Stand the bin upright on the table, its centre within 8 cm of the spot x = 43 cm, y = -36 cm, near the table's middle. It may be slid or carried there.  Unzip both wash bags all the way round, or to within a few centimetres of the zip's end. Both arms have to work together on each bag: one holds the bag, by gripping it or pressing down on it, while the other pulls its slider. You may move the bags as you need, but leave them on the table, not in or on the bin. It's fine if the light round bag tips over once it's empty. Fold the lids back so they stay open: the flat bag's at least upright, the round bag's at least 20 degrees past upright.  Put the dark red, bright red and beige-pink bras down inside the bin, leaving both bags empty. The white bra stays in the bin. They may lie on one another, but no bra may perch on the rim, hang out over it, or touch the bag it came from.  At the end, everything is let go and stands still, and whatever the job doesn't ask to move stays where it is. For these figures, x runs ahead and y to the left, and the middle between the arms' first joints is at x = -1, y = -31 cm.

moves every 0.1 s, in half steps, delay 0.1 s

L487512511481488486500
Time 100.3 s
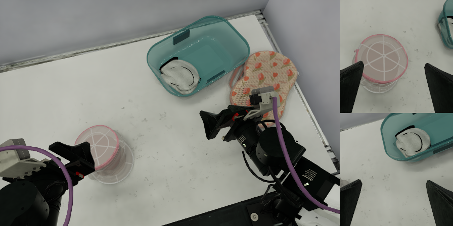C571 R528632305459528587588537530092 L435626274484547587587465535091

L475524524462478471500
L462530531450466457500
L461536531445458450500
L465546513444456445500
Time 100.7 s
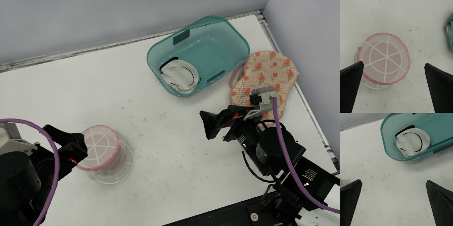C571 R528632305459528587588537530092 L429630281481567572575463554091

L469536500447452444500
L466530497451448443500
L467534493451446443500
L468540487449444443500
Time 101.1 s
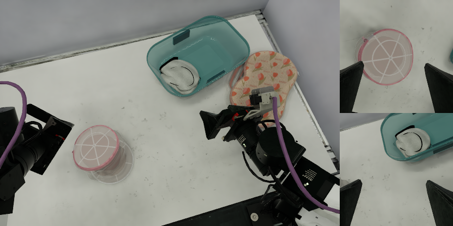C571 R528632305459528587588537530092 L423635285484584552552463577091

L469536483449442445500
L469538483448440446500
L468540479448440446500
L468554475443440449500
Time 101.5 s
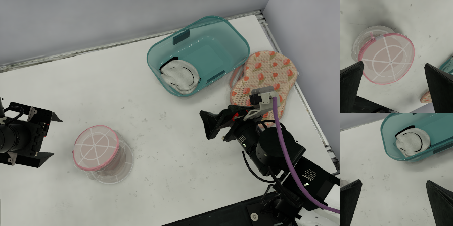C571 R528632305459528587588537530092 L413642287497597525515476596091

L468564473441442451500
L477594471436458462500
L484618467434472469500
L499586466450486478500
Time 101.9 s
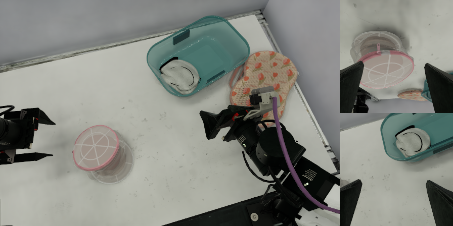C571 R528632305459528587588537530092 L405657288513599498490503599091

L506540471468492487500
L506494477485494494500
L505474481493496496500
L505476483495496496500
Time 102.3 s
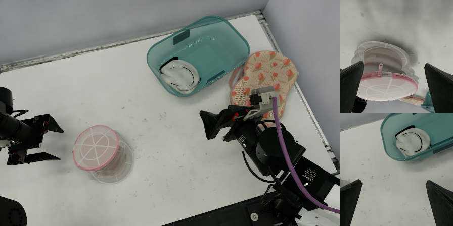C571 R528632305459528587588537530092 L406665287517598488489514598091

L505478481495496496500
L505480483494496498500
L504484486
L502486492
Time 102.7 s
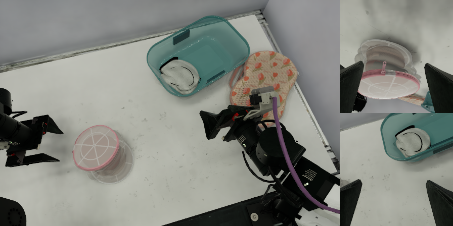C571 R528632305459528587588537530092 L406664285519597485488517598091

L501490498
L500492500
L499494502
hold
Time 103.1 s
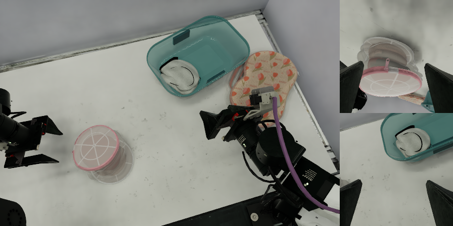C571 R528632305459528587588537530092 L406663284519597484487518598091

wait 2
L499504502
L499504502
L499504502
L499504502
hold
L499504502
hold
L507512496500502500460
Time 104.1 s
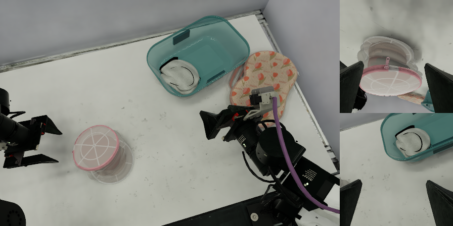C571 R528632305459528587588537530092 L406662284519597485487517598091

L517522490499502498460
L517522490499502498460
L520522487499502498477
L519518493502502501482
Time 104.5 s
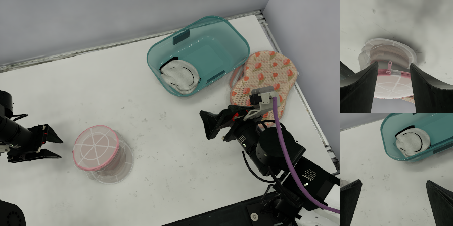C571 R528632305459528587588537530092 L407665282519597484487519597038

L522518489502502501492
L520512495
L523508500
L526506503
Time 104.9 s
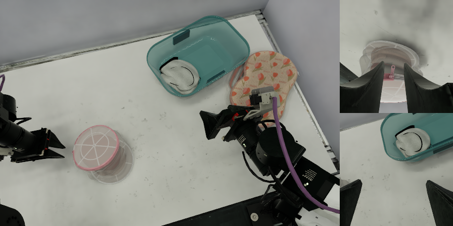C571 R528632305459528587588537530092 L409667281519597484487518597031

L525506501
L527504499
L527502499
L525502499
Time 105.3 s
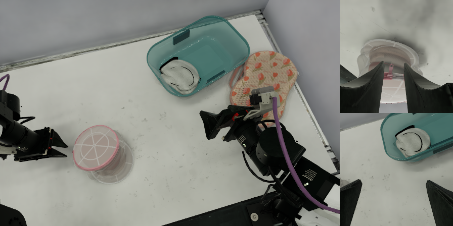C571 R528632305459528587588537530092 L411667282518597485487518598031

L521502498
L517504498
L514504495
L514504495
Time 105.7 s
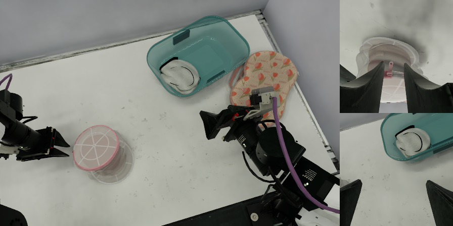C571 R528632305459528587588537530092 L412667282518597485487518598031

L514504495
L511502497
L506502500
hold
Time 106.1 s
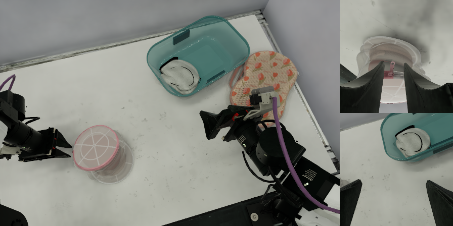C571 R528632305459528587588537530092 L413667282519597484488518598031

hold
hold
L500500500498500499470
L500500500498500499470
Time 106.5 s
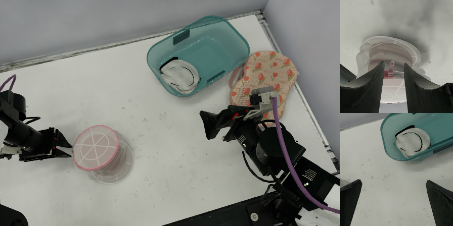C571 R528632305459528587588537530092 L413667282519597484488518598025

L500500500498500499482
L501500498498500499493
L501500498498500499493
L500500500498500499493
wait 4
R478498498501496498478 L498498506500516500493
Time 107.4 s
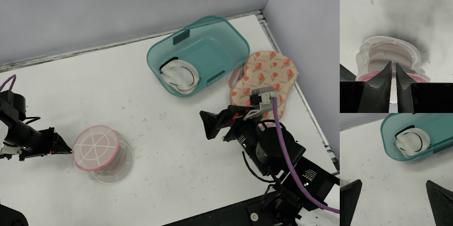C571 R528632305459528587588537530092 L413667282519597485488518598009

R456496494499490496478 L496496514500532500493
R436492491500486494484 L499496518498546499493
R425476492504486495500 L502502515494556498493
R425456494508488500500 L505508505492560498493
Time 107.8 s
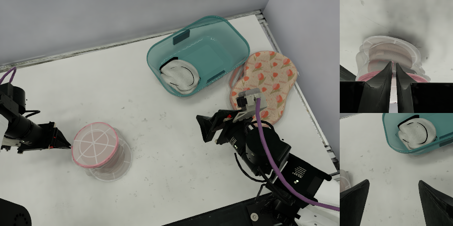C571 R521637303455535582588533534070 L413666287515598485501515599009

R427450495510490501500 L506508502490562497493
R427454493510490501500 L506506500492562498493
R427456493512490501500 L506504502492564498493
R426456490512490501500 L508504500492564498493
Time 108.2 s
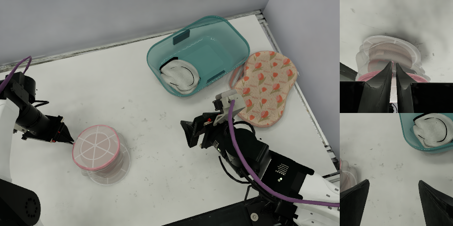C571 R510637300450537578586530541070 L415666291511598482527515595009

R426458490512492503500 L508506500492564500493
R425456488512492503500 L511506499492564500493
R425454488513492506500 L511506497490562499493
R428456484513492506500 L511506497492562500493
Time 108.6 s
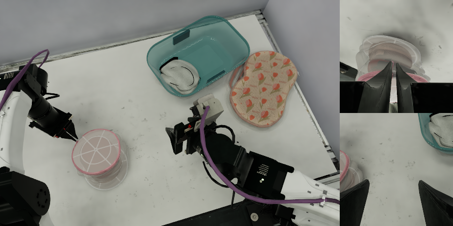C571 R501638296446539575584526547070 L418666294506598480549515586008

R428458484513492506500 L512508495491562502493
R427460480511492505500 L513508491491564502493
R425462479511492505500 L514508494491564504493
R428464476511492505500 L516508496491564504493
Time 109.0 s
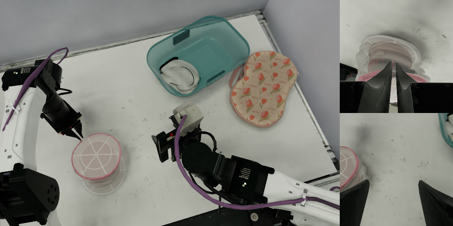C571 R490639291442540571581523554070 L423666295500598479573515567009

R428466474511492505500 L514508494491562504493
R431466473511492507500 L515508492491562504493
R429466470511492507500 L515508492493562504493
R430468468511492507500 L515508490493562504493
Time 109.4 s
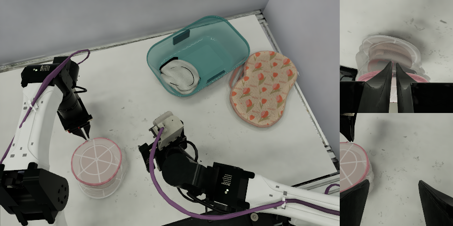C571 R482641286439541567578520559070 L428666296495598479586515548009

R430470466511492507500 L518508488495564505493
R433472465511492507500 L518506486497564503493
R435472466511492507500 L518500488501564504493
R435472464511494507500 L518492495506562502493
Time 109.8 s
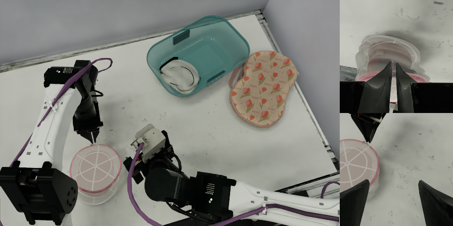C571 R473644278435542563574516565070 L434668293487596476597517518009

R434472461510494509500 L519492497508562502493
R437474458510494509500 L522492496508562502493
R439476458508494508500 L523492492510562503493
R439478456509494506500 L524492490510562501493
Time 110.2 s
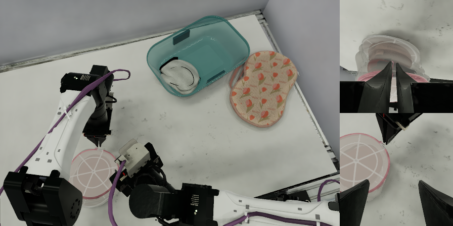C571 R465647271432542560570513570070 L440668290482596480598517491009

R439478456508494508500 L524492490510562501493
R442480453509494506500 L522492489510562501493
R445482452509494506500 L520494489510562501493
R445482452509494506500 L519494484510562501493
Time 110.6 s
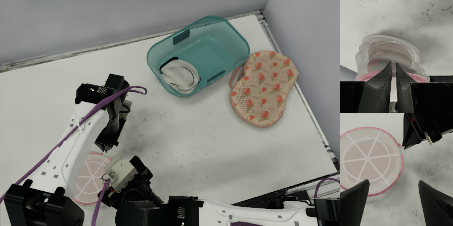C571 R459650262430543557566511574070 L446667285479597485592515465009

R447484450508494508500 L519494484510562501493
R450486449508494508500 L519498484510562501493
R450486447508494508500 L519500482510562501493
R436486483508498510500 L517502482510562501493
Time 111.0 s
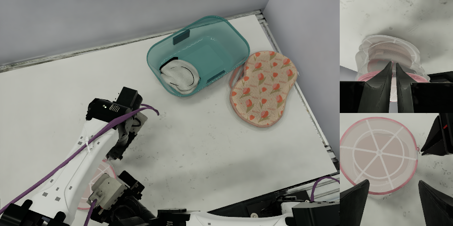C571 R453654254427544553562507578070 L451667279477597491580514441009

R421486518505500512500 L517504482510560501493
R433480532505504512500 L510502494510546501493
R432482544503504511500 L504502509510530501493
R435480540503500511500 L497502520510518501493
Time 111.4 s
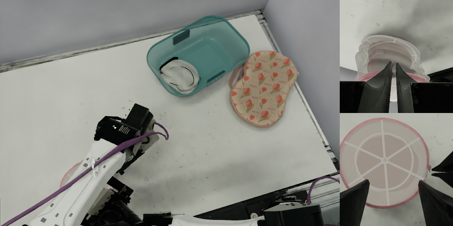C571 R446657255428543554562506578070 L454667274476597497565514425009

R433476533501498513500 L493502519510510501493
R451490522501498511500 L493502517508508500493
R470504511502498509500 L492502512508508500493
R479514502502498507500 L495508511506506500493
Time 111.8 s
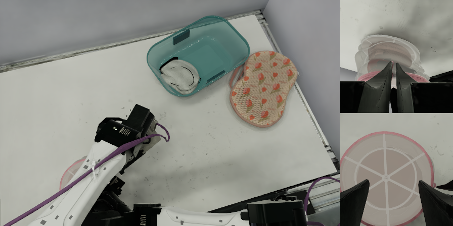C571 R440657259427541555562507578070 L454667275475597499563515424009

R483522502501498504500 L498512508506504500493
R487526501 L502514509
R494526500 L504514509
R496532501 L503516511
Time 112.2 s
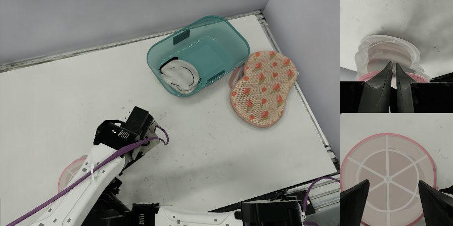C571 R438658259425538555562510578070 L453668274474597500561516422009

R499538502 L503520511
R499544502 L503524511
R502550501502498494500 L505526512
R502550501502498494500 L505526512
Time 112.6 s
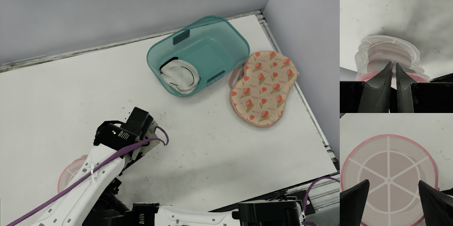C571 R437659259424536554561511578070 L452668274474597501560517422009

R504546501500498494500 L505522512
R504546501500498492500 L505520512
R504544499498498491500 L506520510
R504544499499498489500 L506520510
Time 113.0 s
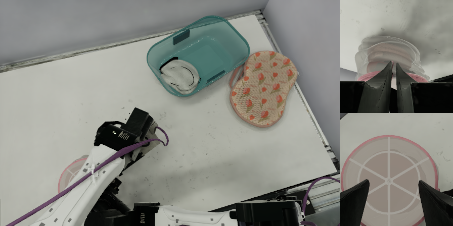C571 R437659259424535555561511578070 L452669274474597501560517422009

R504544499499498489500 L506518510
R506542502499500489500 L506516510
R506538500499500489500 L506512510
R508536500499500489500 L508510510
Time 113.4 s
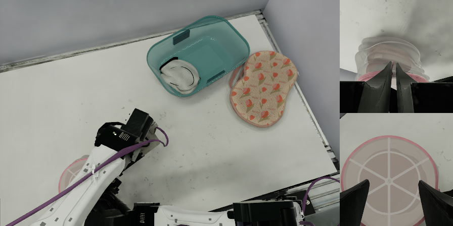C571 R437660259424535555561511578070 L452670274474597501560517422009

R508534500499500489500 L508510510
R508534500499500489500 L508508508
R508532500499498489500 L506506508
R508528500498498491500 L506504508
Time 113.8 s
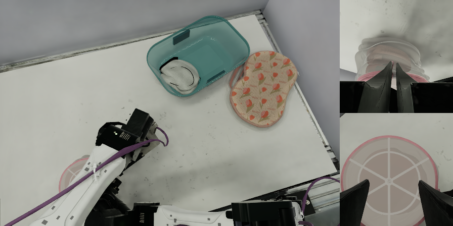C571 R437661259424535555561511578070 L452671274474596501560517422009

R508526500498498491500 L506502510
R509528498498498491500 L506502508
R508526500498498491500 L506502508
R508526500498498491500 L506502508
R508526500498498491500 L506502508
R508526500498498491500 L506502508
R508526500498498491500 L506502508
R508526500498498491500 L504502507
R509526498498498491500 L506502508
R508526500498498491500 L506502508
R509526498498498491500 L500508506501502496493
R508526500498498491500 L495516505501504496493
R508526500498498491500 L489514511504494495493
R509526498498498491500 L485514519506484493493
R509526498498498491500 L479512523508474494493
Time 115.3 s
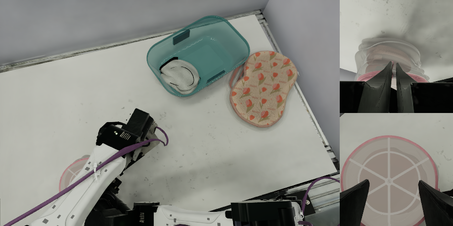C571 R437661259424535555561511578070 L452671275473596501561518423009

R509526498498498491500 L474512526510468494493
R509526498498498491500 L472512526510464494493
R509526498499498489500 L472512526507464496493
R509526498499500489500 L471514523505464495493
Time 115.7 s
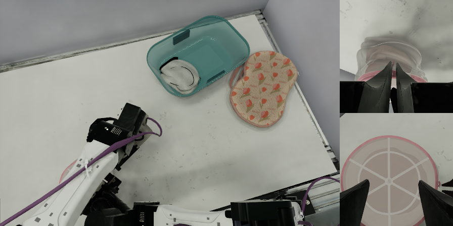C571 R437661260424535555561511578070 L449670278476597503574521436009

R509526498499500489500 L469514521505464495493
R509526496499498489500 L470516519505464495493
R509526496499498489500 L468516518505464495493
R509526496499498489500 L467516516504462495493
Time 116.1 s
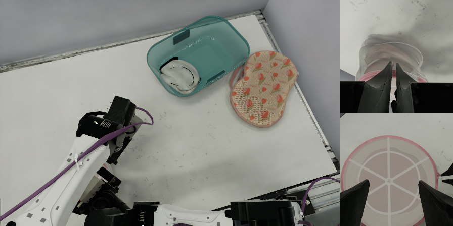C571 R437661260424535555561511578070 L445669281477597504584522451009

R509526496499498489500 L467516514503462497493
R510526494499498489500 L466516511503462497493
R510526494501498490500 L467516508503462497493
R510526492501498490500 L465516505503460497493
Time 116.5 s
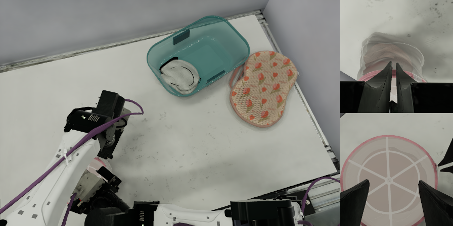C571 R437661260424535555562512578070 L441667283478597504592523468009

R510526492501498490500 L464516505504460495493
R510526492501498490500 L464516503504458495493
R510526492501498490500 L465516501504458495493
R510526492501498490500 L463516498504458495493
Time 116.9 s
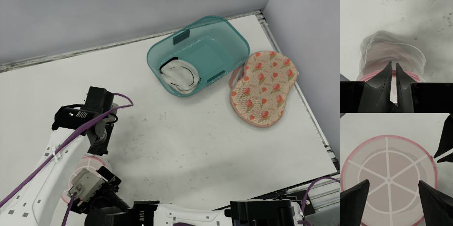C571 R436661260424534555562512578070 L436666284478597505596522485009

R510524492501498490500 L464516494504458495493
R510526492501498488500 L463516492504458495493
R511524491501498488500 L463516492504456495493
R511524491501498488500 L461516489504456495493
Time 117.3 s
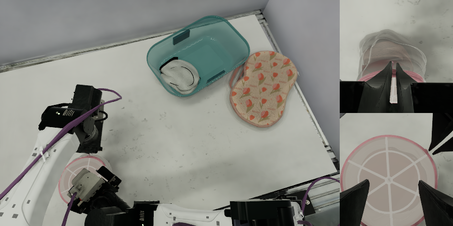C571 R436661260424534555562512578070 L433665285479598505598521501009

R510524494501498490500 L462516488503456497493
R511524497501498490500 L462516486503456497493
R511524497501498488500 L464516482503456497493
R510524494501498488500 L462518479503456497493
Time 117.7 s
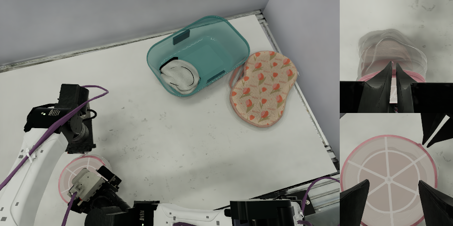C571 R436661261424534555562512578070 L428664284481598506596518522009

R510524494501498488500 L463518477503456497493
R510524494501498488500 L464518473503456497493
R511524497501498488500 L466518472501456496493
R512524495501498488500 L474520474499466498493
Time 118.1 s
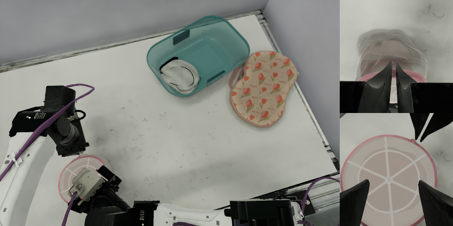C571 R436661261424534555562512578070 L424663283482598508591514539009

R511524497501498488500 L474520474498466499493
R511524497501498490500 L476520473498468499493
R511524497501498488500 L474520472498468499493
R512524495501498488500 L475520470496466499493
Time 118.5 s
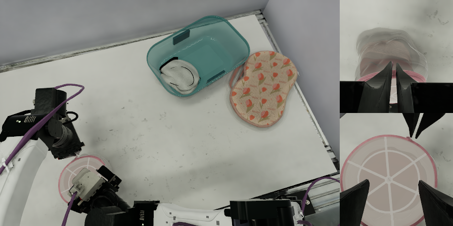C571 R436661261424534555562512578070 L421663282482598509586511550009

R512524495501498488500 L475520468496466499493
R512524495501498488500 L476520466496466499493
R511524497501498488500 L477520469496472501493
R512524495501498488500 L483522472494480500493
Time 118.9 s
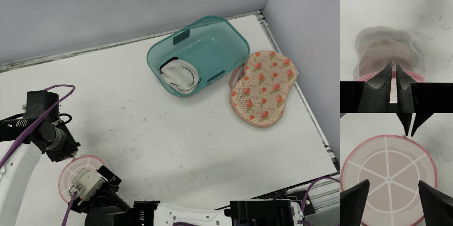C571 R436661261424534555562512578070 L420663281483598509580508559009

R512524495501498488500 L487522474491486502493
R511524497501498488500 L488522476491490502493
R511524497501498488500 L488522476491490502493
R511524497501498488500 L488522476491490502493
R512524495501498488500 L488522476491490502493
R512524495501498488500 L488522476491490502493
R511524497501498488500 L488522476489490501493
R511524497501498488500 L488522476489490501493
R512524495501498488500 L488522476489490501493
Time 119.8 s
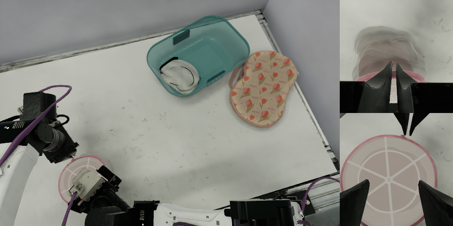C571 R436661261424534555562512578070 L419662281483598509578507562009

R512524495501498488500 L488522476489492501493
R512524495501498488500 L488522476489492501493
R512524495501498488500 L474520472489482501493
R511524497501498488500 L460518470489474501493
R511524497501498488500 L453518460491462502493
R512524495501498488500 L449516453495456503493
R512524495501498488500 L448516446495452505493
R510524492501498488500 L452518439495452505493
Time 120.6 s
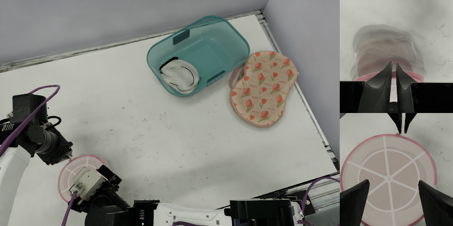C571 R436661261424534556562512577070 L416662279486598510567502574009

R510522492501498490500 L457518436495452505493
R510522492501498490500 L460518433493452504493
R510522492501498490500 L463520430493452504493
R510522492501498490500 L468520427491452504493
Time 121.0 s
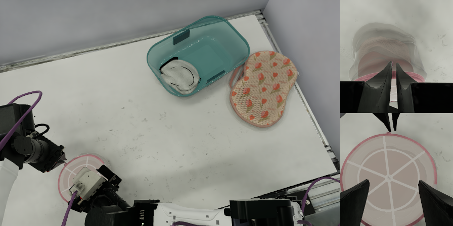C571 R437661261424534556562512577070 L413662275486598513552496585009

R510520492501498490500 L471520426491450504493
R510520492501498490500 L473522424489450503493
R510522492501498490500 L478522421489450501493
R510520492501498490500 L482522421487450501493
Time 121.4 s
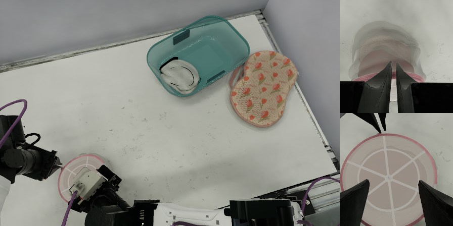C571 R437661261424534556562512577070 L410661270484598515531490594009

R508520492501498490500 L487524420488448499493
R510520492501498490500 L489524418488450499493
R510520492501498490500 L494524415488448499493
R510520492501498490500 L498526415486448496493
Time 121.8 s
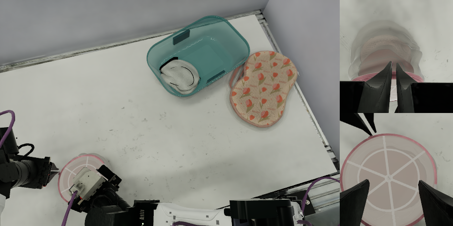C571 R437661261424534556562512577070 L408661265483597517511484598009

R510522492501498490500 L502526416486448496493
R508520492501498490500 L507526415485448494493
R510520492501498490500 L510528411485448494493
R510520492501498490500 L515528409483448493493
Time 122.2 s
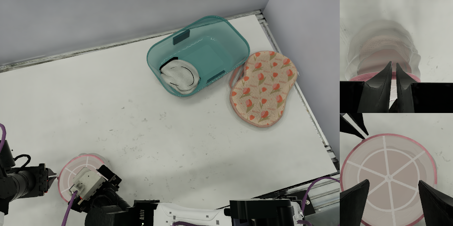C571 R437661261424534556562512577070 L408661262481596519492479597009

R510520494501498490500 L519530408484450491493
R510520492501498490500 L523530407482450491493
R510522492501498490500 L528532404482450489493
R510520494501498490500 L533532403481450486493
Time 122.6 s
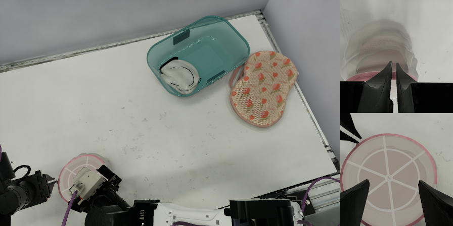C571 R437661261424534556562512577070 L408662257477595521468472591009

R510520492501498490500 L539534403481452485493
R510520492501498490500 L543534404479454484493
R510520492501498490500 L541534410476466483493
R510520492501498490500 L543534410474470482493
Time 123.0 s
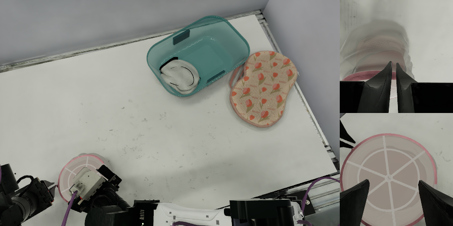C571 R437661261424534556562512577070 L409662254474594523451467580009

R508520492501498490500 L546536409473474484493
R510520492501498490500 L548536407473474484493
R510520494501498490500 L551536406472476482493
R510520492501498490500 L553538407470478481493
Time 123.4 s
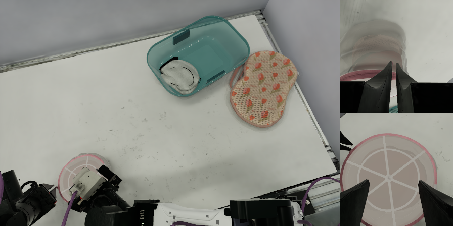C571 R437661261424534556562512577070 L410663252471593523437464569009

R508520492501498490500 L556538408470478479493
R510520492501498490500 L555538411470482479493
R508520494501498490500 L552536415470490479493
R510520494501498490500 L551536421468498479493
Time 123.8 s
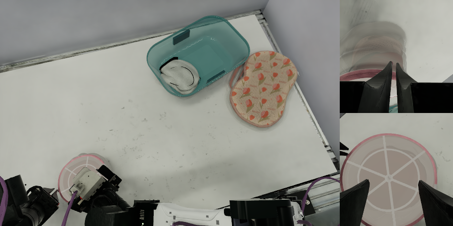C571 R437661261424534556562512577070 L411663250469593521430463560009

R510520492501498490500 L550536424468504481493
R508520492501498490500 L549534426468506481493
R510520492501498490500 L549534426468506481493
R508520494501498490500 L549534426468508481493
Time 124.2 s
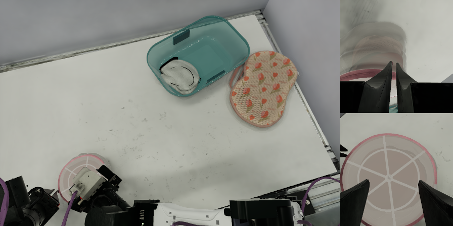C571 R437661261424534556562512577070 L411663250469593521428463559009

R510520494501498490500 L549534426468508481493
R508520492501498490500 L549534426468508481493
R508520492501498490500 L549534428468508481493
R510520492501498490500 L549534428468508481493
R510520492501498490500 L547534428468508481493
R510520494501498490500 L549534428468510481493
R510520494501498490500 L549534428468510481493
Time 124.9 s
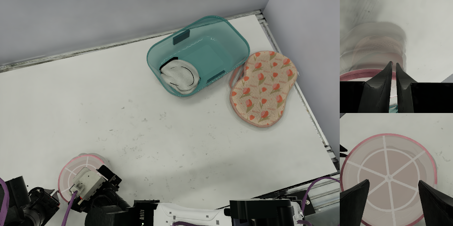C571 R437661261424534556562512577070 L411663249469593521428463558009

R508520492501498490500 L500500500500500500493
R508520492501498490500 L500500500
R510520494501498490500
R510520492501498490500
R510492492501498490500 L503502497
R510464492501498490500 L503502497
R510438492501498490500 L503502497
R510412492501498490500 L503502497
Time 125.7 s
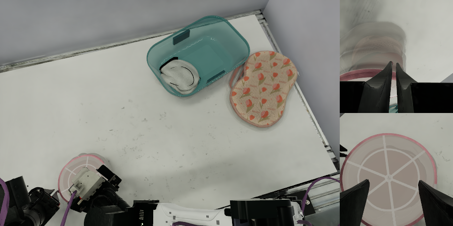C571 R437661261426537556563510577070 L411663250469593521428463558009

R529406477509494490500 L504492495
R548402461519490493500 L503484490
R562394447526488497500 L502476486494500500493
R566386441531486500500 L502468484492500500493
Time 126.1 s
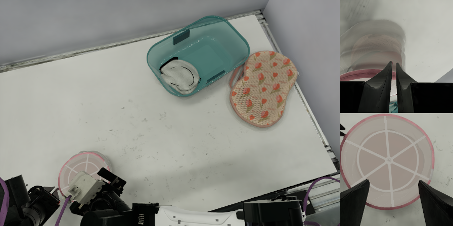C571 R444661256430548553559497581070 L412662252470592525428461557009

R538382467524492511500 L498472491490516499493
R505370495518502526500 L495482496487530501493
R477354516509510542500 L496488491487530501493
R469348523508512548500 L497486487489524503493
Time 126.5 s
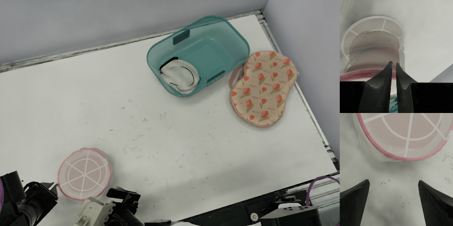C571 R453666248433555549548482586070 L411660254472592526430462561009

R465346522505512549500 L501486480491516504493
R466346520505512551500 L500486477491512504493
R464352517503512551500 L501486475491508502493
R465368513500510546500 L497484489491522504493
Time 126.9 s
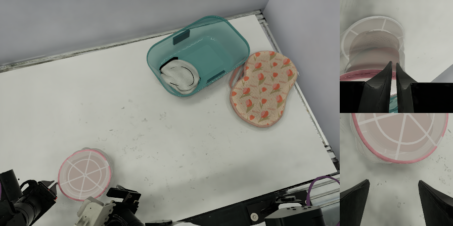C571 R453662249432552552550481584070 L411660255474592528434462565009

R466396509500506539500 L496484501491536502493
R468428504498502531500 L496488514491548502493
R475460499497500520500 L500496523492554500493
R483484495497498512500 L505496528496558501493
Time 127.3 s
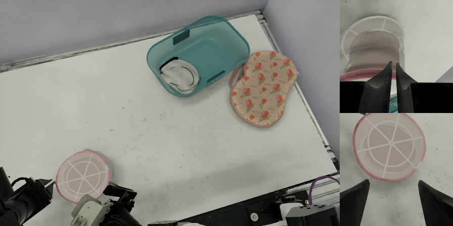C571 R450648251427540555556489582070 L410659257478593529447464577009

R489494495498498506500 L505492535499558502493
R493502494 L507492535499560502493
R497506495 L509492536500560500493
R499508496 L513492535500558500493
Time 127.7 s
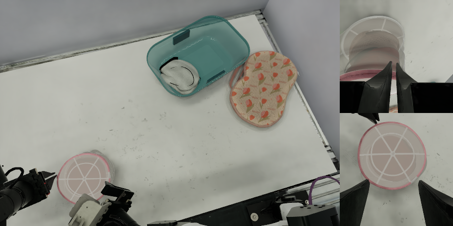C571 R449646251425537555556491582070 L410659263487594533470465588009

R499510496 L516492533502558501493
R499510496 L521492531502558501493
R499510496 L525492532502560501493
R499510496 L527492530500560500493
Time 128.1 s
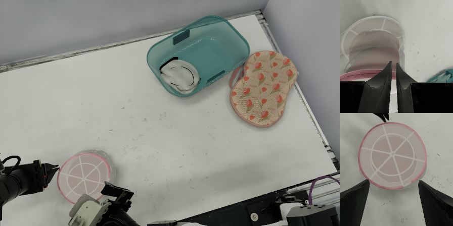C571 R449646251425537555556491582070 L410659268495593535490464593009

R499510496 L531492529500560500493
R499510498 L538494527501562498493
R501510498 L541494524499562498493
R501510498 L545494518499560498493
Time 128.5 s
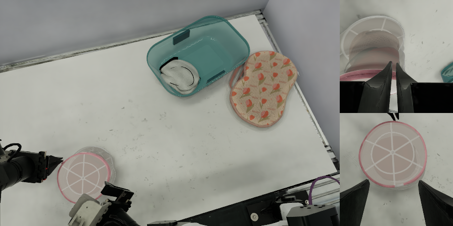C571 R449646251425537555556491582070 L412658275504593537515463592009

R501510498 L546494515497560497493
R501510498 L550496505495560496493
R500508500 L554498500493560496493
R500508500 L555498496493560496493
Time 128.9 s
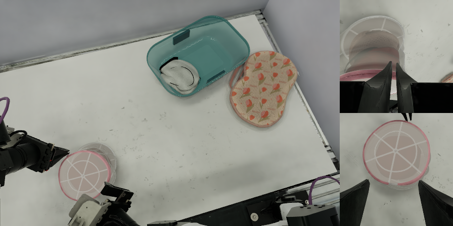C571 R449646251425537555556491582070 L417658282514592536542461582009

R502506501 L556498491491560495493
L556500486491560495493
L554500484489560495493
L556500478488560497493
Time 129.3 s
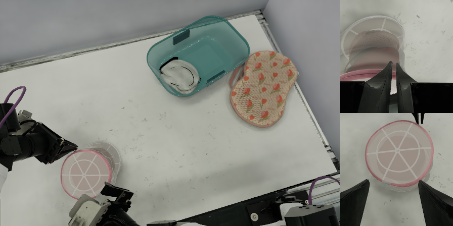C571 R449647251425538555556491583070 L422658285522592533560461569009

L556500476488560497493
L556500470488560497493
L555500467488560499493
L552502462486560498493
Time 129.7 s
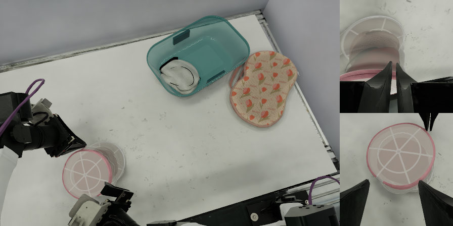C571 R449647251425538555556491583070 L430658287530592525579461548009

L552502460486560498493
L551502458486560498493
L548500453486560498493
L547500451488560499493
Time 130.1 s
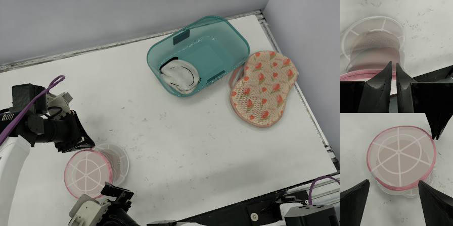C571 R449647251425538555556491583070 L437658288535592516589461525009

L545500448487562501493
L542498445487560501493
L542498445485560500493
L539498442485560500493
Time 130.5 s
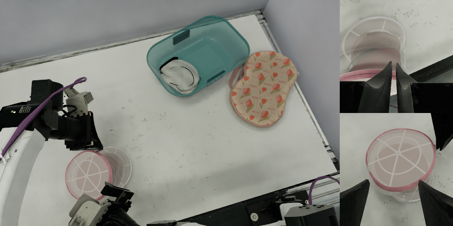C571 R449647251425538555556491583070 L444658286537593506593462500009

L535498441485560500493
L532498436485560500493
L530498436485560500493
L527500433485560500493
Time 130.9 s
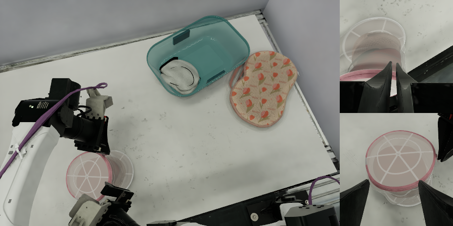C571 R449647251425538555556491583070 L449658282537593496589463475009

L525502432485560500493
R477508516 L521504431487560503493
R454516533 L517506430487560503493
R454516531 L506506439487544503493
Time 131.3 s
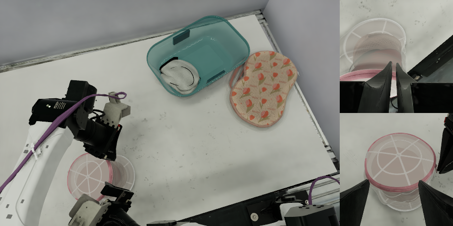C571 R448647251425538555556491583070 L454659279536593488581463454009

R441520540 L496504447484530504493
R439516539 L488504453484516506493
R440502529498496506500 L489504458484510506493
R459516520 L486504459484508506493
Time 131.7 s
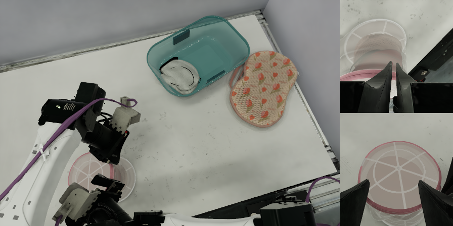C571 R441651257427540556557490582070 L456659277534593484574463444008

R479530507 L486504459484506506493
R484536498501496504500 L487510463486506506493
R486542498 L490514468488502505493
R492548498 L496514478491500504493
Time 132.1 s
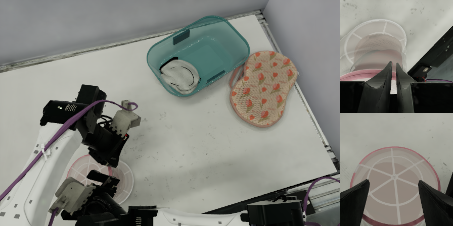C571 R438655259426539555556491582070 L455660274533593480573462443009

R496540499 L495512480491500504493
R496534499 L497514482491500504493
R499538498 L497516482491500504493
R499544498 L497520482493500504493
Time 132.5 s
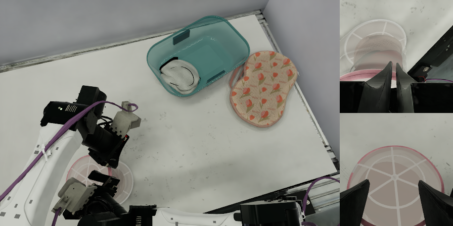C571 R437657259426538555556491582070 L455660274533592480573462442009

R501550498 L496522484493500502493
R502552499 L496522484493500504493
R502550499 L496520484493500504493
R505548497 L498516485493498502493
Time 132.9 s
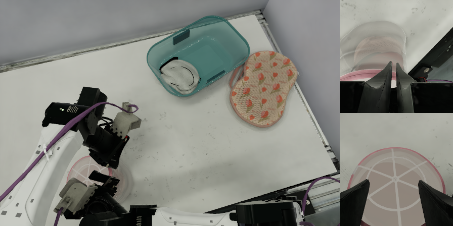C571 R437658259425536555556492582070 L455662274532592480572462442009

R507546498500498494500 L498516485493498502493
R507544498500498494500 L496514484493498504493
R507542498500498494500 L498512485493500504493
R507542498498498493500 L498510485493500504493
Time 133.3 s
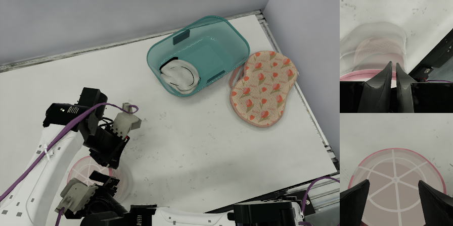C571 R437659259425536555556492582070 L455663274533592480572462442009

R507542498498498493500 L496510484493498504493
R507540498498498491500 L496510484493498504493
R509538498498498491500 L498510485493498504493
R509536498499500489500 L498506485493498504493
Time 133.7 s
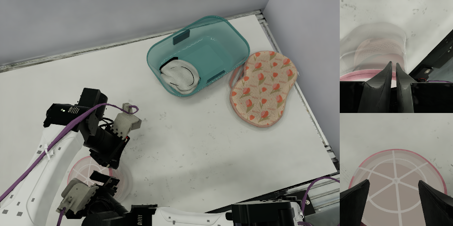C571 R436660259424534555556493582070 L455663274533592480572462442009

R511534499499500489500 L498506485493500502493
R511534499499500489500 L498506485493498504493
R513534499499500487500 L498506485493498504493
R513532499499500487500 L498506485493498504493
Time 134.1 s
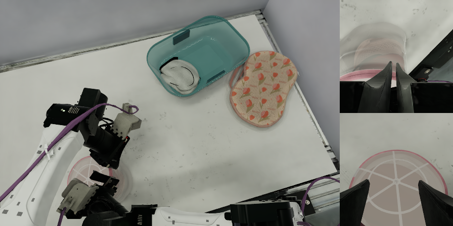C571 R436660259424534555556494582070 L455663274533592480572462442009

R513532499499500487500 L498506485493498504493
R513532499499500487500 L498506485493498504493
R513532499499500487500 L498506485493498502493
R513532499499500487500 L498506485493498502493
R513532499499500487500 L498506485493498504493
R513532499499500489500 L498506485493498504493
R513532499499500487500 L498506485493498504493
R513532499499500487500 L499508487501512504493
R513532499499500487500 L501510490511524507493
R513532499499500487500 L500512492520536510493
R513532499499500487500 L501514496526542511493
R513532499499500487500 L499516504530544512493
R513532499499500487500 L498520514534546513493
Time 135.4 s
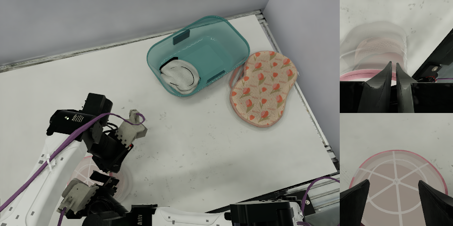C571 R436660259424533555556493582070 L457662271529594482564467430009

R513532499499500489500 L486522538526530511493
R514532504497502487500 L475524555518518509493
R515532506497502487500 L468524564508498508493
R517532507497502487500 L466526570506488508493
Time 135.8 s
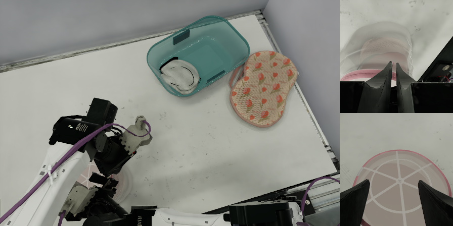C571 R435660258423533554555493583069 L457662270525596485557473422009

R517532507497502487500 L459528574508478508493
R517532507497502487500 L455528575509470511493
R517532507497502487500 L451530574509468513493
R517532507497502487500 L447530571506466514493
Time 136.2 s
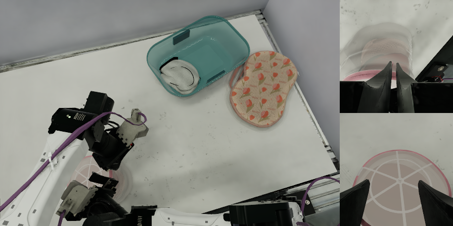C571 R435660258423533554555493583069 L456663274528595483566468431009

R517532507497502487500 L444530570506464514493
R517532507497502487500 L440532567506464516493
R517532507497504487500 L438532562505464518493
R517532507497504487500 L437532557505464520493
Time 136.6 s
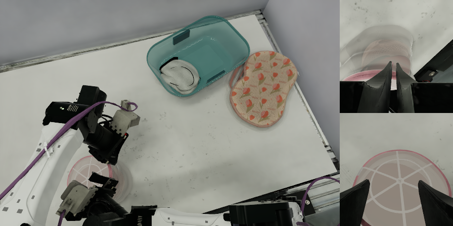C571 R435660258423533554555493583069 L453664277530594484575466444009

R517532507497504487500 L433532554503464519493
R517532507497504487500 L430534551502462521493
R517532507497504487500 L427534548501462521493
R517532507497504487500 L426534544501462521493
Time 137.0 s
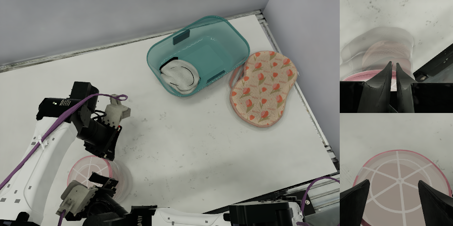C571 R435660258423533554555493583069 L450665281532594486585465461009

R517532507497504487500 L423534539498462522493
R517532507497504487500 L422534535496462524493
R517532507497504487500 L421534530496464524493
R517532507497504487500 L420534526494464523493
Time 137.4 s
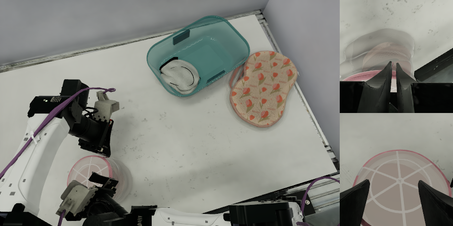C571 R435660258423533554555493583069 L446666283534593488590464477009

R517532507497504487500 L419534522494464523493
R517532507497504487500 L419534517491464525493
R517532507497504487500 L426532513494474523493
R517532507497504487500 L429532508492478523493
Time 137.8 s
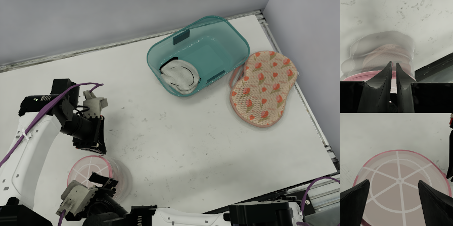C571 R435660258423533554555494583069 L442667285535593491593464496009

R517532507497504487500 L430530506492480523493
R517532507497504487500 L431530504491480525493
R517532507497504487500 L429530501489478524493
R517532507497504487500 L430530497489478524493
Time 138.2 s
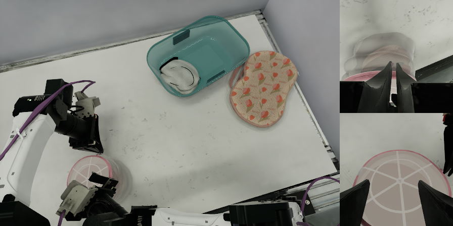C571 R435660258423533554555494583069 L439668286536593492593465507009

R517532507497504487500 L428530497489476524493
R517532507497504487500 L433528494489482524493
R517532507497504487500 L439528494492490523493
R517532507497504487500 L444526493492496523493
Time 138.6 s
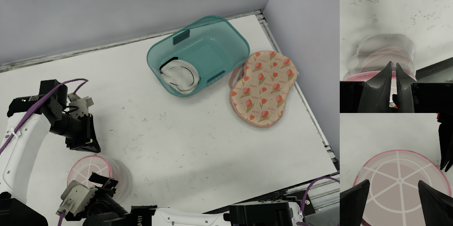C571 R435660258422533554555494583069 L437668286536593493592465516009

R517532507497504487500 L446526493494498523493
R517532507497504487500 L446526492494498523493
R517532507497504487500 L448526492494498523493
R517532507497504487500 L450524493494500523493
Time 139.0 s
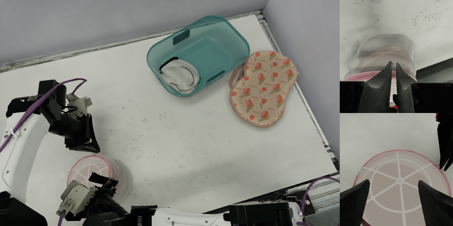C571 R435660258422533554555494583069 L436668286536593494592466517009

R517530507497504487500 L452524493494502521493
R517530507499504487500 L455524492494502521493
R517530507497504487500 L455522492494502521493
R515530506497502489500 L457522492494502521493
R515530506497502489500 L457522492494502521493
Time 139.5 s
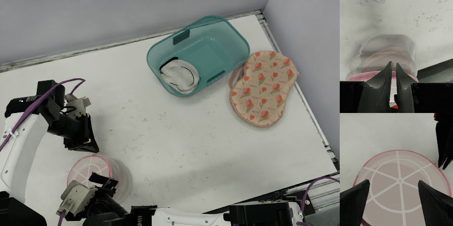C571 R435660258422533554555494583069 L435669286536593494592466518009

R515530506497502487500 L458522493494504521493
R517530507499504487500 L461520491495504519493
R517530507499504487500 L465520492495504519493
R517530507499504487500 L465520492493504517493
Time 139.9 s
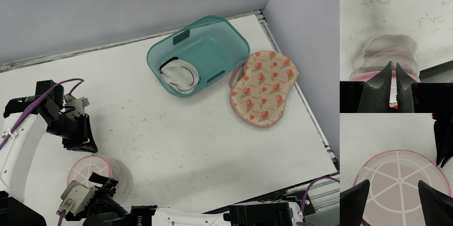C571 R435660258422533554555494583069 L434669286534594494593468519009

R517530507497502487500 L467520491493504517493
R515530506497502487500 L469518492493504517493
R515530506497502487500 L471518492493504517493
R517530507499504487500 L471518492494504515493
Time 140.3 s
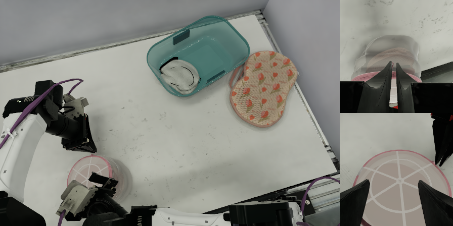C571 R435660258422533554555494583069 L433669286533594494593468519009

R517530507499504489500 L473518493494504515493
R517530507499504487500 L473518493494504515493
R515530506497502487500 L475518493494504513493
R517532507497502487500 L475516491494504513493
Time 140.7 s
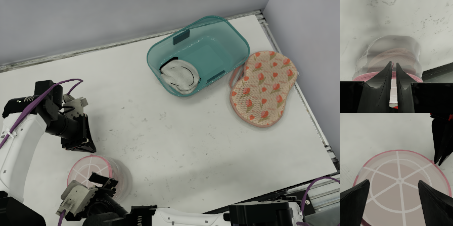C571 R435660258422533554555494583069 L433669286532594494593469519009

R517530507497502487500 L477516492494506513493
R517530507499504487500 L479516492494506513493
R517530507499504487500 L481516493495506511493
R517530507499504489500 L481516493495506511493
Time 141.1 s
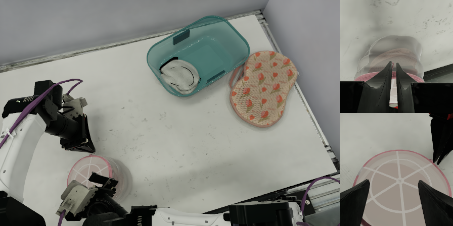C571 R435660258422533554555494583069 L432670286531595494594471519009

R515530506497502487500 L483514493495504509493
R515530506497502487500 L486514492494504509493
R517532507497502487500 L486514492494504509493
R517530507499504487500 L488514492494504507493
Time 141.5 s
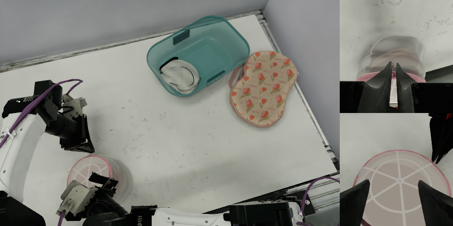C571 R435660258422533554555494583069 L432670286530595494594472519009

R517530507499504489500 L487514494496504507493
R517530507499504489500 L489514495496504507493
R517530507497502487500 L489514495496504507493
R517532507497502487500 L489514493494504507493
R517532507497502487500 L489514493494504507493
R517530507499504487500 L489514493494504507493
R517530507499504487500 L489514493494504507493
R517530507499504487500 L489514493494504507493
R517530507497502487500 L493518494494502507493
R515530506497502487500 L500520494494500507493
R515530506497502487500 L488522491490488508493
R517530507499504487500 L477524487486476506493
R517530507499504487500 L465526482483464508493
R517530507499504487500 L460526479481456507493
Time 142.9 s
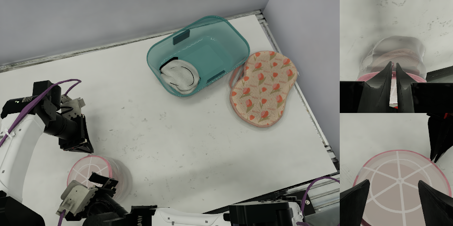C571 R435660258422533554555494583069 L429670286529595494593473526009

R515530506497502489500 L459526474481454507493
R515530506497502489500 L462526471481454507493
R515530506497502487500 L467524470481454507493
R517530507499504487500 L471522469481456509493
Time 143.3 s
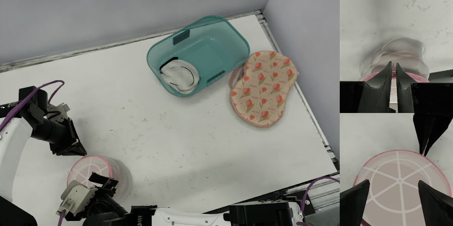C571 R435660258422533554555494583069 L424672283531595495585475546009

R517530507499504487500 L475520468481456509493
R517530507499504487500 L476520466481456509493
R517530507497502487500 L478520465479456509493
R517530507497502487500 L481518464479456507493
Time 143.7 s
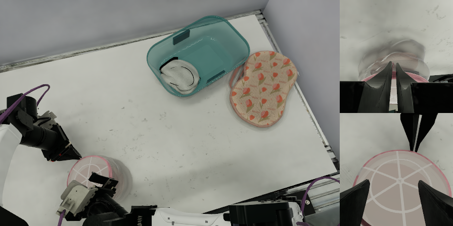C571 R435660258422533554555494583069 L419673280531595496574479564009

R515530506497502487500 L483518464479456507493
R517530507499504487500 L484518460479454507493
R517530507499504487500 L486518461481454507493
R517530507499504487500 L488518461481454507493
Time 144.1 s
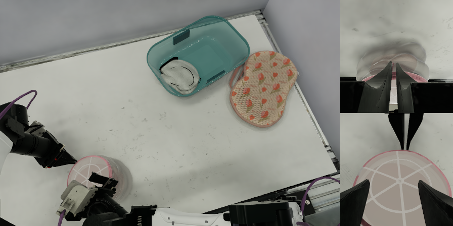C571 R435660258422533554555494583069 L415674276531595498556484581009

R515530506497502487500 L490518460481456507493
R515530506497502487500 L493516459479456507493
R515530506497502487500 L495516459479456507493
R517530507499504487500 L497516458479454507493
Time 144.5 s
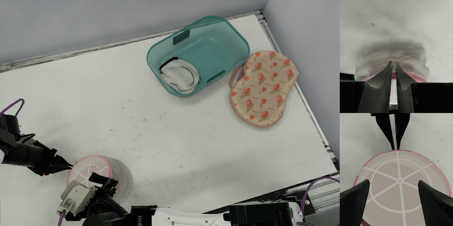C571 R435660258422533554555494583069 L412674271530595499538489592009

R517528507499504487500 L500516456478454504493
R517530507499504487500 L502516455478454504493
R515530506497502489500 L505514466482466503493
R515530506497502487500 L507514467482468503493
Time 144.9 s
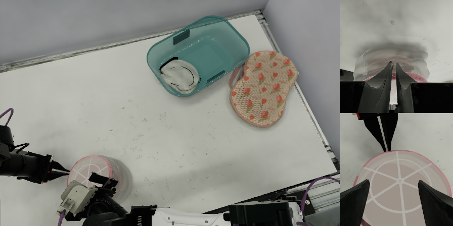C571 R435660258422533554555494583069 L411674266529596501518494598009

R517530507497504487500 L508514469482470503493
R517530507499504487500 L507514469482468503493
R517530507499504487500 L508514469482468503493
R517530507497504487500 L510514470482470503493
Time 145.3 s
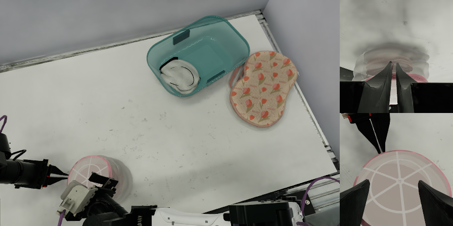C571 R435660258422533554555494583069 L411674263529596501506497600009

R517530507497502487500 L510514470482470503493
R515530506497502487500 L512514472482472503493
R515530506497502487500 L511514476485480502493
R515530506497502487500 L509514482485486502493
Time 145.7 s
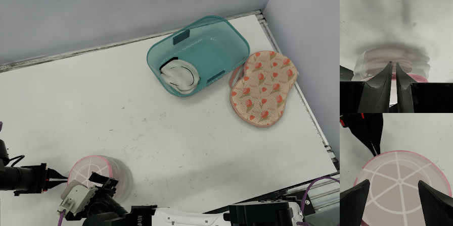C571 R435660258423533554555494583069 L411674260528596502496499600009

R515530504497502487500 L511514484487490503493
R515530504499502487500 L510514486487490503493
R515530504499502487500 L510514486487490503493
R515530504497502487500 L508514486487492503493
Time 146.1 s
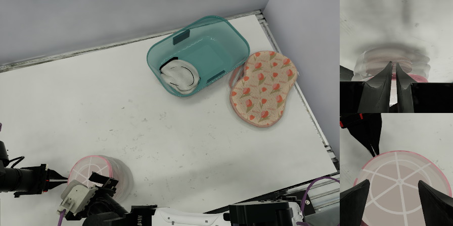C571 R435660258423533554555494583069 L411674260528596502495499600009

R515530504497502487500 L508514486487492501493
R515530504497502487500 L510514486487492501493
R515530504499502489500 L510514486487492501493
R515530504499502489500 L510514486487492503493
R515530504497502487500 L510514486487492503493
R517532505497502487500 L510514486487492501493
R517532505497502487500 L510514486487492501493
R515530504499502489500 L508514486487492501493
R515500504497502487460 L510514486487492501493
R515470504497502487460 L510514486487492501493
R513460497497500489460 L510514486487492501493
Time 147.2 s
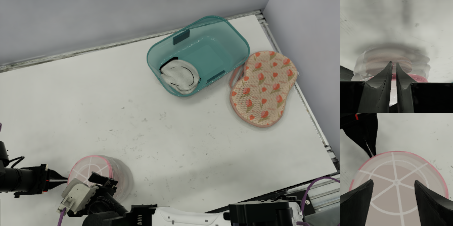C571 R436660262425534557558492581032 L411674260528596502495500600009

R508430486496496491468 L510514486487492501493
R507402483497496495473 L508514486487492503493
R502392478496494499488 L508514488487492501493
R508392488497478510500 L507506489487492501493
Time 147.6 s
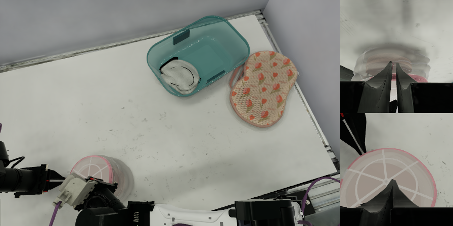C571 R438659262429541557558488581000 L411674260528596502495500600009

R516392496495462517500 L506498491489492503493
R522392504495450526500 L504492493489492503493
R519394514496444528500 L503486497489494503493
R512396516498440531500 L500478500491494504493
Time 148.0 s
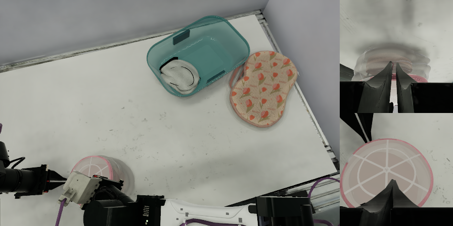C571 R444657262422547540542494590000 L412674259529596500494502600009

R507398512502438532500 L499474504491496504493
R511402511502436532500 L499478504493496504493
R516404511504436530500 L497482503493496504493
R520408512504436530500 L497488503495494505493
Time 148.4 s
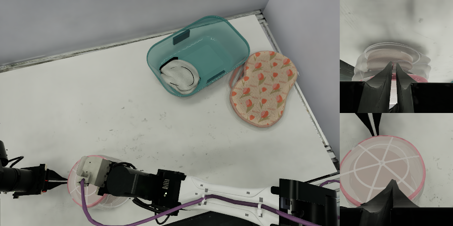C571 R447655265412545517520502598000 L412672259530596499494503600009

R522410510507436529500 L497490503495494505493
R523410506508436531500 L497490503495494505493
R526408505508436531500 L497490503495496505493
R528426504511450530500 L497492503496496505493
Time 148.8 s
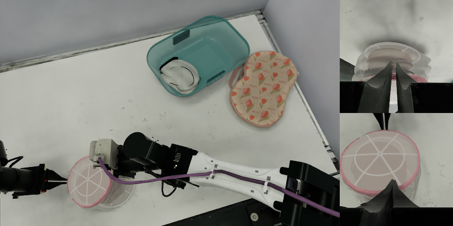C571 R452654271410541488492511599000 L412671259530595498493504600009

R525440501513464528500 L497496503496496505493
R513440497516476531500 L499496504
R496424499520484534500 L500496506
R485410508522488539500 L500496506
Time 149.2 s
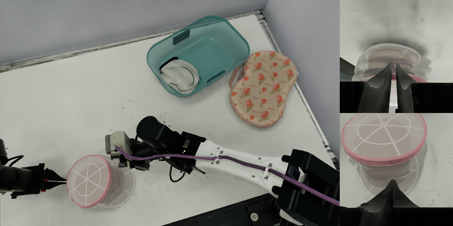C571 R460661270414544475482518597000 L411671259527596496492506599009

R479400515526490542500 L500498506
R480400521526492542500 L500498506
R479400523526494542500 L500498506
R477398523526494542500 L501498504
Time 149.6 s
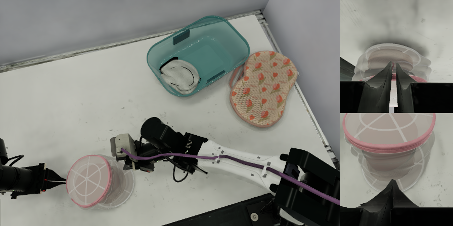C571 R462663270414544474480519596000 L411671259527596496492507599009

R477400523526494542500 L500498506
R477398523528494543500 L503498505
R473396522528494543500 L503498505
R469390521528494543500 L503498505
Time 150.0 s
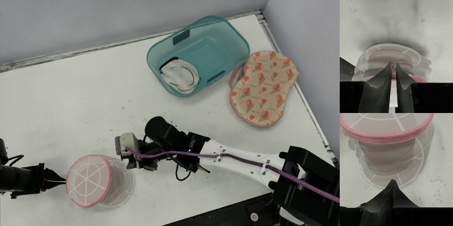C571 R465666271414544474480519596000 L411671259527596496492507599009

R464386519528494543500 L503498505
R464386519528494543500 L503498505
R464386517528494541500 L501498504
R464388517526494540500 L501498504
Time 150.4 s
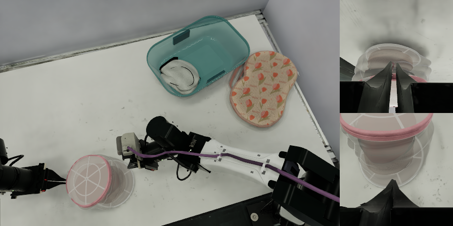C571 R464665271414543473479518596000 L411671259527596496492507599009

R466390518524496540500 L501498504
R469396516521498537500 L501498504
R473416515517498529500 L501498504
R478444513511500520500
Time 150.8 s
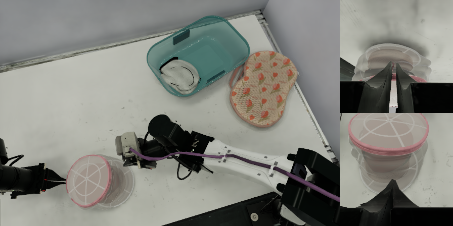C571 R462655272409534475476508597000 L411671259527596496492507599009

R485474508506500510500
R495498505
R500508500
R500510500
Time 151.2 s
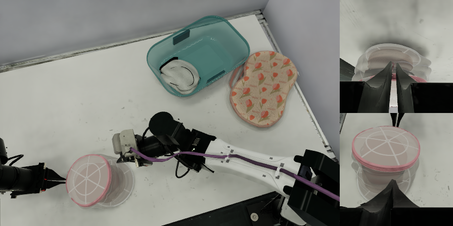C571 R460651273408529475475503597000 L411671259526596496492506599009

R500510500
R500510500
R500510500
R502510501
R500510500
R502510501
R502510501
R493516494
R484520489499500498500
R478526483499498498500
R472526482
R467520476500498500500
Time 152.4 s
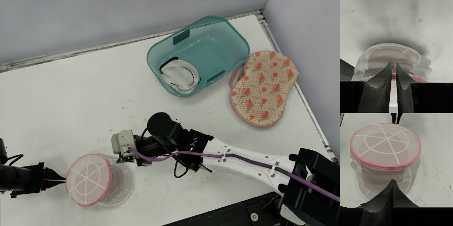C571 R459654273408531475475504597000 L411671260526596497492506599009

R465514476
R468506481
R471502484
R475500485
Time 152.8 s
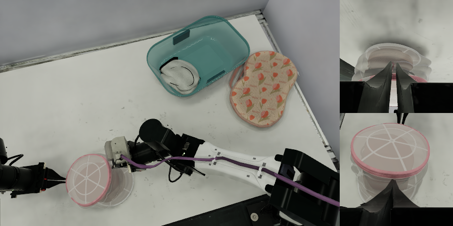C571 R455656270409531473473504596000 L411671260527596497492506599009

R475498485
R478494488
R480490490
R481484493
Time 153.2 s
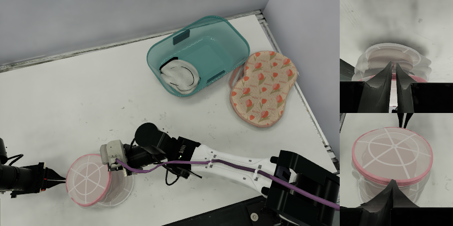C571 R453655268409531474473503596000 L411671260526596497492505600009

R480482490 L503500497
R481484486 L505500497
R481484485 L505500495
R479484480 L505500495
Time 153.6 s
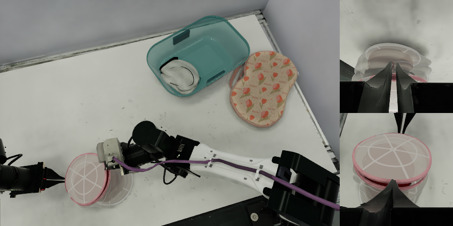C571 R451652269408530474474503596000 L410671260526597497491505599009

R475480477 L507500496
R471478476 L507500496
R471480471 L507500496
R473484470 L509500496
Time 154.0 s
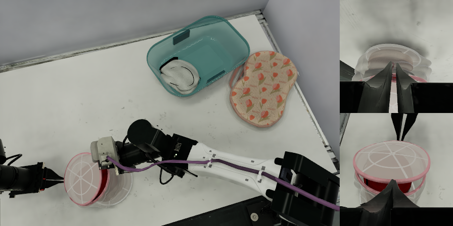C571 R448647268407528474474501596000 L410671260525597497491505599009

R475494468498500493500 L509500496
R486508482496500493500 L505500497
R493514494496502493500 L499502496
R499522496496502493500 L499502496
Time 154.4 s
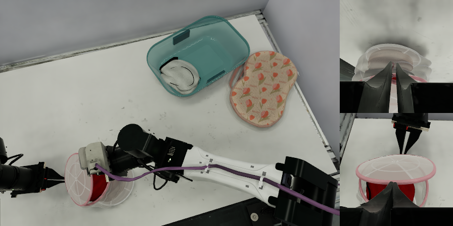C571 R445643265408527473472500596000 L411671260527596497492505600009

R501520496496502493500 L499502498
R499518496496502493500 L499502498
R499516496496502493500 L497502497
R499514496495502495500 L497502497
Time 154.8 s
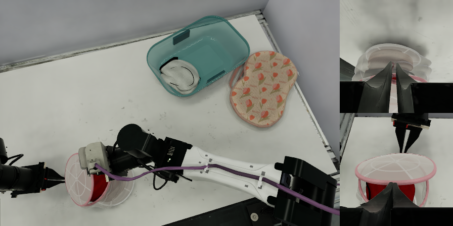C571 R445645265408529473473502596000 L411671260527596497492505600009

R499508496 L497502497
R499502496
hold
hold
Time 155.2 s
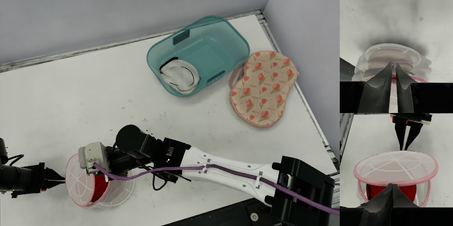C571 R445646265408530474474504596000 L412671260527596497492506599009

hold
hold
L498500501499500502540
L498500499499500502540
L498500501499500502540
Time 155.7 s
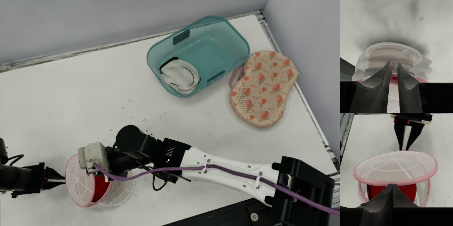C571 R445646265408530474474504596000 L412671259528596496492506599045

L496502501501500502540
L495502503501500502540
L497502503501500502529
L497500503501500502507
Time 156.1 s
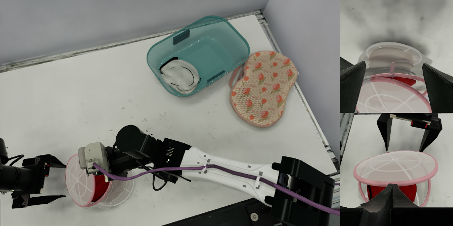C571 R445646265408530474474504596000 L412671259528596496492506599087

hold
L497500503
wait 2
L471490500
L446480500
R493490496 L431460510
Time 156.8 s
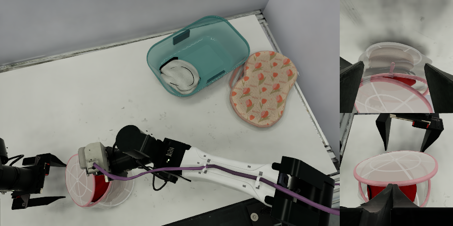C571 R445646265408530474474504596000 L410670259527596497491505599091

R484482491 L424444519
R477474487 L435440519495506496500
R480478490 L464460505491508494500
R480482490 L467460499493516496500
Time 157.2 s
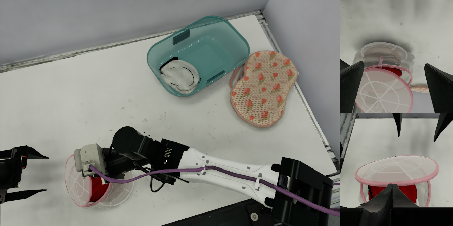C571 R442642263408528473472502596000 L398661265524597503489500599091

R478486490500504494500 L465456499494524498500
R477488492498504493500 L461456506496526499500
R471484484498504493500 L460464510501534504500
R468486481498504493500 L468474504501544504500
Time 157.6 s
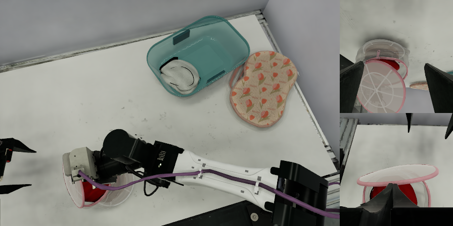C571 R439639261408528473472501596000 L393654268522597503497498600091

R462488479498504493500 L471482507502552507500
R459490474498504493500 L472484513505556512500
R459496474496504493500 L473488515505558512500
R459500474496504491500 L476490518505560514500
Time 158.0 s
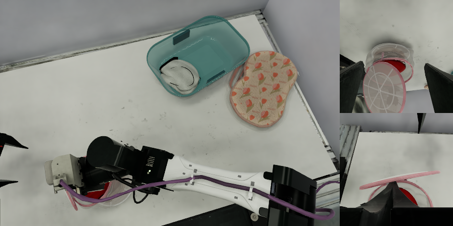C571 R432636257408527472472501596000 L388650271518598503516494599091

R459504474496504491500 L477490525506562514500
R460508472498504491500 L477494525506564516500
R460512470498506493500 L474492526506562516500
R462516471498506493500 L472492526503560518500
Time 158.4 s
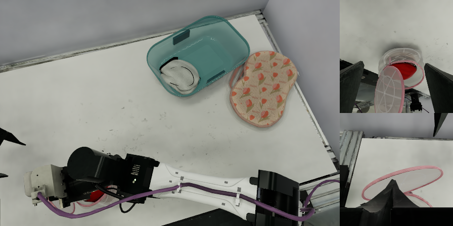C571 R425635250408528472471501596000 L385646275510599505544491589091

R474516482498506493500 L478498521503548513500
R477514487498506493500 L481500518501544513500
R479512492499506496500 L483502516499538512500
R479510492499506496500 L480500521501536513500
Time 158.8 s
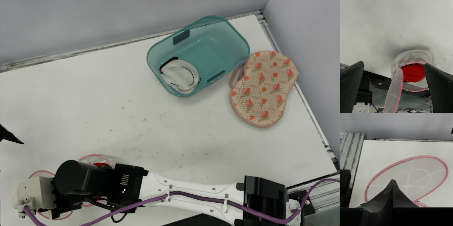C571 R420637247408529472472502596000 L383645277505600506561492579091

R482510489 L483500522501532511500
R489508493 L484502521499532510500
R494504498 L484502521499530510500
R498502506 L484500521499532510500
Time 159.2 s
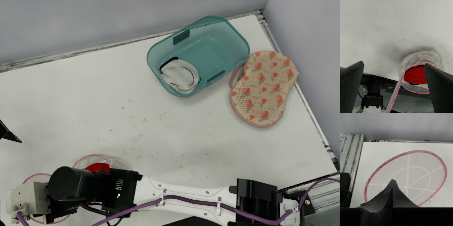C571 R418638244409530472472502596000 L382643279502600508570493571091

R498500506 L484500521499532510500
R498500506 L486502519499528510500
R498500506 L488504515498520508500
R498500506 L491508512499514504500
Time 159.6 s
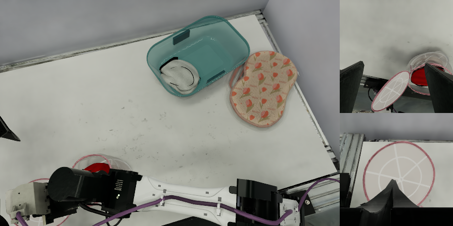C571 R418638245408530473473502596000 L381642281499600509578496562091

R499504504 L491508512499510504500
R499506502 L493510511499508502500
R499506502 L493510511499508502500
L493510511499508502500
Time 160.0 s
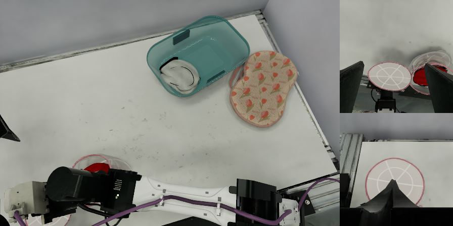C571 R418638245409531474473503596000 L380642281499600509579496561091

L493508511499506502500
R500494500 L495506509
R500494500 L496500507
R500496500 L498496506
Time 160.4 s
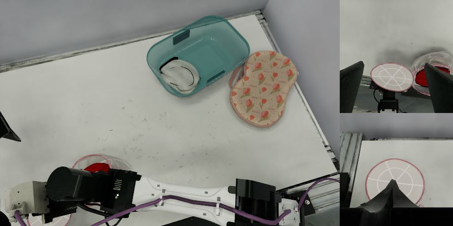C571 R418639245409531474474503596000 L380644282499600507581497559091

R500496500 L499496504
R500496500
R500494500
R500496500
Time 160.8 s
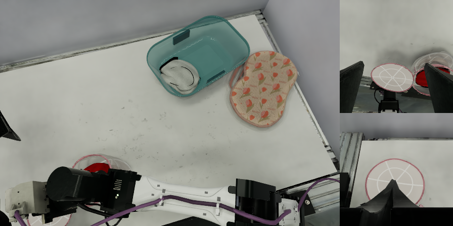C571 R418639245409531474474503596000 L380643282498600508581497558091

R506502554491512494540 L500500500500500500462
R513510605484526483540 L500500500500498500462
R524518646478538475540 L500500500500500500473
R536528678473546470540
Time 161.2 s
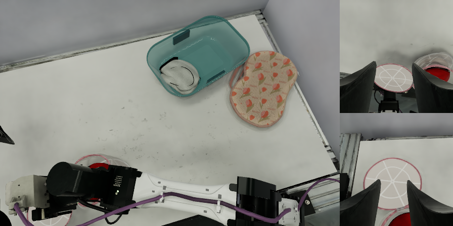C571 R419637254408533479481508598041 L380643282498600508581497558053

R549544677468548466540
R558554661464546463536
R566554647462546465514
R574550640462548465508
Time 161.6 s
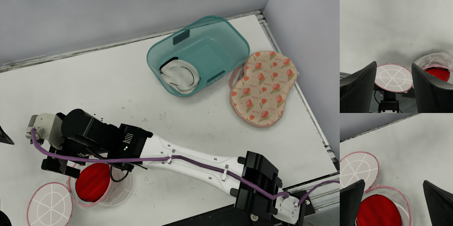C571 R424639280409541496505521598087 L380643282498600508581497558053

R583546637461550467500
R589542636461550469500
R600542633460552470500
R607542631460552472500
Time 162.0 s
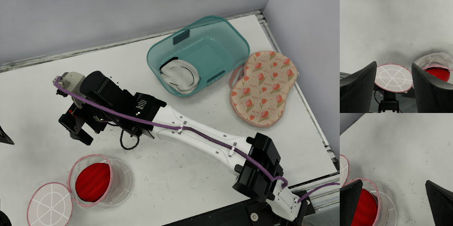C571 R435642303415552510532534589090 L380643282498600508581497558053

R616544623458554472500
R620540616457554474500
R626538607457556476500
R632538600457556476500
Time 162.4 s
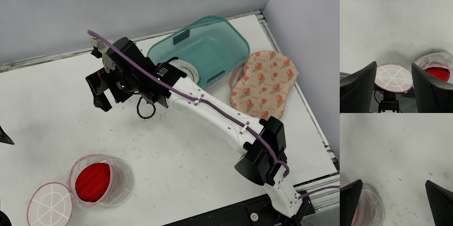C571 R454644327427564523560545566090 L380643282498600508581497558053

R639536592456558478500
R644534587456558480500
R651534577456560480500 L541500503499488498500
R655532571455560482500 L583498506498478493500
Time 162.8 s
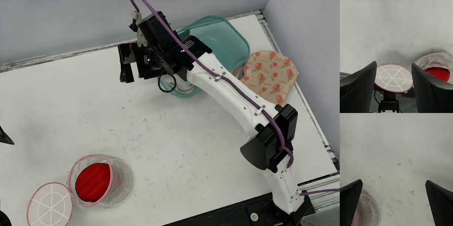C571 R471645342438572530577549541090 L380643283498600508581497558053

R658532560455562482500 L619496504496468491500
R662530551453562483500 L639482499500462492500
R666530539452564485500 L636472489504454495500
R670528532452566485500 L629472482504450495500
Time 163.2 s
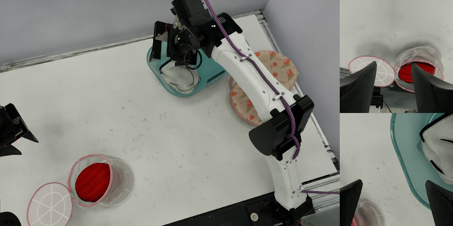C571 R495646355452581534587549507090 L397646284502600503576497565053

R673528518452566487500 L625480474502446494500
R673526510452566487500 L624490470498444493500
R673526498451568489500 L623498459496444493500
R672522491451570489500 L623500453495442495500
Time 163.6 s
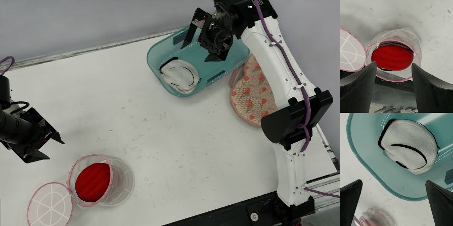C571 R524647363468589533583543464090 L419644280504600501561497579053

R674522477449570490500 L615508442495442495500
R672522470448572492500 L607514434497440497500
R651550465452564493500 L570538426497448497500
R628576464454556494500 L536560423499456498500
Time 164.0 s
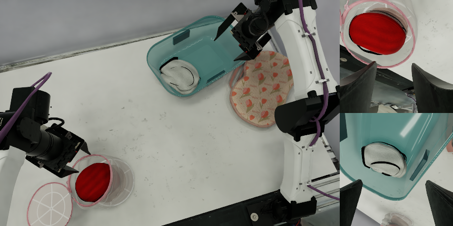C571 R550647364480594526565533431090 L437648269504600498544500590053

R576570465464534494500 L509548451501468498500
R535528477482518497500 L501526480502478499500
R506496487497506497500 L498502506507486498500
R498494485 L499500504504490499500
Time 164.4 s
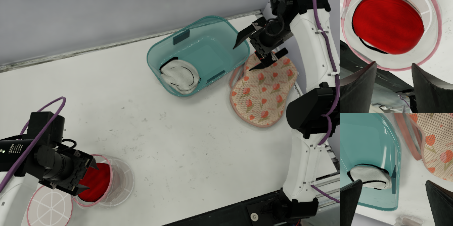C571 R561657362485598515554521418090 L438654263504600497536501593053

R498494483 L499500496501492498500
R499494481 L498500491499492498500
R499492481 L499500489499492498500
R500488485 L499498489499494498500
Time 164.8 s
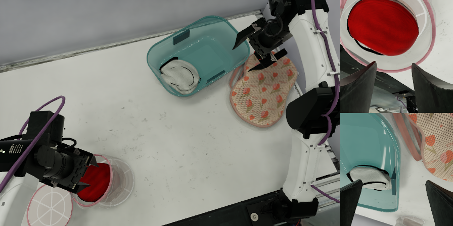C571 R560658361486598514553519418090 L438654263504600499533500594053

R501486490 L500496494
R502490494 L501498496
R502498494 L501500496
R502506494 L501500496
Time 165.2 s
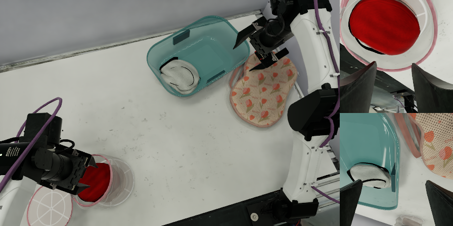C571 R560655360486598516553521418090 L438653263505600500531499595053

R501506496 L499500496
R501506496
R501506498
R500506500
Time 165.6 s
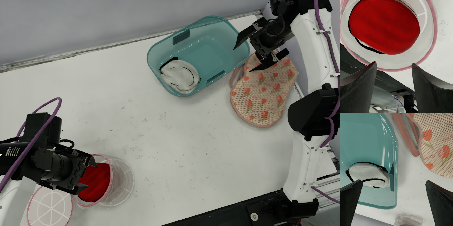C571 R561655360486598514554520418090 L438653263505600500531499595053

R499506502
R499506502
R499504502
R499504502
R496528505500502500469
R494548509500504500469
R491554510500506500478
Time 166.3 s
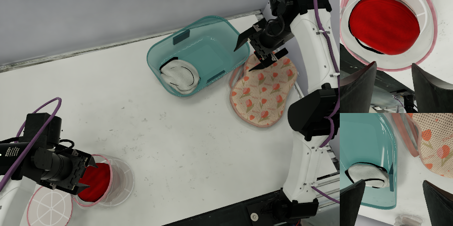C571 R561659359486598511553516417061 L438653263505600500531499595053

R490538520508504502500
R489516532514502502500
R492512531516502502500
R493502525514502502500
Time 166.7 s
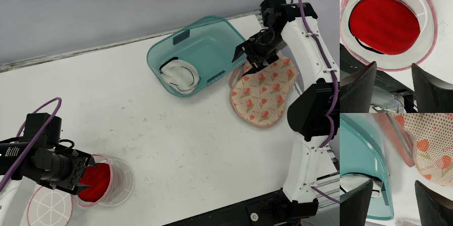C571 R560667359487599510552515416060 L438653263505600500531499595053

R493506519510500501500
R493500519510500501500
R493500519510500501500
R493506517510500501500
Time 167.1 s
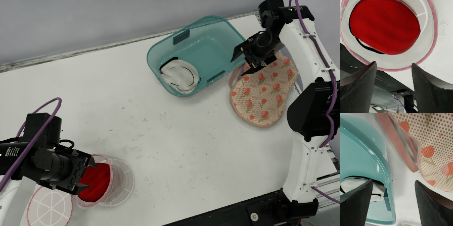C571 R559669360486598511552517416060 L438653263505600500531499595053

R496512515508500500500
R496510515508500500500
R495500517508500500500
R496496515508500500500
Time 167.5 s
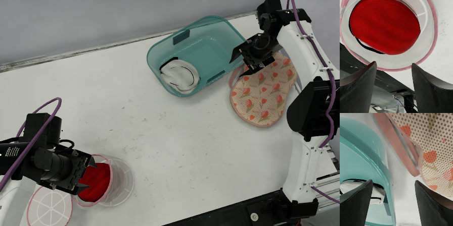C571 R559671361486598511552517416060 L438653263505600500531499595053

R497496512506500500500
R497496512506500500500
R497496512506500500500
R497496510
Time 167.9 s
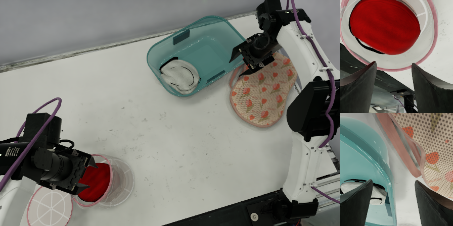C571 R559671361486598512552517416060 L438653263505600500531499595053

R498496506
R499498502
hold
R500496500
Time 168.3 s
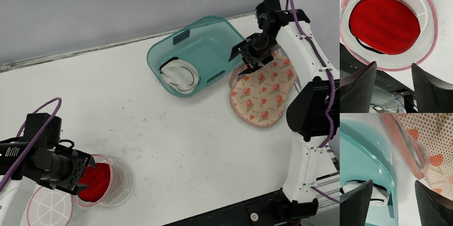C571 R558672362487598514552519416060 L438653263505600500531499595053

R500492500
R500492500
R500492500
R500492500
R500492500
R500494500
R500496500
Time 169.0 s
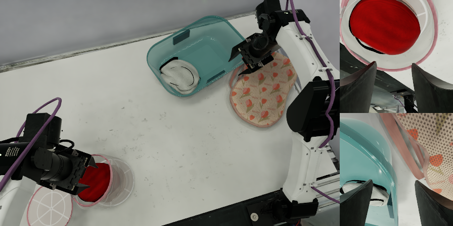C571 R558671362487598514552519417060 L438653263505600500531499595053

hold
hold
hold
R500500500500500500460
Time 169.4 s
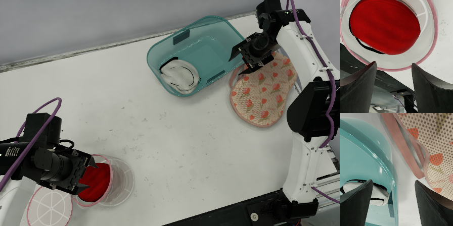C571 R558671362487598514552519417060 L438653263505600499531499595053

R500500500499500502460
R500500500499500502460
R500500500500500500478
R500500500500500500483
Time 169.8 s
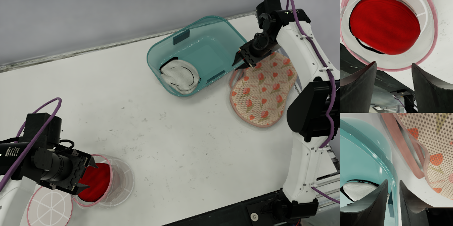C571 R558671362486598515552520417004 L438653263505600499531499595053

hold
hold
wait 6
R479502478498496499498
R458502457498494499498
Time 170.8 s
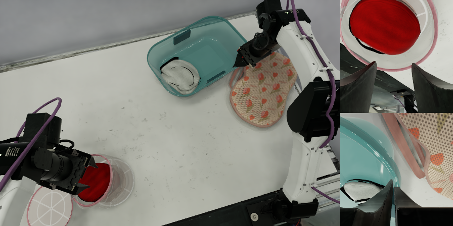C571 R558671362486598515551520416003 L438653263505600499531499595053

R454502454498492499498
R439502444498488499498
R432506444500488500498
R450508457499492502498
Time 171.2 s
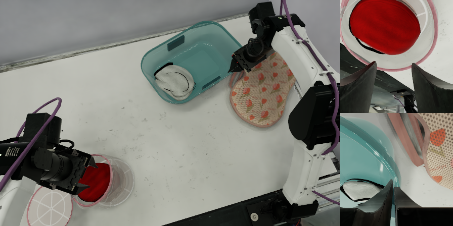C571 R551670355486598514555519418003 L438653263505600499531499595053

R445506452499490502498
R441508451499490502498
R450508457499492502498
R441506449499490502498
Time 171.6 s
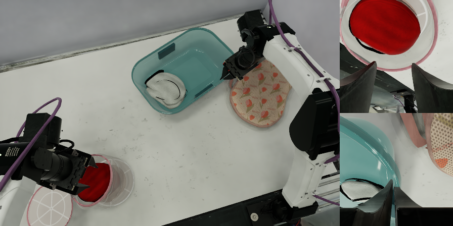C571 R543670347486598513558519421003 L438653263505600499531499595053

R436508447499490502498
R450508457499494502498
R443508451499492502498
R440508448499492502498
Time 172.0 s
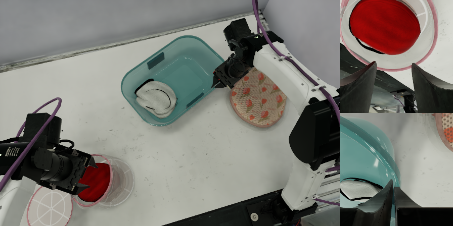C571 R536670341485598513561519423003 L438653263505600499531499595053

R451508458499494502498
R447506452499492502498
R450508457499492502498
R451508458499494502498
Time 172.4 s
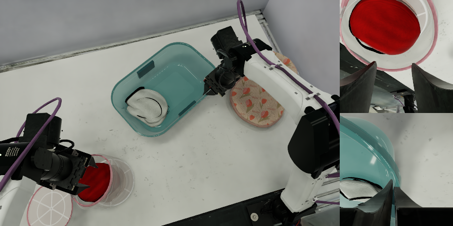C571 R527670334485598512565519426003 L438653263505600499531499595053

R463508469
R468508473
R473508478499498502498
R475508479
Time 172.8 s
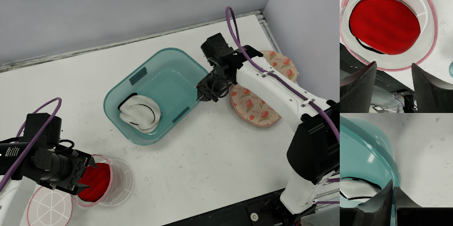C571 R523670329484598512567519428003 L438653263505600499531499595053

R475508479500496500498
R477508479
R479508480
R480508482
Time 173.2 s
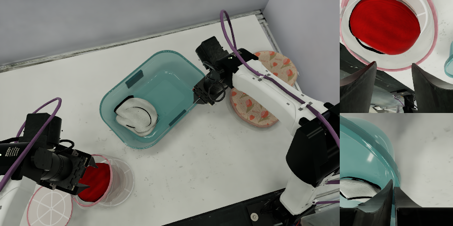C571 R519670327484598512568519429003 L438653263505600499531499595053

R482508483498498501498
R483510485
R489510489
R491510489
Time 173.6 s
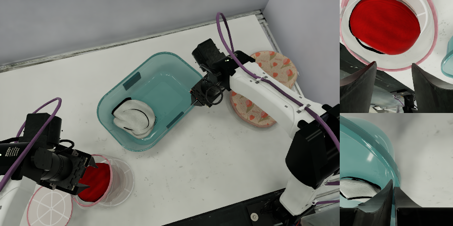C571 R518670326484598512568519429003 L438653263505600499531499595053

R492510490
R492510490
R492510492
R492510492
R494508492
R496508493
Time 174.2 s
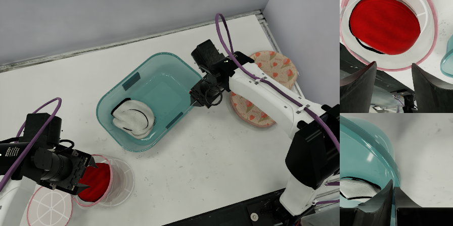C571 R517670325484598512568520429003 L438653263505600499531499595053

R500506494
R500504494
R502504494
R501504496
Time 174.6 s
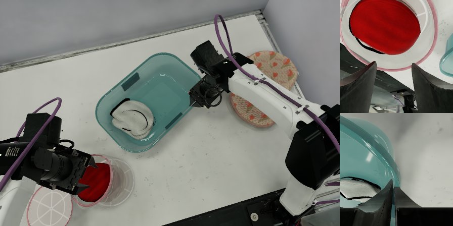C571 R517670325484598512568520429003 L438653263505600499531499595053

R501504496
R503504497
R501504496
R501504496
R501504496
R503504497
R503504497
R501504496
R501504496499498498540 L497528487
R501504496499498498540 L495554472
R502502499500500500540 L493568465
R507476504502500501517 L493554479
R511454505504502501512 L495534505512502501500
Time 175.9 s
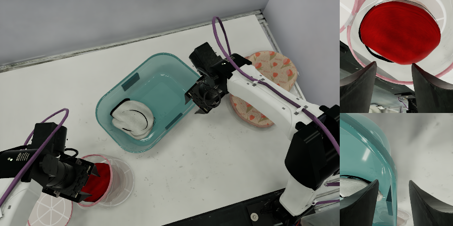C571 R517671322485598509569517430050 L438662256505600493531505595053

R509436505506500502506 L496524515514502502500
R503432511509500505500 L496518514512502501500
R500424516512500508500 L497516510510500501500
R500424516512500508500 L498516508508500500500
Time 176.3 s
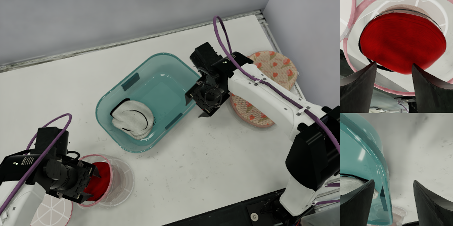C571 R518668320487599506569514429056 L437665257505600496531502595053

R502428515511500505500 L498514506508500502500
R502432517511500505500 L498514506506500502500
R502438517511500505500 L498512506506500502500
R502442515511500507500 L499512504
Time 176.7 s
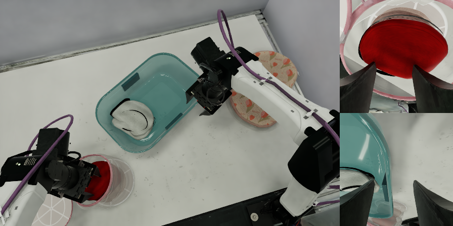C571 R518664320487599506570514430056 L437667257505600497531502595053

R502442517512502508500 L499514502
R502440517512502508500 L499514502
R501442521512502508500 L499512502
R500446523512502508500 L499510502
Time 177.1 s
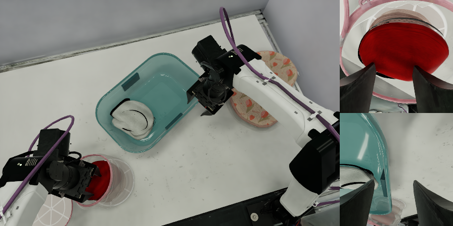C571 R519661319487599506570513430056 L437668258505600497531501595053

R500454523512502508500 L499510502
R501460521513502506500 L499508502
R500460523512502508500 L499508502
R500460523512502508500 L499506502
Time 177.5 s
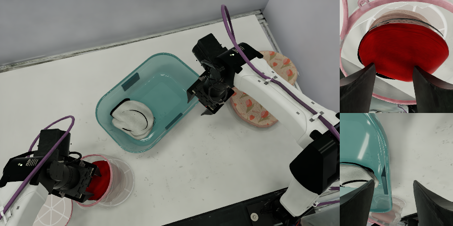C571 R519660319487599505570513430056 L437668258505600497531501595053

R498462522512502508500 L499506502
R500474516509500505500 L498504501
R498490506
R499504502
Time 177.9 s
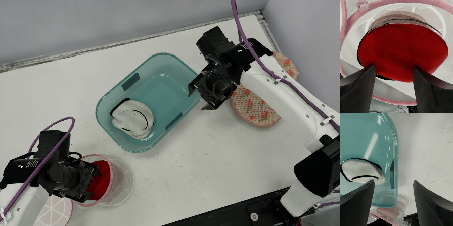C571 R519654321483598511569520430056 L437669258505600499531499595053

R500508500
R499508502
R499508502
R500508500
R499508502
R499508502
R499508502
R499508502
R500508500
R500508500 L500502500500500500460
R500508500 L500502500500500500460
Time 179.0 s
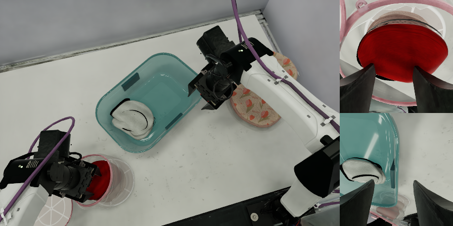C571 R519654321483598511569520430056 L437669258505600500532499595048

R500508500 L500502494498500499460
R500508500 L500500494496500499468
R500506500 L500500494496500499468
R500506500 L502500494498500499468
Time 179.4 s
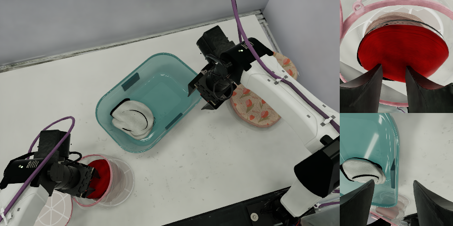C571 R519654322483598511569520430056 L437669259505600500532498595033

R500506500 L500500494
L500500494
L502500494
L502500494
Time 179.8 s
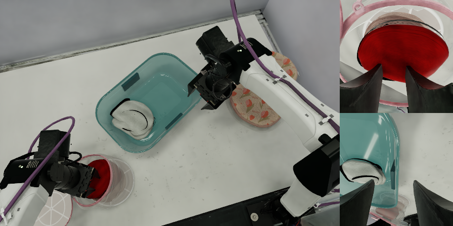C571 R519655322483598511569520430056 L437669259505600500532498595033

L501500496
hold
R515500514508488494500 L493480502
R527500530516476488500 L485460508
R540500544524466482500 L478442513
R549496557529460479500 L474426520
R553490564532458475500 L483418524
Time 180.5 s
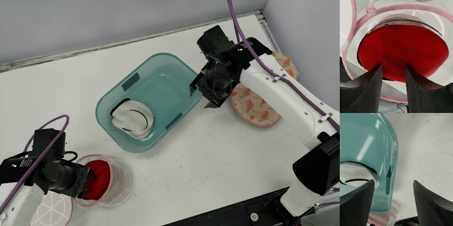C571 R522656324487598514577519439056 L435666258504600498530500595033

R554484569532456475500 L493414519
R553478571532456474500 L499414510
R555474573533454472500 L502414507
R552472568530458473500 L515420527503504497490
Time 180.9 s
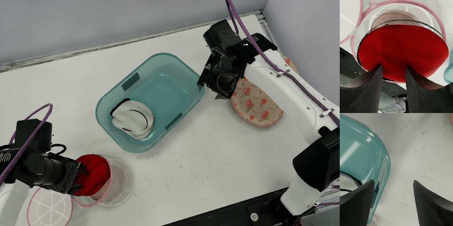C571 R530656332496597524590514460056 L432654261503600499530500595033

R549472563526462472500 L528426549505506497490
R544470560523468475500 L540434565507508496490
R542470559523470475500 L547446579511510497490
R542470557521472477500 L548454584514510495490
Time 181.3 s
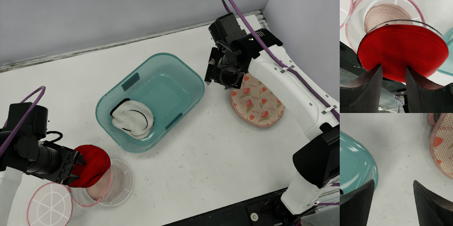C571 R536655338502595531597505477056 L435646269503600500535499594033

R544468558521472477500 L544460589518510495490
R546466560521472475500 L547464594521512493490
R549466563521472475500 L551466595522514494490
R549464563519474474500 L556466598525514492490
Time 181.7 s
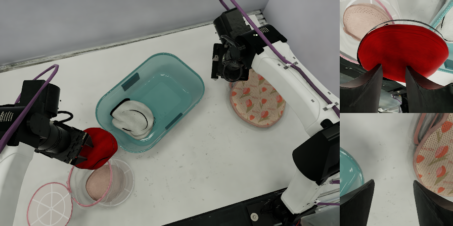C571 R542654343508593537599495490056 L439644281503600505540494591033

R553464571520474472500 L562468598525516492490
R558464576520476472500 L565468597525516492490
R562464577518476472500 L567468597527518491490
R567468582518478474500 L571472596528518489490
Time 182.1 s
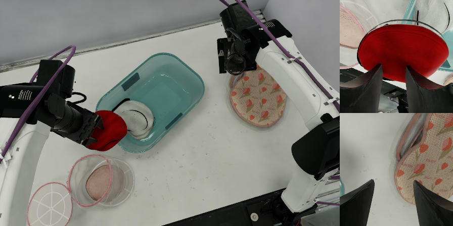C571 R548653350514590541599484501056 L445644292503599510546489588033

R569470587515480475500 L574472595530520489490
R569472587515480477500 L577472598532520488490
R569476589514484481500 L585474598532522488490
R568482585512488485500 L590474597533524486490
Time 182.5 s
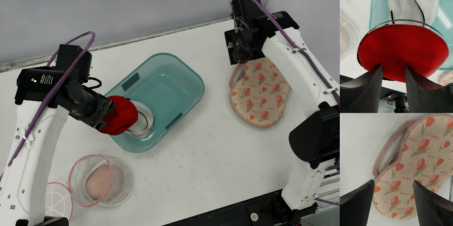C571 R559653361520587545596473510056 L453644305505598518552482583033

R566486586511490489500 L592474596533524486490
R567492582512494493500 L596476588535526487490
R567496581511494497500 L600478583535526485490
R564498576510496501500 L603476580535526485490
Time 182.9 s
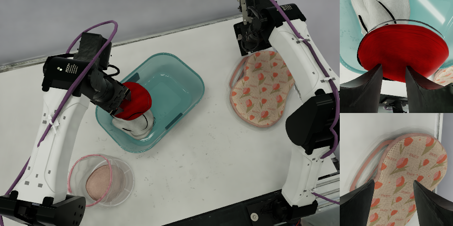C571 R568655370523586546594468513056 L462646314507597524558476578033

R565498574512494503500 L606474581536526483490
R564500569512494503500 L611476580538526483490
R564504563510494503500 L611478572536528483490
R563504565512494503500 L616478563536528483490
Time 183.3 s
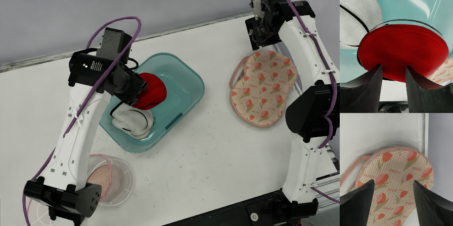C571 R580659379524585546593467512056 L473649323512594532565468569033

R566506562512494503500 L620474562538528481490
R568506556509494505500 L620476556538528481490
R544494545511494505500 L623468559543528479490
R521484531511494505500 L627462566549528474490
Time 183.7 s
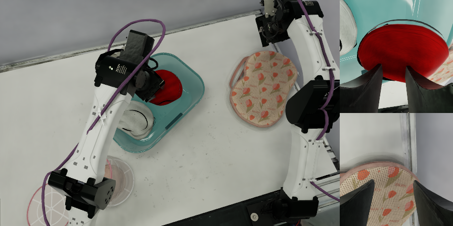C571 R593665388524584548594467511056 L487654329518590539571460558033

R497480510505494504500 L612460562546526475490
R489474509507494504500 L584474548539520478490
R487474509507494504500 L561478542537516479490
R487474509507496504500 L547492534532512480490
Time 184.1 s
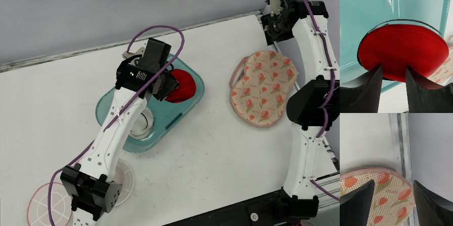C571 R595665388524585547594467512056 L495663332522588543573456552033

R489474509508496502500 L546474535535510478490
R492474508508498502500 L550434545540510476490
R494474509508498502500 L551418547540510476490
R496474507508500500500 L550422545537510477490
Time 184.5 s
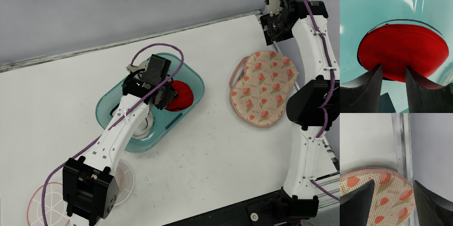C571 R594665388522585548594468513056 L495676331522588542574457552033

R500476506506500500500 L545440533531510479490
R500476506506500500500 L544442529528510483490
R501478504506500500500 L541446526525510484490
R501484502 L541450526523510484490
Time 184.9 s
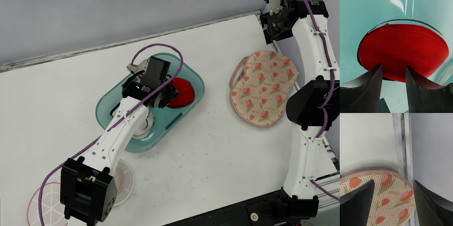C571 R593664389522584549594468513056 L496676333525585547573452549033

R502492501 L538458521521510485490
L538462519518510486490
R501510498 L537468516518510488490
R501510496 L536474514516510488490
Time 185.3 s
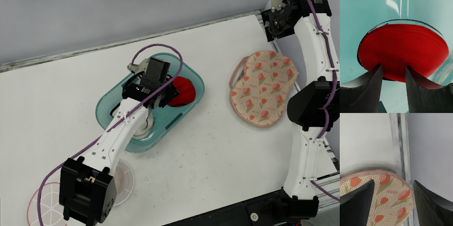C571 R593661389522583552594468512056 L496676334526583550572449547033

R501510496 L534476513513508489490
R501510496 L532476511513508491490
R501510496 L532476511511508491490
R501506498 L530476510511508491490
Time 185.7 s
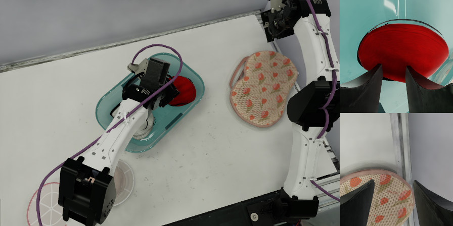C571 R593662389522583551594468513056 L497676335527582551572448546034

L531476508511508491490
L531476508511508491490
L531476508511508491490
L529476508508508492490
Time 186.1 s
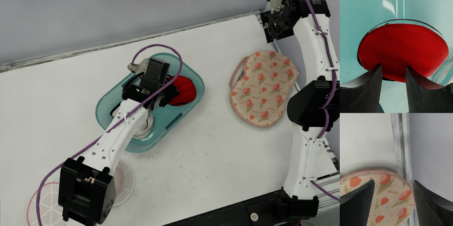C571 R593663389522584551594468513056 L497676336528581552571446545034

L526478503508508494490
L524480502505508495490
L522480502505506495490
L515480504505504495490
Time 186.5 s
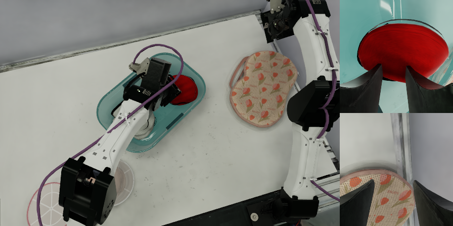C571 R593663389522584551594468513056 L499676336529580553572445543034

L509482506505502497490
L500484508
L497484510
L497484510
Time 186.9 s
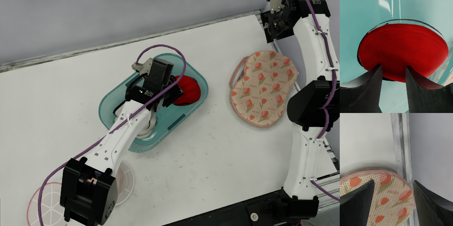C571 R593663389522584551594468513056 L500675335531579552572444542034

L497486510
L498486508
L496490507
L495494505
L495494505
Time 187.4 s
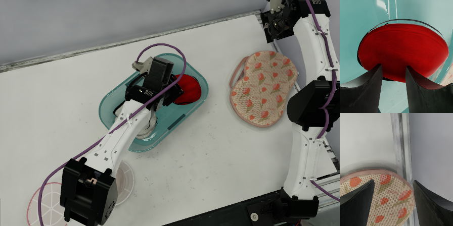C571 R593663389522584551594468513056 L501674336532579553572443541034

L495496503
L497496503
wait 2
L498500499500500500514
L498500499500500500512
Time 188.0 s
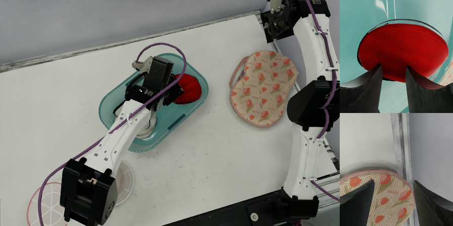C571 R593663389522584551594468513056 L501674336532578553572443540034

L498500499500500500512
hold
hold
hold
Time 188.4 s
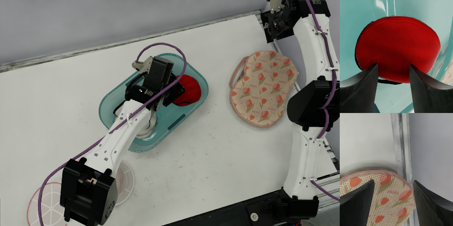C571 R593663389522584551594468513056 L501674336532578553572443540045

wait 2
L496488491
L491476481
L487466474
L484458467
L487440474
L488432476
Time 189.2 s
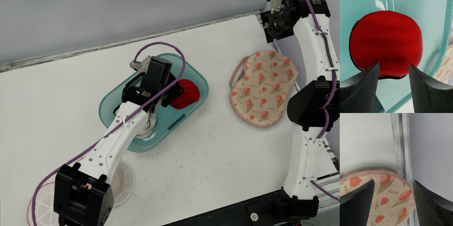C571 R593663389522584551594468513056 L500668334532577555571442539045

L487430478493500502500
L486428475491500504500
L485450477491500504500
L484478475491500504500
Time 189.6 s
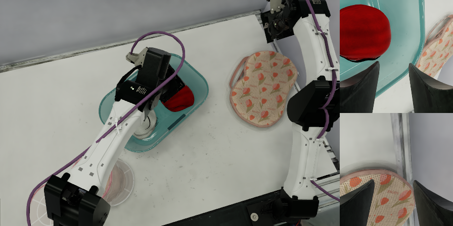C571 R593663389522584551594468513056 L500656333534575557570440538045

L484504475488500505500
L485514479488500505500
L486516482488500505500
L488514484491500504500
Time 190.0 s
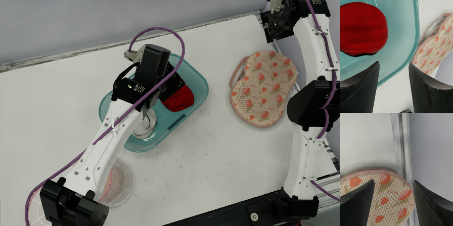C571 R593663389522584551594468513056 L500653332533576556571440538045

L489510489493500502500
L491506494
L493504496
L494502498
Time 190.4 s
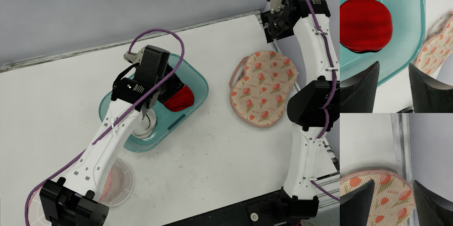C571 R593663389522584551594468513056 L499654331533578554571442540045

L496502499
hold
hold
hold
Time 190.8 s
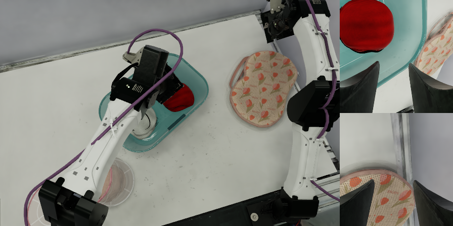C571 R593663389522584551594468513056 L498654330532578554571443540045

hold
hold
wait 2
L457498482489492503520
L413496462478484504520
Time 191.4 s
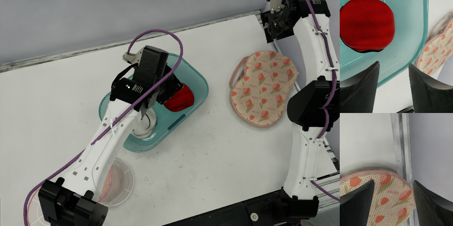C571 R593663389522584551594468513056 L498655330532578553572443540048

L376494437467476506515
L360490422461470506500
L366490407458470503500
L380500394454470502500
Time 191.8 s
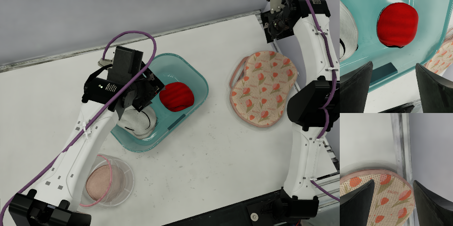C571 R593663389522584551594468513056 L480652324525585547568450554065

L394510380450470501500
L398512373448470500500
L406508365449468498500
L410502359447466496500
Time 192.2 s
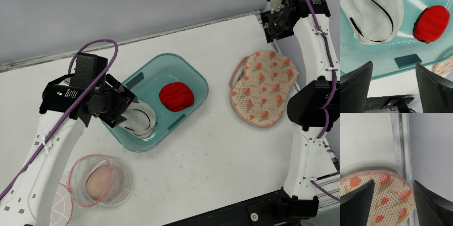C571 R593663389522583551594468513056 L459649307518593532558464573065

L420500352447466496500
L428498348446464493500
L438502340446466493500
L445504336444464491500
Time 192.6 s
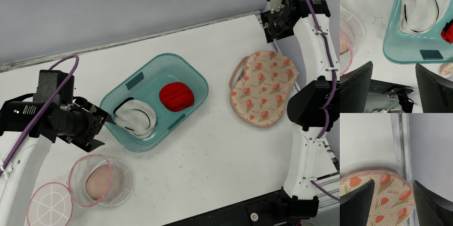C571 R593663389522583551594468513056 L446647287516597517545478586065

L456532343450470493500
L463558353458476493500
L480554397468486495500
L494534445478492496500
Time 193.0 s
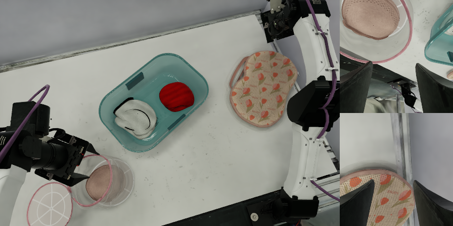C571 R593662389522583551594468513056 L438650267517599504533491594065

L503512490488498497500
L505510495490498497500
L504510495490498497500
L504510495490498497500
L504510493488498497500
L504510495490498499500
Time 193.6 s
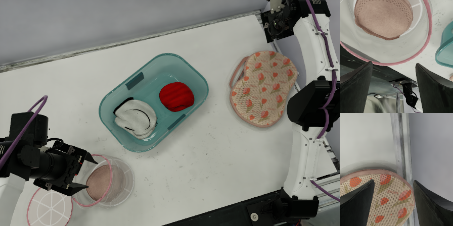C571 R593662389522583551594468513056 L438652264518598501532493595065

L502508494490498499500
L501504496
L501498496
L501496498
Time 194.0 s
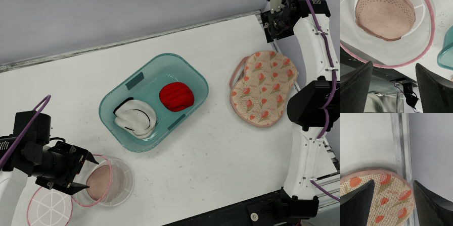C571 R593662389522583551594468513056 L438654264518598498532496595065

hold
hold
L499496504
L499498504
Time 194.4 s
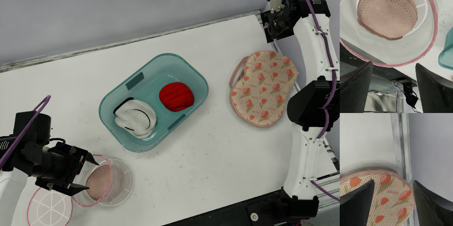C571 R593662389522583551594468513056 L438653264518598497531497595065

hold
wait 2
L504528493
L508556486
L511582476
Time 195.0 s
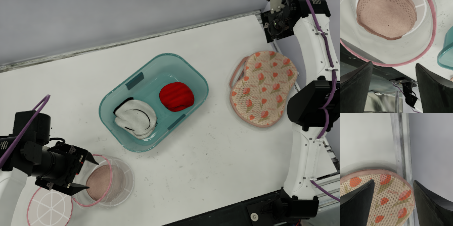C571 R593662389522583551594468513056 L438654263518598496530498595065

L513590477
L510558492512502501500
L510548503516502502500
L509544505516502500500
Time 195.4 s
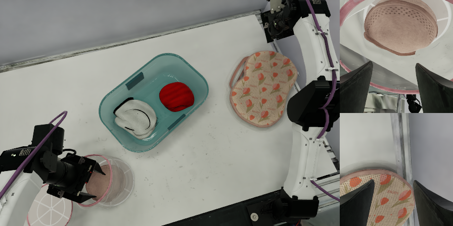C571 R593662389522583551594468513056 L439667258519598491530503595065

L509548498512502501500
L507538496510502501500
L508532502510502501500
L507530504510502501500
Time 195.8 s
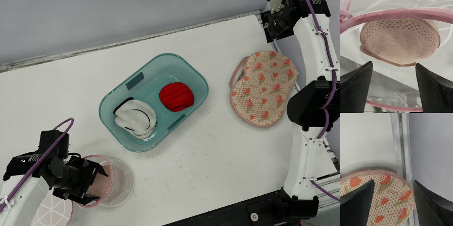C571 R593662389522583551594468513056 L440673257519598494530500595065

L508530502508502500500
L506522500506502502500
L506522500
L507522498
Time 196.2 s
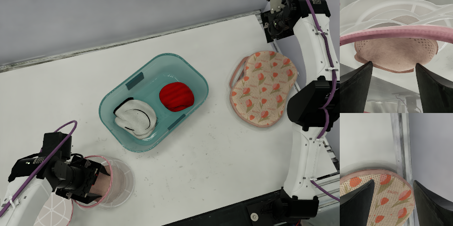C571 R593662389522583551594468513056 L440676258518598496530498595065

L508528494
L506530493
L506530493
L506526491
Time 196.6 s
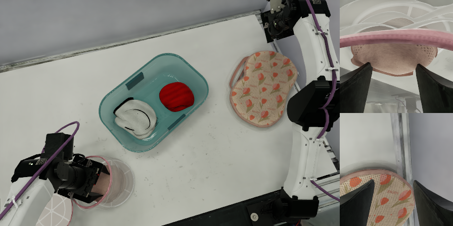C571 R593662389522583551594468513056 L441677258518598498530497595065

L506524491
L507524489
L505522489
L505522489
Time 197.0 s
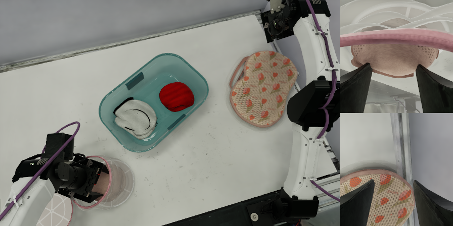C571 R593662389522583551594468513056 L441678259518598498530496595065

L505522489
L505520489
L503516488
L503512488
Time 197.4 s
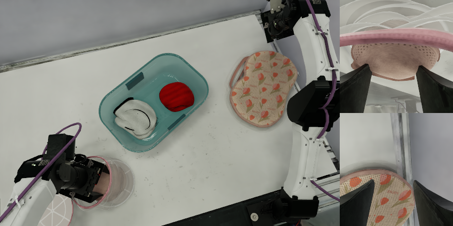C571 R593662389522583551594468513056 L441679259517598499530496595065

L503512488
L503512488
L503512488
L503512488
L503510488
L503510488
L503510488
L503510488
L503510488
L503510488496500499460
L503510488496500499460
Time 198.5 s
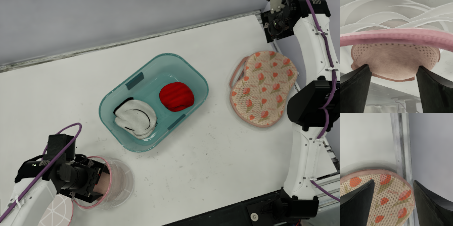C571 R593662389522583551594468513056 L441679259517598499530495595055

L503510488496500499460
L503508490497502497460
L503508490497502497460
L500500500500500500460
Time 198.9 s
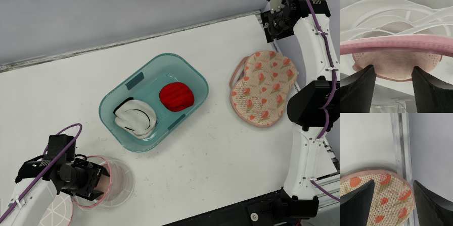C571 R593662389522583551594468513056 L441679258517599499530496595052

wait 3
L491480502
L482460503
L475440508
L470426511
L466414511
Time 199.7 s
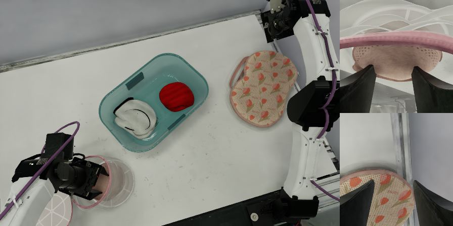C571 R593662389522583551594468513056 L440677259517599499529496595052

L467412506
L469410500
L468410497
L472408495
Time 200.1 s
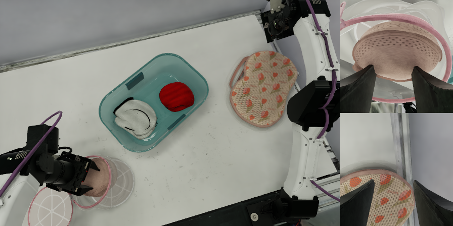C571 R593662389522583551594468513056 L435666262517599500529495596052

L479408492
L486410490
L489410487
L503410519502506501490
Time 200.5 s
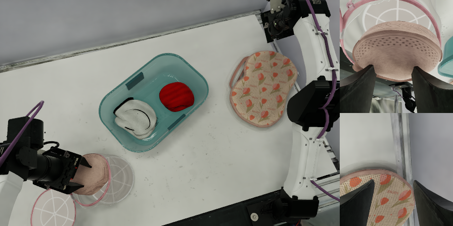C571 R593662389522583551594468513056 L433656263517599500529495595052

L517412552504508501490
L524432577510512503490
L527452582514514504490
L524466571513512506490
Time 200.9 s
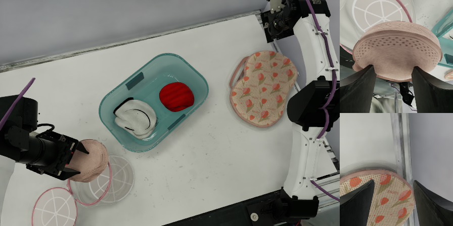C571 R593662389522583551594468513056 L435647273517599503534491594052

L522466572517510505490
L522466581521512506490
L522468581523512506490
L524470585525512507490
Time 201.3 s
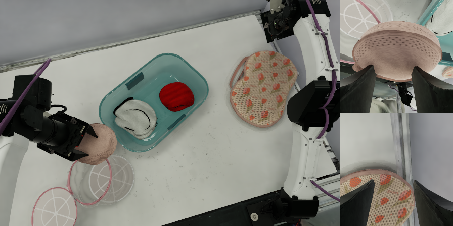C571 R593662389522583551594468513056 L440645286516598508541486590052

L527472590527512507490
L527472592529512508490
L530470595531512507490
L534470594531512507490
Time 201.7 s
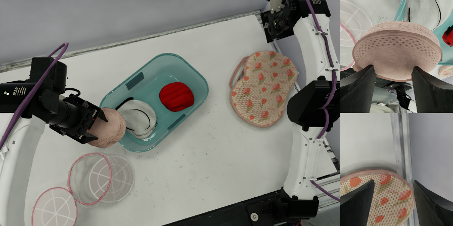C571 R593662389522583551594468513056 L446645297516598514548480586052

L532470594533512507490
L539470594534514505490
L543472593536514506490
L544470591536514506490
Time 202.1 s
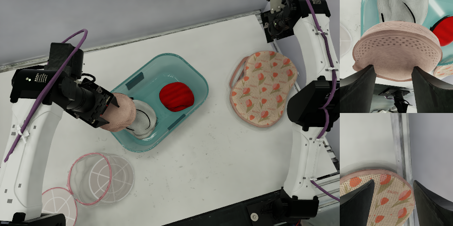C571 R593662389522583551594468513056 L452646308516596521553474581052

L548470590536514506490
L552468591536514504490
L550466588536514504490
L556468584539514502490
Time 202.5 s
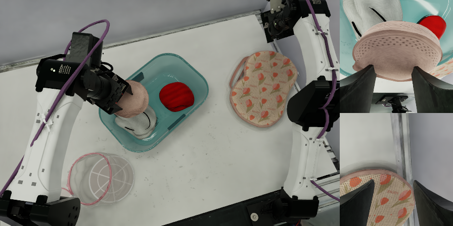C571 R593662389522583551594468513056 L461647318517594529559466574052

L559470580539514502490
L559468578539514502490
L559480578539514500490
L557496574539514500490
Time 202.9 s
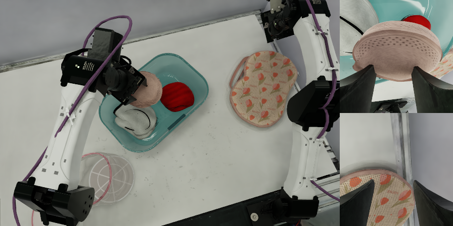C571 R593662389522583551594468513056 L473650328520590538564458565052

L540498559535510501490
L520504547531508502490
L507496541529504502490
L496494538529502502490
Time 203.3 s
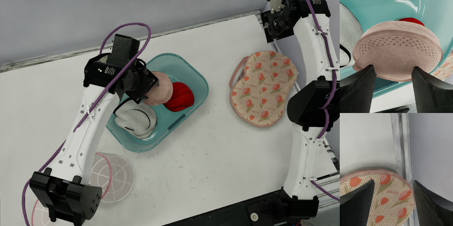C571 R593662389522583551594468513056 L479661331521590539566457562052

L494482536529502500490
L496454536532502498490
L500438539534502499490
L497436534531502500490
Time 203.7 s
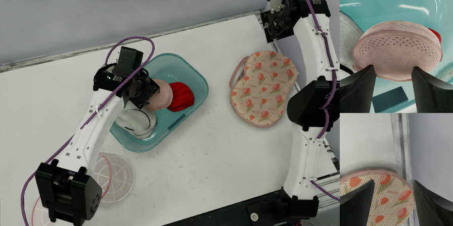C571 R593662389522583551594468513056 L478670331521590538566458562052

L495444532529502500490
L494444529527502499490
L495450528527502501490
L495454528525502501490
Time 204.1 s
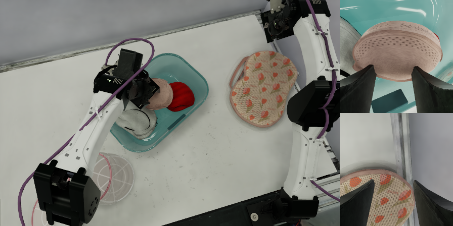C571 R593662389522583551594468513056 L479671332522588541566455560052

L495460526522502502490
L495464526520502501490
L494470523520502503490
L492470521518502503490
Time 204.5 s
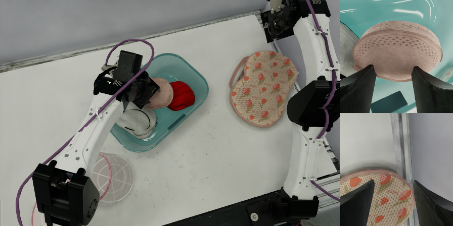C571 R593662389522583551594468513056 L479671332522587544566453559052

L492470521518502503490
L492470521515502504490
L492468521515502504490
L493468519515502504490
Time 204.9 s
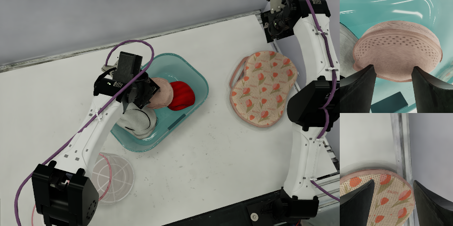C571 R593662389522583551594468513056 L479671332523586545566452559052

L493468519515502504490
L493470519514502504490
L493470519514500504490
L493472517512498503490
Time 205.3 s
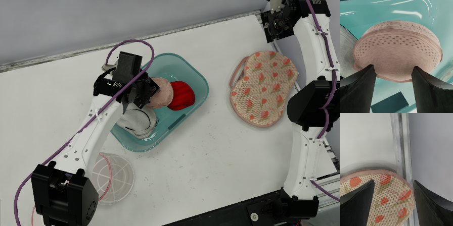C571 R593662389522583551594468513056 L479671333523586546567452557052

L494474515510498501490
L497476512506498500490
L501480504
L504482499
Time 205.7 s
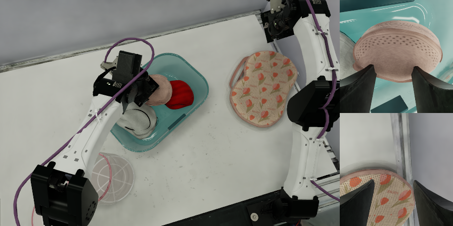C571 R593662389522583551594468513056 L478670335520585549568452555052

L504482499
L504484499
L507484498
L507488498
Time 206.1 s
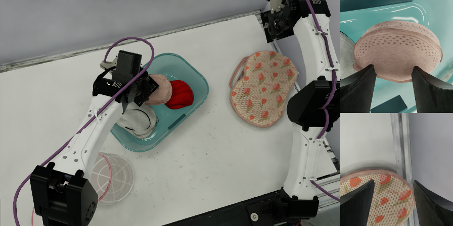C571 R593662389522583551594468513056 L478669335520584550568451555052

L505492497
L504500495
L502504494
L502506494
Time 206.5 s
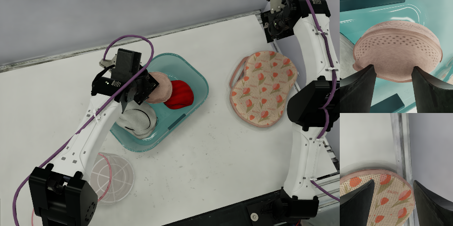C571 R593662389522583551594468513056 L478667335521584551568450555052

L501504496
L502504499
hold
hold
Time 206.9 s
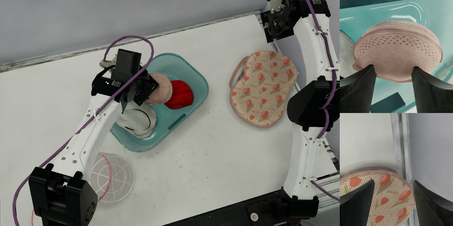C571 R593662389522583551594468513056 L478668335521584550568451555052

hold
L500502500500500500514
L500502500500500500512
L500502500500500500512
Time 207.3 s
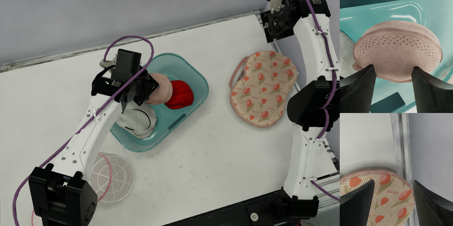C571 R593662389522583551594468513056 L478668335521584550568451555062

hold
hold
hold
hold
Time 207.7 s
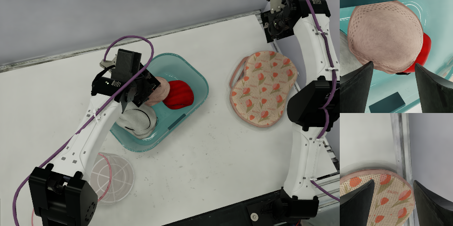C571 R593662389522583551594468513056 L478668335521584550568451555063

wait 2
L498490493
L494478484
L492466477
L490460468
L490450468
L490448468493500502500
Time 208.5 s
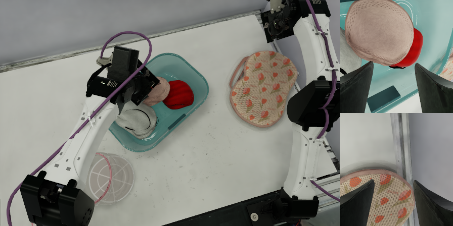C571 R593662389522583551594468513056 L478659333522581553567447552063

L491446471491500504500
L492434477491500502500
L493450479493500502500
L493480479491500502500
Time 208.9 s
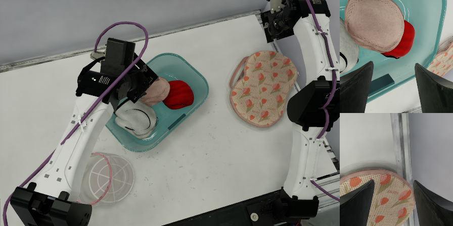C571 R593662389522583551594468513056 L478646332523581555567446552063

L491514479487500503500
L493526481486500505500
L493522488489500503500
L494518492493500502500
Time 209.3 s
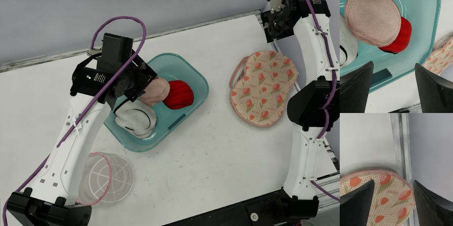C571 R593662389522583551594468513056 L477646330522582552567448553063

L497516495
L496514499
L496514499
L496514499
L498514499
L496514499
L498512499
L498512499
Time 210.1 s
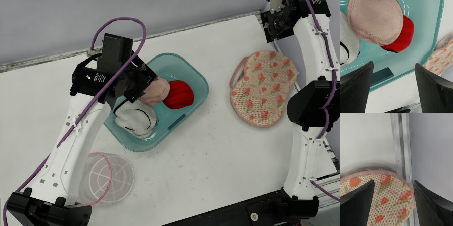C571 R593662389522583551594468513056 L477647329522583551567449554063

L498510499
L498510499
L498508501
hold
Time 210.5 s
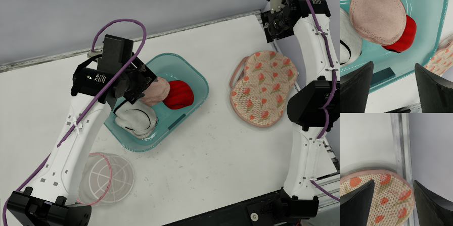C571 R593662389522583551594468513056 L477648329522584550567450555063

L501498504
L501498504
L503498503
L503500503
L501498502
L501498502
L501498502
L501498502
L501498502
R512522508500506494460 L501496502
R523546515500510485460 L501496502
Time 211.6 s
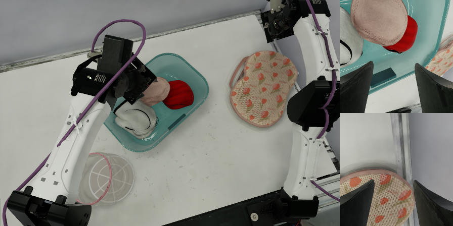C571 R593662389522583551594468513050 L477648329521584550567450555063

R533568522499514479460 L501496502
R540592530500516477482 L501498502
R529604522497514482488 L501496502
R517598513492508490500 L501498502
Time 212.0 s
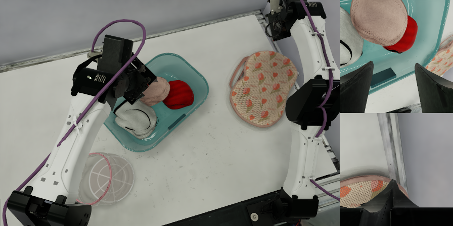C571 R597667391531581550591460507000 L477648329521584550567450555063

R509582506493506494500
R504570507
R502570507497502497500
R499578504494502498500
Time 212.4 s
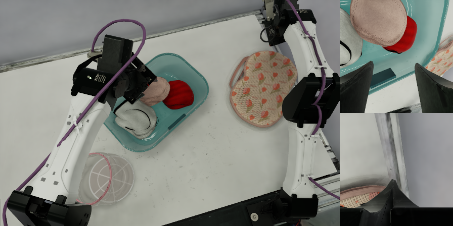C571 R599675392535581548590458506000 L477648329522584550567450554063

R498572491487502501500
R499562479482500503500
R499550466476500506500
R498536460475498508500
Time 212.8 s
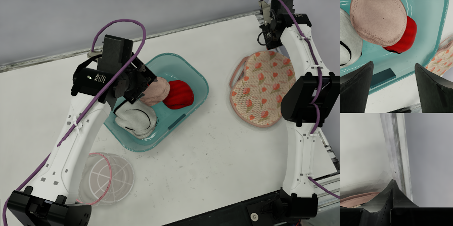C571 R599680391535583544590458508000 L477648329522584550567450554063

R494528455475496510500
R491534442470496512500
R493532434467496514500
R495528426465496515500
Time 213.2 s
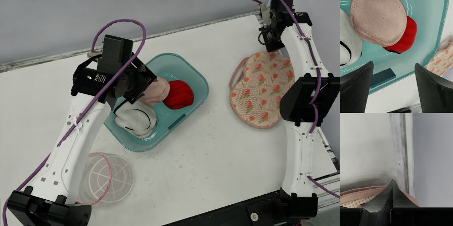C571 R598681387532587537591461513000 L477648329522584550567450554063

R498524425465496515500
R499518429467496516500
R497512435469496514500
R495508449476498512500
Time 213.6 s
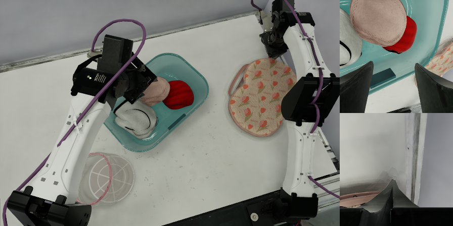C571 R598684380527592528593467518000 L477648329522584550567450554063

R495504457481498509500
R495506464483498510500
R496508462481498509500
R497506460481498509500
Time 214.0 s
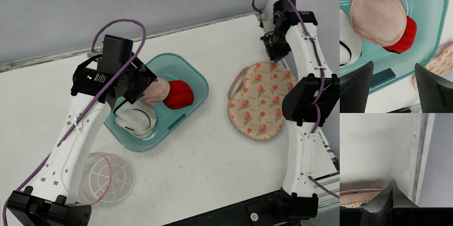C571 R598683376525594522593471521000 L477648329522584550567450554063

R498508462481498509500
R500518463481498509500
R500518469483498508500
R499524473486500506500
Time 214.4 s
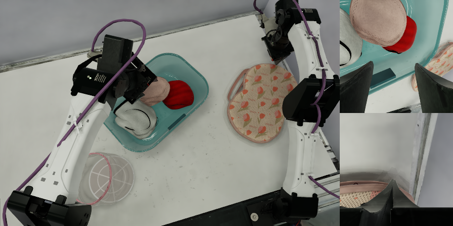C571 R598681374523596518594473522000 L477648329522584550567450554063

R498524477486500506500
R498524479488500505500
R498524479488500505500
R499526481488500505500
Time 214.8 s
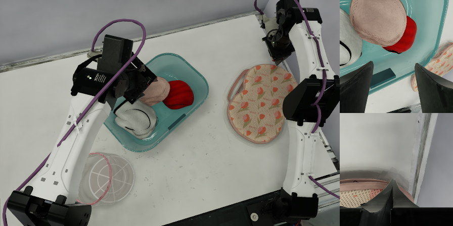C571 R598681373522596517594474523000 L477648329522584550567450554063

R498524483490500506500
R500522485491500504500
R499518489493500502500
R498516491493500502500
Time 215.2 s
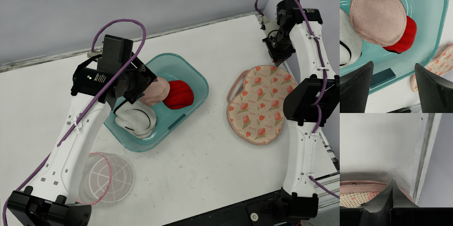C571 R598682372521597515594476523000 L477648329522584550567450554063

R498512493
R499504498
R501492504
R502486509
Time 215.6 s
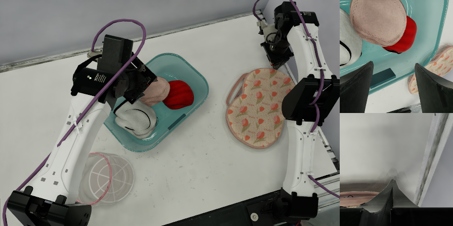C571 R598686370520598510594478525000 L477648329522584550567450554063

R501486511507500498500
R502490509
R502492509
R500492508
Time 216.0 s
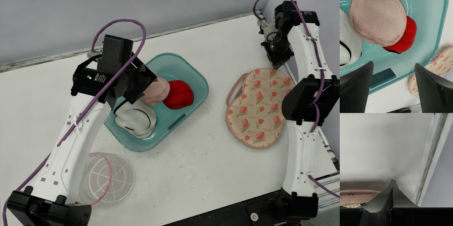C571 R598686370519598510595479525000 L477648329522584550567450554063

R500488508
R500484508
R500482506
R500484506
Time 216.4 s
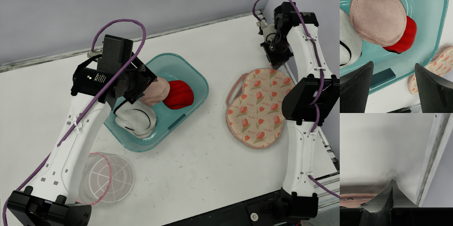C571 R598686370520597511595478525000 L477648329522584550567450554063

R501484504
R499486502
R500492500
hold
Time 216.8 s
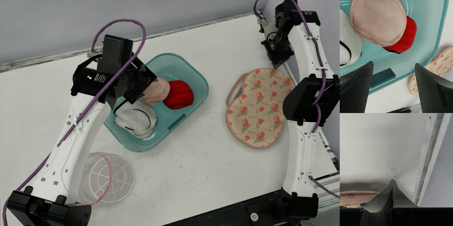C571 R598684371520597513594478524000 L477648329522584550567450554063

hold
R501504498
R501504498
R497504472488498507500
R493506444477498515500
R488506428470498519500
R486502422466498520500
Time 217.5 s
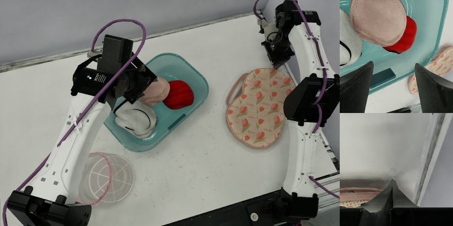C571 R598685369518598510595480525000 L477648329522584550567450554063

R485496425465498522500
R483496425463498521500
R482500429468498518500
R483518427469498514500
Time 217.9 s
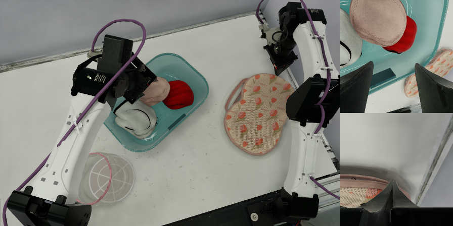C571 R597681362512599500595488527000 L477648329522584550567450554063

R483532425468500512500
R485514448481500509500
R488494474494500509500
R489486480496500507500
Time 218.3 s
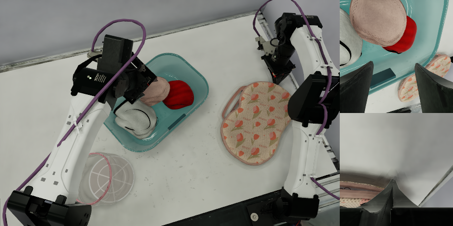C571 R596686352509599486596495529000 L477648329522584550567450554063

R487490478496500507500
R487496474494500507500
R486500469492500506500
R487500474492500506500
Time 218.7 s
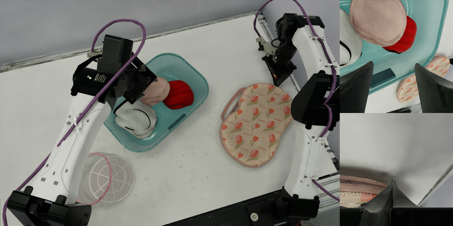C571 R595685350509598485596496529000 L477648329522584550567450554063

R488498482494502507500
R490498485496502507500
R489500487496502507500
R489500487496500507500
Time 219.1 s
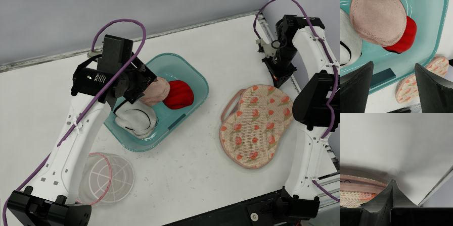C571 R595685349509598484596496529000 L477648329522584550567450554063

R488498491496500507500
R488498491496500507500
R490498491495502505500
R492498490495502505500
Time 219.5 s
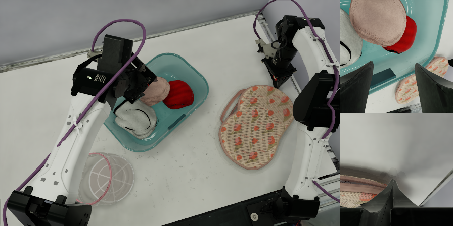C571 R594685349507598484596498529000 L477648329522584550567450554063

R496498491
R498498493
hold
hold
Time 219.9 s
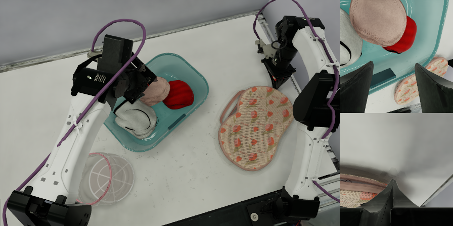C571 R594685347506598482596500529000 L477648329522584550567450554063

hold
R503500505
R503502505
R503504505
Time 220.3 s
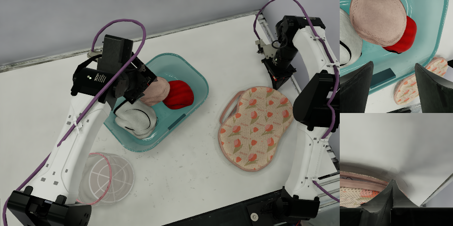C571 R594684347505598482596500529000 L477648329522584550567450554063

R501508502
R502508501
R502508501
R485508479
R466508458
R457508445
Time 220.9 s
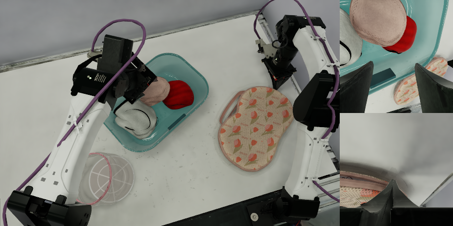C571 R593685346505598481596500528000 L477648329522584550567450554063

R453490454507500498500
R451484474515500498500
R455486475515500500500
R458490472510502501500
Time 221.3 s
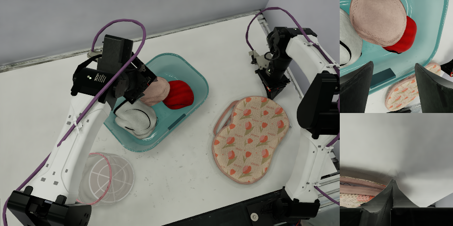C571 R586685336507598479596500529000 L477648329522584550567450554063

R462496471508502500500
R464496472506502502500
R474496482506502502500
R477494485506502502500
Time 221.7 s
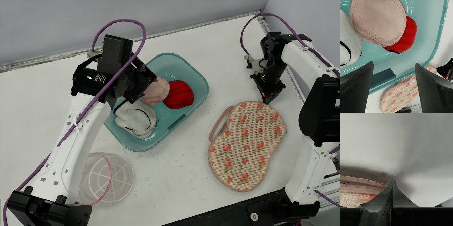C571 R583686332507598480596499529000 L477648329522584550567450554063

R479496486506502502500
R478494482506502502500
R476494481
R478494483
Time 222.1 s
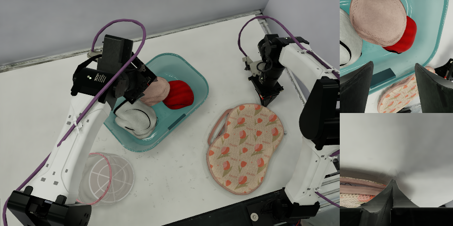C571 R580686330508598480596498529000 L477648329522584550567450554063

R478494483
R481494485
R485494488
R488494492
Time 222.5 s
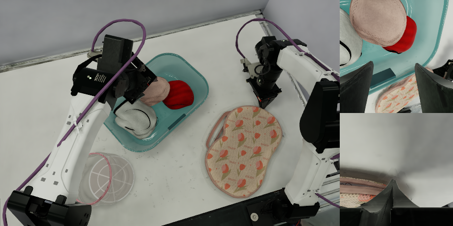C571 R579686328508598481596498529000 L477648329522584550567450554063

R489494493
R491494494
R491494495
R494496498
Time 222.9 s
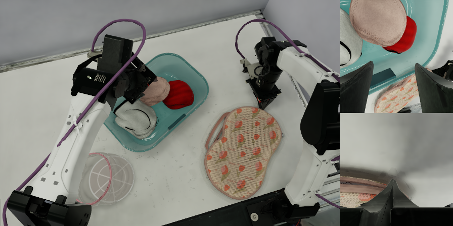C571 R578685327507598482596498528000 L477648329522584550567450554063

hold
hold
hold
hold
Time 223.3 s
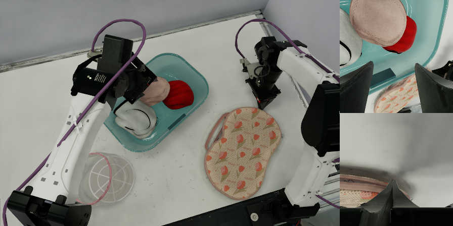C571 R577685327507598483596499528000 L477648329522584550567450554063

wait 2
R499502498
R499502496
R497502495
R495500495
R495498496
R494496498
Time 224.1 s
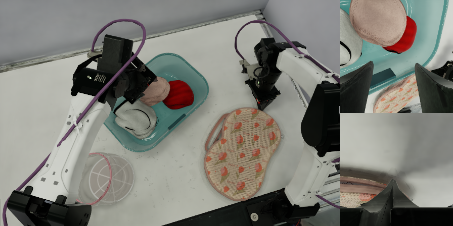C571 R577685327507598482596499528000 L477648329522584550567450554063

R498496501
R498496501
R499496502
R499496502
R499496502
R499496502
hold
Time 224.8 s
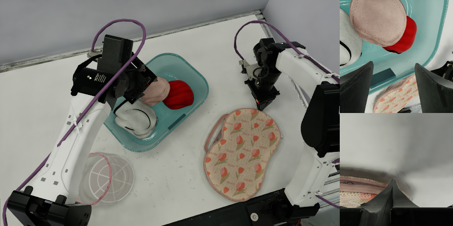C571 R577685326506598482596499528000 L477648329522584550567450554063

hold
hold
hold
R516454525500500500540 L531504486505516505529
R532410550500500500540 L560508471509532513529
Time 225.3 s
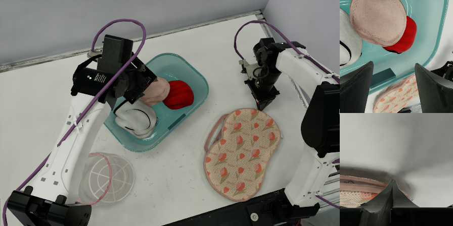C571 R576685327506598483596499528003 L477648329522584550567450554067

R540406536504524495540 L580512458514546518520
R547438496500548492540 L599512442515558521500
R548486438489570489540 L595500439521560520500
R541490424489582487536 L584482442528560520500
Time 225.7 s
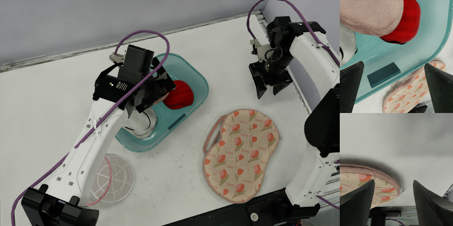C571 R580671334505599490598497517066 L489655324526585546580455539091

R535480439502588486514 L575472444533558517500
R534476453509590482508 L573468445535560518500
R534482460512592480500 L572474441535560518500
R536492466514594481500 L571482438535558518500
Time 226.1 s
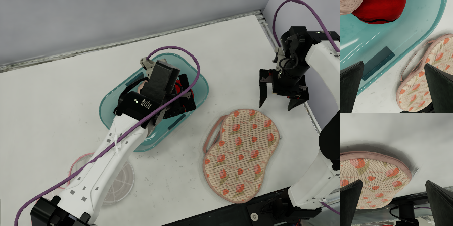C571 R585667321505599486596492472090 L504656313534583545591460505091

R536500468514594481500 L567486436533558517500
R537504471514594481500 L563486436535558518500
R537504473514594481500 L561484436537556516500
R536506475514594481500 L557484435538556514500
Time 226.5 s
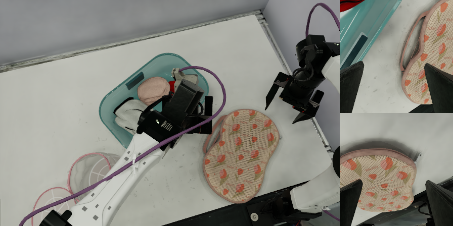C571 R588666314505599489574489434090 L515659302540581542591468474091

R538510473514594481500 L554482432538556514500
R540512474514594481500 L551480433540556513500
R540514474515594481500 L548482432541556511500
R542516474515594481500 L546484430541554511500
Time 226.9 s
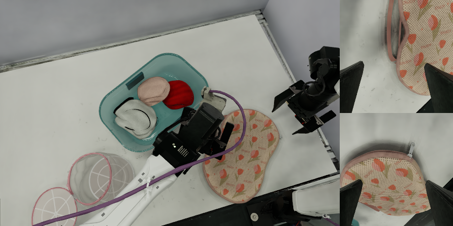C571 R591666306507599492538490408090 L524661289547579539581479446091

R544518475515594481500 L544482429543554510500
R546520475515594481500 L542482429543554510500
R539518486511568484500 L527480454534538505500
R532514498506544487500 L513474483527522501500
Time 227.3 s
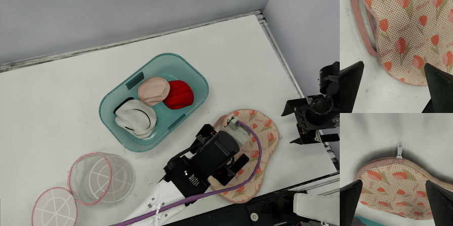C571 R595667300509599496497496400090 L532663276553577536564492423091

R527512507501522488500 L500470506519508499500
R523514506499512489500 L491474512513502497500
R522514502496508491500 L490476508511500499500
R521514499496506493500 L490476508509500498500
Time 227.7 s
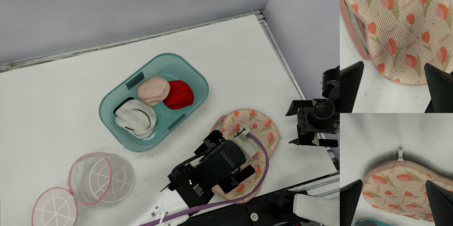C571 R595667301511599498489499401090 L533662275554576537560495420091

R517512498496504493500 L490480508509498498500
R513512497495502495500 L492486506505498497500
R507512498494500498500 L495496505
R503508497 L497504503
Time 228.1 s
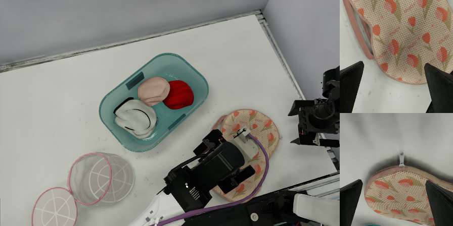C571 R597668301514599497487499401090 L533658276556573540560498420091

R501504498 L498508501
L498508499
L501508498
L501506498
L501506498
L501506498
L501506498
L501504498
L501504498
L501504498
L501504498
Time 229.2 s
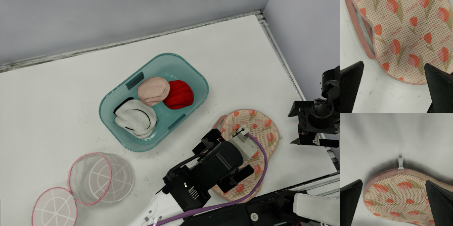C571 R598669300514599496487497401090 L532659276555573540561498420091

L501504498
L501504498
L500504500
R503518497501498498460
R508538492501496496460
R511556489500494494460
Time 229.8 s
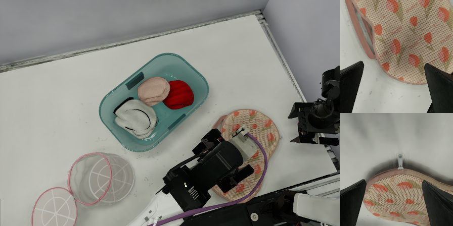C571 R598669300514599495488497401066 L532659276555573540561498420091

R515558490502494492479
R518546501505494491484
R516538509505496491494
R514532510504498493500
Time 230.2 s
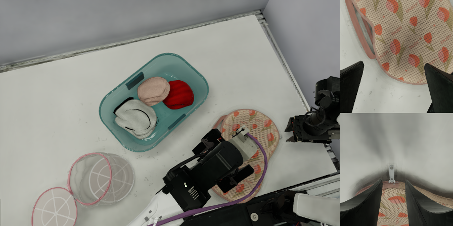C571 R598677297514599494490496401033 L532659276555573540561498420091

R510532509504500495500
R505532504
R505526504
R501520502
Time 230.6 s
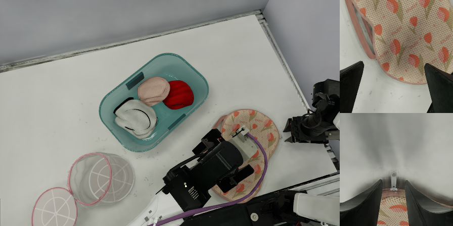C571 R598680297515599496491497400033 L532659276555573540561498420091

R498516501
R492514498
R490512497
R492508500
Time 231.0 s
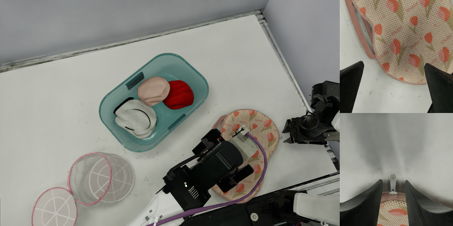C571 R598682297515599496491497400033 L532659276555573540561498421091

R495508503
R499506502502504494500
R501506502502502494500
R501506502502502494500
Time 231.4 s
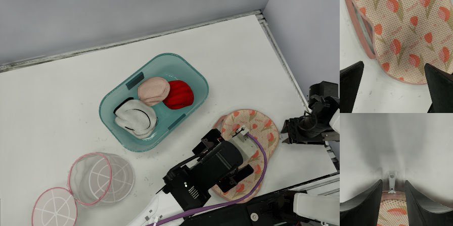C571 R597682297515599495492497400033 L532659276555573540561498421091

R501506502
R501504502
hold
hold
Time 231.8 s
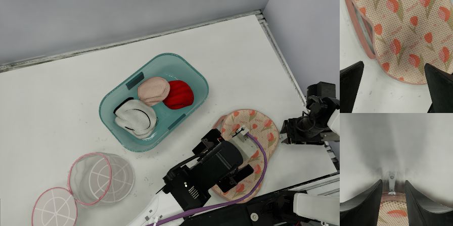C571 R597683297517598496491497400033 L532659276555573540561498421091

hold
hold
hold
hold
R499500498499500502468
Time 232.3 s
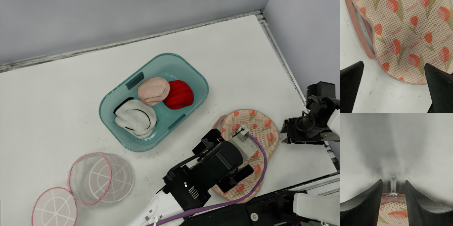C571 R597683297518598496490498400033 L532659276555573540561498421091

R499500498499500502468
R499500498499500502479
R499500498499500502493
R499500498499500502493
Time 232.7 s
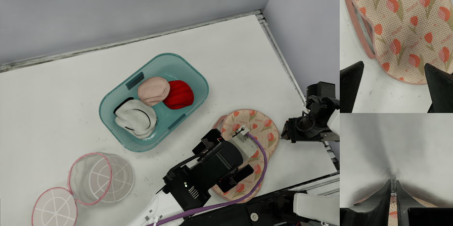C571 R597683297518598496490498400008 L532659276555573540561498421091

R499500498499500502493
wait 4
R476500518
R457502536
R461500535 L522512517
R473500530 L545524533
R492498514500506500493 L546524535
R497498512 L553524540
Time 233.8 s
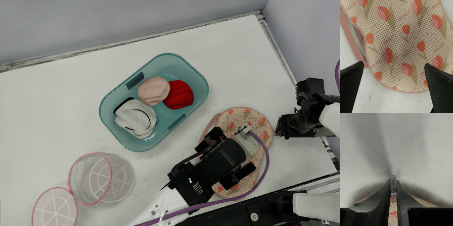C571 R593683301518598497493498400008 L535662279554574539561498421091

R497498510 L557518542
R497498512 L555500540505500495500
R497498510 L557510541
R500498508 L550516537
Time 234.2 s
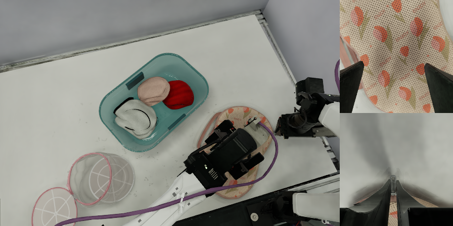C571 R592683301518598496491498400008 L544668286554574539561498421091

R501498504 L551514535
L530526519
L510534503
L501532496
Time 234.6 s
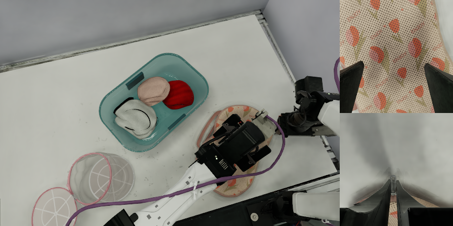C571 R592683302518598496490498401008 L550672290555573540561498421091

L503522497
R500502500 L503528497
R500504500 L501532496
R500506500 L501534496
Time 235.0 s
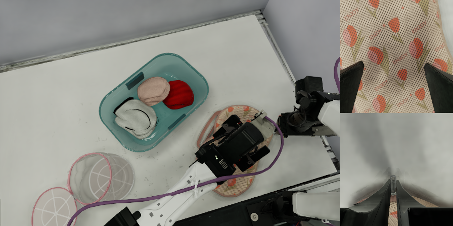C571 R592683302518598496490498401008 L550674291555573540561498421091

R500506500 L499534496
R500508500 L501532496
R500510500 L501530496
R500510500 L502526494
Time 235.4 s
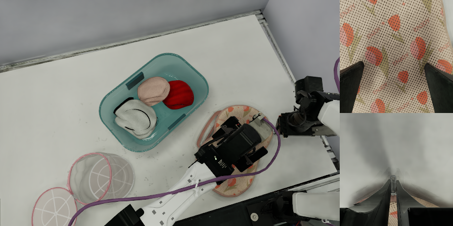C571 R592683302518598496490498401008 L550676291555573540561498421091

R500510500 L500526494
R500510500 L498526491
R500510500 L496526491
R500510500 L496526491
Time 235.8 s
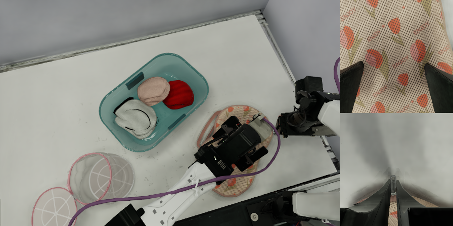C571 R592683302518598496490497401008 L550676291556572541561498421091

R500510500 L496526491
R500510500 L494526490
R500508500 L494524490
R500506500 L494522492496500505500
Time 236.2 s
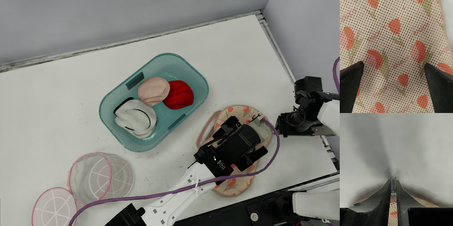C571 R592684302518598496490497401008 L550677291556571541561498421091

L491518494496500505500
L491516495496500505500
L491516494496500505500
L491516494496500505500
L491514494
L491514495
L493514496
L493514494
L493514494
L493514496
L493512496
L493512494
L493512494
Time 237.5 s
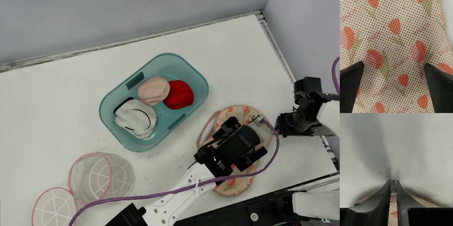C571 R592685302518598496490498400008 L550678291556571542561499421091

L494512492
L493512494
L494512492
L493512494
L493512494
R503500505499488504507 L493520494
R505500512500476508500 L493528494
R504500522498464508500 L496528493
R501500525496456507500 L493528494
R498498531496454505500 L494528492
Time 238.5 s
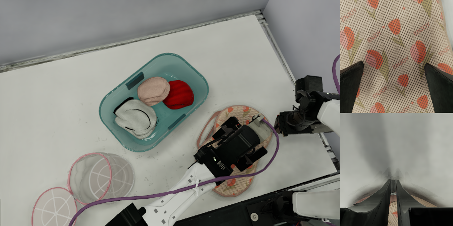C571 R592685305516599500502499400009 L550678291556571542561499421091

R496498530495452503500 L493528494
R493498531496450501500 L494528492
R492498535496450499500 L493528494
R492498537496448499500 L493526494
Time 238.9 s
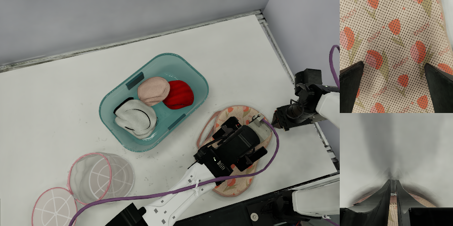C571 R591685311514599502521499402009 L551678291556571542561499421091

R490498537496448499500 L493528494
R488496536496448499500 L494528492
R487496534496448499500 L494528492
R483496533496448499500 L493528494
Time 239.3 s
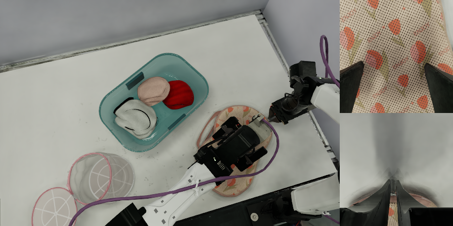C571 R589685317513599505541499409009 L551678291556571542561499421091

R480496534496448499500 L493528494
R478496533496448499500 L493528494
R475496532498448499500 L494528492
R471496529498448501500 L493528494
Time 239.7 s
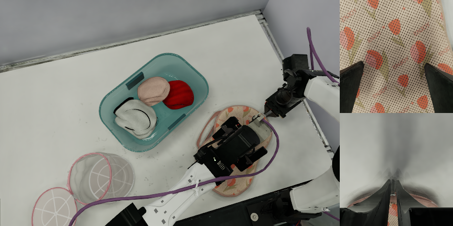C571 R585685322512599507561498420009 L551678291556571542561499421091

R469496529498448501500 L493528494
R467496528498448501500 L493528494
R465496528498450501500 L494528492
R464496525498450501500 L494528492495500503500
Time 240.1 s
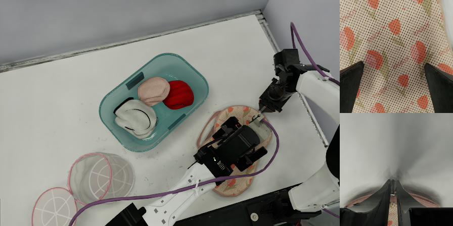C571 R581685326511599510575498434009 L551678291556571542561499421091

R460496524498450501500 L493528494
R459496522498448501500 L493528494495500503500
R457496521497448503500 L494528492495500505500
R454496516497450503500 L494528490495500505500
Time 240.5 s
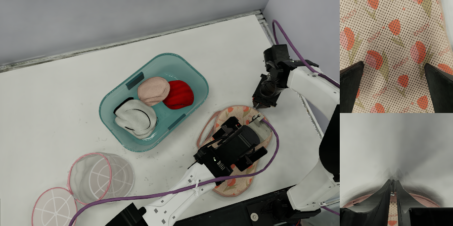C571 R575685331510599513589497454009 L551678292557571542561499421091

R453496514495450503500 L494528492495500505500
R451496512495450503500 L492528492495500505500
R452496510495448505500 L491528494495500505500
R453496504495450505500 L494528492495500505500
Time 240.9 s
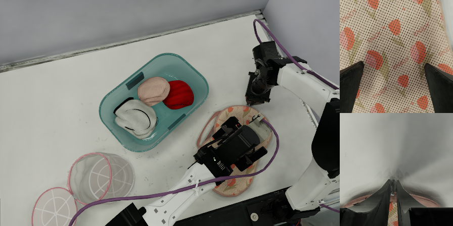C571 R569685333507599514596497471009 L551678292557571542561499421091

R454496500493450504500 L494528492495500505500
R453496498493450502500 L494528492495500505500
R452496495493448502500 L492528492495500505500
R455496492493448502500 L491528494495500505500
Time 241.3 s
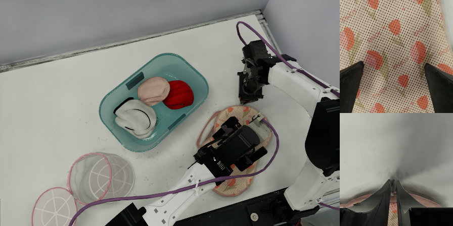C571 R562685334504599515600497492009 L551678292557571542561499421091

R457496490493448502500 L492528492495500505500
R456496486493448504500 L492528492495500505500
R457496484493446504500 L494528492495500505500
R469496483491458504500 L494528492495500505500
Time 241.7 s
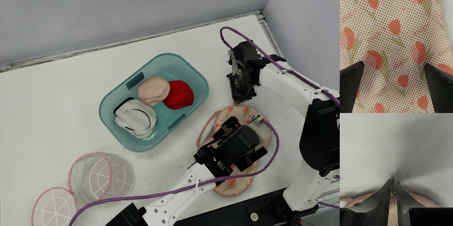C571 R555685334501599517599497516009 L551678292557571542561499421091

R472496482491462502500 L494528492495500505500
R475496479489464501500 L492528492495500505500
R475496479489464501500 L491528494495500505500
R479496480489472501500 L492528492495500505500
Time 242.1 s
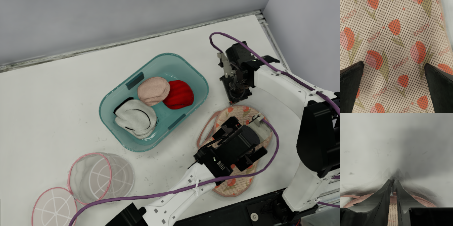C571 R551685334498599517595496530009 L551678292557571542561499421091

R483496479489474501500 L494528492495500505500
R484496477489474501500 L494528492495500505500
R482496476489470501500 L492528492495500505500
R480496474489470501500 L492528492495500505500
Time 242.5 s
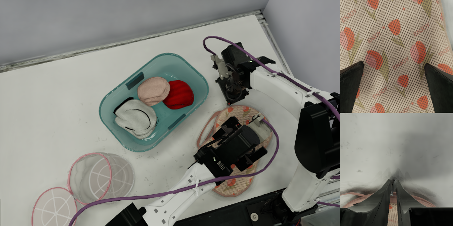C571 R549685333497599517592496538009 L551678292557571542561499421091

R484496475489476503500 L492528492495500505500
R490496476489482503500 L492528492495500505500
R496496478489486503500 L492528492495500505500
R498496479489490503500 L491528494495500505500
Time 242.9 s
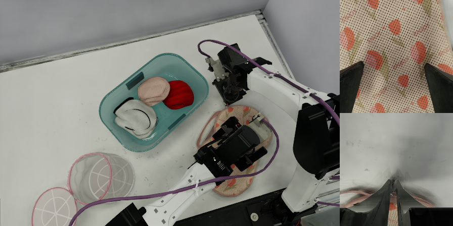C571 R547685333496599517590496544009 L551678292557571542561499421091

R498496479489490503500 L494528492495500505500
R498496479489492503500 L494528492495500505500
R498496479489492501500 L494528492495500505500
R499496479489496501500 L491528494495500505500
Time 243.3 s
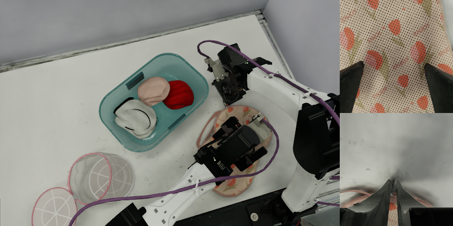C571 R547685332495599516588497547009 L551678292557571542561499421091

R500496484492498500500 L491528494495500505500
R502496484492500500500 L494528492495500505500
R502496484492502498500 L494528492495500505500
R504496485492502498500 L494528492495500505500
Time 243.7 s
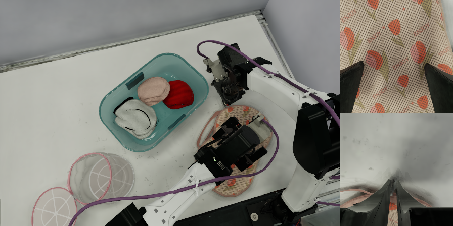C571 R546685332493599515587498549009 L551678292557571542561499421091

R504496486494502498500 L492528492495500505500
R506498487494502498500 L492528492495500505500
R505498491 L491528494495500505500
R503496497 L489528495495500505500
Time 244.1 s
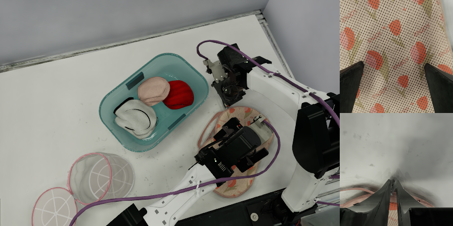C571 R547685330494599511587499549009 L552678290557571542560498420091

L486528496495498505500
R499496504 L486528498495498505500
R498496506 L484528500494498507500
R498496506 L484528500494498507500
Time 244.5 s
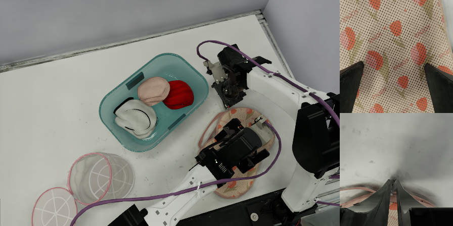C571 R547685330495599510587500549009 L552678290558570541560498420091

R498496508 L484528500494498507500
R498496508 L484528500494498507500
R498496508 L484528500494498507500
R498496508 L484528500494498507500
R498498508 L484528500494498507500
R498498506504502501490 L478504496494498507500
R498496508 L473480493494498507500
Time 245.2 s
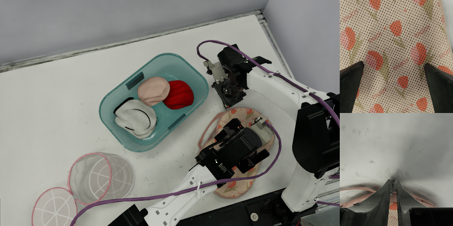C571 R547685330495599510587500549009 L552678290558570541560498420091

R498498506 L452468477494498507500
R498498506 L434454461495498505500
R500498508 L421446449495498505500
R505486514507496498492 L419432449
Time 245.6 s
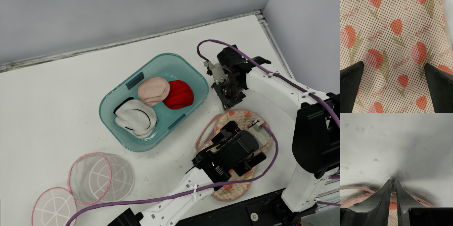C571 R546685328494599508588502547009 L547678286556573540559499419091

R503474518509496498492 L427418455
R501462519509494498492 L434404459505496491500
R502462521511494499492 L460400479508498488500
R519464528513510499492 L489400501513498483500
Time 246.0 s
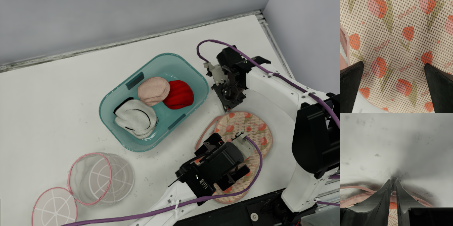C571 R546684327495600505588502547009 L531678274548581534560498420091

R540472530513526499492 L518400524517500478500
R557474528513542499492 L527400530519500474500
R569478527514552502492 L529400531519500474500
R569482521515556500492 L529400529519500474500
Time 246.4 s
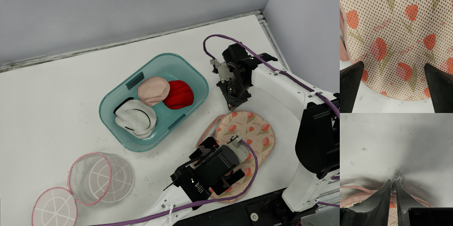C571 R552683327497600506593501537009 L530677274546582533561498421091

R567486514515558500492 L530404527519500474500
R562494509513558499492 L529412524517500476500
R561498504513558499492 L527428522516500479500
R562498500513558499492 L524452519512500485500
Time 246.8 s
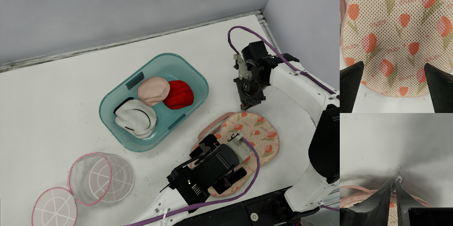C571 R564681326500600507600500507009 L531668276552577538561498421091

R560496500513558497492 L517478513506500491500
R559496497515556498492 L512492508
R557496495514556495492 L507498504
R557500489514558495492 L504502501
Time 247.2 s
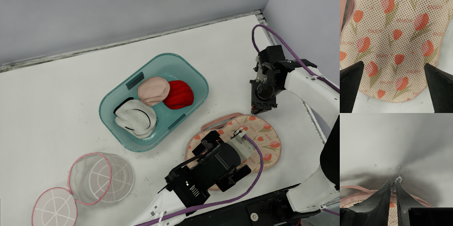C571 R572681322502600506599499484009 L533665277555573540561498421091

R556500486514558495492 L500508500
R555500482514558495492 L499512498
R553500479514558495492 L499512498
R549500478514558494492 L499512498
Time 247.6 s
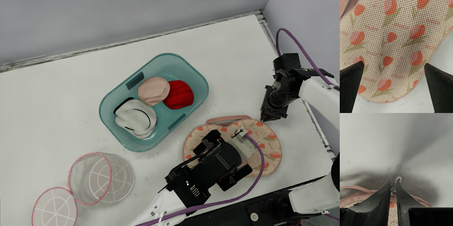C571 R579680315505600505591498458009 L533664277555572541561498421091

R546502475514558494492 L499510498
R543504472512558493492 L499510498
R541504470512560493492 L499510498
R538504467510560492492 L499510498
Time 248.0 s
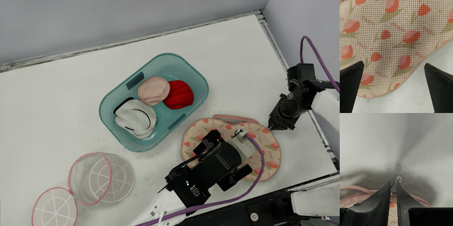C571 R585680307507600503576497435009 L533664277555572541561498421091

R535504462510560492492 L499510498
R532504459508560492492 L499508498
R527506454508560492492 L499506498
R522506450506560491492
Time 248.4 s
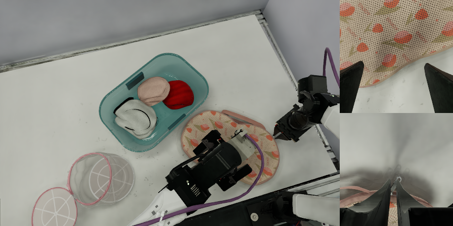C571 R589679298509600503556498417009 L533665277555573541561498421091

R517508445504560493492
R513508444502560492492
R511510443502562492492
R506510448502556492492 L522508517
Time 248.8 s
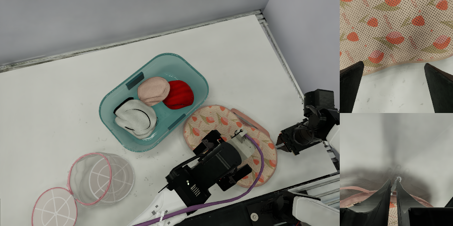C571 R589679287511599501528498404009 L533665277555573541561498421091

R504510454500552492492 L544512535
R505510460500548494492 L563516548
R502512461500546494492 L567518551
R498514460500544494492 L562516548
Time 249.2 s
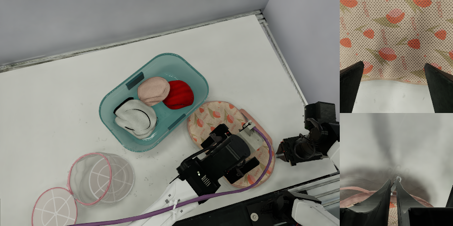C571 R588679280512599499506498400009 L542668284556572541561498421091

R496514462500540494492 L558512545
R501512473498532493492 L538510527
R504522486498520493492 L514522510
R507532496498512493492 L495534495496500505500
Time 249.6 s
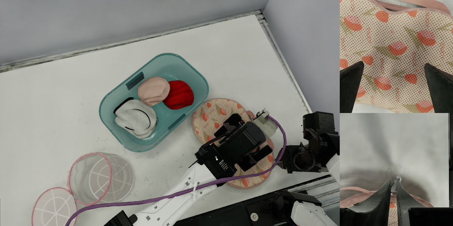C571 R587679275512599497491498400009 L550670291556572541561498421091

R509536498498506493492 L494540492
R512534503500504494492 L493544494
R512530508500502494492 L495548495
R512524508502502494492 L497540495
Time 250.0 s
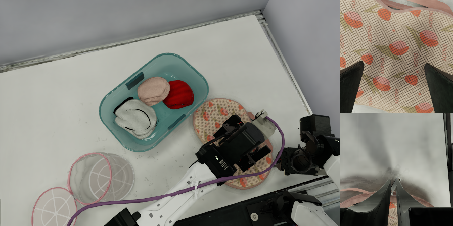C571 R586682274511599496488497401009 L550674291555573540561498421091

R512520508500500494492 L499532496
R513518506502500494492 L499526496
R511516505502500494492 L499528498
R511516505502500494492 L497532495
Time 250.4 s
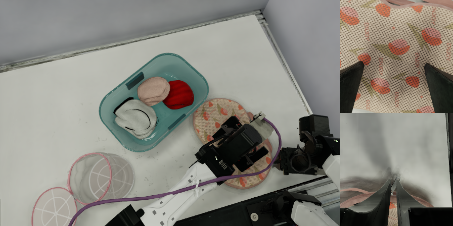C571 R586683274511599496488497401009 L550676291555573541561498421091

R511514505500500494492 L497536495
R511512505500500494492 L496534493
R511508505500500494492 L494530492
R508504502 L492528492
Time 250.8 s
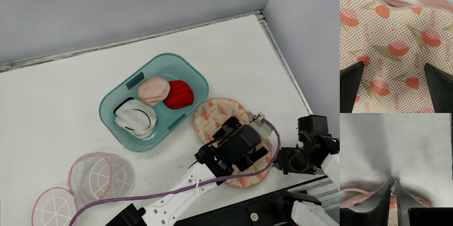C571 R586684274512599496488497401009 L551677291556572541561498421091

R508502500 L492526492
R506500500 L492526492
R504500499 L492526490
R504500499 L492524492
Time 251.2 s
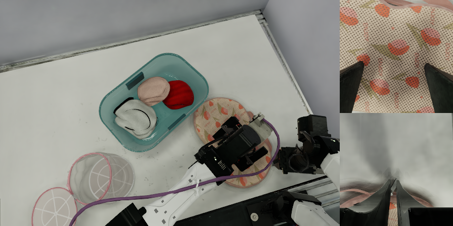C571 R587685275513599496488498401009 L551678291556571542561498421091

R503500497 L490524491496500505500
L488524491494500507500
L486522490494500507500
L486522490494500507500
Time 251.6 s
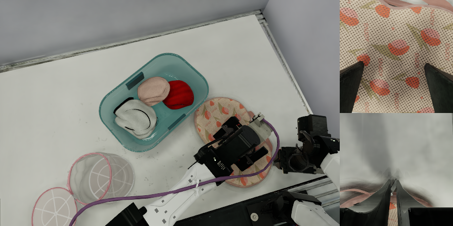C571 R588685275514599496488498401009 L551678292557570542561498421091

L486522490494500507500
L486522490494500509500
L487522488494500509500
L487522488494500509500
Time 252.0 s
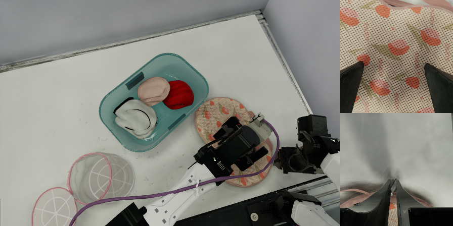C571 R588685275514599496487498401009 L551678292558570542561498421091

R501498502500510500507 L487524488494500509500
R504498507500522500500 L486528490494500509500
R508498517500514500500 L486528490494500509500
R507498527500502500500 L486528490494500509500
R508498538501488502500 L486528490494500509500
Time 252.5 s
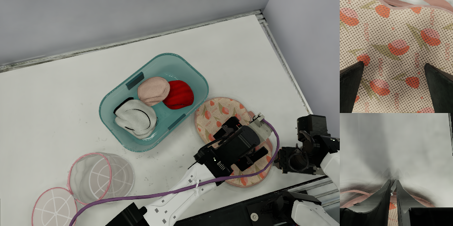C571 R588685275514599494484496401009 L551678292558570542561498420091

R508496546503476505500 L486528490494500509500
R507496552506470510500 L486526490494500507500
R504496553508464515500 L488526491494500507500
R503496557510462517500 L490524491494500507500
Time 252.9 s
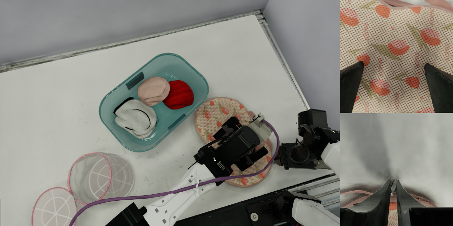C571 R588685278511599492492492401009 L551678292558570542560498420091

R501496558511460520500 L490524491494500507500
R499496564511458520500 L490524491494500507500
R497494565513458522500 L488524492494500507500
R492494568512460524500 L489524493494500507500
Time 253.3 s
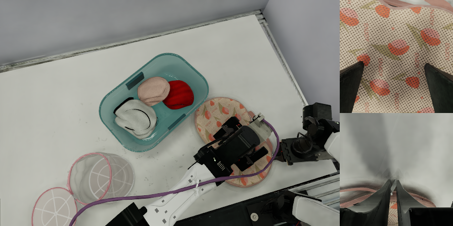C571 R589686281505599491506490401009 L551678292558570542560498420091

R489494570512462526500 L489524493494500507500
R482492574511464530500 L490524491494500507500
R479492575509466534500 L490524491494500507500
R475492576511470530500 L490522491494500507500
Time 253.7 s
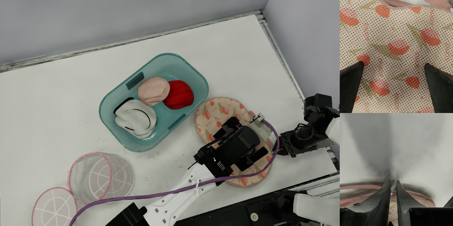C571 R588686287496599487525488404009 L551678292558570542560498420091

R473490578513476528500 L490522491494500507500
R470490579515480523500 L490524491494500507500
R467488584516484517500 L488524491494500507500
R465488590519488514500 L489524493494500507500
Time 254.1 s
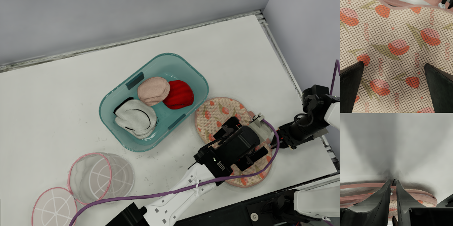C571 R587687292490598482535487407009 L551678292558570542560498420091

R464488592520494512500 L489524493494500507500
R464488592519500514500 L490524491494500507500
R463488596519502514500 L490524491494500507500
R462488600522506512500 L490522491494500507500
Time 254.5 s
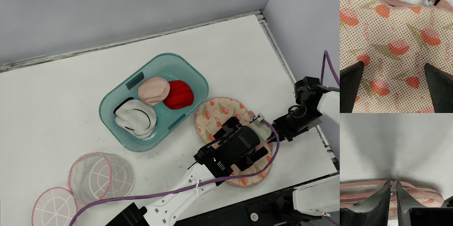C571 R585687298491598481541486410009 L551678292558570543561498420091

R459488603522510512500 L490524491494500507500
R458488607523512513500 L490524491494500507500
R458488607523512513500 L490524491494500507500
R458488609523512515500 L490524491494500507500
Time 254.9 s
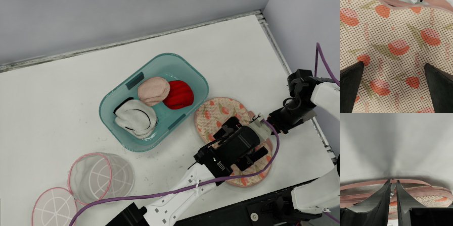C571 R582686304492598480541485410009 L551678292558570543561498421091

R457488611523510515500 L490524491494500507500
R457488613525508513500 L490524491494500507500
R456488615528506512500 L488524491494500507500
R456488615529502508500 L489524489494500507500
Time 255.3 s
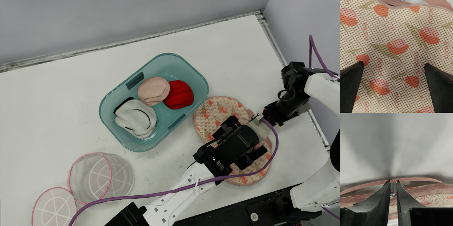C571 R580686309493597479542484411009 L551678293557569543562498421091

R458488615529500506500 L491524487494502507500
R458488617529494506500 L494524486494502507500
R458488617531488507500 L494524484494504507500
R457488613531482507500 L495524482494504507500
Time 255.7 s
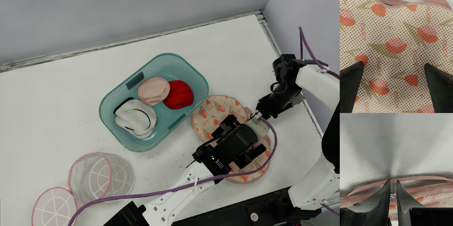C571 R576686316496598479546483413009 L550678294557569544563499422091

R460488609531474507500 L495524480494504507500
R459490603531468508500 L495524480494504507500
R461490597531466508500 L495524480494504507500
R463490591528464510500 L495522480494504507500
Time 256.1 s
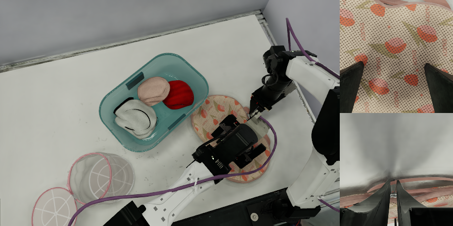C571 R572686323500598482558485420009 L550678294557569545563499422091

R462490587528464510500 L495522480494504507500
R461490583526462509500 L495522480494504507500
R460490578526462509500 L495522480494504507500
R459490574525460509500 L495522480494504507500
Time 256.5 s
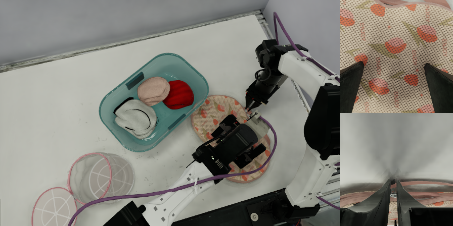C571 R569686329503599486571488431009 L550678294557569545563499422091

R457492567523460508500 L497522481494504507500
R456492563522460510500 L497522481494504507500
R456492556520462510500 L495522480494504507500
R455492550518466511500 L495522480494504507500
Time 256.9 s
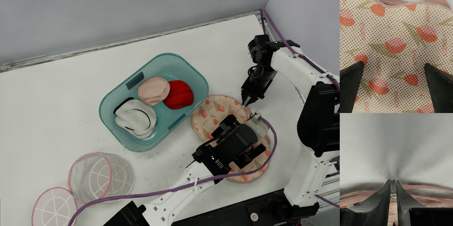C571 R567686333506599490580489441009 L550678294557569545563499422091

R454494547515468512500 L495524480494504507500
R453494543515470512500 L495524480494504507500
R452494541513470514500 L495522480494504507500
R455494537513474514500 L495522480494504507500
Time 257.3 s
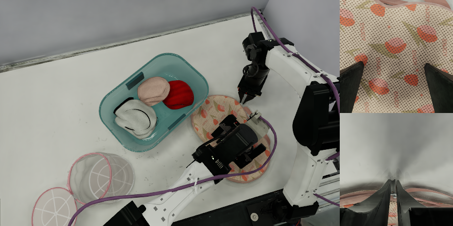C571 R564686335508599494587490452009 L550678294557569545563499422091

R458494534510480515500 L495522480494504507500
R463494529510486515500 L497522481494504507500
R463494527508490515500 L495522480494504507500
R464494525508490515500 L495522480494504507500
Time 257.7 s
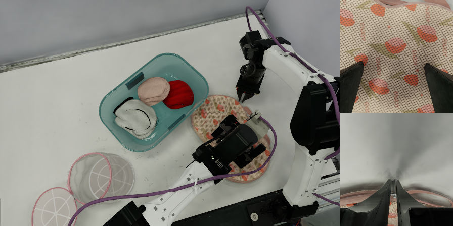C571 R563686336509599495589490456009 L550678294557569545563499422091

R464494525508490515500 L495524480494504507500
R466494524508494515500 L495522480494504507500
R472496519506496514500 L495524480494504507500
R477496515505500514500 L497522481494504507500
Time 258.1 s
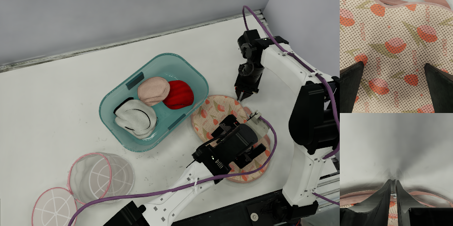C571 R562686338508600497591492460009 L550678294557569545563499422091

R481496509503502511500 L495522480494504507500
R486496505502502507500 L495522480494504507500
R491496502 L495522480494504507500
R496496499 L495522480494504507500
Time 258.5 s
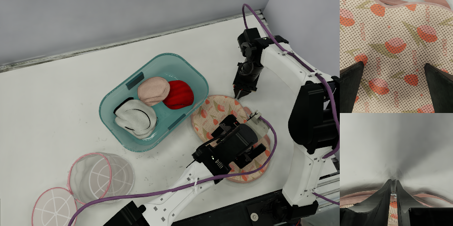C571 R560686340503600499592497461009 L550678294557569545563499422091

R499496498 L495522480494504507500
R501496496 L497522481494504507500
R501498496 L495522480494504507500
R501498496 L495522480494504507500
R501498496 L495522480494504507500
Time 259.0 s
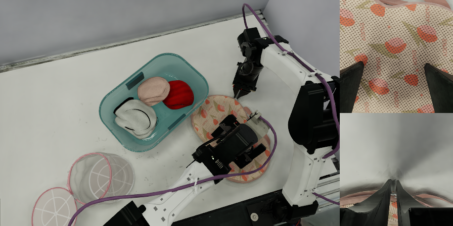C571 R559685340502600499592498460009 L550678294557569545563499422091

R501498496 L495522480494504507500
R501498496 L495522480494504507500
R502498494 L495524480494504507500
R502498494 L495524480494504507500
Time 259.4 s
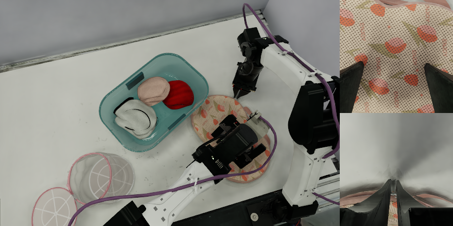C571 R559685340502600499591498460009 L550678294557569545563499422091

R504498495498500499490 L492498477494504507500
R504498495 L487474474494504507500
R504498495 L467462456494504507500
R503498497 L445452442494504507500
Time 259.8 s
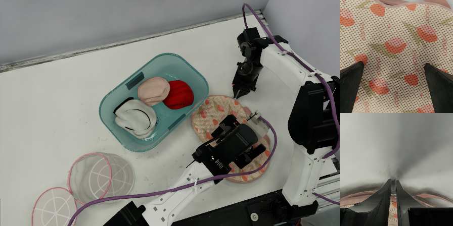C571 R559685340502600499592498460008 L549678293556570544563499422091

R510498501 L435444435495504505500
R517488505 L438430438
R515476506 L449414445504504495500
R513464506 L454402450507504489500
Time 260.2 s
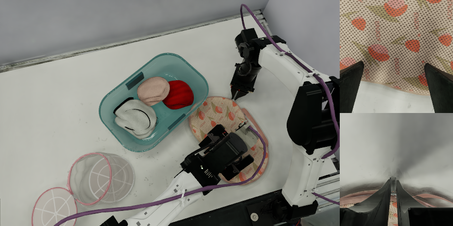C571 R557685339501600497592498460009 L535678282549579538563498422091

R513468506 L481400472512504485500
R532478496505514497492 L511396497517504478500
R552486485503530497492 L547384525525504469500
R569488473503544497492 L560376537528504464500
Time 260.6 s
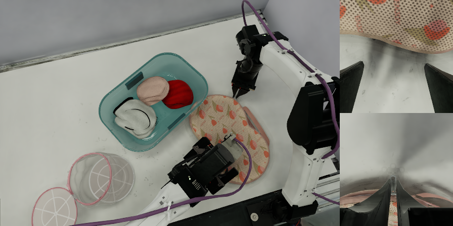C571 R559682339501600497590498457008 L525681273541586531563498423091

R558492478503536497492 L562374538529504462500
R537498485503522497492 L564374538529504462500
R533502484503524497492 L562376538529504462500
R544508468501534496492 L560388537528504466500
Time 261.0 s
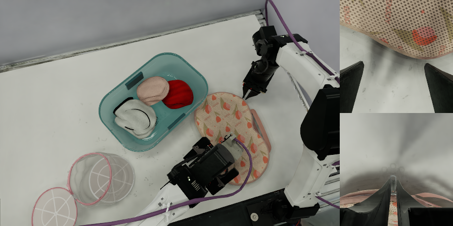C571 R566680337501600498582498443009 L526678273543584532563498422091

R561506452501544498492 L553410535524504471500
R570500451501552496492 L538444529518502480500
R569498453505554497492 L520480518509502488500
R561502450503554497492 L508502508
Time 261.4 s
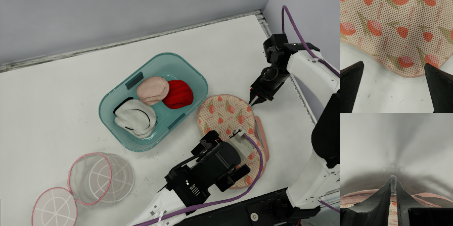C571 R574680329500600497567497426009 L532665277554574540561498421091

R557506445503554497492 L501508504
R554508440501554496492 L498512501
R552508438501554496492 L494516500
R545508442502548494492 L516522517
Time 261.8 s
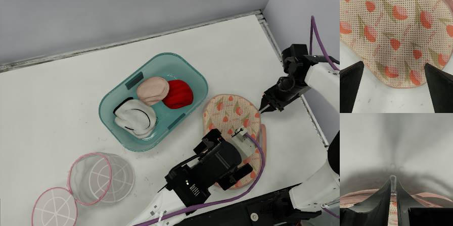C571 R581680321500600497548497413009 L534664278556572541561498421091

R538508446502544494492 L538528535
R532512451502538494492 L559532549
R531514448501538496492 L568534556496498505500
R531516446499538496492 L561536550494498507500
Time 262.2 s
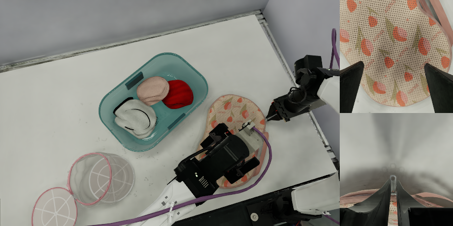C571 R586679312500600498527498404009 L542665285557570542561498421091

R529516448499536496492 L552534543494498509500
R521516460499526496492 L531534529494498509500
R515526475499516496492 L509546511493498511500
R512536487499508496492 L492560498491498512500
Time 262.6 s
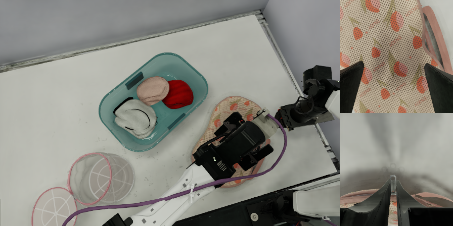C571 R588679306500600497513498401009 L551667291558569543561498421091

R511540491499506496492 L489564495493498511500
R512540493499504496492 L491566495494498509500
R512540493 L491566495494498509500
R512536493 L490558497494498507500
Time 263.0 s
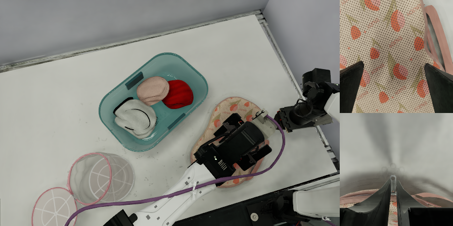C571 R588681306499600498512498401009 L550671291557571542561498421091

R514534494499504496492 L492554498494498507500
R514532494497504495492 L491554495496498507500
R514532494497504495492 L493556496496498507500
R515530492497504495492 L491558495494498507500
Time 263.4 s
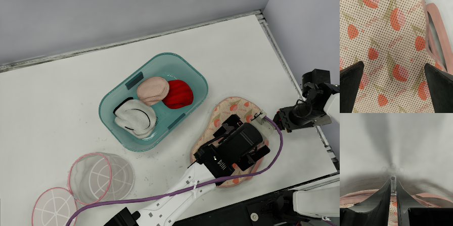C571 R588681306499600499512499401009 L550673291557571542561498421091

R513530491497504495492 L491560495494498507500
R512526493497502495492 L491552495494498507500
R509518496 L491546495496498507500
R508508500 L491540495496498507500
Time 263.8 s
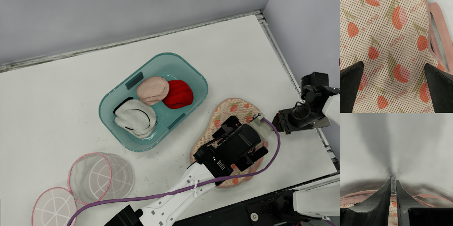C571 R588684305499600498511498401009 L550675291557571542561498421091

R509504498 L491538495496498507500
R509502496 L489540495494498507500
R507500496 L489540495494498507500
R505500495 L489538495494498507500
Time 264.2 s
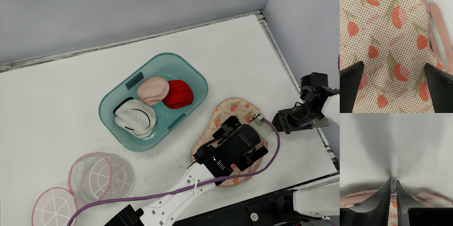C571 R589685306500600498511498401009 L550676291557571542561498421091

R504500495 L493528496496498505500
R499498496 L491522495496498505500
R497498495 L489522495496498505500
R498498493 L489520495496498507500
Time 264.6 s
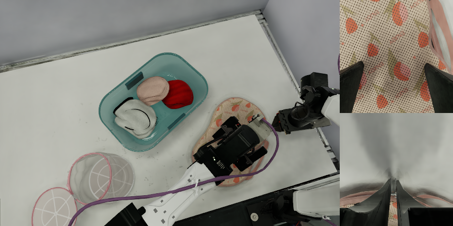C571 R590685306502600499511498401008 L551678291557571541560498420091

R496498493 L489520495496498507500
R495498495 L489520493494498507500
R495498495 L489520493494498507500
R495498495 L489520495496498507500
R495498495 L489518495496498507500
R497498497 L489518495496498507500
R497498497 L489518495496498507500
R497498497 L489518495496498507500
R497498497 L489518495496500505500
R497498497 L489518495496500505500
R497498497 L489518495496498505500
R497498497 L489516495496498505500
R497498497 L489518495496500507500
R497498497 L489518495496500507500
R497498497 L489516495496498505500
R498498499499512504507 L489522495496498505500
R499498504500524508500 L489528495496498505500
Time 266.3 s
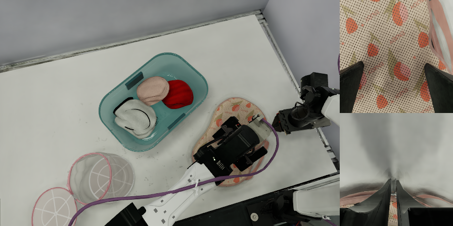C571 R590685306502600498510498401008 L551678291557571542560498420091

R500498506499536510500 L489528495496498505500
R501498513501544511500 L489528495496498507500
R501500527502530507500 L487530494496498507500
R502498540505512504500 L487528494494498507500
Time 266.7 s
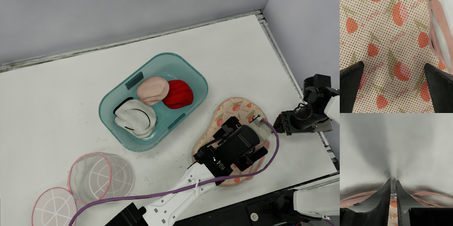C571 R591685304499600495500495400009 L551678292558570542560498420091

R500496554508492500500 L487528494494498507500
R501496565511478497500 L487528494494498507500
R499496572514468494500 L487528494494500507500
R498494576515462492500 L486528492494500507500
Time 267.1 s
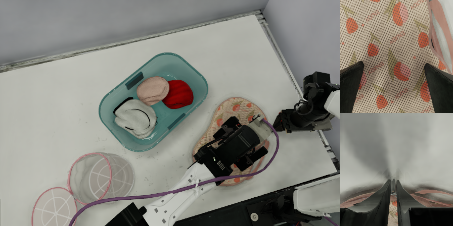C571 R591686305497600491502491400009 L551678292558570542561498420091

R495494578517458490500 L486528492494500507500
R493494577517454490500 L488528492494500507500
R490496574517454490500 L488528492494500507500
R486496573517452490500 L488528492494500507500
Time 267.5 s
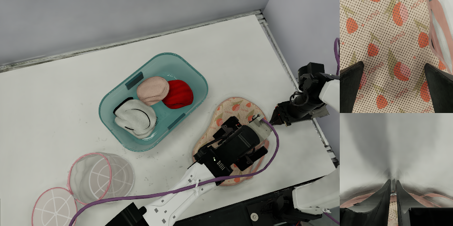C571 R590685312501600492520492402009 L551678292557570543561498421091

R482496572517452490500 L488528492494500507500
R480496573517452490500 L488528491494500507500
R476496574517452492500 L488528491494502507500
R473496576519452493500 L488528491494502507500
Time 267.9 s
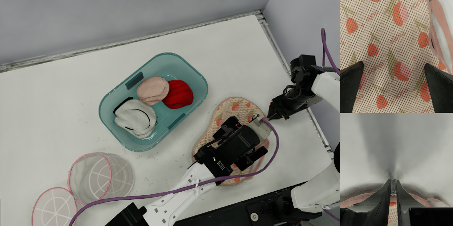C571 R589685318506600494540492409009 L551678292557570543561498421091

R469496575519452493500 L488528491494502507500
R465498573521452493500 L488528491494502507500
R459498574521452493500 L488528491494502507500
R453498572522452496500 L488528491494502507500
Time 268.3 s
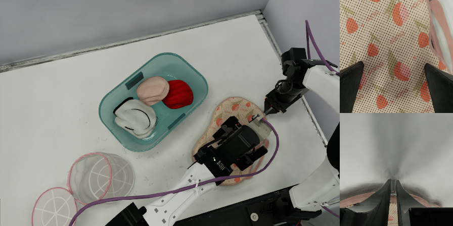C571 R586685324512599499560492421009 L551678292557570543562498421091

R445498572519452497500 L488528491494502507500
R437498572518450501500 L489528489494502507500
R431498570516450502500 L489528489494502507500
R426500565513450506500 L489528489494502507500
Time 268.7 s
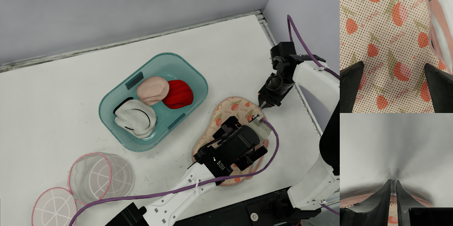C571 R581685331514599505576493435009 L551678292557570543562498421091

R426500559511450507500 L489528489494502507500
R424500552508450508500 L489528489494502507500
R430500543506450508500 L489528489494502507500
R434500538506450508500 L489528489494502507500
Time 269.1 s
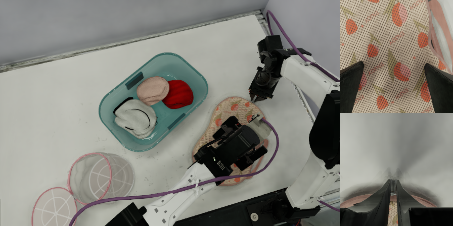C571 R574685337513599509587494451009 L551678292557570543562498421091

R436500530506450508500 L489528489494502507500
R439500527504450507500 L489528489494502507500
R438500522504450507500 L489528489494502507500
R436500520504448509500 L489528489494502507500
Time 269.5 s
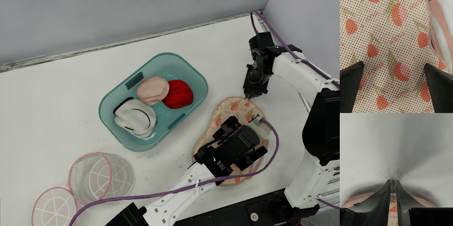C571 R569685340510599512595494469009 L551678292557570543562498421091

R438500516504448509500 L489528489494502507500
R436500514502446509500 L489528489494502507500
R435502511502446509500 L489528489494502507500
R434502507502446509500 L489528489494502507500
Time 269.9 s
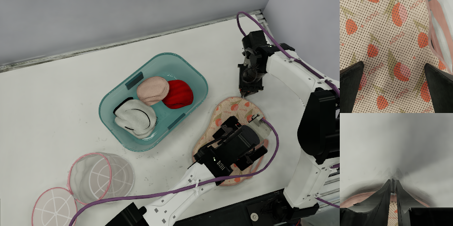C571 R564685342507599514599495490009 L551678292557570543562498421091

R437502502502448509500 L489528489494502507500
R437502497499448510500 L489528489494502507500
R434502492499448510500 L489528489494502507500
R428502489497448512500 L489528489494502507500
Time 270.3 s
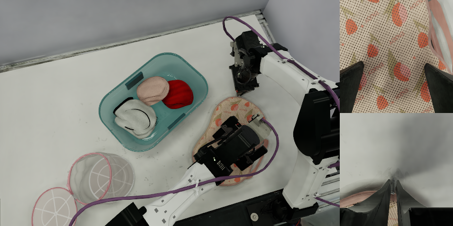C571 R560685343504599516599494513009 L551678292557570543562498421091

R418502480497448512500 L489528489494502507500
R411502469495448511500 L489528489494502507500
R410502459493452511500 L488528491494502507500
R420502453491458510500 L488528491494502507500
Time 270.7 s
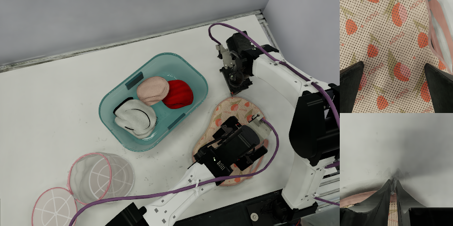C571 R552684343500598518594493535009 L551678292557570543562498421091

R437502450489468509500 L488528491494502507500
R454504454487478509500 L489528489494502507500
R467502456490484508500 L489528489494502507500
R472502457490488506500 L488528491494502507500
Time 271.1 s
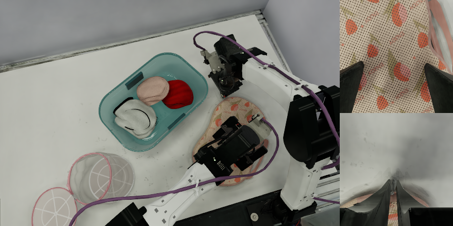C571 R544684340495598517587496549009 L551678292557570543562498421091

R473502455491486504500 L488528491494502507500
R473502453491486504500 L488528491494502507500
R474502451491486504500 L488528491494502507500
R476504450491488502500 L488528491494502507500
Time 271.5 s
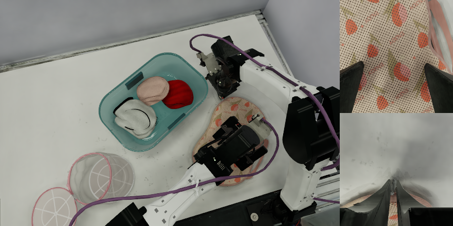C571 R541684338493598517584497555009 L551678292557570543562498421091

R483504456491492502500 L488528491494502507500
R488504461491496502500 L488528491494502507500
R495504465491498502500 L488528491494502507500
R496504468492500500500 L488528491494502507500
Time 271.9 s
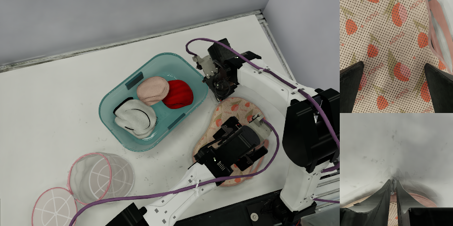C571 R540684337492598516582497558009 L551678292557570543562498421091

R496502468492500500500 L488528492494502507500
R496504468492500500500 L488528492494502507500
R496504470492500500500 L486528492494502507500
R499504475492500500500 L486528490494502507500
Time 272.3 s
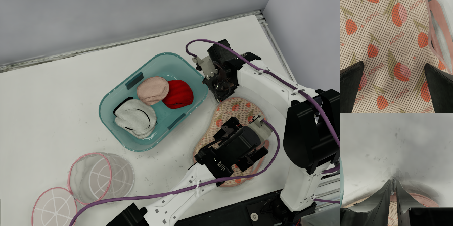C571 R539684335492598516581498558009 L552678291557570543561498421091

R500502484494502500500 L486528492494502507500
R500502485494502500500 L485528494494502507500
R499502487 L485528494494502507500
R499502487 L483528493494502507500
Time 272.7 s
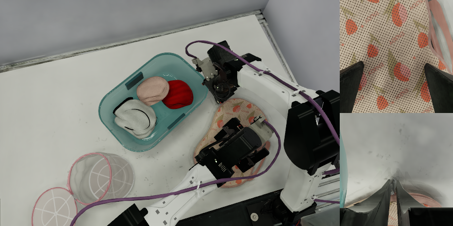C571 R539684334491599515581498558009 L552678291558570542561498421091

R499502489 L483528495494500507500
R501502490 L483528495494500507500
R500502492 L483528495494500507500
R500502494 L482528497494500507500
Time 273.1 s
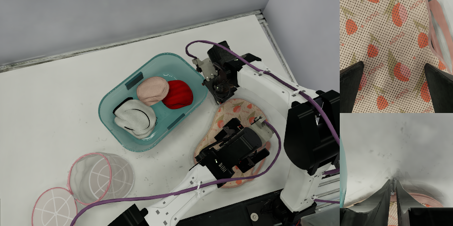C571 R539685334491599514582499558009 L552678290558570542561498420091

R502502494 L482528497494500509500
R501502496 L482528497494500507500
R501502496 L482528497494500507500
R501502496 L480528499494500507500
L480528499494500509500
L480528499494500507500
R501502498498500499490 L476504496494500507460
L471480492494500507460
L449468476494500509460
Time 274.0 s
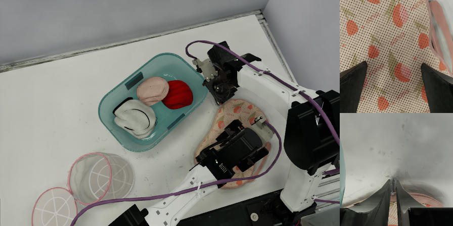C571 R540685332492599511582500558008 L553678290558570542560497420053

R495500509 L428456460496500507460
R494500515508498502493 L418446453496500505460
R492474529512496503492 L434438453507504489467
R489446539515496504493 L464432459520508472488
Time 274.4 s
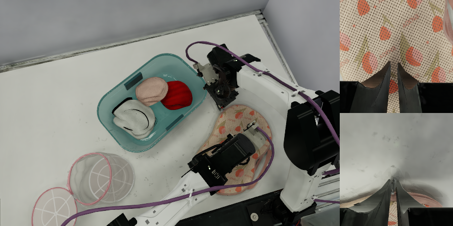C571 R541685328494600505582502557008 L542678282553576538561498421003

R519446545517506505493 L486426467528512460500
R547448556521516506493 L504420476531514455500
R562454569525522507492 L519418482531514457500
R584456573528530505492 L523414484531516455500
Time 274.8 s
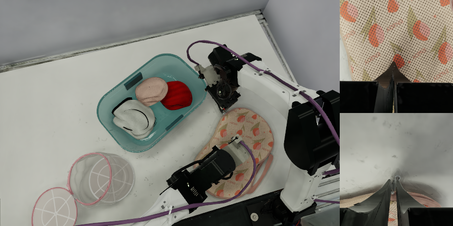C571 R545684326496600499585504553008 L535677277561566543560497420000

R592456575530532504492 L523408477534518453500
R585460575534528505492 L522406473533520455500
R587460576534528503492 L525402469534520453500
R591462577537528502492 L528398466534522451500
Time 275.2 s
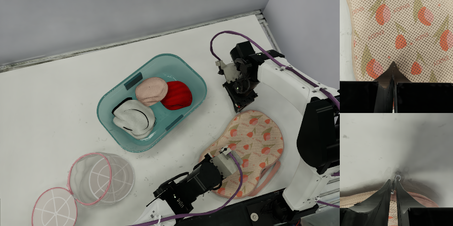C571 R559683325496600497592505538008 L533677273569555547557497418000

R590464581537526500492 L529394469535522449500
R594464580538528498492 L531394477531520457500
R600466583538528496492 L537394487527516464500
R598466581539526494492 L536394495523514469500
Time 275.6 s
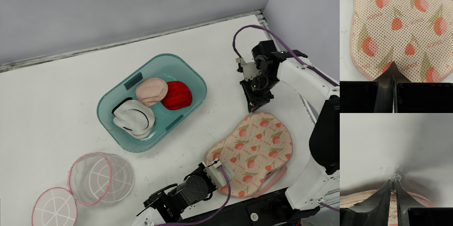C571 R571682326495600497597505524008 L532677269576546547554497416000

R605468578539528494492 L536394497522514471500
R609470573538528492492 L535394501522512471500
R607472573538528490492 L536392504522512471500
R610474569536528489492 L536392506522510471500
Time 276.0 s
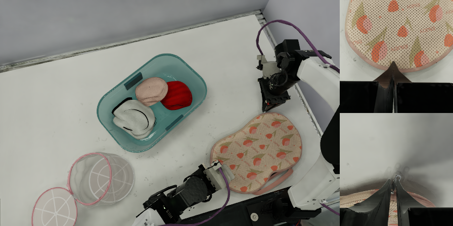C571 R584682326495600498599505509008 L532677267577545545552497414000

R614476567537528487492 L533398509520508472500
R613476566535528487492 L526420509517504478500
R590476566535520485492 L518450509511502484500
R564476569535512485492 L512476509506500491500
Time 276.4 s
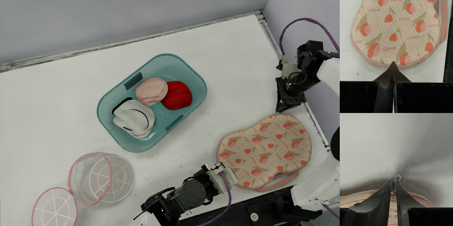C571 R596682325495600499600505495008 L535666268583533545548498412000

R544488572535504485492 L507490506
R538502575533502484492 L505496505
R538510575535502485492 L507514506
R539514577535502485492 L507530506
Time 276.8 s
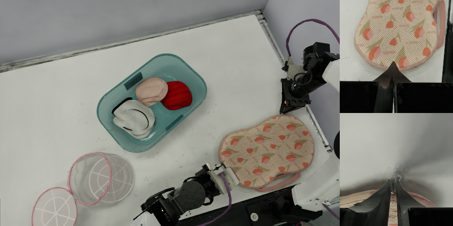C571 R597683324495600499600505494008 L536664268584530545548499412000

R539514579535502485492 L507542506
R538508581535502485492 L501548504496498505500
R540502581535502485492 L499546502496498505500
R538500581533502484492 L499538502
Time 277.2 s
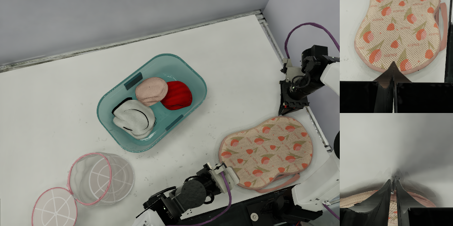C571 R597685324495600500600505494008 L537666269584529545548499412000

R538498581533502484492 L501538502
R538498581533502484492 L499546502496498505500
R538498581533502484492 L499548502495498505500
R537498578533502486492 L499546504496498505500
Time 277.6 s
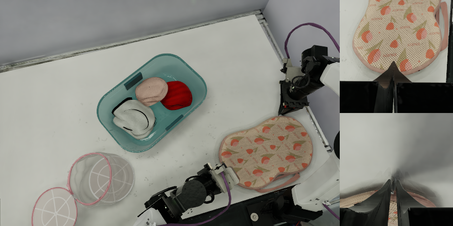C571 R597685324495600501600505494008 L538669269584529545548499412000

R534498574531502486492 L498538501496498505500
R529496568528500487492 L498530501496498505500
R527496568528500489492 L496524501497498503500
R524498565525500490492 L496524501
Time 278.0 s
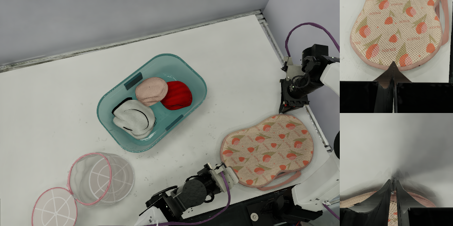C571 R599685327498600505600502494008 L538670269584529545548499412000

R517498552522500494492 L496524501496498505500
R511500536515500498492 L494528500495498505500
R504500522510500501492 L494528500494498507500
R502500515506500500492 L494522500496498505500
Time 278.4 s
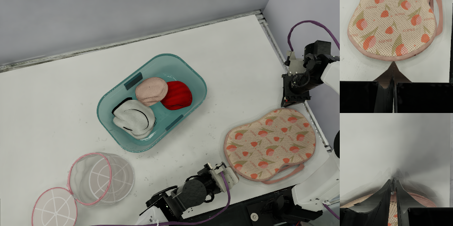C571 R601685332501599511600499493008 L539671269584529545548499412000

R499500512506500502492 L496512501
R497500510 L496506499
R496502505 L496506499
R494502498 L496506499
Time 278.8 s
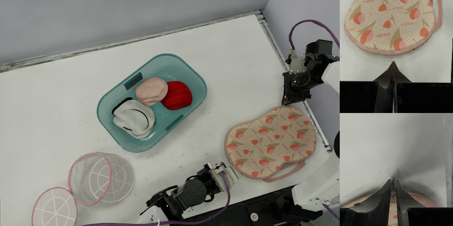C571 R602685333502599514600499493008 L538673269584530545548499412000

R495502496 L496506499
R495502495 L496506499
R496502493 L498504499
R496502493 L498506499
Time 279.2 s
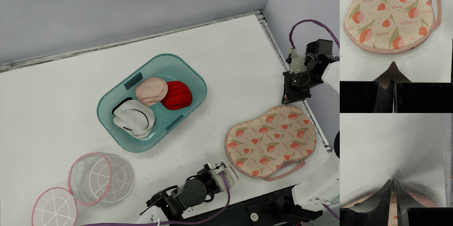C571 R602685334502599516600499493008 L538673269584530545548499412000

R496502493 L498504499
R496502493
R496502493
R496502493
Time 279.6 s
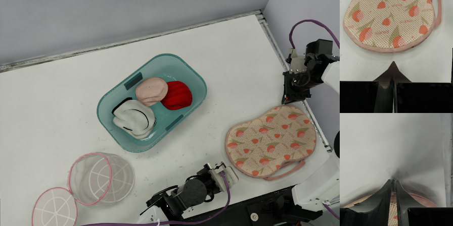C571 R602685334502599516600499493008 L538673269584531545548499412000

R496502493
R496502493
R496502493 L503514497
R496502493 L506528491
R496500493 L511542489
R496500493 L513544489
R496500493 L515536492502500494500
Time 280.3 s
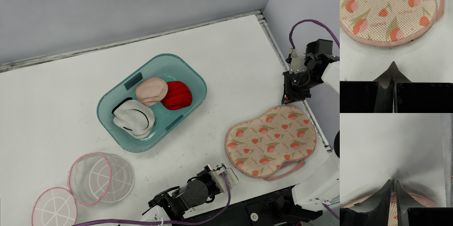C571 R602685334502599515600499493008 L539679268583534544548499412000

R496502493 L514526494505498491500
R496500493 L522508504505498489500
R496500493 L526500511505498491500
R496502493 L529502514
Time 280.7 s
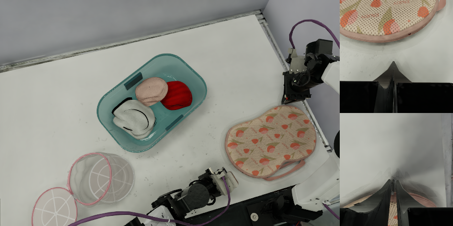C571 R602685334502599515600499493008 L541684267583532545548500412000

R498502493 L530504519
R498500493 L529504516
R498500493 L525504515
R498500493 L523506513
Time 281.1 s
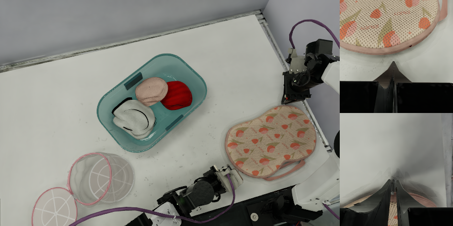C571 R602685334502599515600499493008 L545684270584530546548500412000

R498500493 L523504513
R498500493 L523504513
R498502493 L523504513
R498500493 L516504509
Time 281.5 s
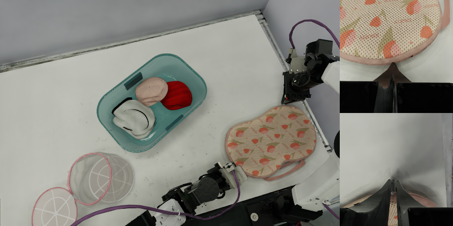C571 R602685334502599515600499493008 L549684272584530546548500412000

R500500494 L511504505
R500502494 L509498505
R500502494 L511492505
R499502496 L511486507
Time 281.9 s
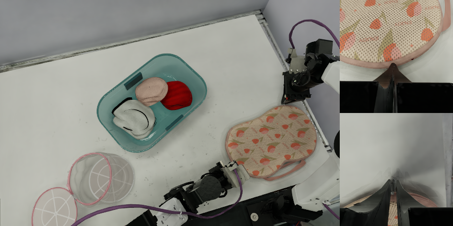C571 R602685334502599515600499494009 L549684272584530546548500412000

R499502496 L512480508
R499502496 L514472510
R499502496 L517462513
R499502496 L519452515
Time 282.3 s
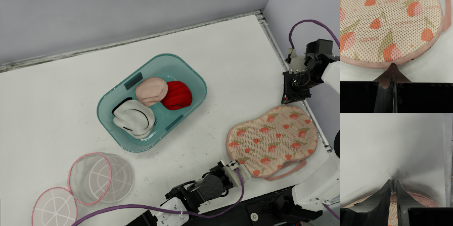C571 R602685334502599516600499495008 L550684273583532545548500412000

R499502496 L522440518
R499502496 L519440515
R499502496 L517442515502500492500
R499502496 L517442515503500488500
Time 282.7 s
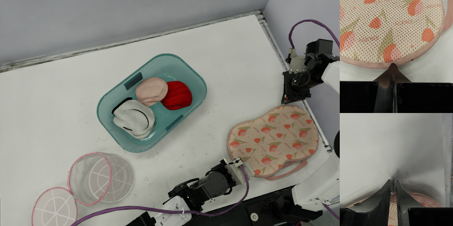C571 R602685334502599516600499495008 L551684273582537544548500412000

R499502496 L517440515503500488500
R499502496 L515440512506500487500
R499502496 L515440512506500487500
R499502496 L516442511506500487500
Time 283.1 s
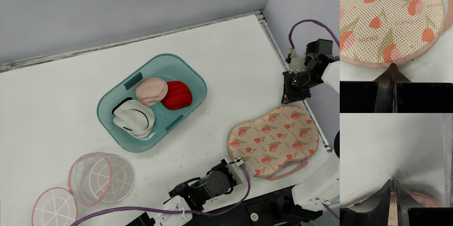C571 R602685334502599516600499494008 L551684273581538544548499412000

L518444511506500485500
L516452509506500487500
L509470505505500491500
hold
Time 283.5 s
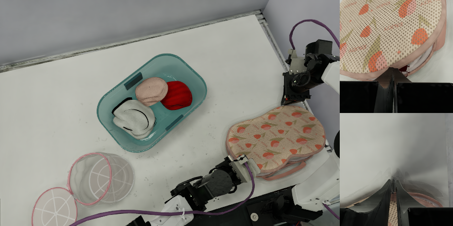C571 R601685333501599513600500492008 L554676275583531545548499412000

R502500507503494497493 L493522496
R504500507503494497492 L489530495496500507500
R504500507503494497493 L489530495496500507500
R506500508503496497493 L491530495496500507500
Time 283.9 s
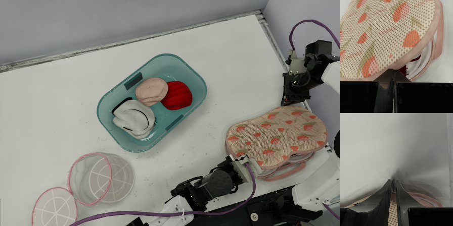C571 R601685333501599513600500491008 L554673275584528546548499412000

R504498507503496497493 L491530494496500507500
R504498507503496497493 L491528494496500505500
R504500507 L491528495496500505500
R504498507 L495522496
R506498508 L498516499
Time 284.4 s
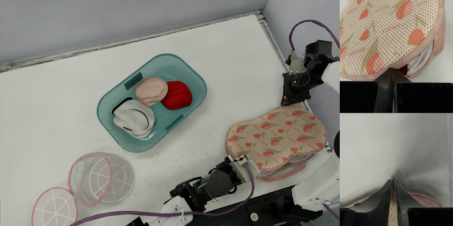C571 R601685333501599513600500492008 L553675275584530546548499412000

R504498507 L500512500
R504498507 L500512500
R502498507 L500506500
R504498507
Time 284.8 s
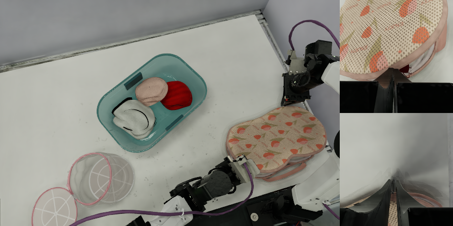C571 R601685333501599513600500493008 L553677274583531545548499412000

R504498507
R502500507
R502500507
R502498507
R502500507
R502500507
R502498507
R503498505504500499529
R501498502504500499529
R501486521502500501525
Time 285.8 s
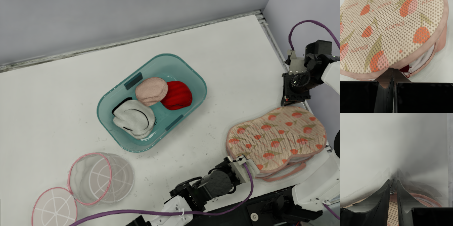C571 R601685333501599514600500494022 L553677274583531545548499412000

R499472535
R497444549508502502500
R496422551516502502500
R492406537520502501500
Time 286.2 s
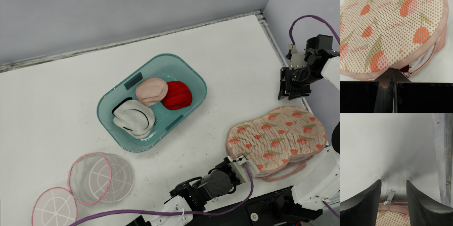C571 R603684339502598517600499494036 L553677274583531545548499412000

R490396537522502502500
R487376540526502503500 L502484507
R483358545531504502500 L503472511
R480352544531506502500 L506458516
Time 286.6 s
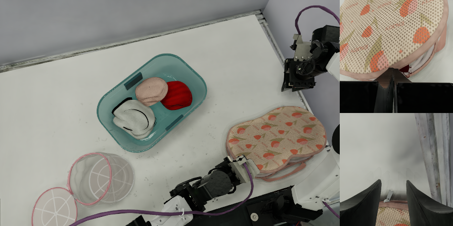C571 R604676345504597525600497494036 L553677274583532545548499412000

R478380527522506502500 L506458516
R476384518522506504500 L508444523
R476384512520506503500 L510436525
R477368515524508504500 L512424530
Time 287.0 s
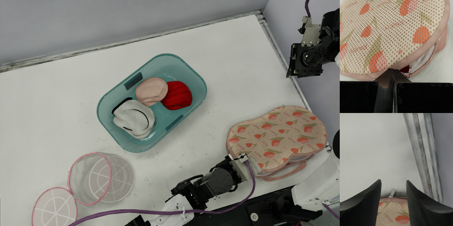C571 R603664351506593535600497493036 L554677276583534545548498412000

R477378515524508504500 L510428525
R478372511526508505500 L505426526
R476370504526508505500 L501428525
R476360506526508505500 L498428529
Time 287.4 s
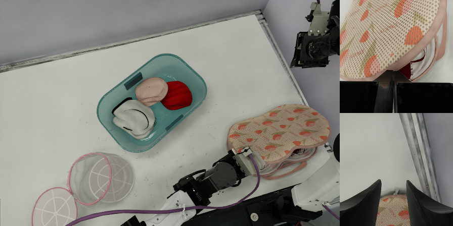C571 R602652355507590544600497491036 L555672279583533545548498413000

R477378502524506504500 L499432525
R474372495526506505500 L495432526
R474372489524508504500 L493432527
R474358491528508505500 L492428531
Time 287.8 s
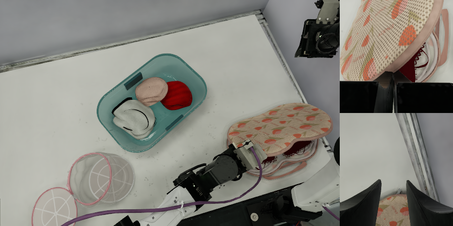C571 R601643357507586550599498490036 L555668282583533545549497413000

R475374491526506505500 L493432527
R479402484519506505500 L489426534505502497500
R483432479511504505500 L485424539504504499500
R485448479507504504500 L480422551504504499500
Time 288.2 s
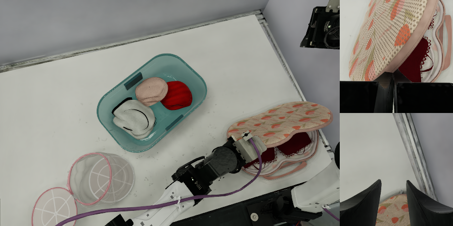C571 R599632358508582557599498488036 L554663287583533545549496413000

R486450484507504504500 L475420560506502500500
R485448486509504505500 L473428561506502500500
R487450486509504505500 L473436559506504500500
R491460489508502502500 L476448558506506502500
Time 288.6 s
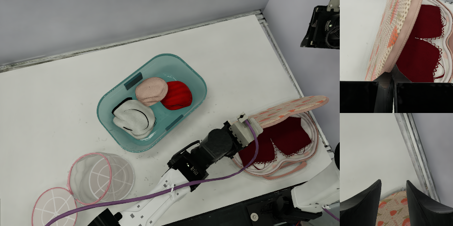C571 R598629357508581558599500487036 L550656297583532547550496414000

R496476493 L475460560506506502500
L476480558503506503500
R499514502 L478502550502506507500
R501516502 L483522539500506508500
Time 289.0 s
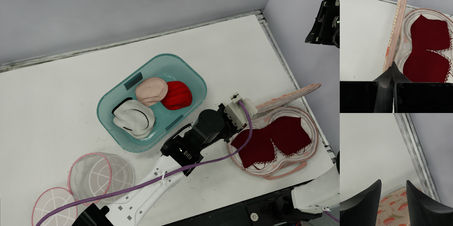C571 R598624355508579561599500486036 L547649306584527548550497414000

R501516504 L490526522497506510500
R501516504 L493522517498506508500
R501514504 L493512517500506506500
R501514504 L492508523501504504500
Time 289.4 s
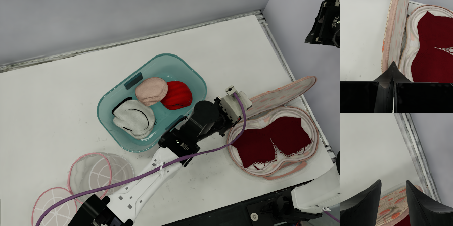C571 R598624355508579561599500486036 L545652310584529546549496413000

R501514504 L489510524501502504500
R501514504 L489512524500502506500
R501512504 L490514522500502506500
R499508502 L492512521500504506500
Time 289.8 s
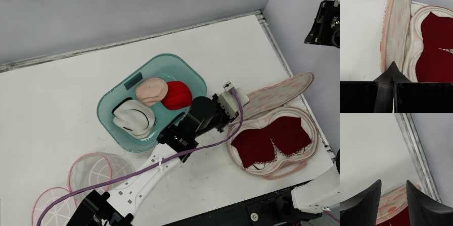C571 R598625356508580560599500486036 L544652313584529546549496413000

L494510515500504506500
L495508509500504506500
L496508505500502506500
L497506503
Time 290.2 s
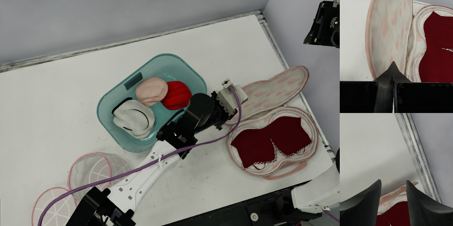C571 R598625356508580559599500486036 L543653314584530546549496413000

L496506505
L497506503
R499496502 L497506503
R501496502 L498506501
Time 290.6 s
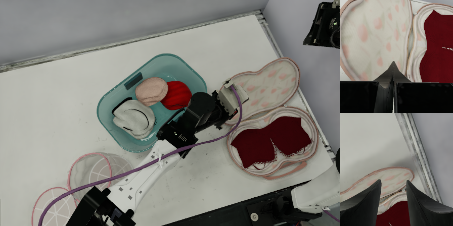C571 R598626355508580559599500486036 L543653315584531545548498413000

R501494502 L498504501
R499496502
R500496500
R500496500
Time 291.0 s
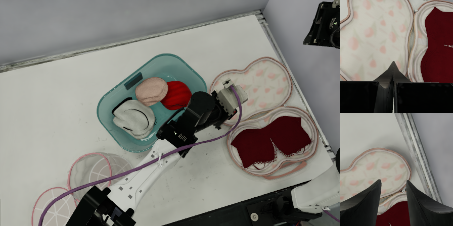C571 R598626356508580559599500486036 L543654315583532545548498412000

hold
hold
hold
hold
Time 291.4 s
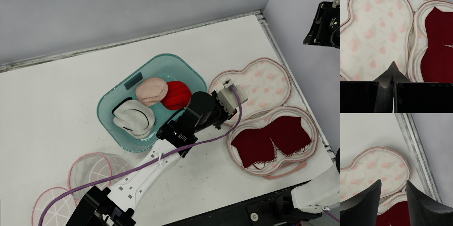C571 R598626356508580559599500486036 L543654315583532545548498412000

hold
R496510478492482492540 L460462481501500498540
R491522456480464482540 L419428461501500498540
R485534434471450476540 L372418475495488505540
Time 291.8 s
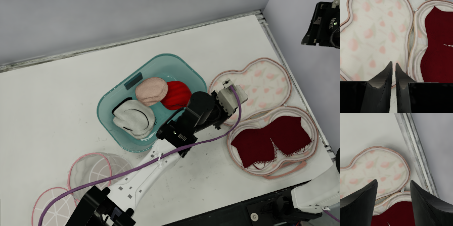C571 R598627355508581558599498489060 L541655314583533545548497412023

R481532416466440474518 L346396503494476507540
R478528405465434476513 L337398520491466510540
R479520401465432476500 L330442514483462518536
R479520401465428478500 L327480494471460523514
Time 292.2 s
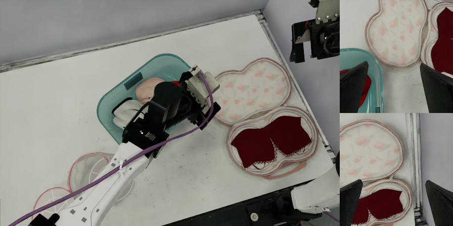C571 R595634346504589546597485520090 L516637317576535555560496420084

R479520401464428482500 L327494480466460526508
R479522401463426484500 L324492462466458526500
R480522399464426488500 L323482451468458525500
R478520399463424490500 L325478435469458523500
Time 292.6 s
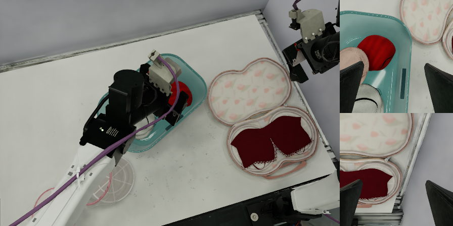C571 R593637336500594533582481553090 L490635317559551563576492435091

R476518398465422492500 L330480423469458523500
R474520399466422495500 L335486407467458522500
R474522399466422495500 L340490396465460522500
R473526401468422497500 L348494380463460521500
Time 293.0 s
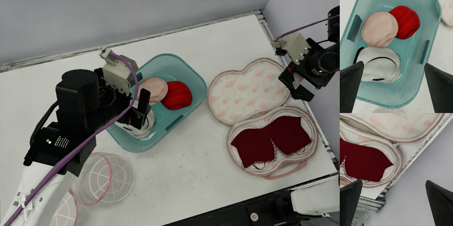C571 R590641325496598519557486581090 L466629308541562567588491454091

R474530404469420498500 L353496369461460520500
R474542406474420497500 L365498355462460519500
R475550410476420496500 L374498347462462519500
R477566417482420491500 L385498336460462516500
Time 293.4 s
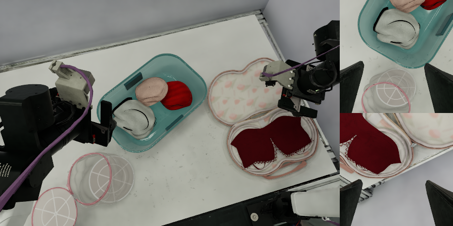C571 R587647315495600508527494596090 L447626295525573564595492471091

R482576429489422489500 L394502328458462516500
R491586433494422484500 L409506317456464515500
R497590437498422483500 L419506312457464513500
R500558461499444487500 L448508357466476511500
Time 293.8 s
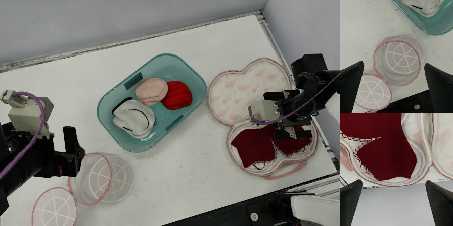C571 R583662301499600499484501599090 L430623271508583555600494494091

R505526483500466492500 L473510403475486508500
R506500502502484494500 L491514448482496505500
R505498495499494496500 L496514470486498505500
R506500485495498496500 L498512479488500505500
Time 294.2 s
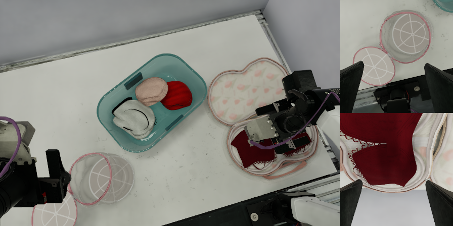C571 R582665300502600503471498596090 L427622262504587550600495500091

R505500481492498498500 L497510481491500504500
R504500478490500497500 L496508484493500504500
R504502478490500499500 L497506489495500503500
R503502480492502500500 L500504494
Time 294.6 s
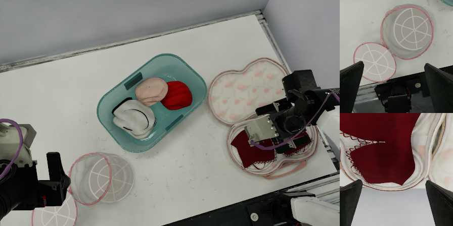C571 R583665300503600502469499595090 L426623260502589546600497501091

R502502486 L501502498
R500500492
R501500496
hold
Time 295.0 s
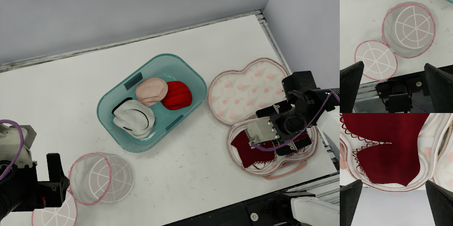C571 R583665298503600500469501595090 L426623259501589546600498501091

hold
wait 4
R490524499
R480546497
R482544499
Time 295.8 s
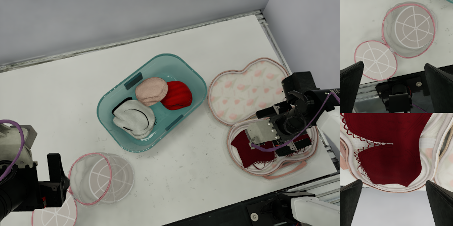C571 R583667297503600499469502595090 L426623259502589546600498501091

R478544506
R479542515508504502500
R478548513506504502500
R482538512
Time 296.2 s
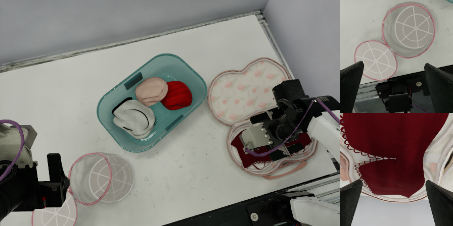C571 R580673295503600498468503595090 L426623259502589546600498501091

R488534515
R492530514
R495532511
R494526509
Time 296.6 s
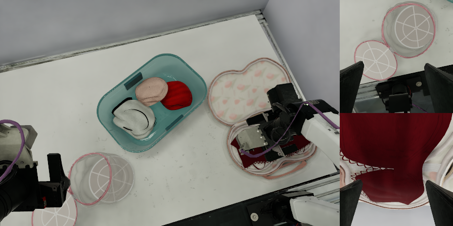C571 R579677296503600499469502595090 L426624259502589546600498501091

R493526511
R493526511
R494528507
R494530507
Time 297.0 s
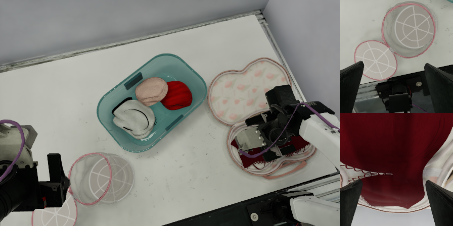C571 R579680296503600500469501595090 L426624259502589546600498501091

R494524507
R494518509
R494512509
R494510507
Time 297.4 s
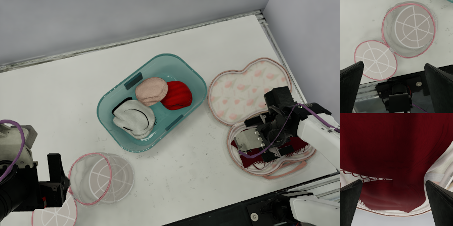C571 R579681296503600500469501595090 L426624259502589546600498501091

R495510505
R495510505
R495510505
R497506503
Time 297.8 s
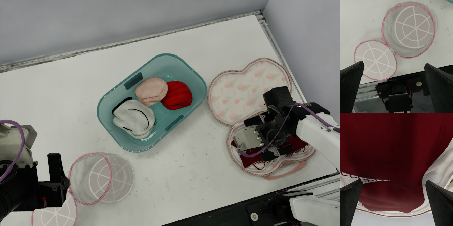C571 R579682297503600500470501595090 L426624259502589546600498501091

hold
hold
hold
hold
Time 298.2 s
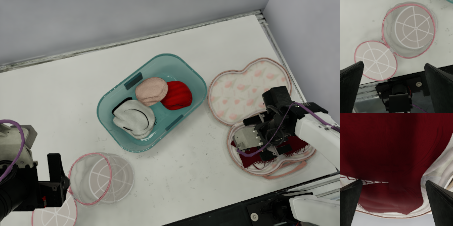C571 R579683297503600500470501595090 L426623259502589546600498501091

R501500498500500500460
R501500498500500500460
R501500498500500500460
R501500498500500500460
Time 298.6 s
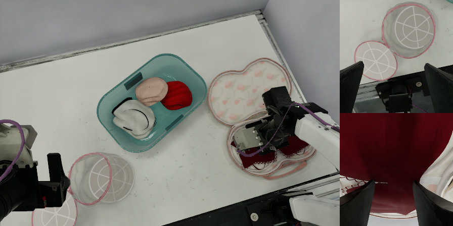C571 R579683297503600500470501595053 L426623259502589546600498501091

R500500500500500500460
R500500500500500500460
R500500500500500500460
R500500500500500500460
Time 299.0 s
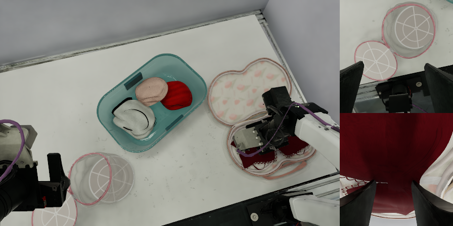C571 R579683297503600500470501595050 L426623259502589546600498501091

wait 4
R500484500
R500470500
R500454500
R499440502
R498412508
R498392508
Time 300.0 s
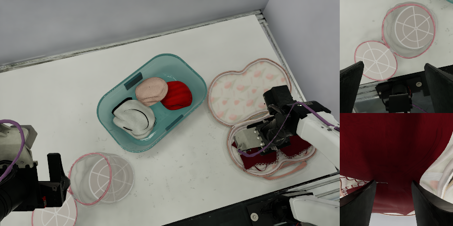C571 R579678296503600499470502595050 L426623259502589546600498501091

R498380506
R501376498
R500370494
R497362495496498499490
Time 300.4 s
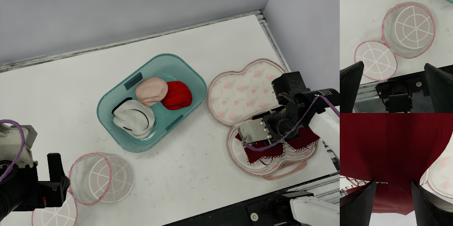C571 R578662300502600502470499595050 L426623259502589546600498501091

R482382514498494499490
R468410526500492500490
R458444534496490499490
R451462543499492498490
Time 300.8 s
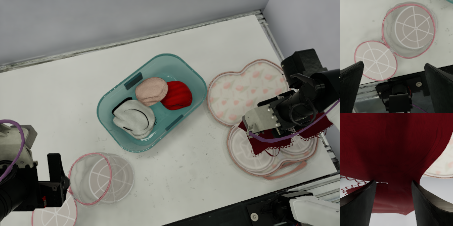C571 R574647304502600505467495594050 L426623259502589546600498501091

R444462553504492499490
R443460557508492500490
R439464558510492501490
R437468557510494501490
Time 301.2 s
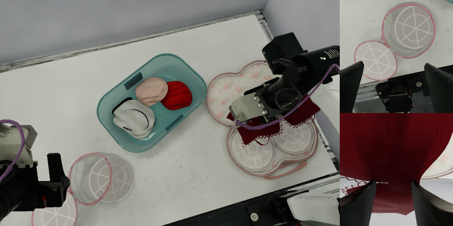C571 R564643313501600507461494592050 L426623259502589546600498501091

R436472553510494501490
R431474554512494501490
R430474551512494501490
R430476549512494501490
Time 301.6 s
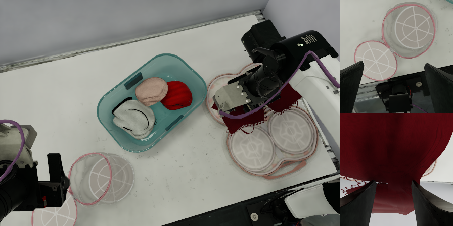C571 R552641321498599510456490589050 L426623259502589546600498501091

R425478548514492502490
R425482546514494502490
R424482543514494502490
R420482542515494504490
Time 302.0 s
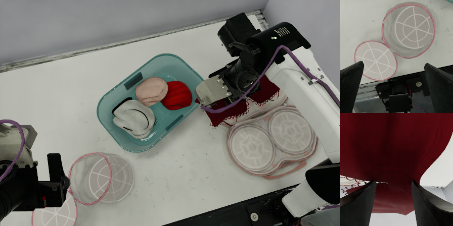C571 R541641325496599513452486587050 L426623259502589546600498501091

R419484540515494504490
R419486538515494504490
R415486537515494504490
R414488534517494505490
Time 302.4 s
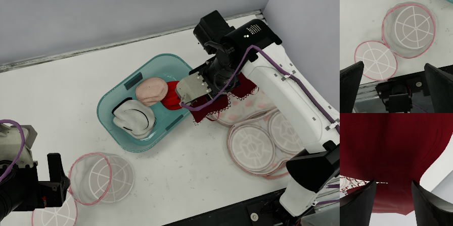C571 R526641330492598516447482583050 L426623259502589546600498501091

R415490529515496506490
R415492522515496506490
R411492523516496509490
R412494519516496509490
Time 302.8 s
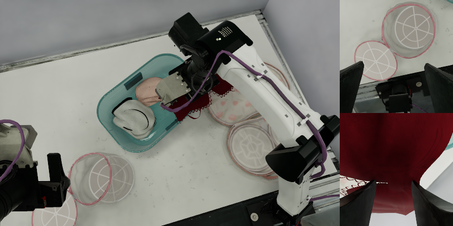C571 R514643331489598518444479580050 L426623259502589546600498501091

R409496514516496509490
R407496514518496509490
R409496514518496511490
R408498510518496511490
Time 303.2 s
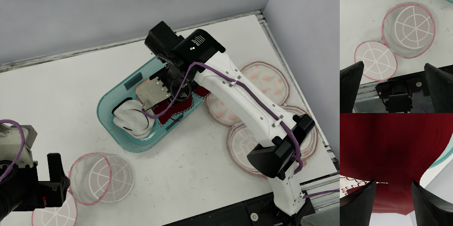C571 R500645330486597520441475577050 L426623259502589546600498501091

R409500508517496513490
R409500506517496513490
R416518510515496512490
R425532517515498512490
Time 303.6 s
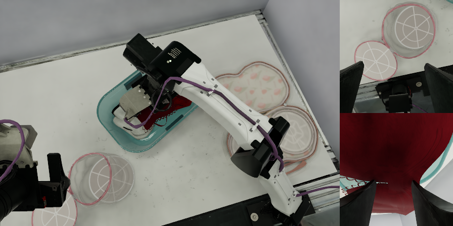C571 R487649327481596521438472573050 L426623259502589546600498501091

R440538521514500510490
R460540524514502508490
R472536526514504508490
R481534526512504508490
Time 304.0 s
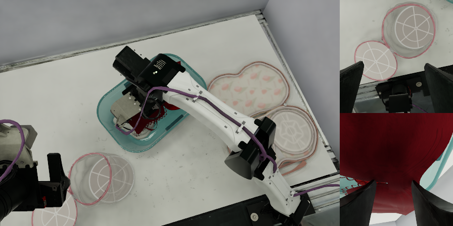C571 R481661326481596520437472572050 L426623259502589546600498501091

R482510526516504511490
R478478529519502515490
R480472528519502515490
R481468524517502515490
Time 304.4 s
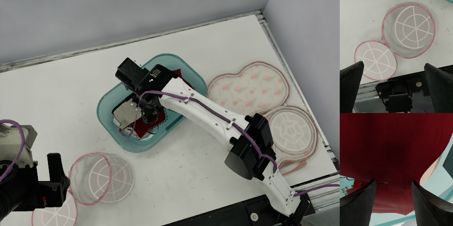C571 R481668326482596520437473573050 L426623259502589546600498501091

R481474524517502513490
R481472524515502512490
R483476524515502512490
R483482524513502512490
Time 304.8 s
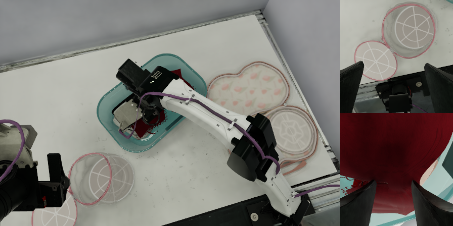C571 R481669326482596521437472572050 L426623259502589546600498501091

R481488524513502512490
R481492524513502512490
R481490524514500510490
R481490524512500509490
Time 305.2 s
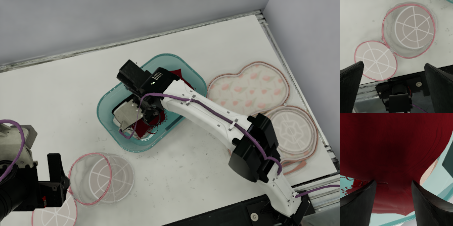C571 R481669326481595523438470572050 L426623259502589546600498501091

R481490524512500509490
R482490522510500509490
R482490522510500509490
R482490522510500509490
R484490521510500509490
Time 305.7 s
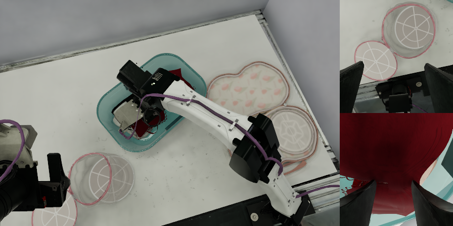C571 R480669327480595524438469572050 L426623259502589546600498501091

R487492517508500508490
R491492510505500505490
R495492505
R496492499
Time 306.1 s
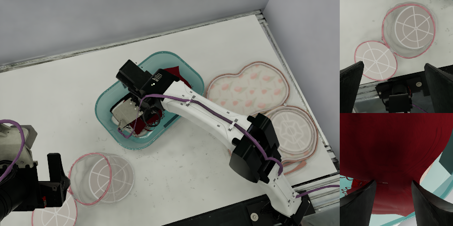C571 R479669329477594527439465571050 L426623259502589546600498501091

R499492498
R499494498
R501494498
R501494498
R501494498
R499494498
R499494498
R499494498
R501494498
R501494498
R501494498500500500520
R499494498500498500520
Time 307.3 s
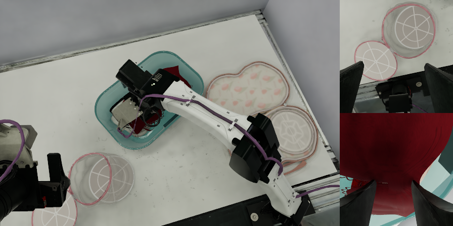C571 R478669329477593528439464571051 L426623259502589546600498501091

R501494498500500500519
R504494501
R505494504
R505494504
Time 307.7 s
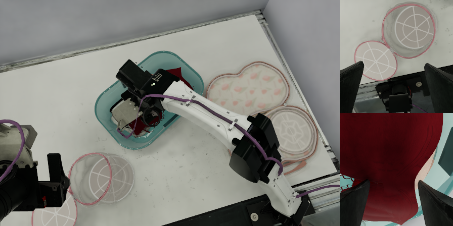C571 R478669328476593526439464571069 L426623259502589546600498501091

R505494504
R505494504
R506496502
R509484498
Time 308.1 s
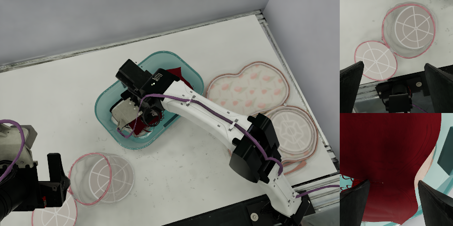C571 R478668328476593526439464571069 L426623259502589546600498501091

R512470493
R515456490
R516444488
R524410480
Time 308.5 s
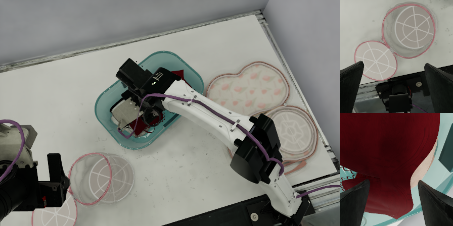C571 R479666328477594526439465571069 L426623259502589546600498501091

R535384470
R544364460
R551356452
R542404460495500495500
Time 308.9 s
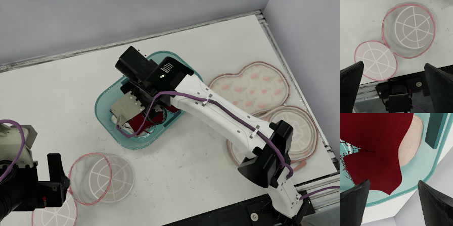C571 R482644325473591530441460570069 L426623259502589546600498501091

R534462466492500490500
R526514474489500487500
R517534482489500487500
R508530488492500490500
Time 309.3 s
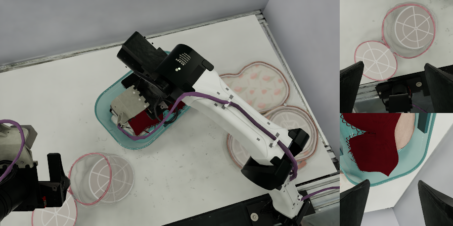C571 R486635322473592530440460570069 L426623259502589546600498501091

R505528491494500492500
R504526493496500493500
R502522494495500495500
R500512500
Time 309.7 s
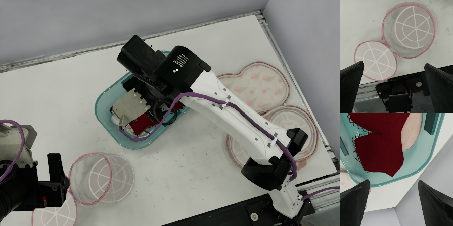C571 R487638321477593527439464570069 L426623259502589546600498501091

R497502503
R497502503
R497502503
R497502503
R497500503
R497500503
hold
R499504502
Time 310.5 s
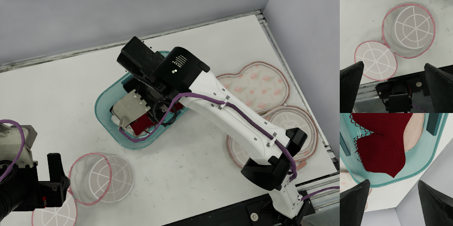C571 R486638321476593527439464570069 L426623259502589546600498501091

R499506502
R499508502
R499506502
hold
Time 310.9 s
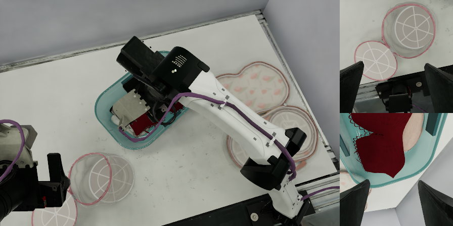C571 R486639321476593527439464571069 L426623259502589546600498501091

hold
R502496501
R502496501
hold
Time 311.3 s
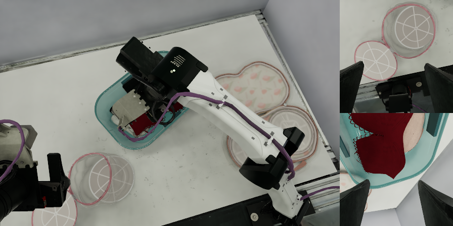C571 R486639321476593527439464571069 L426623259502589546600498501091

hold
hold
hold
hold
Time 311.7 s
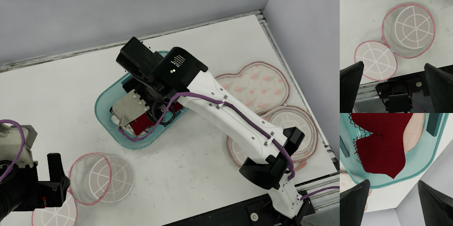C571 R486639321477593527439464571069 L426623259502589546600498501091

hold
hold
hold
hold
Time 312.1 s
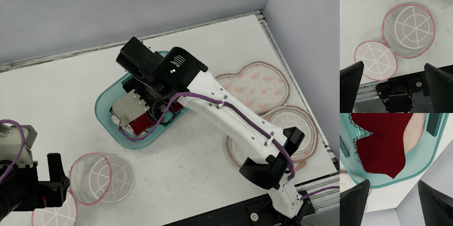C571 R486639321477593527439464571069 L426623259502589546600498501091

hold
hold
hold
hold
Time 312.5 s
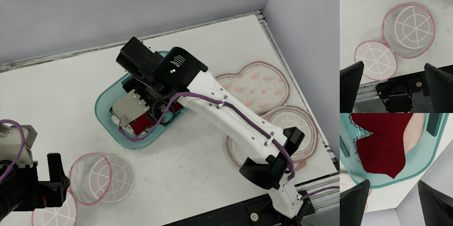C571 R486639321477593527439464571069 L426623259502589546600498501091

done
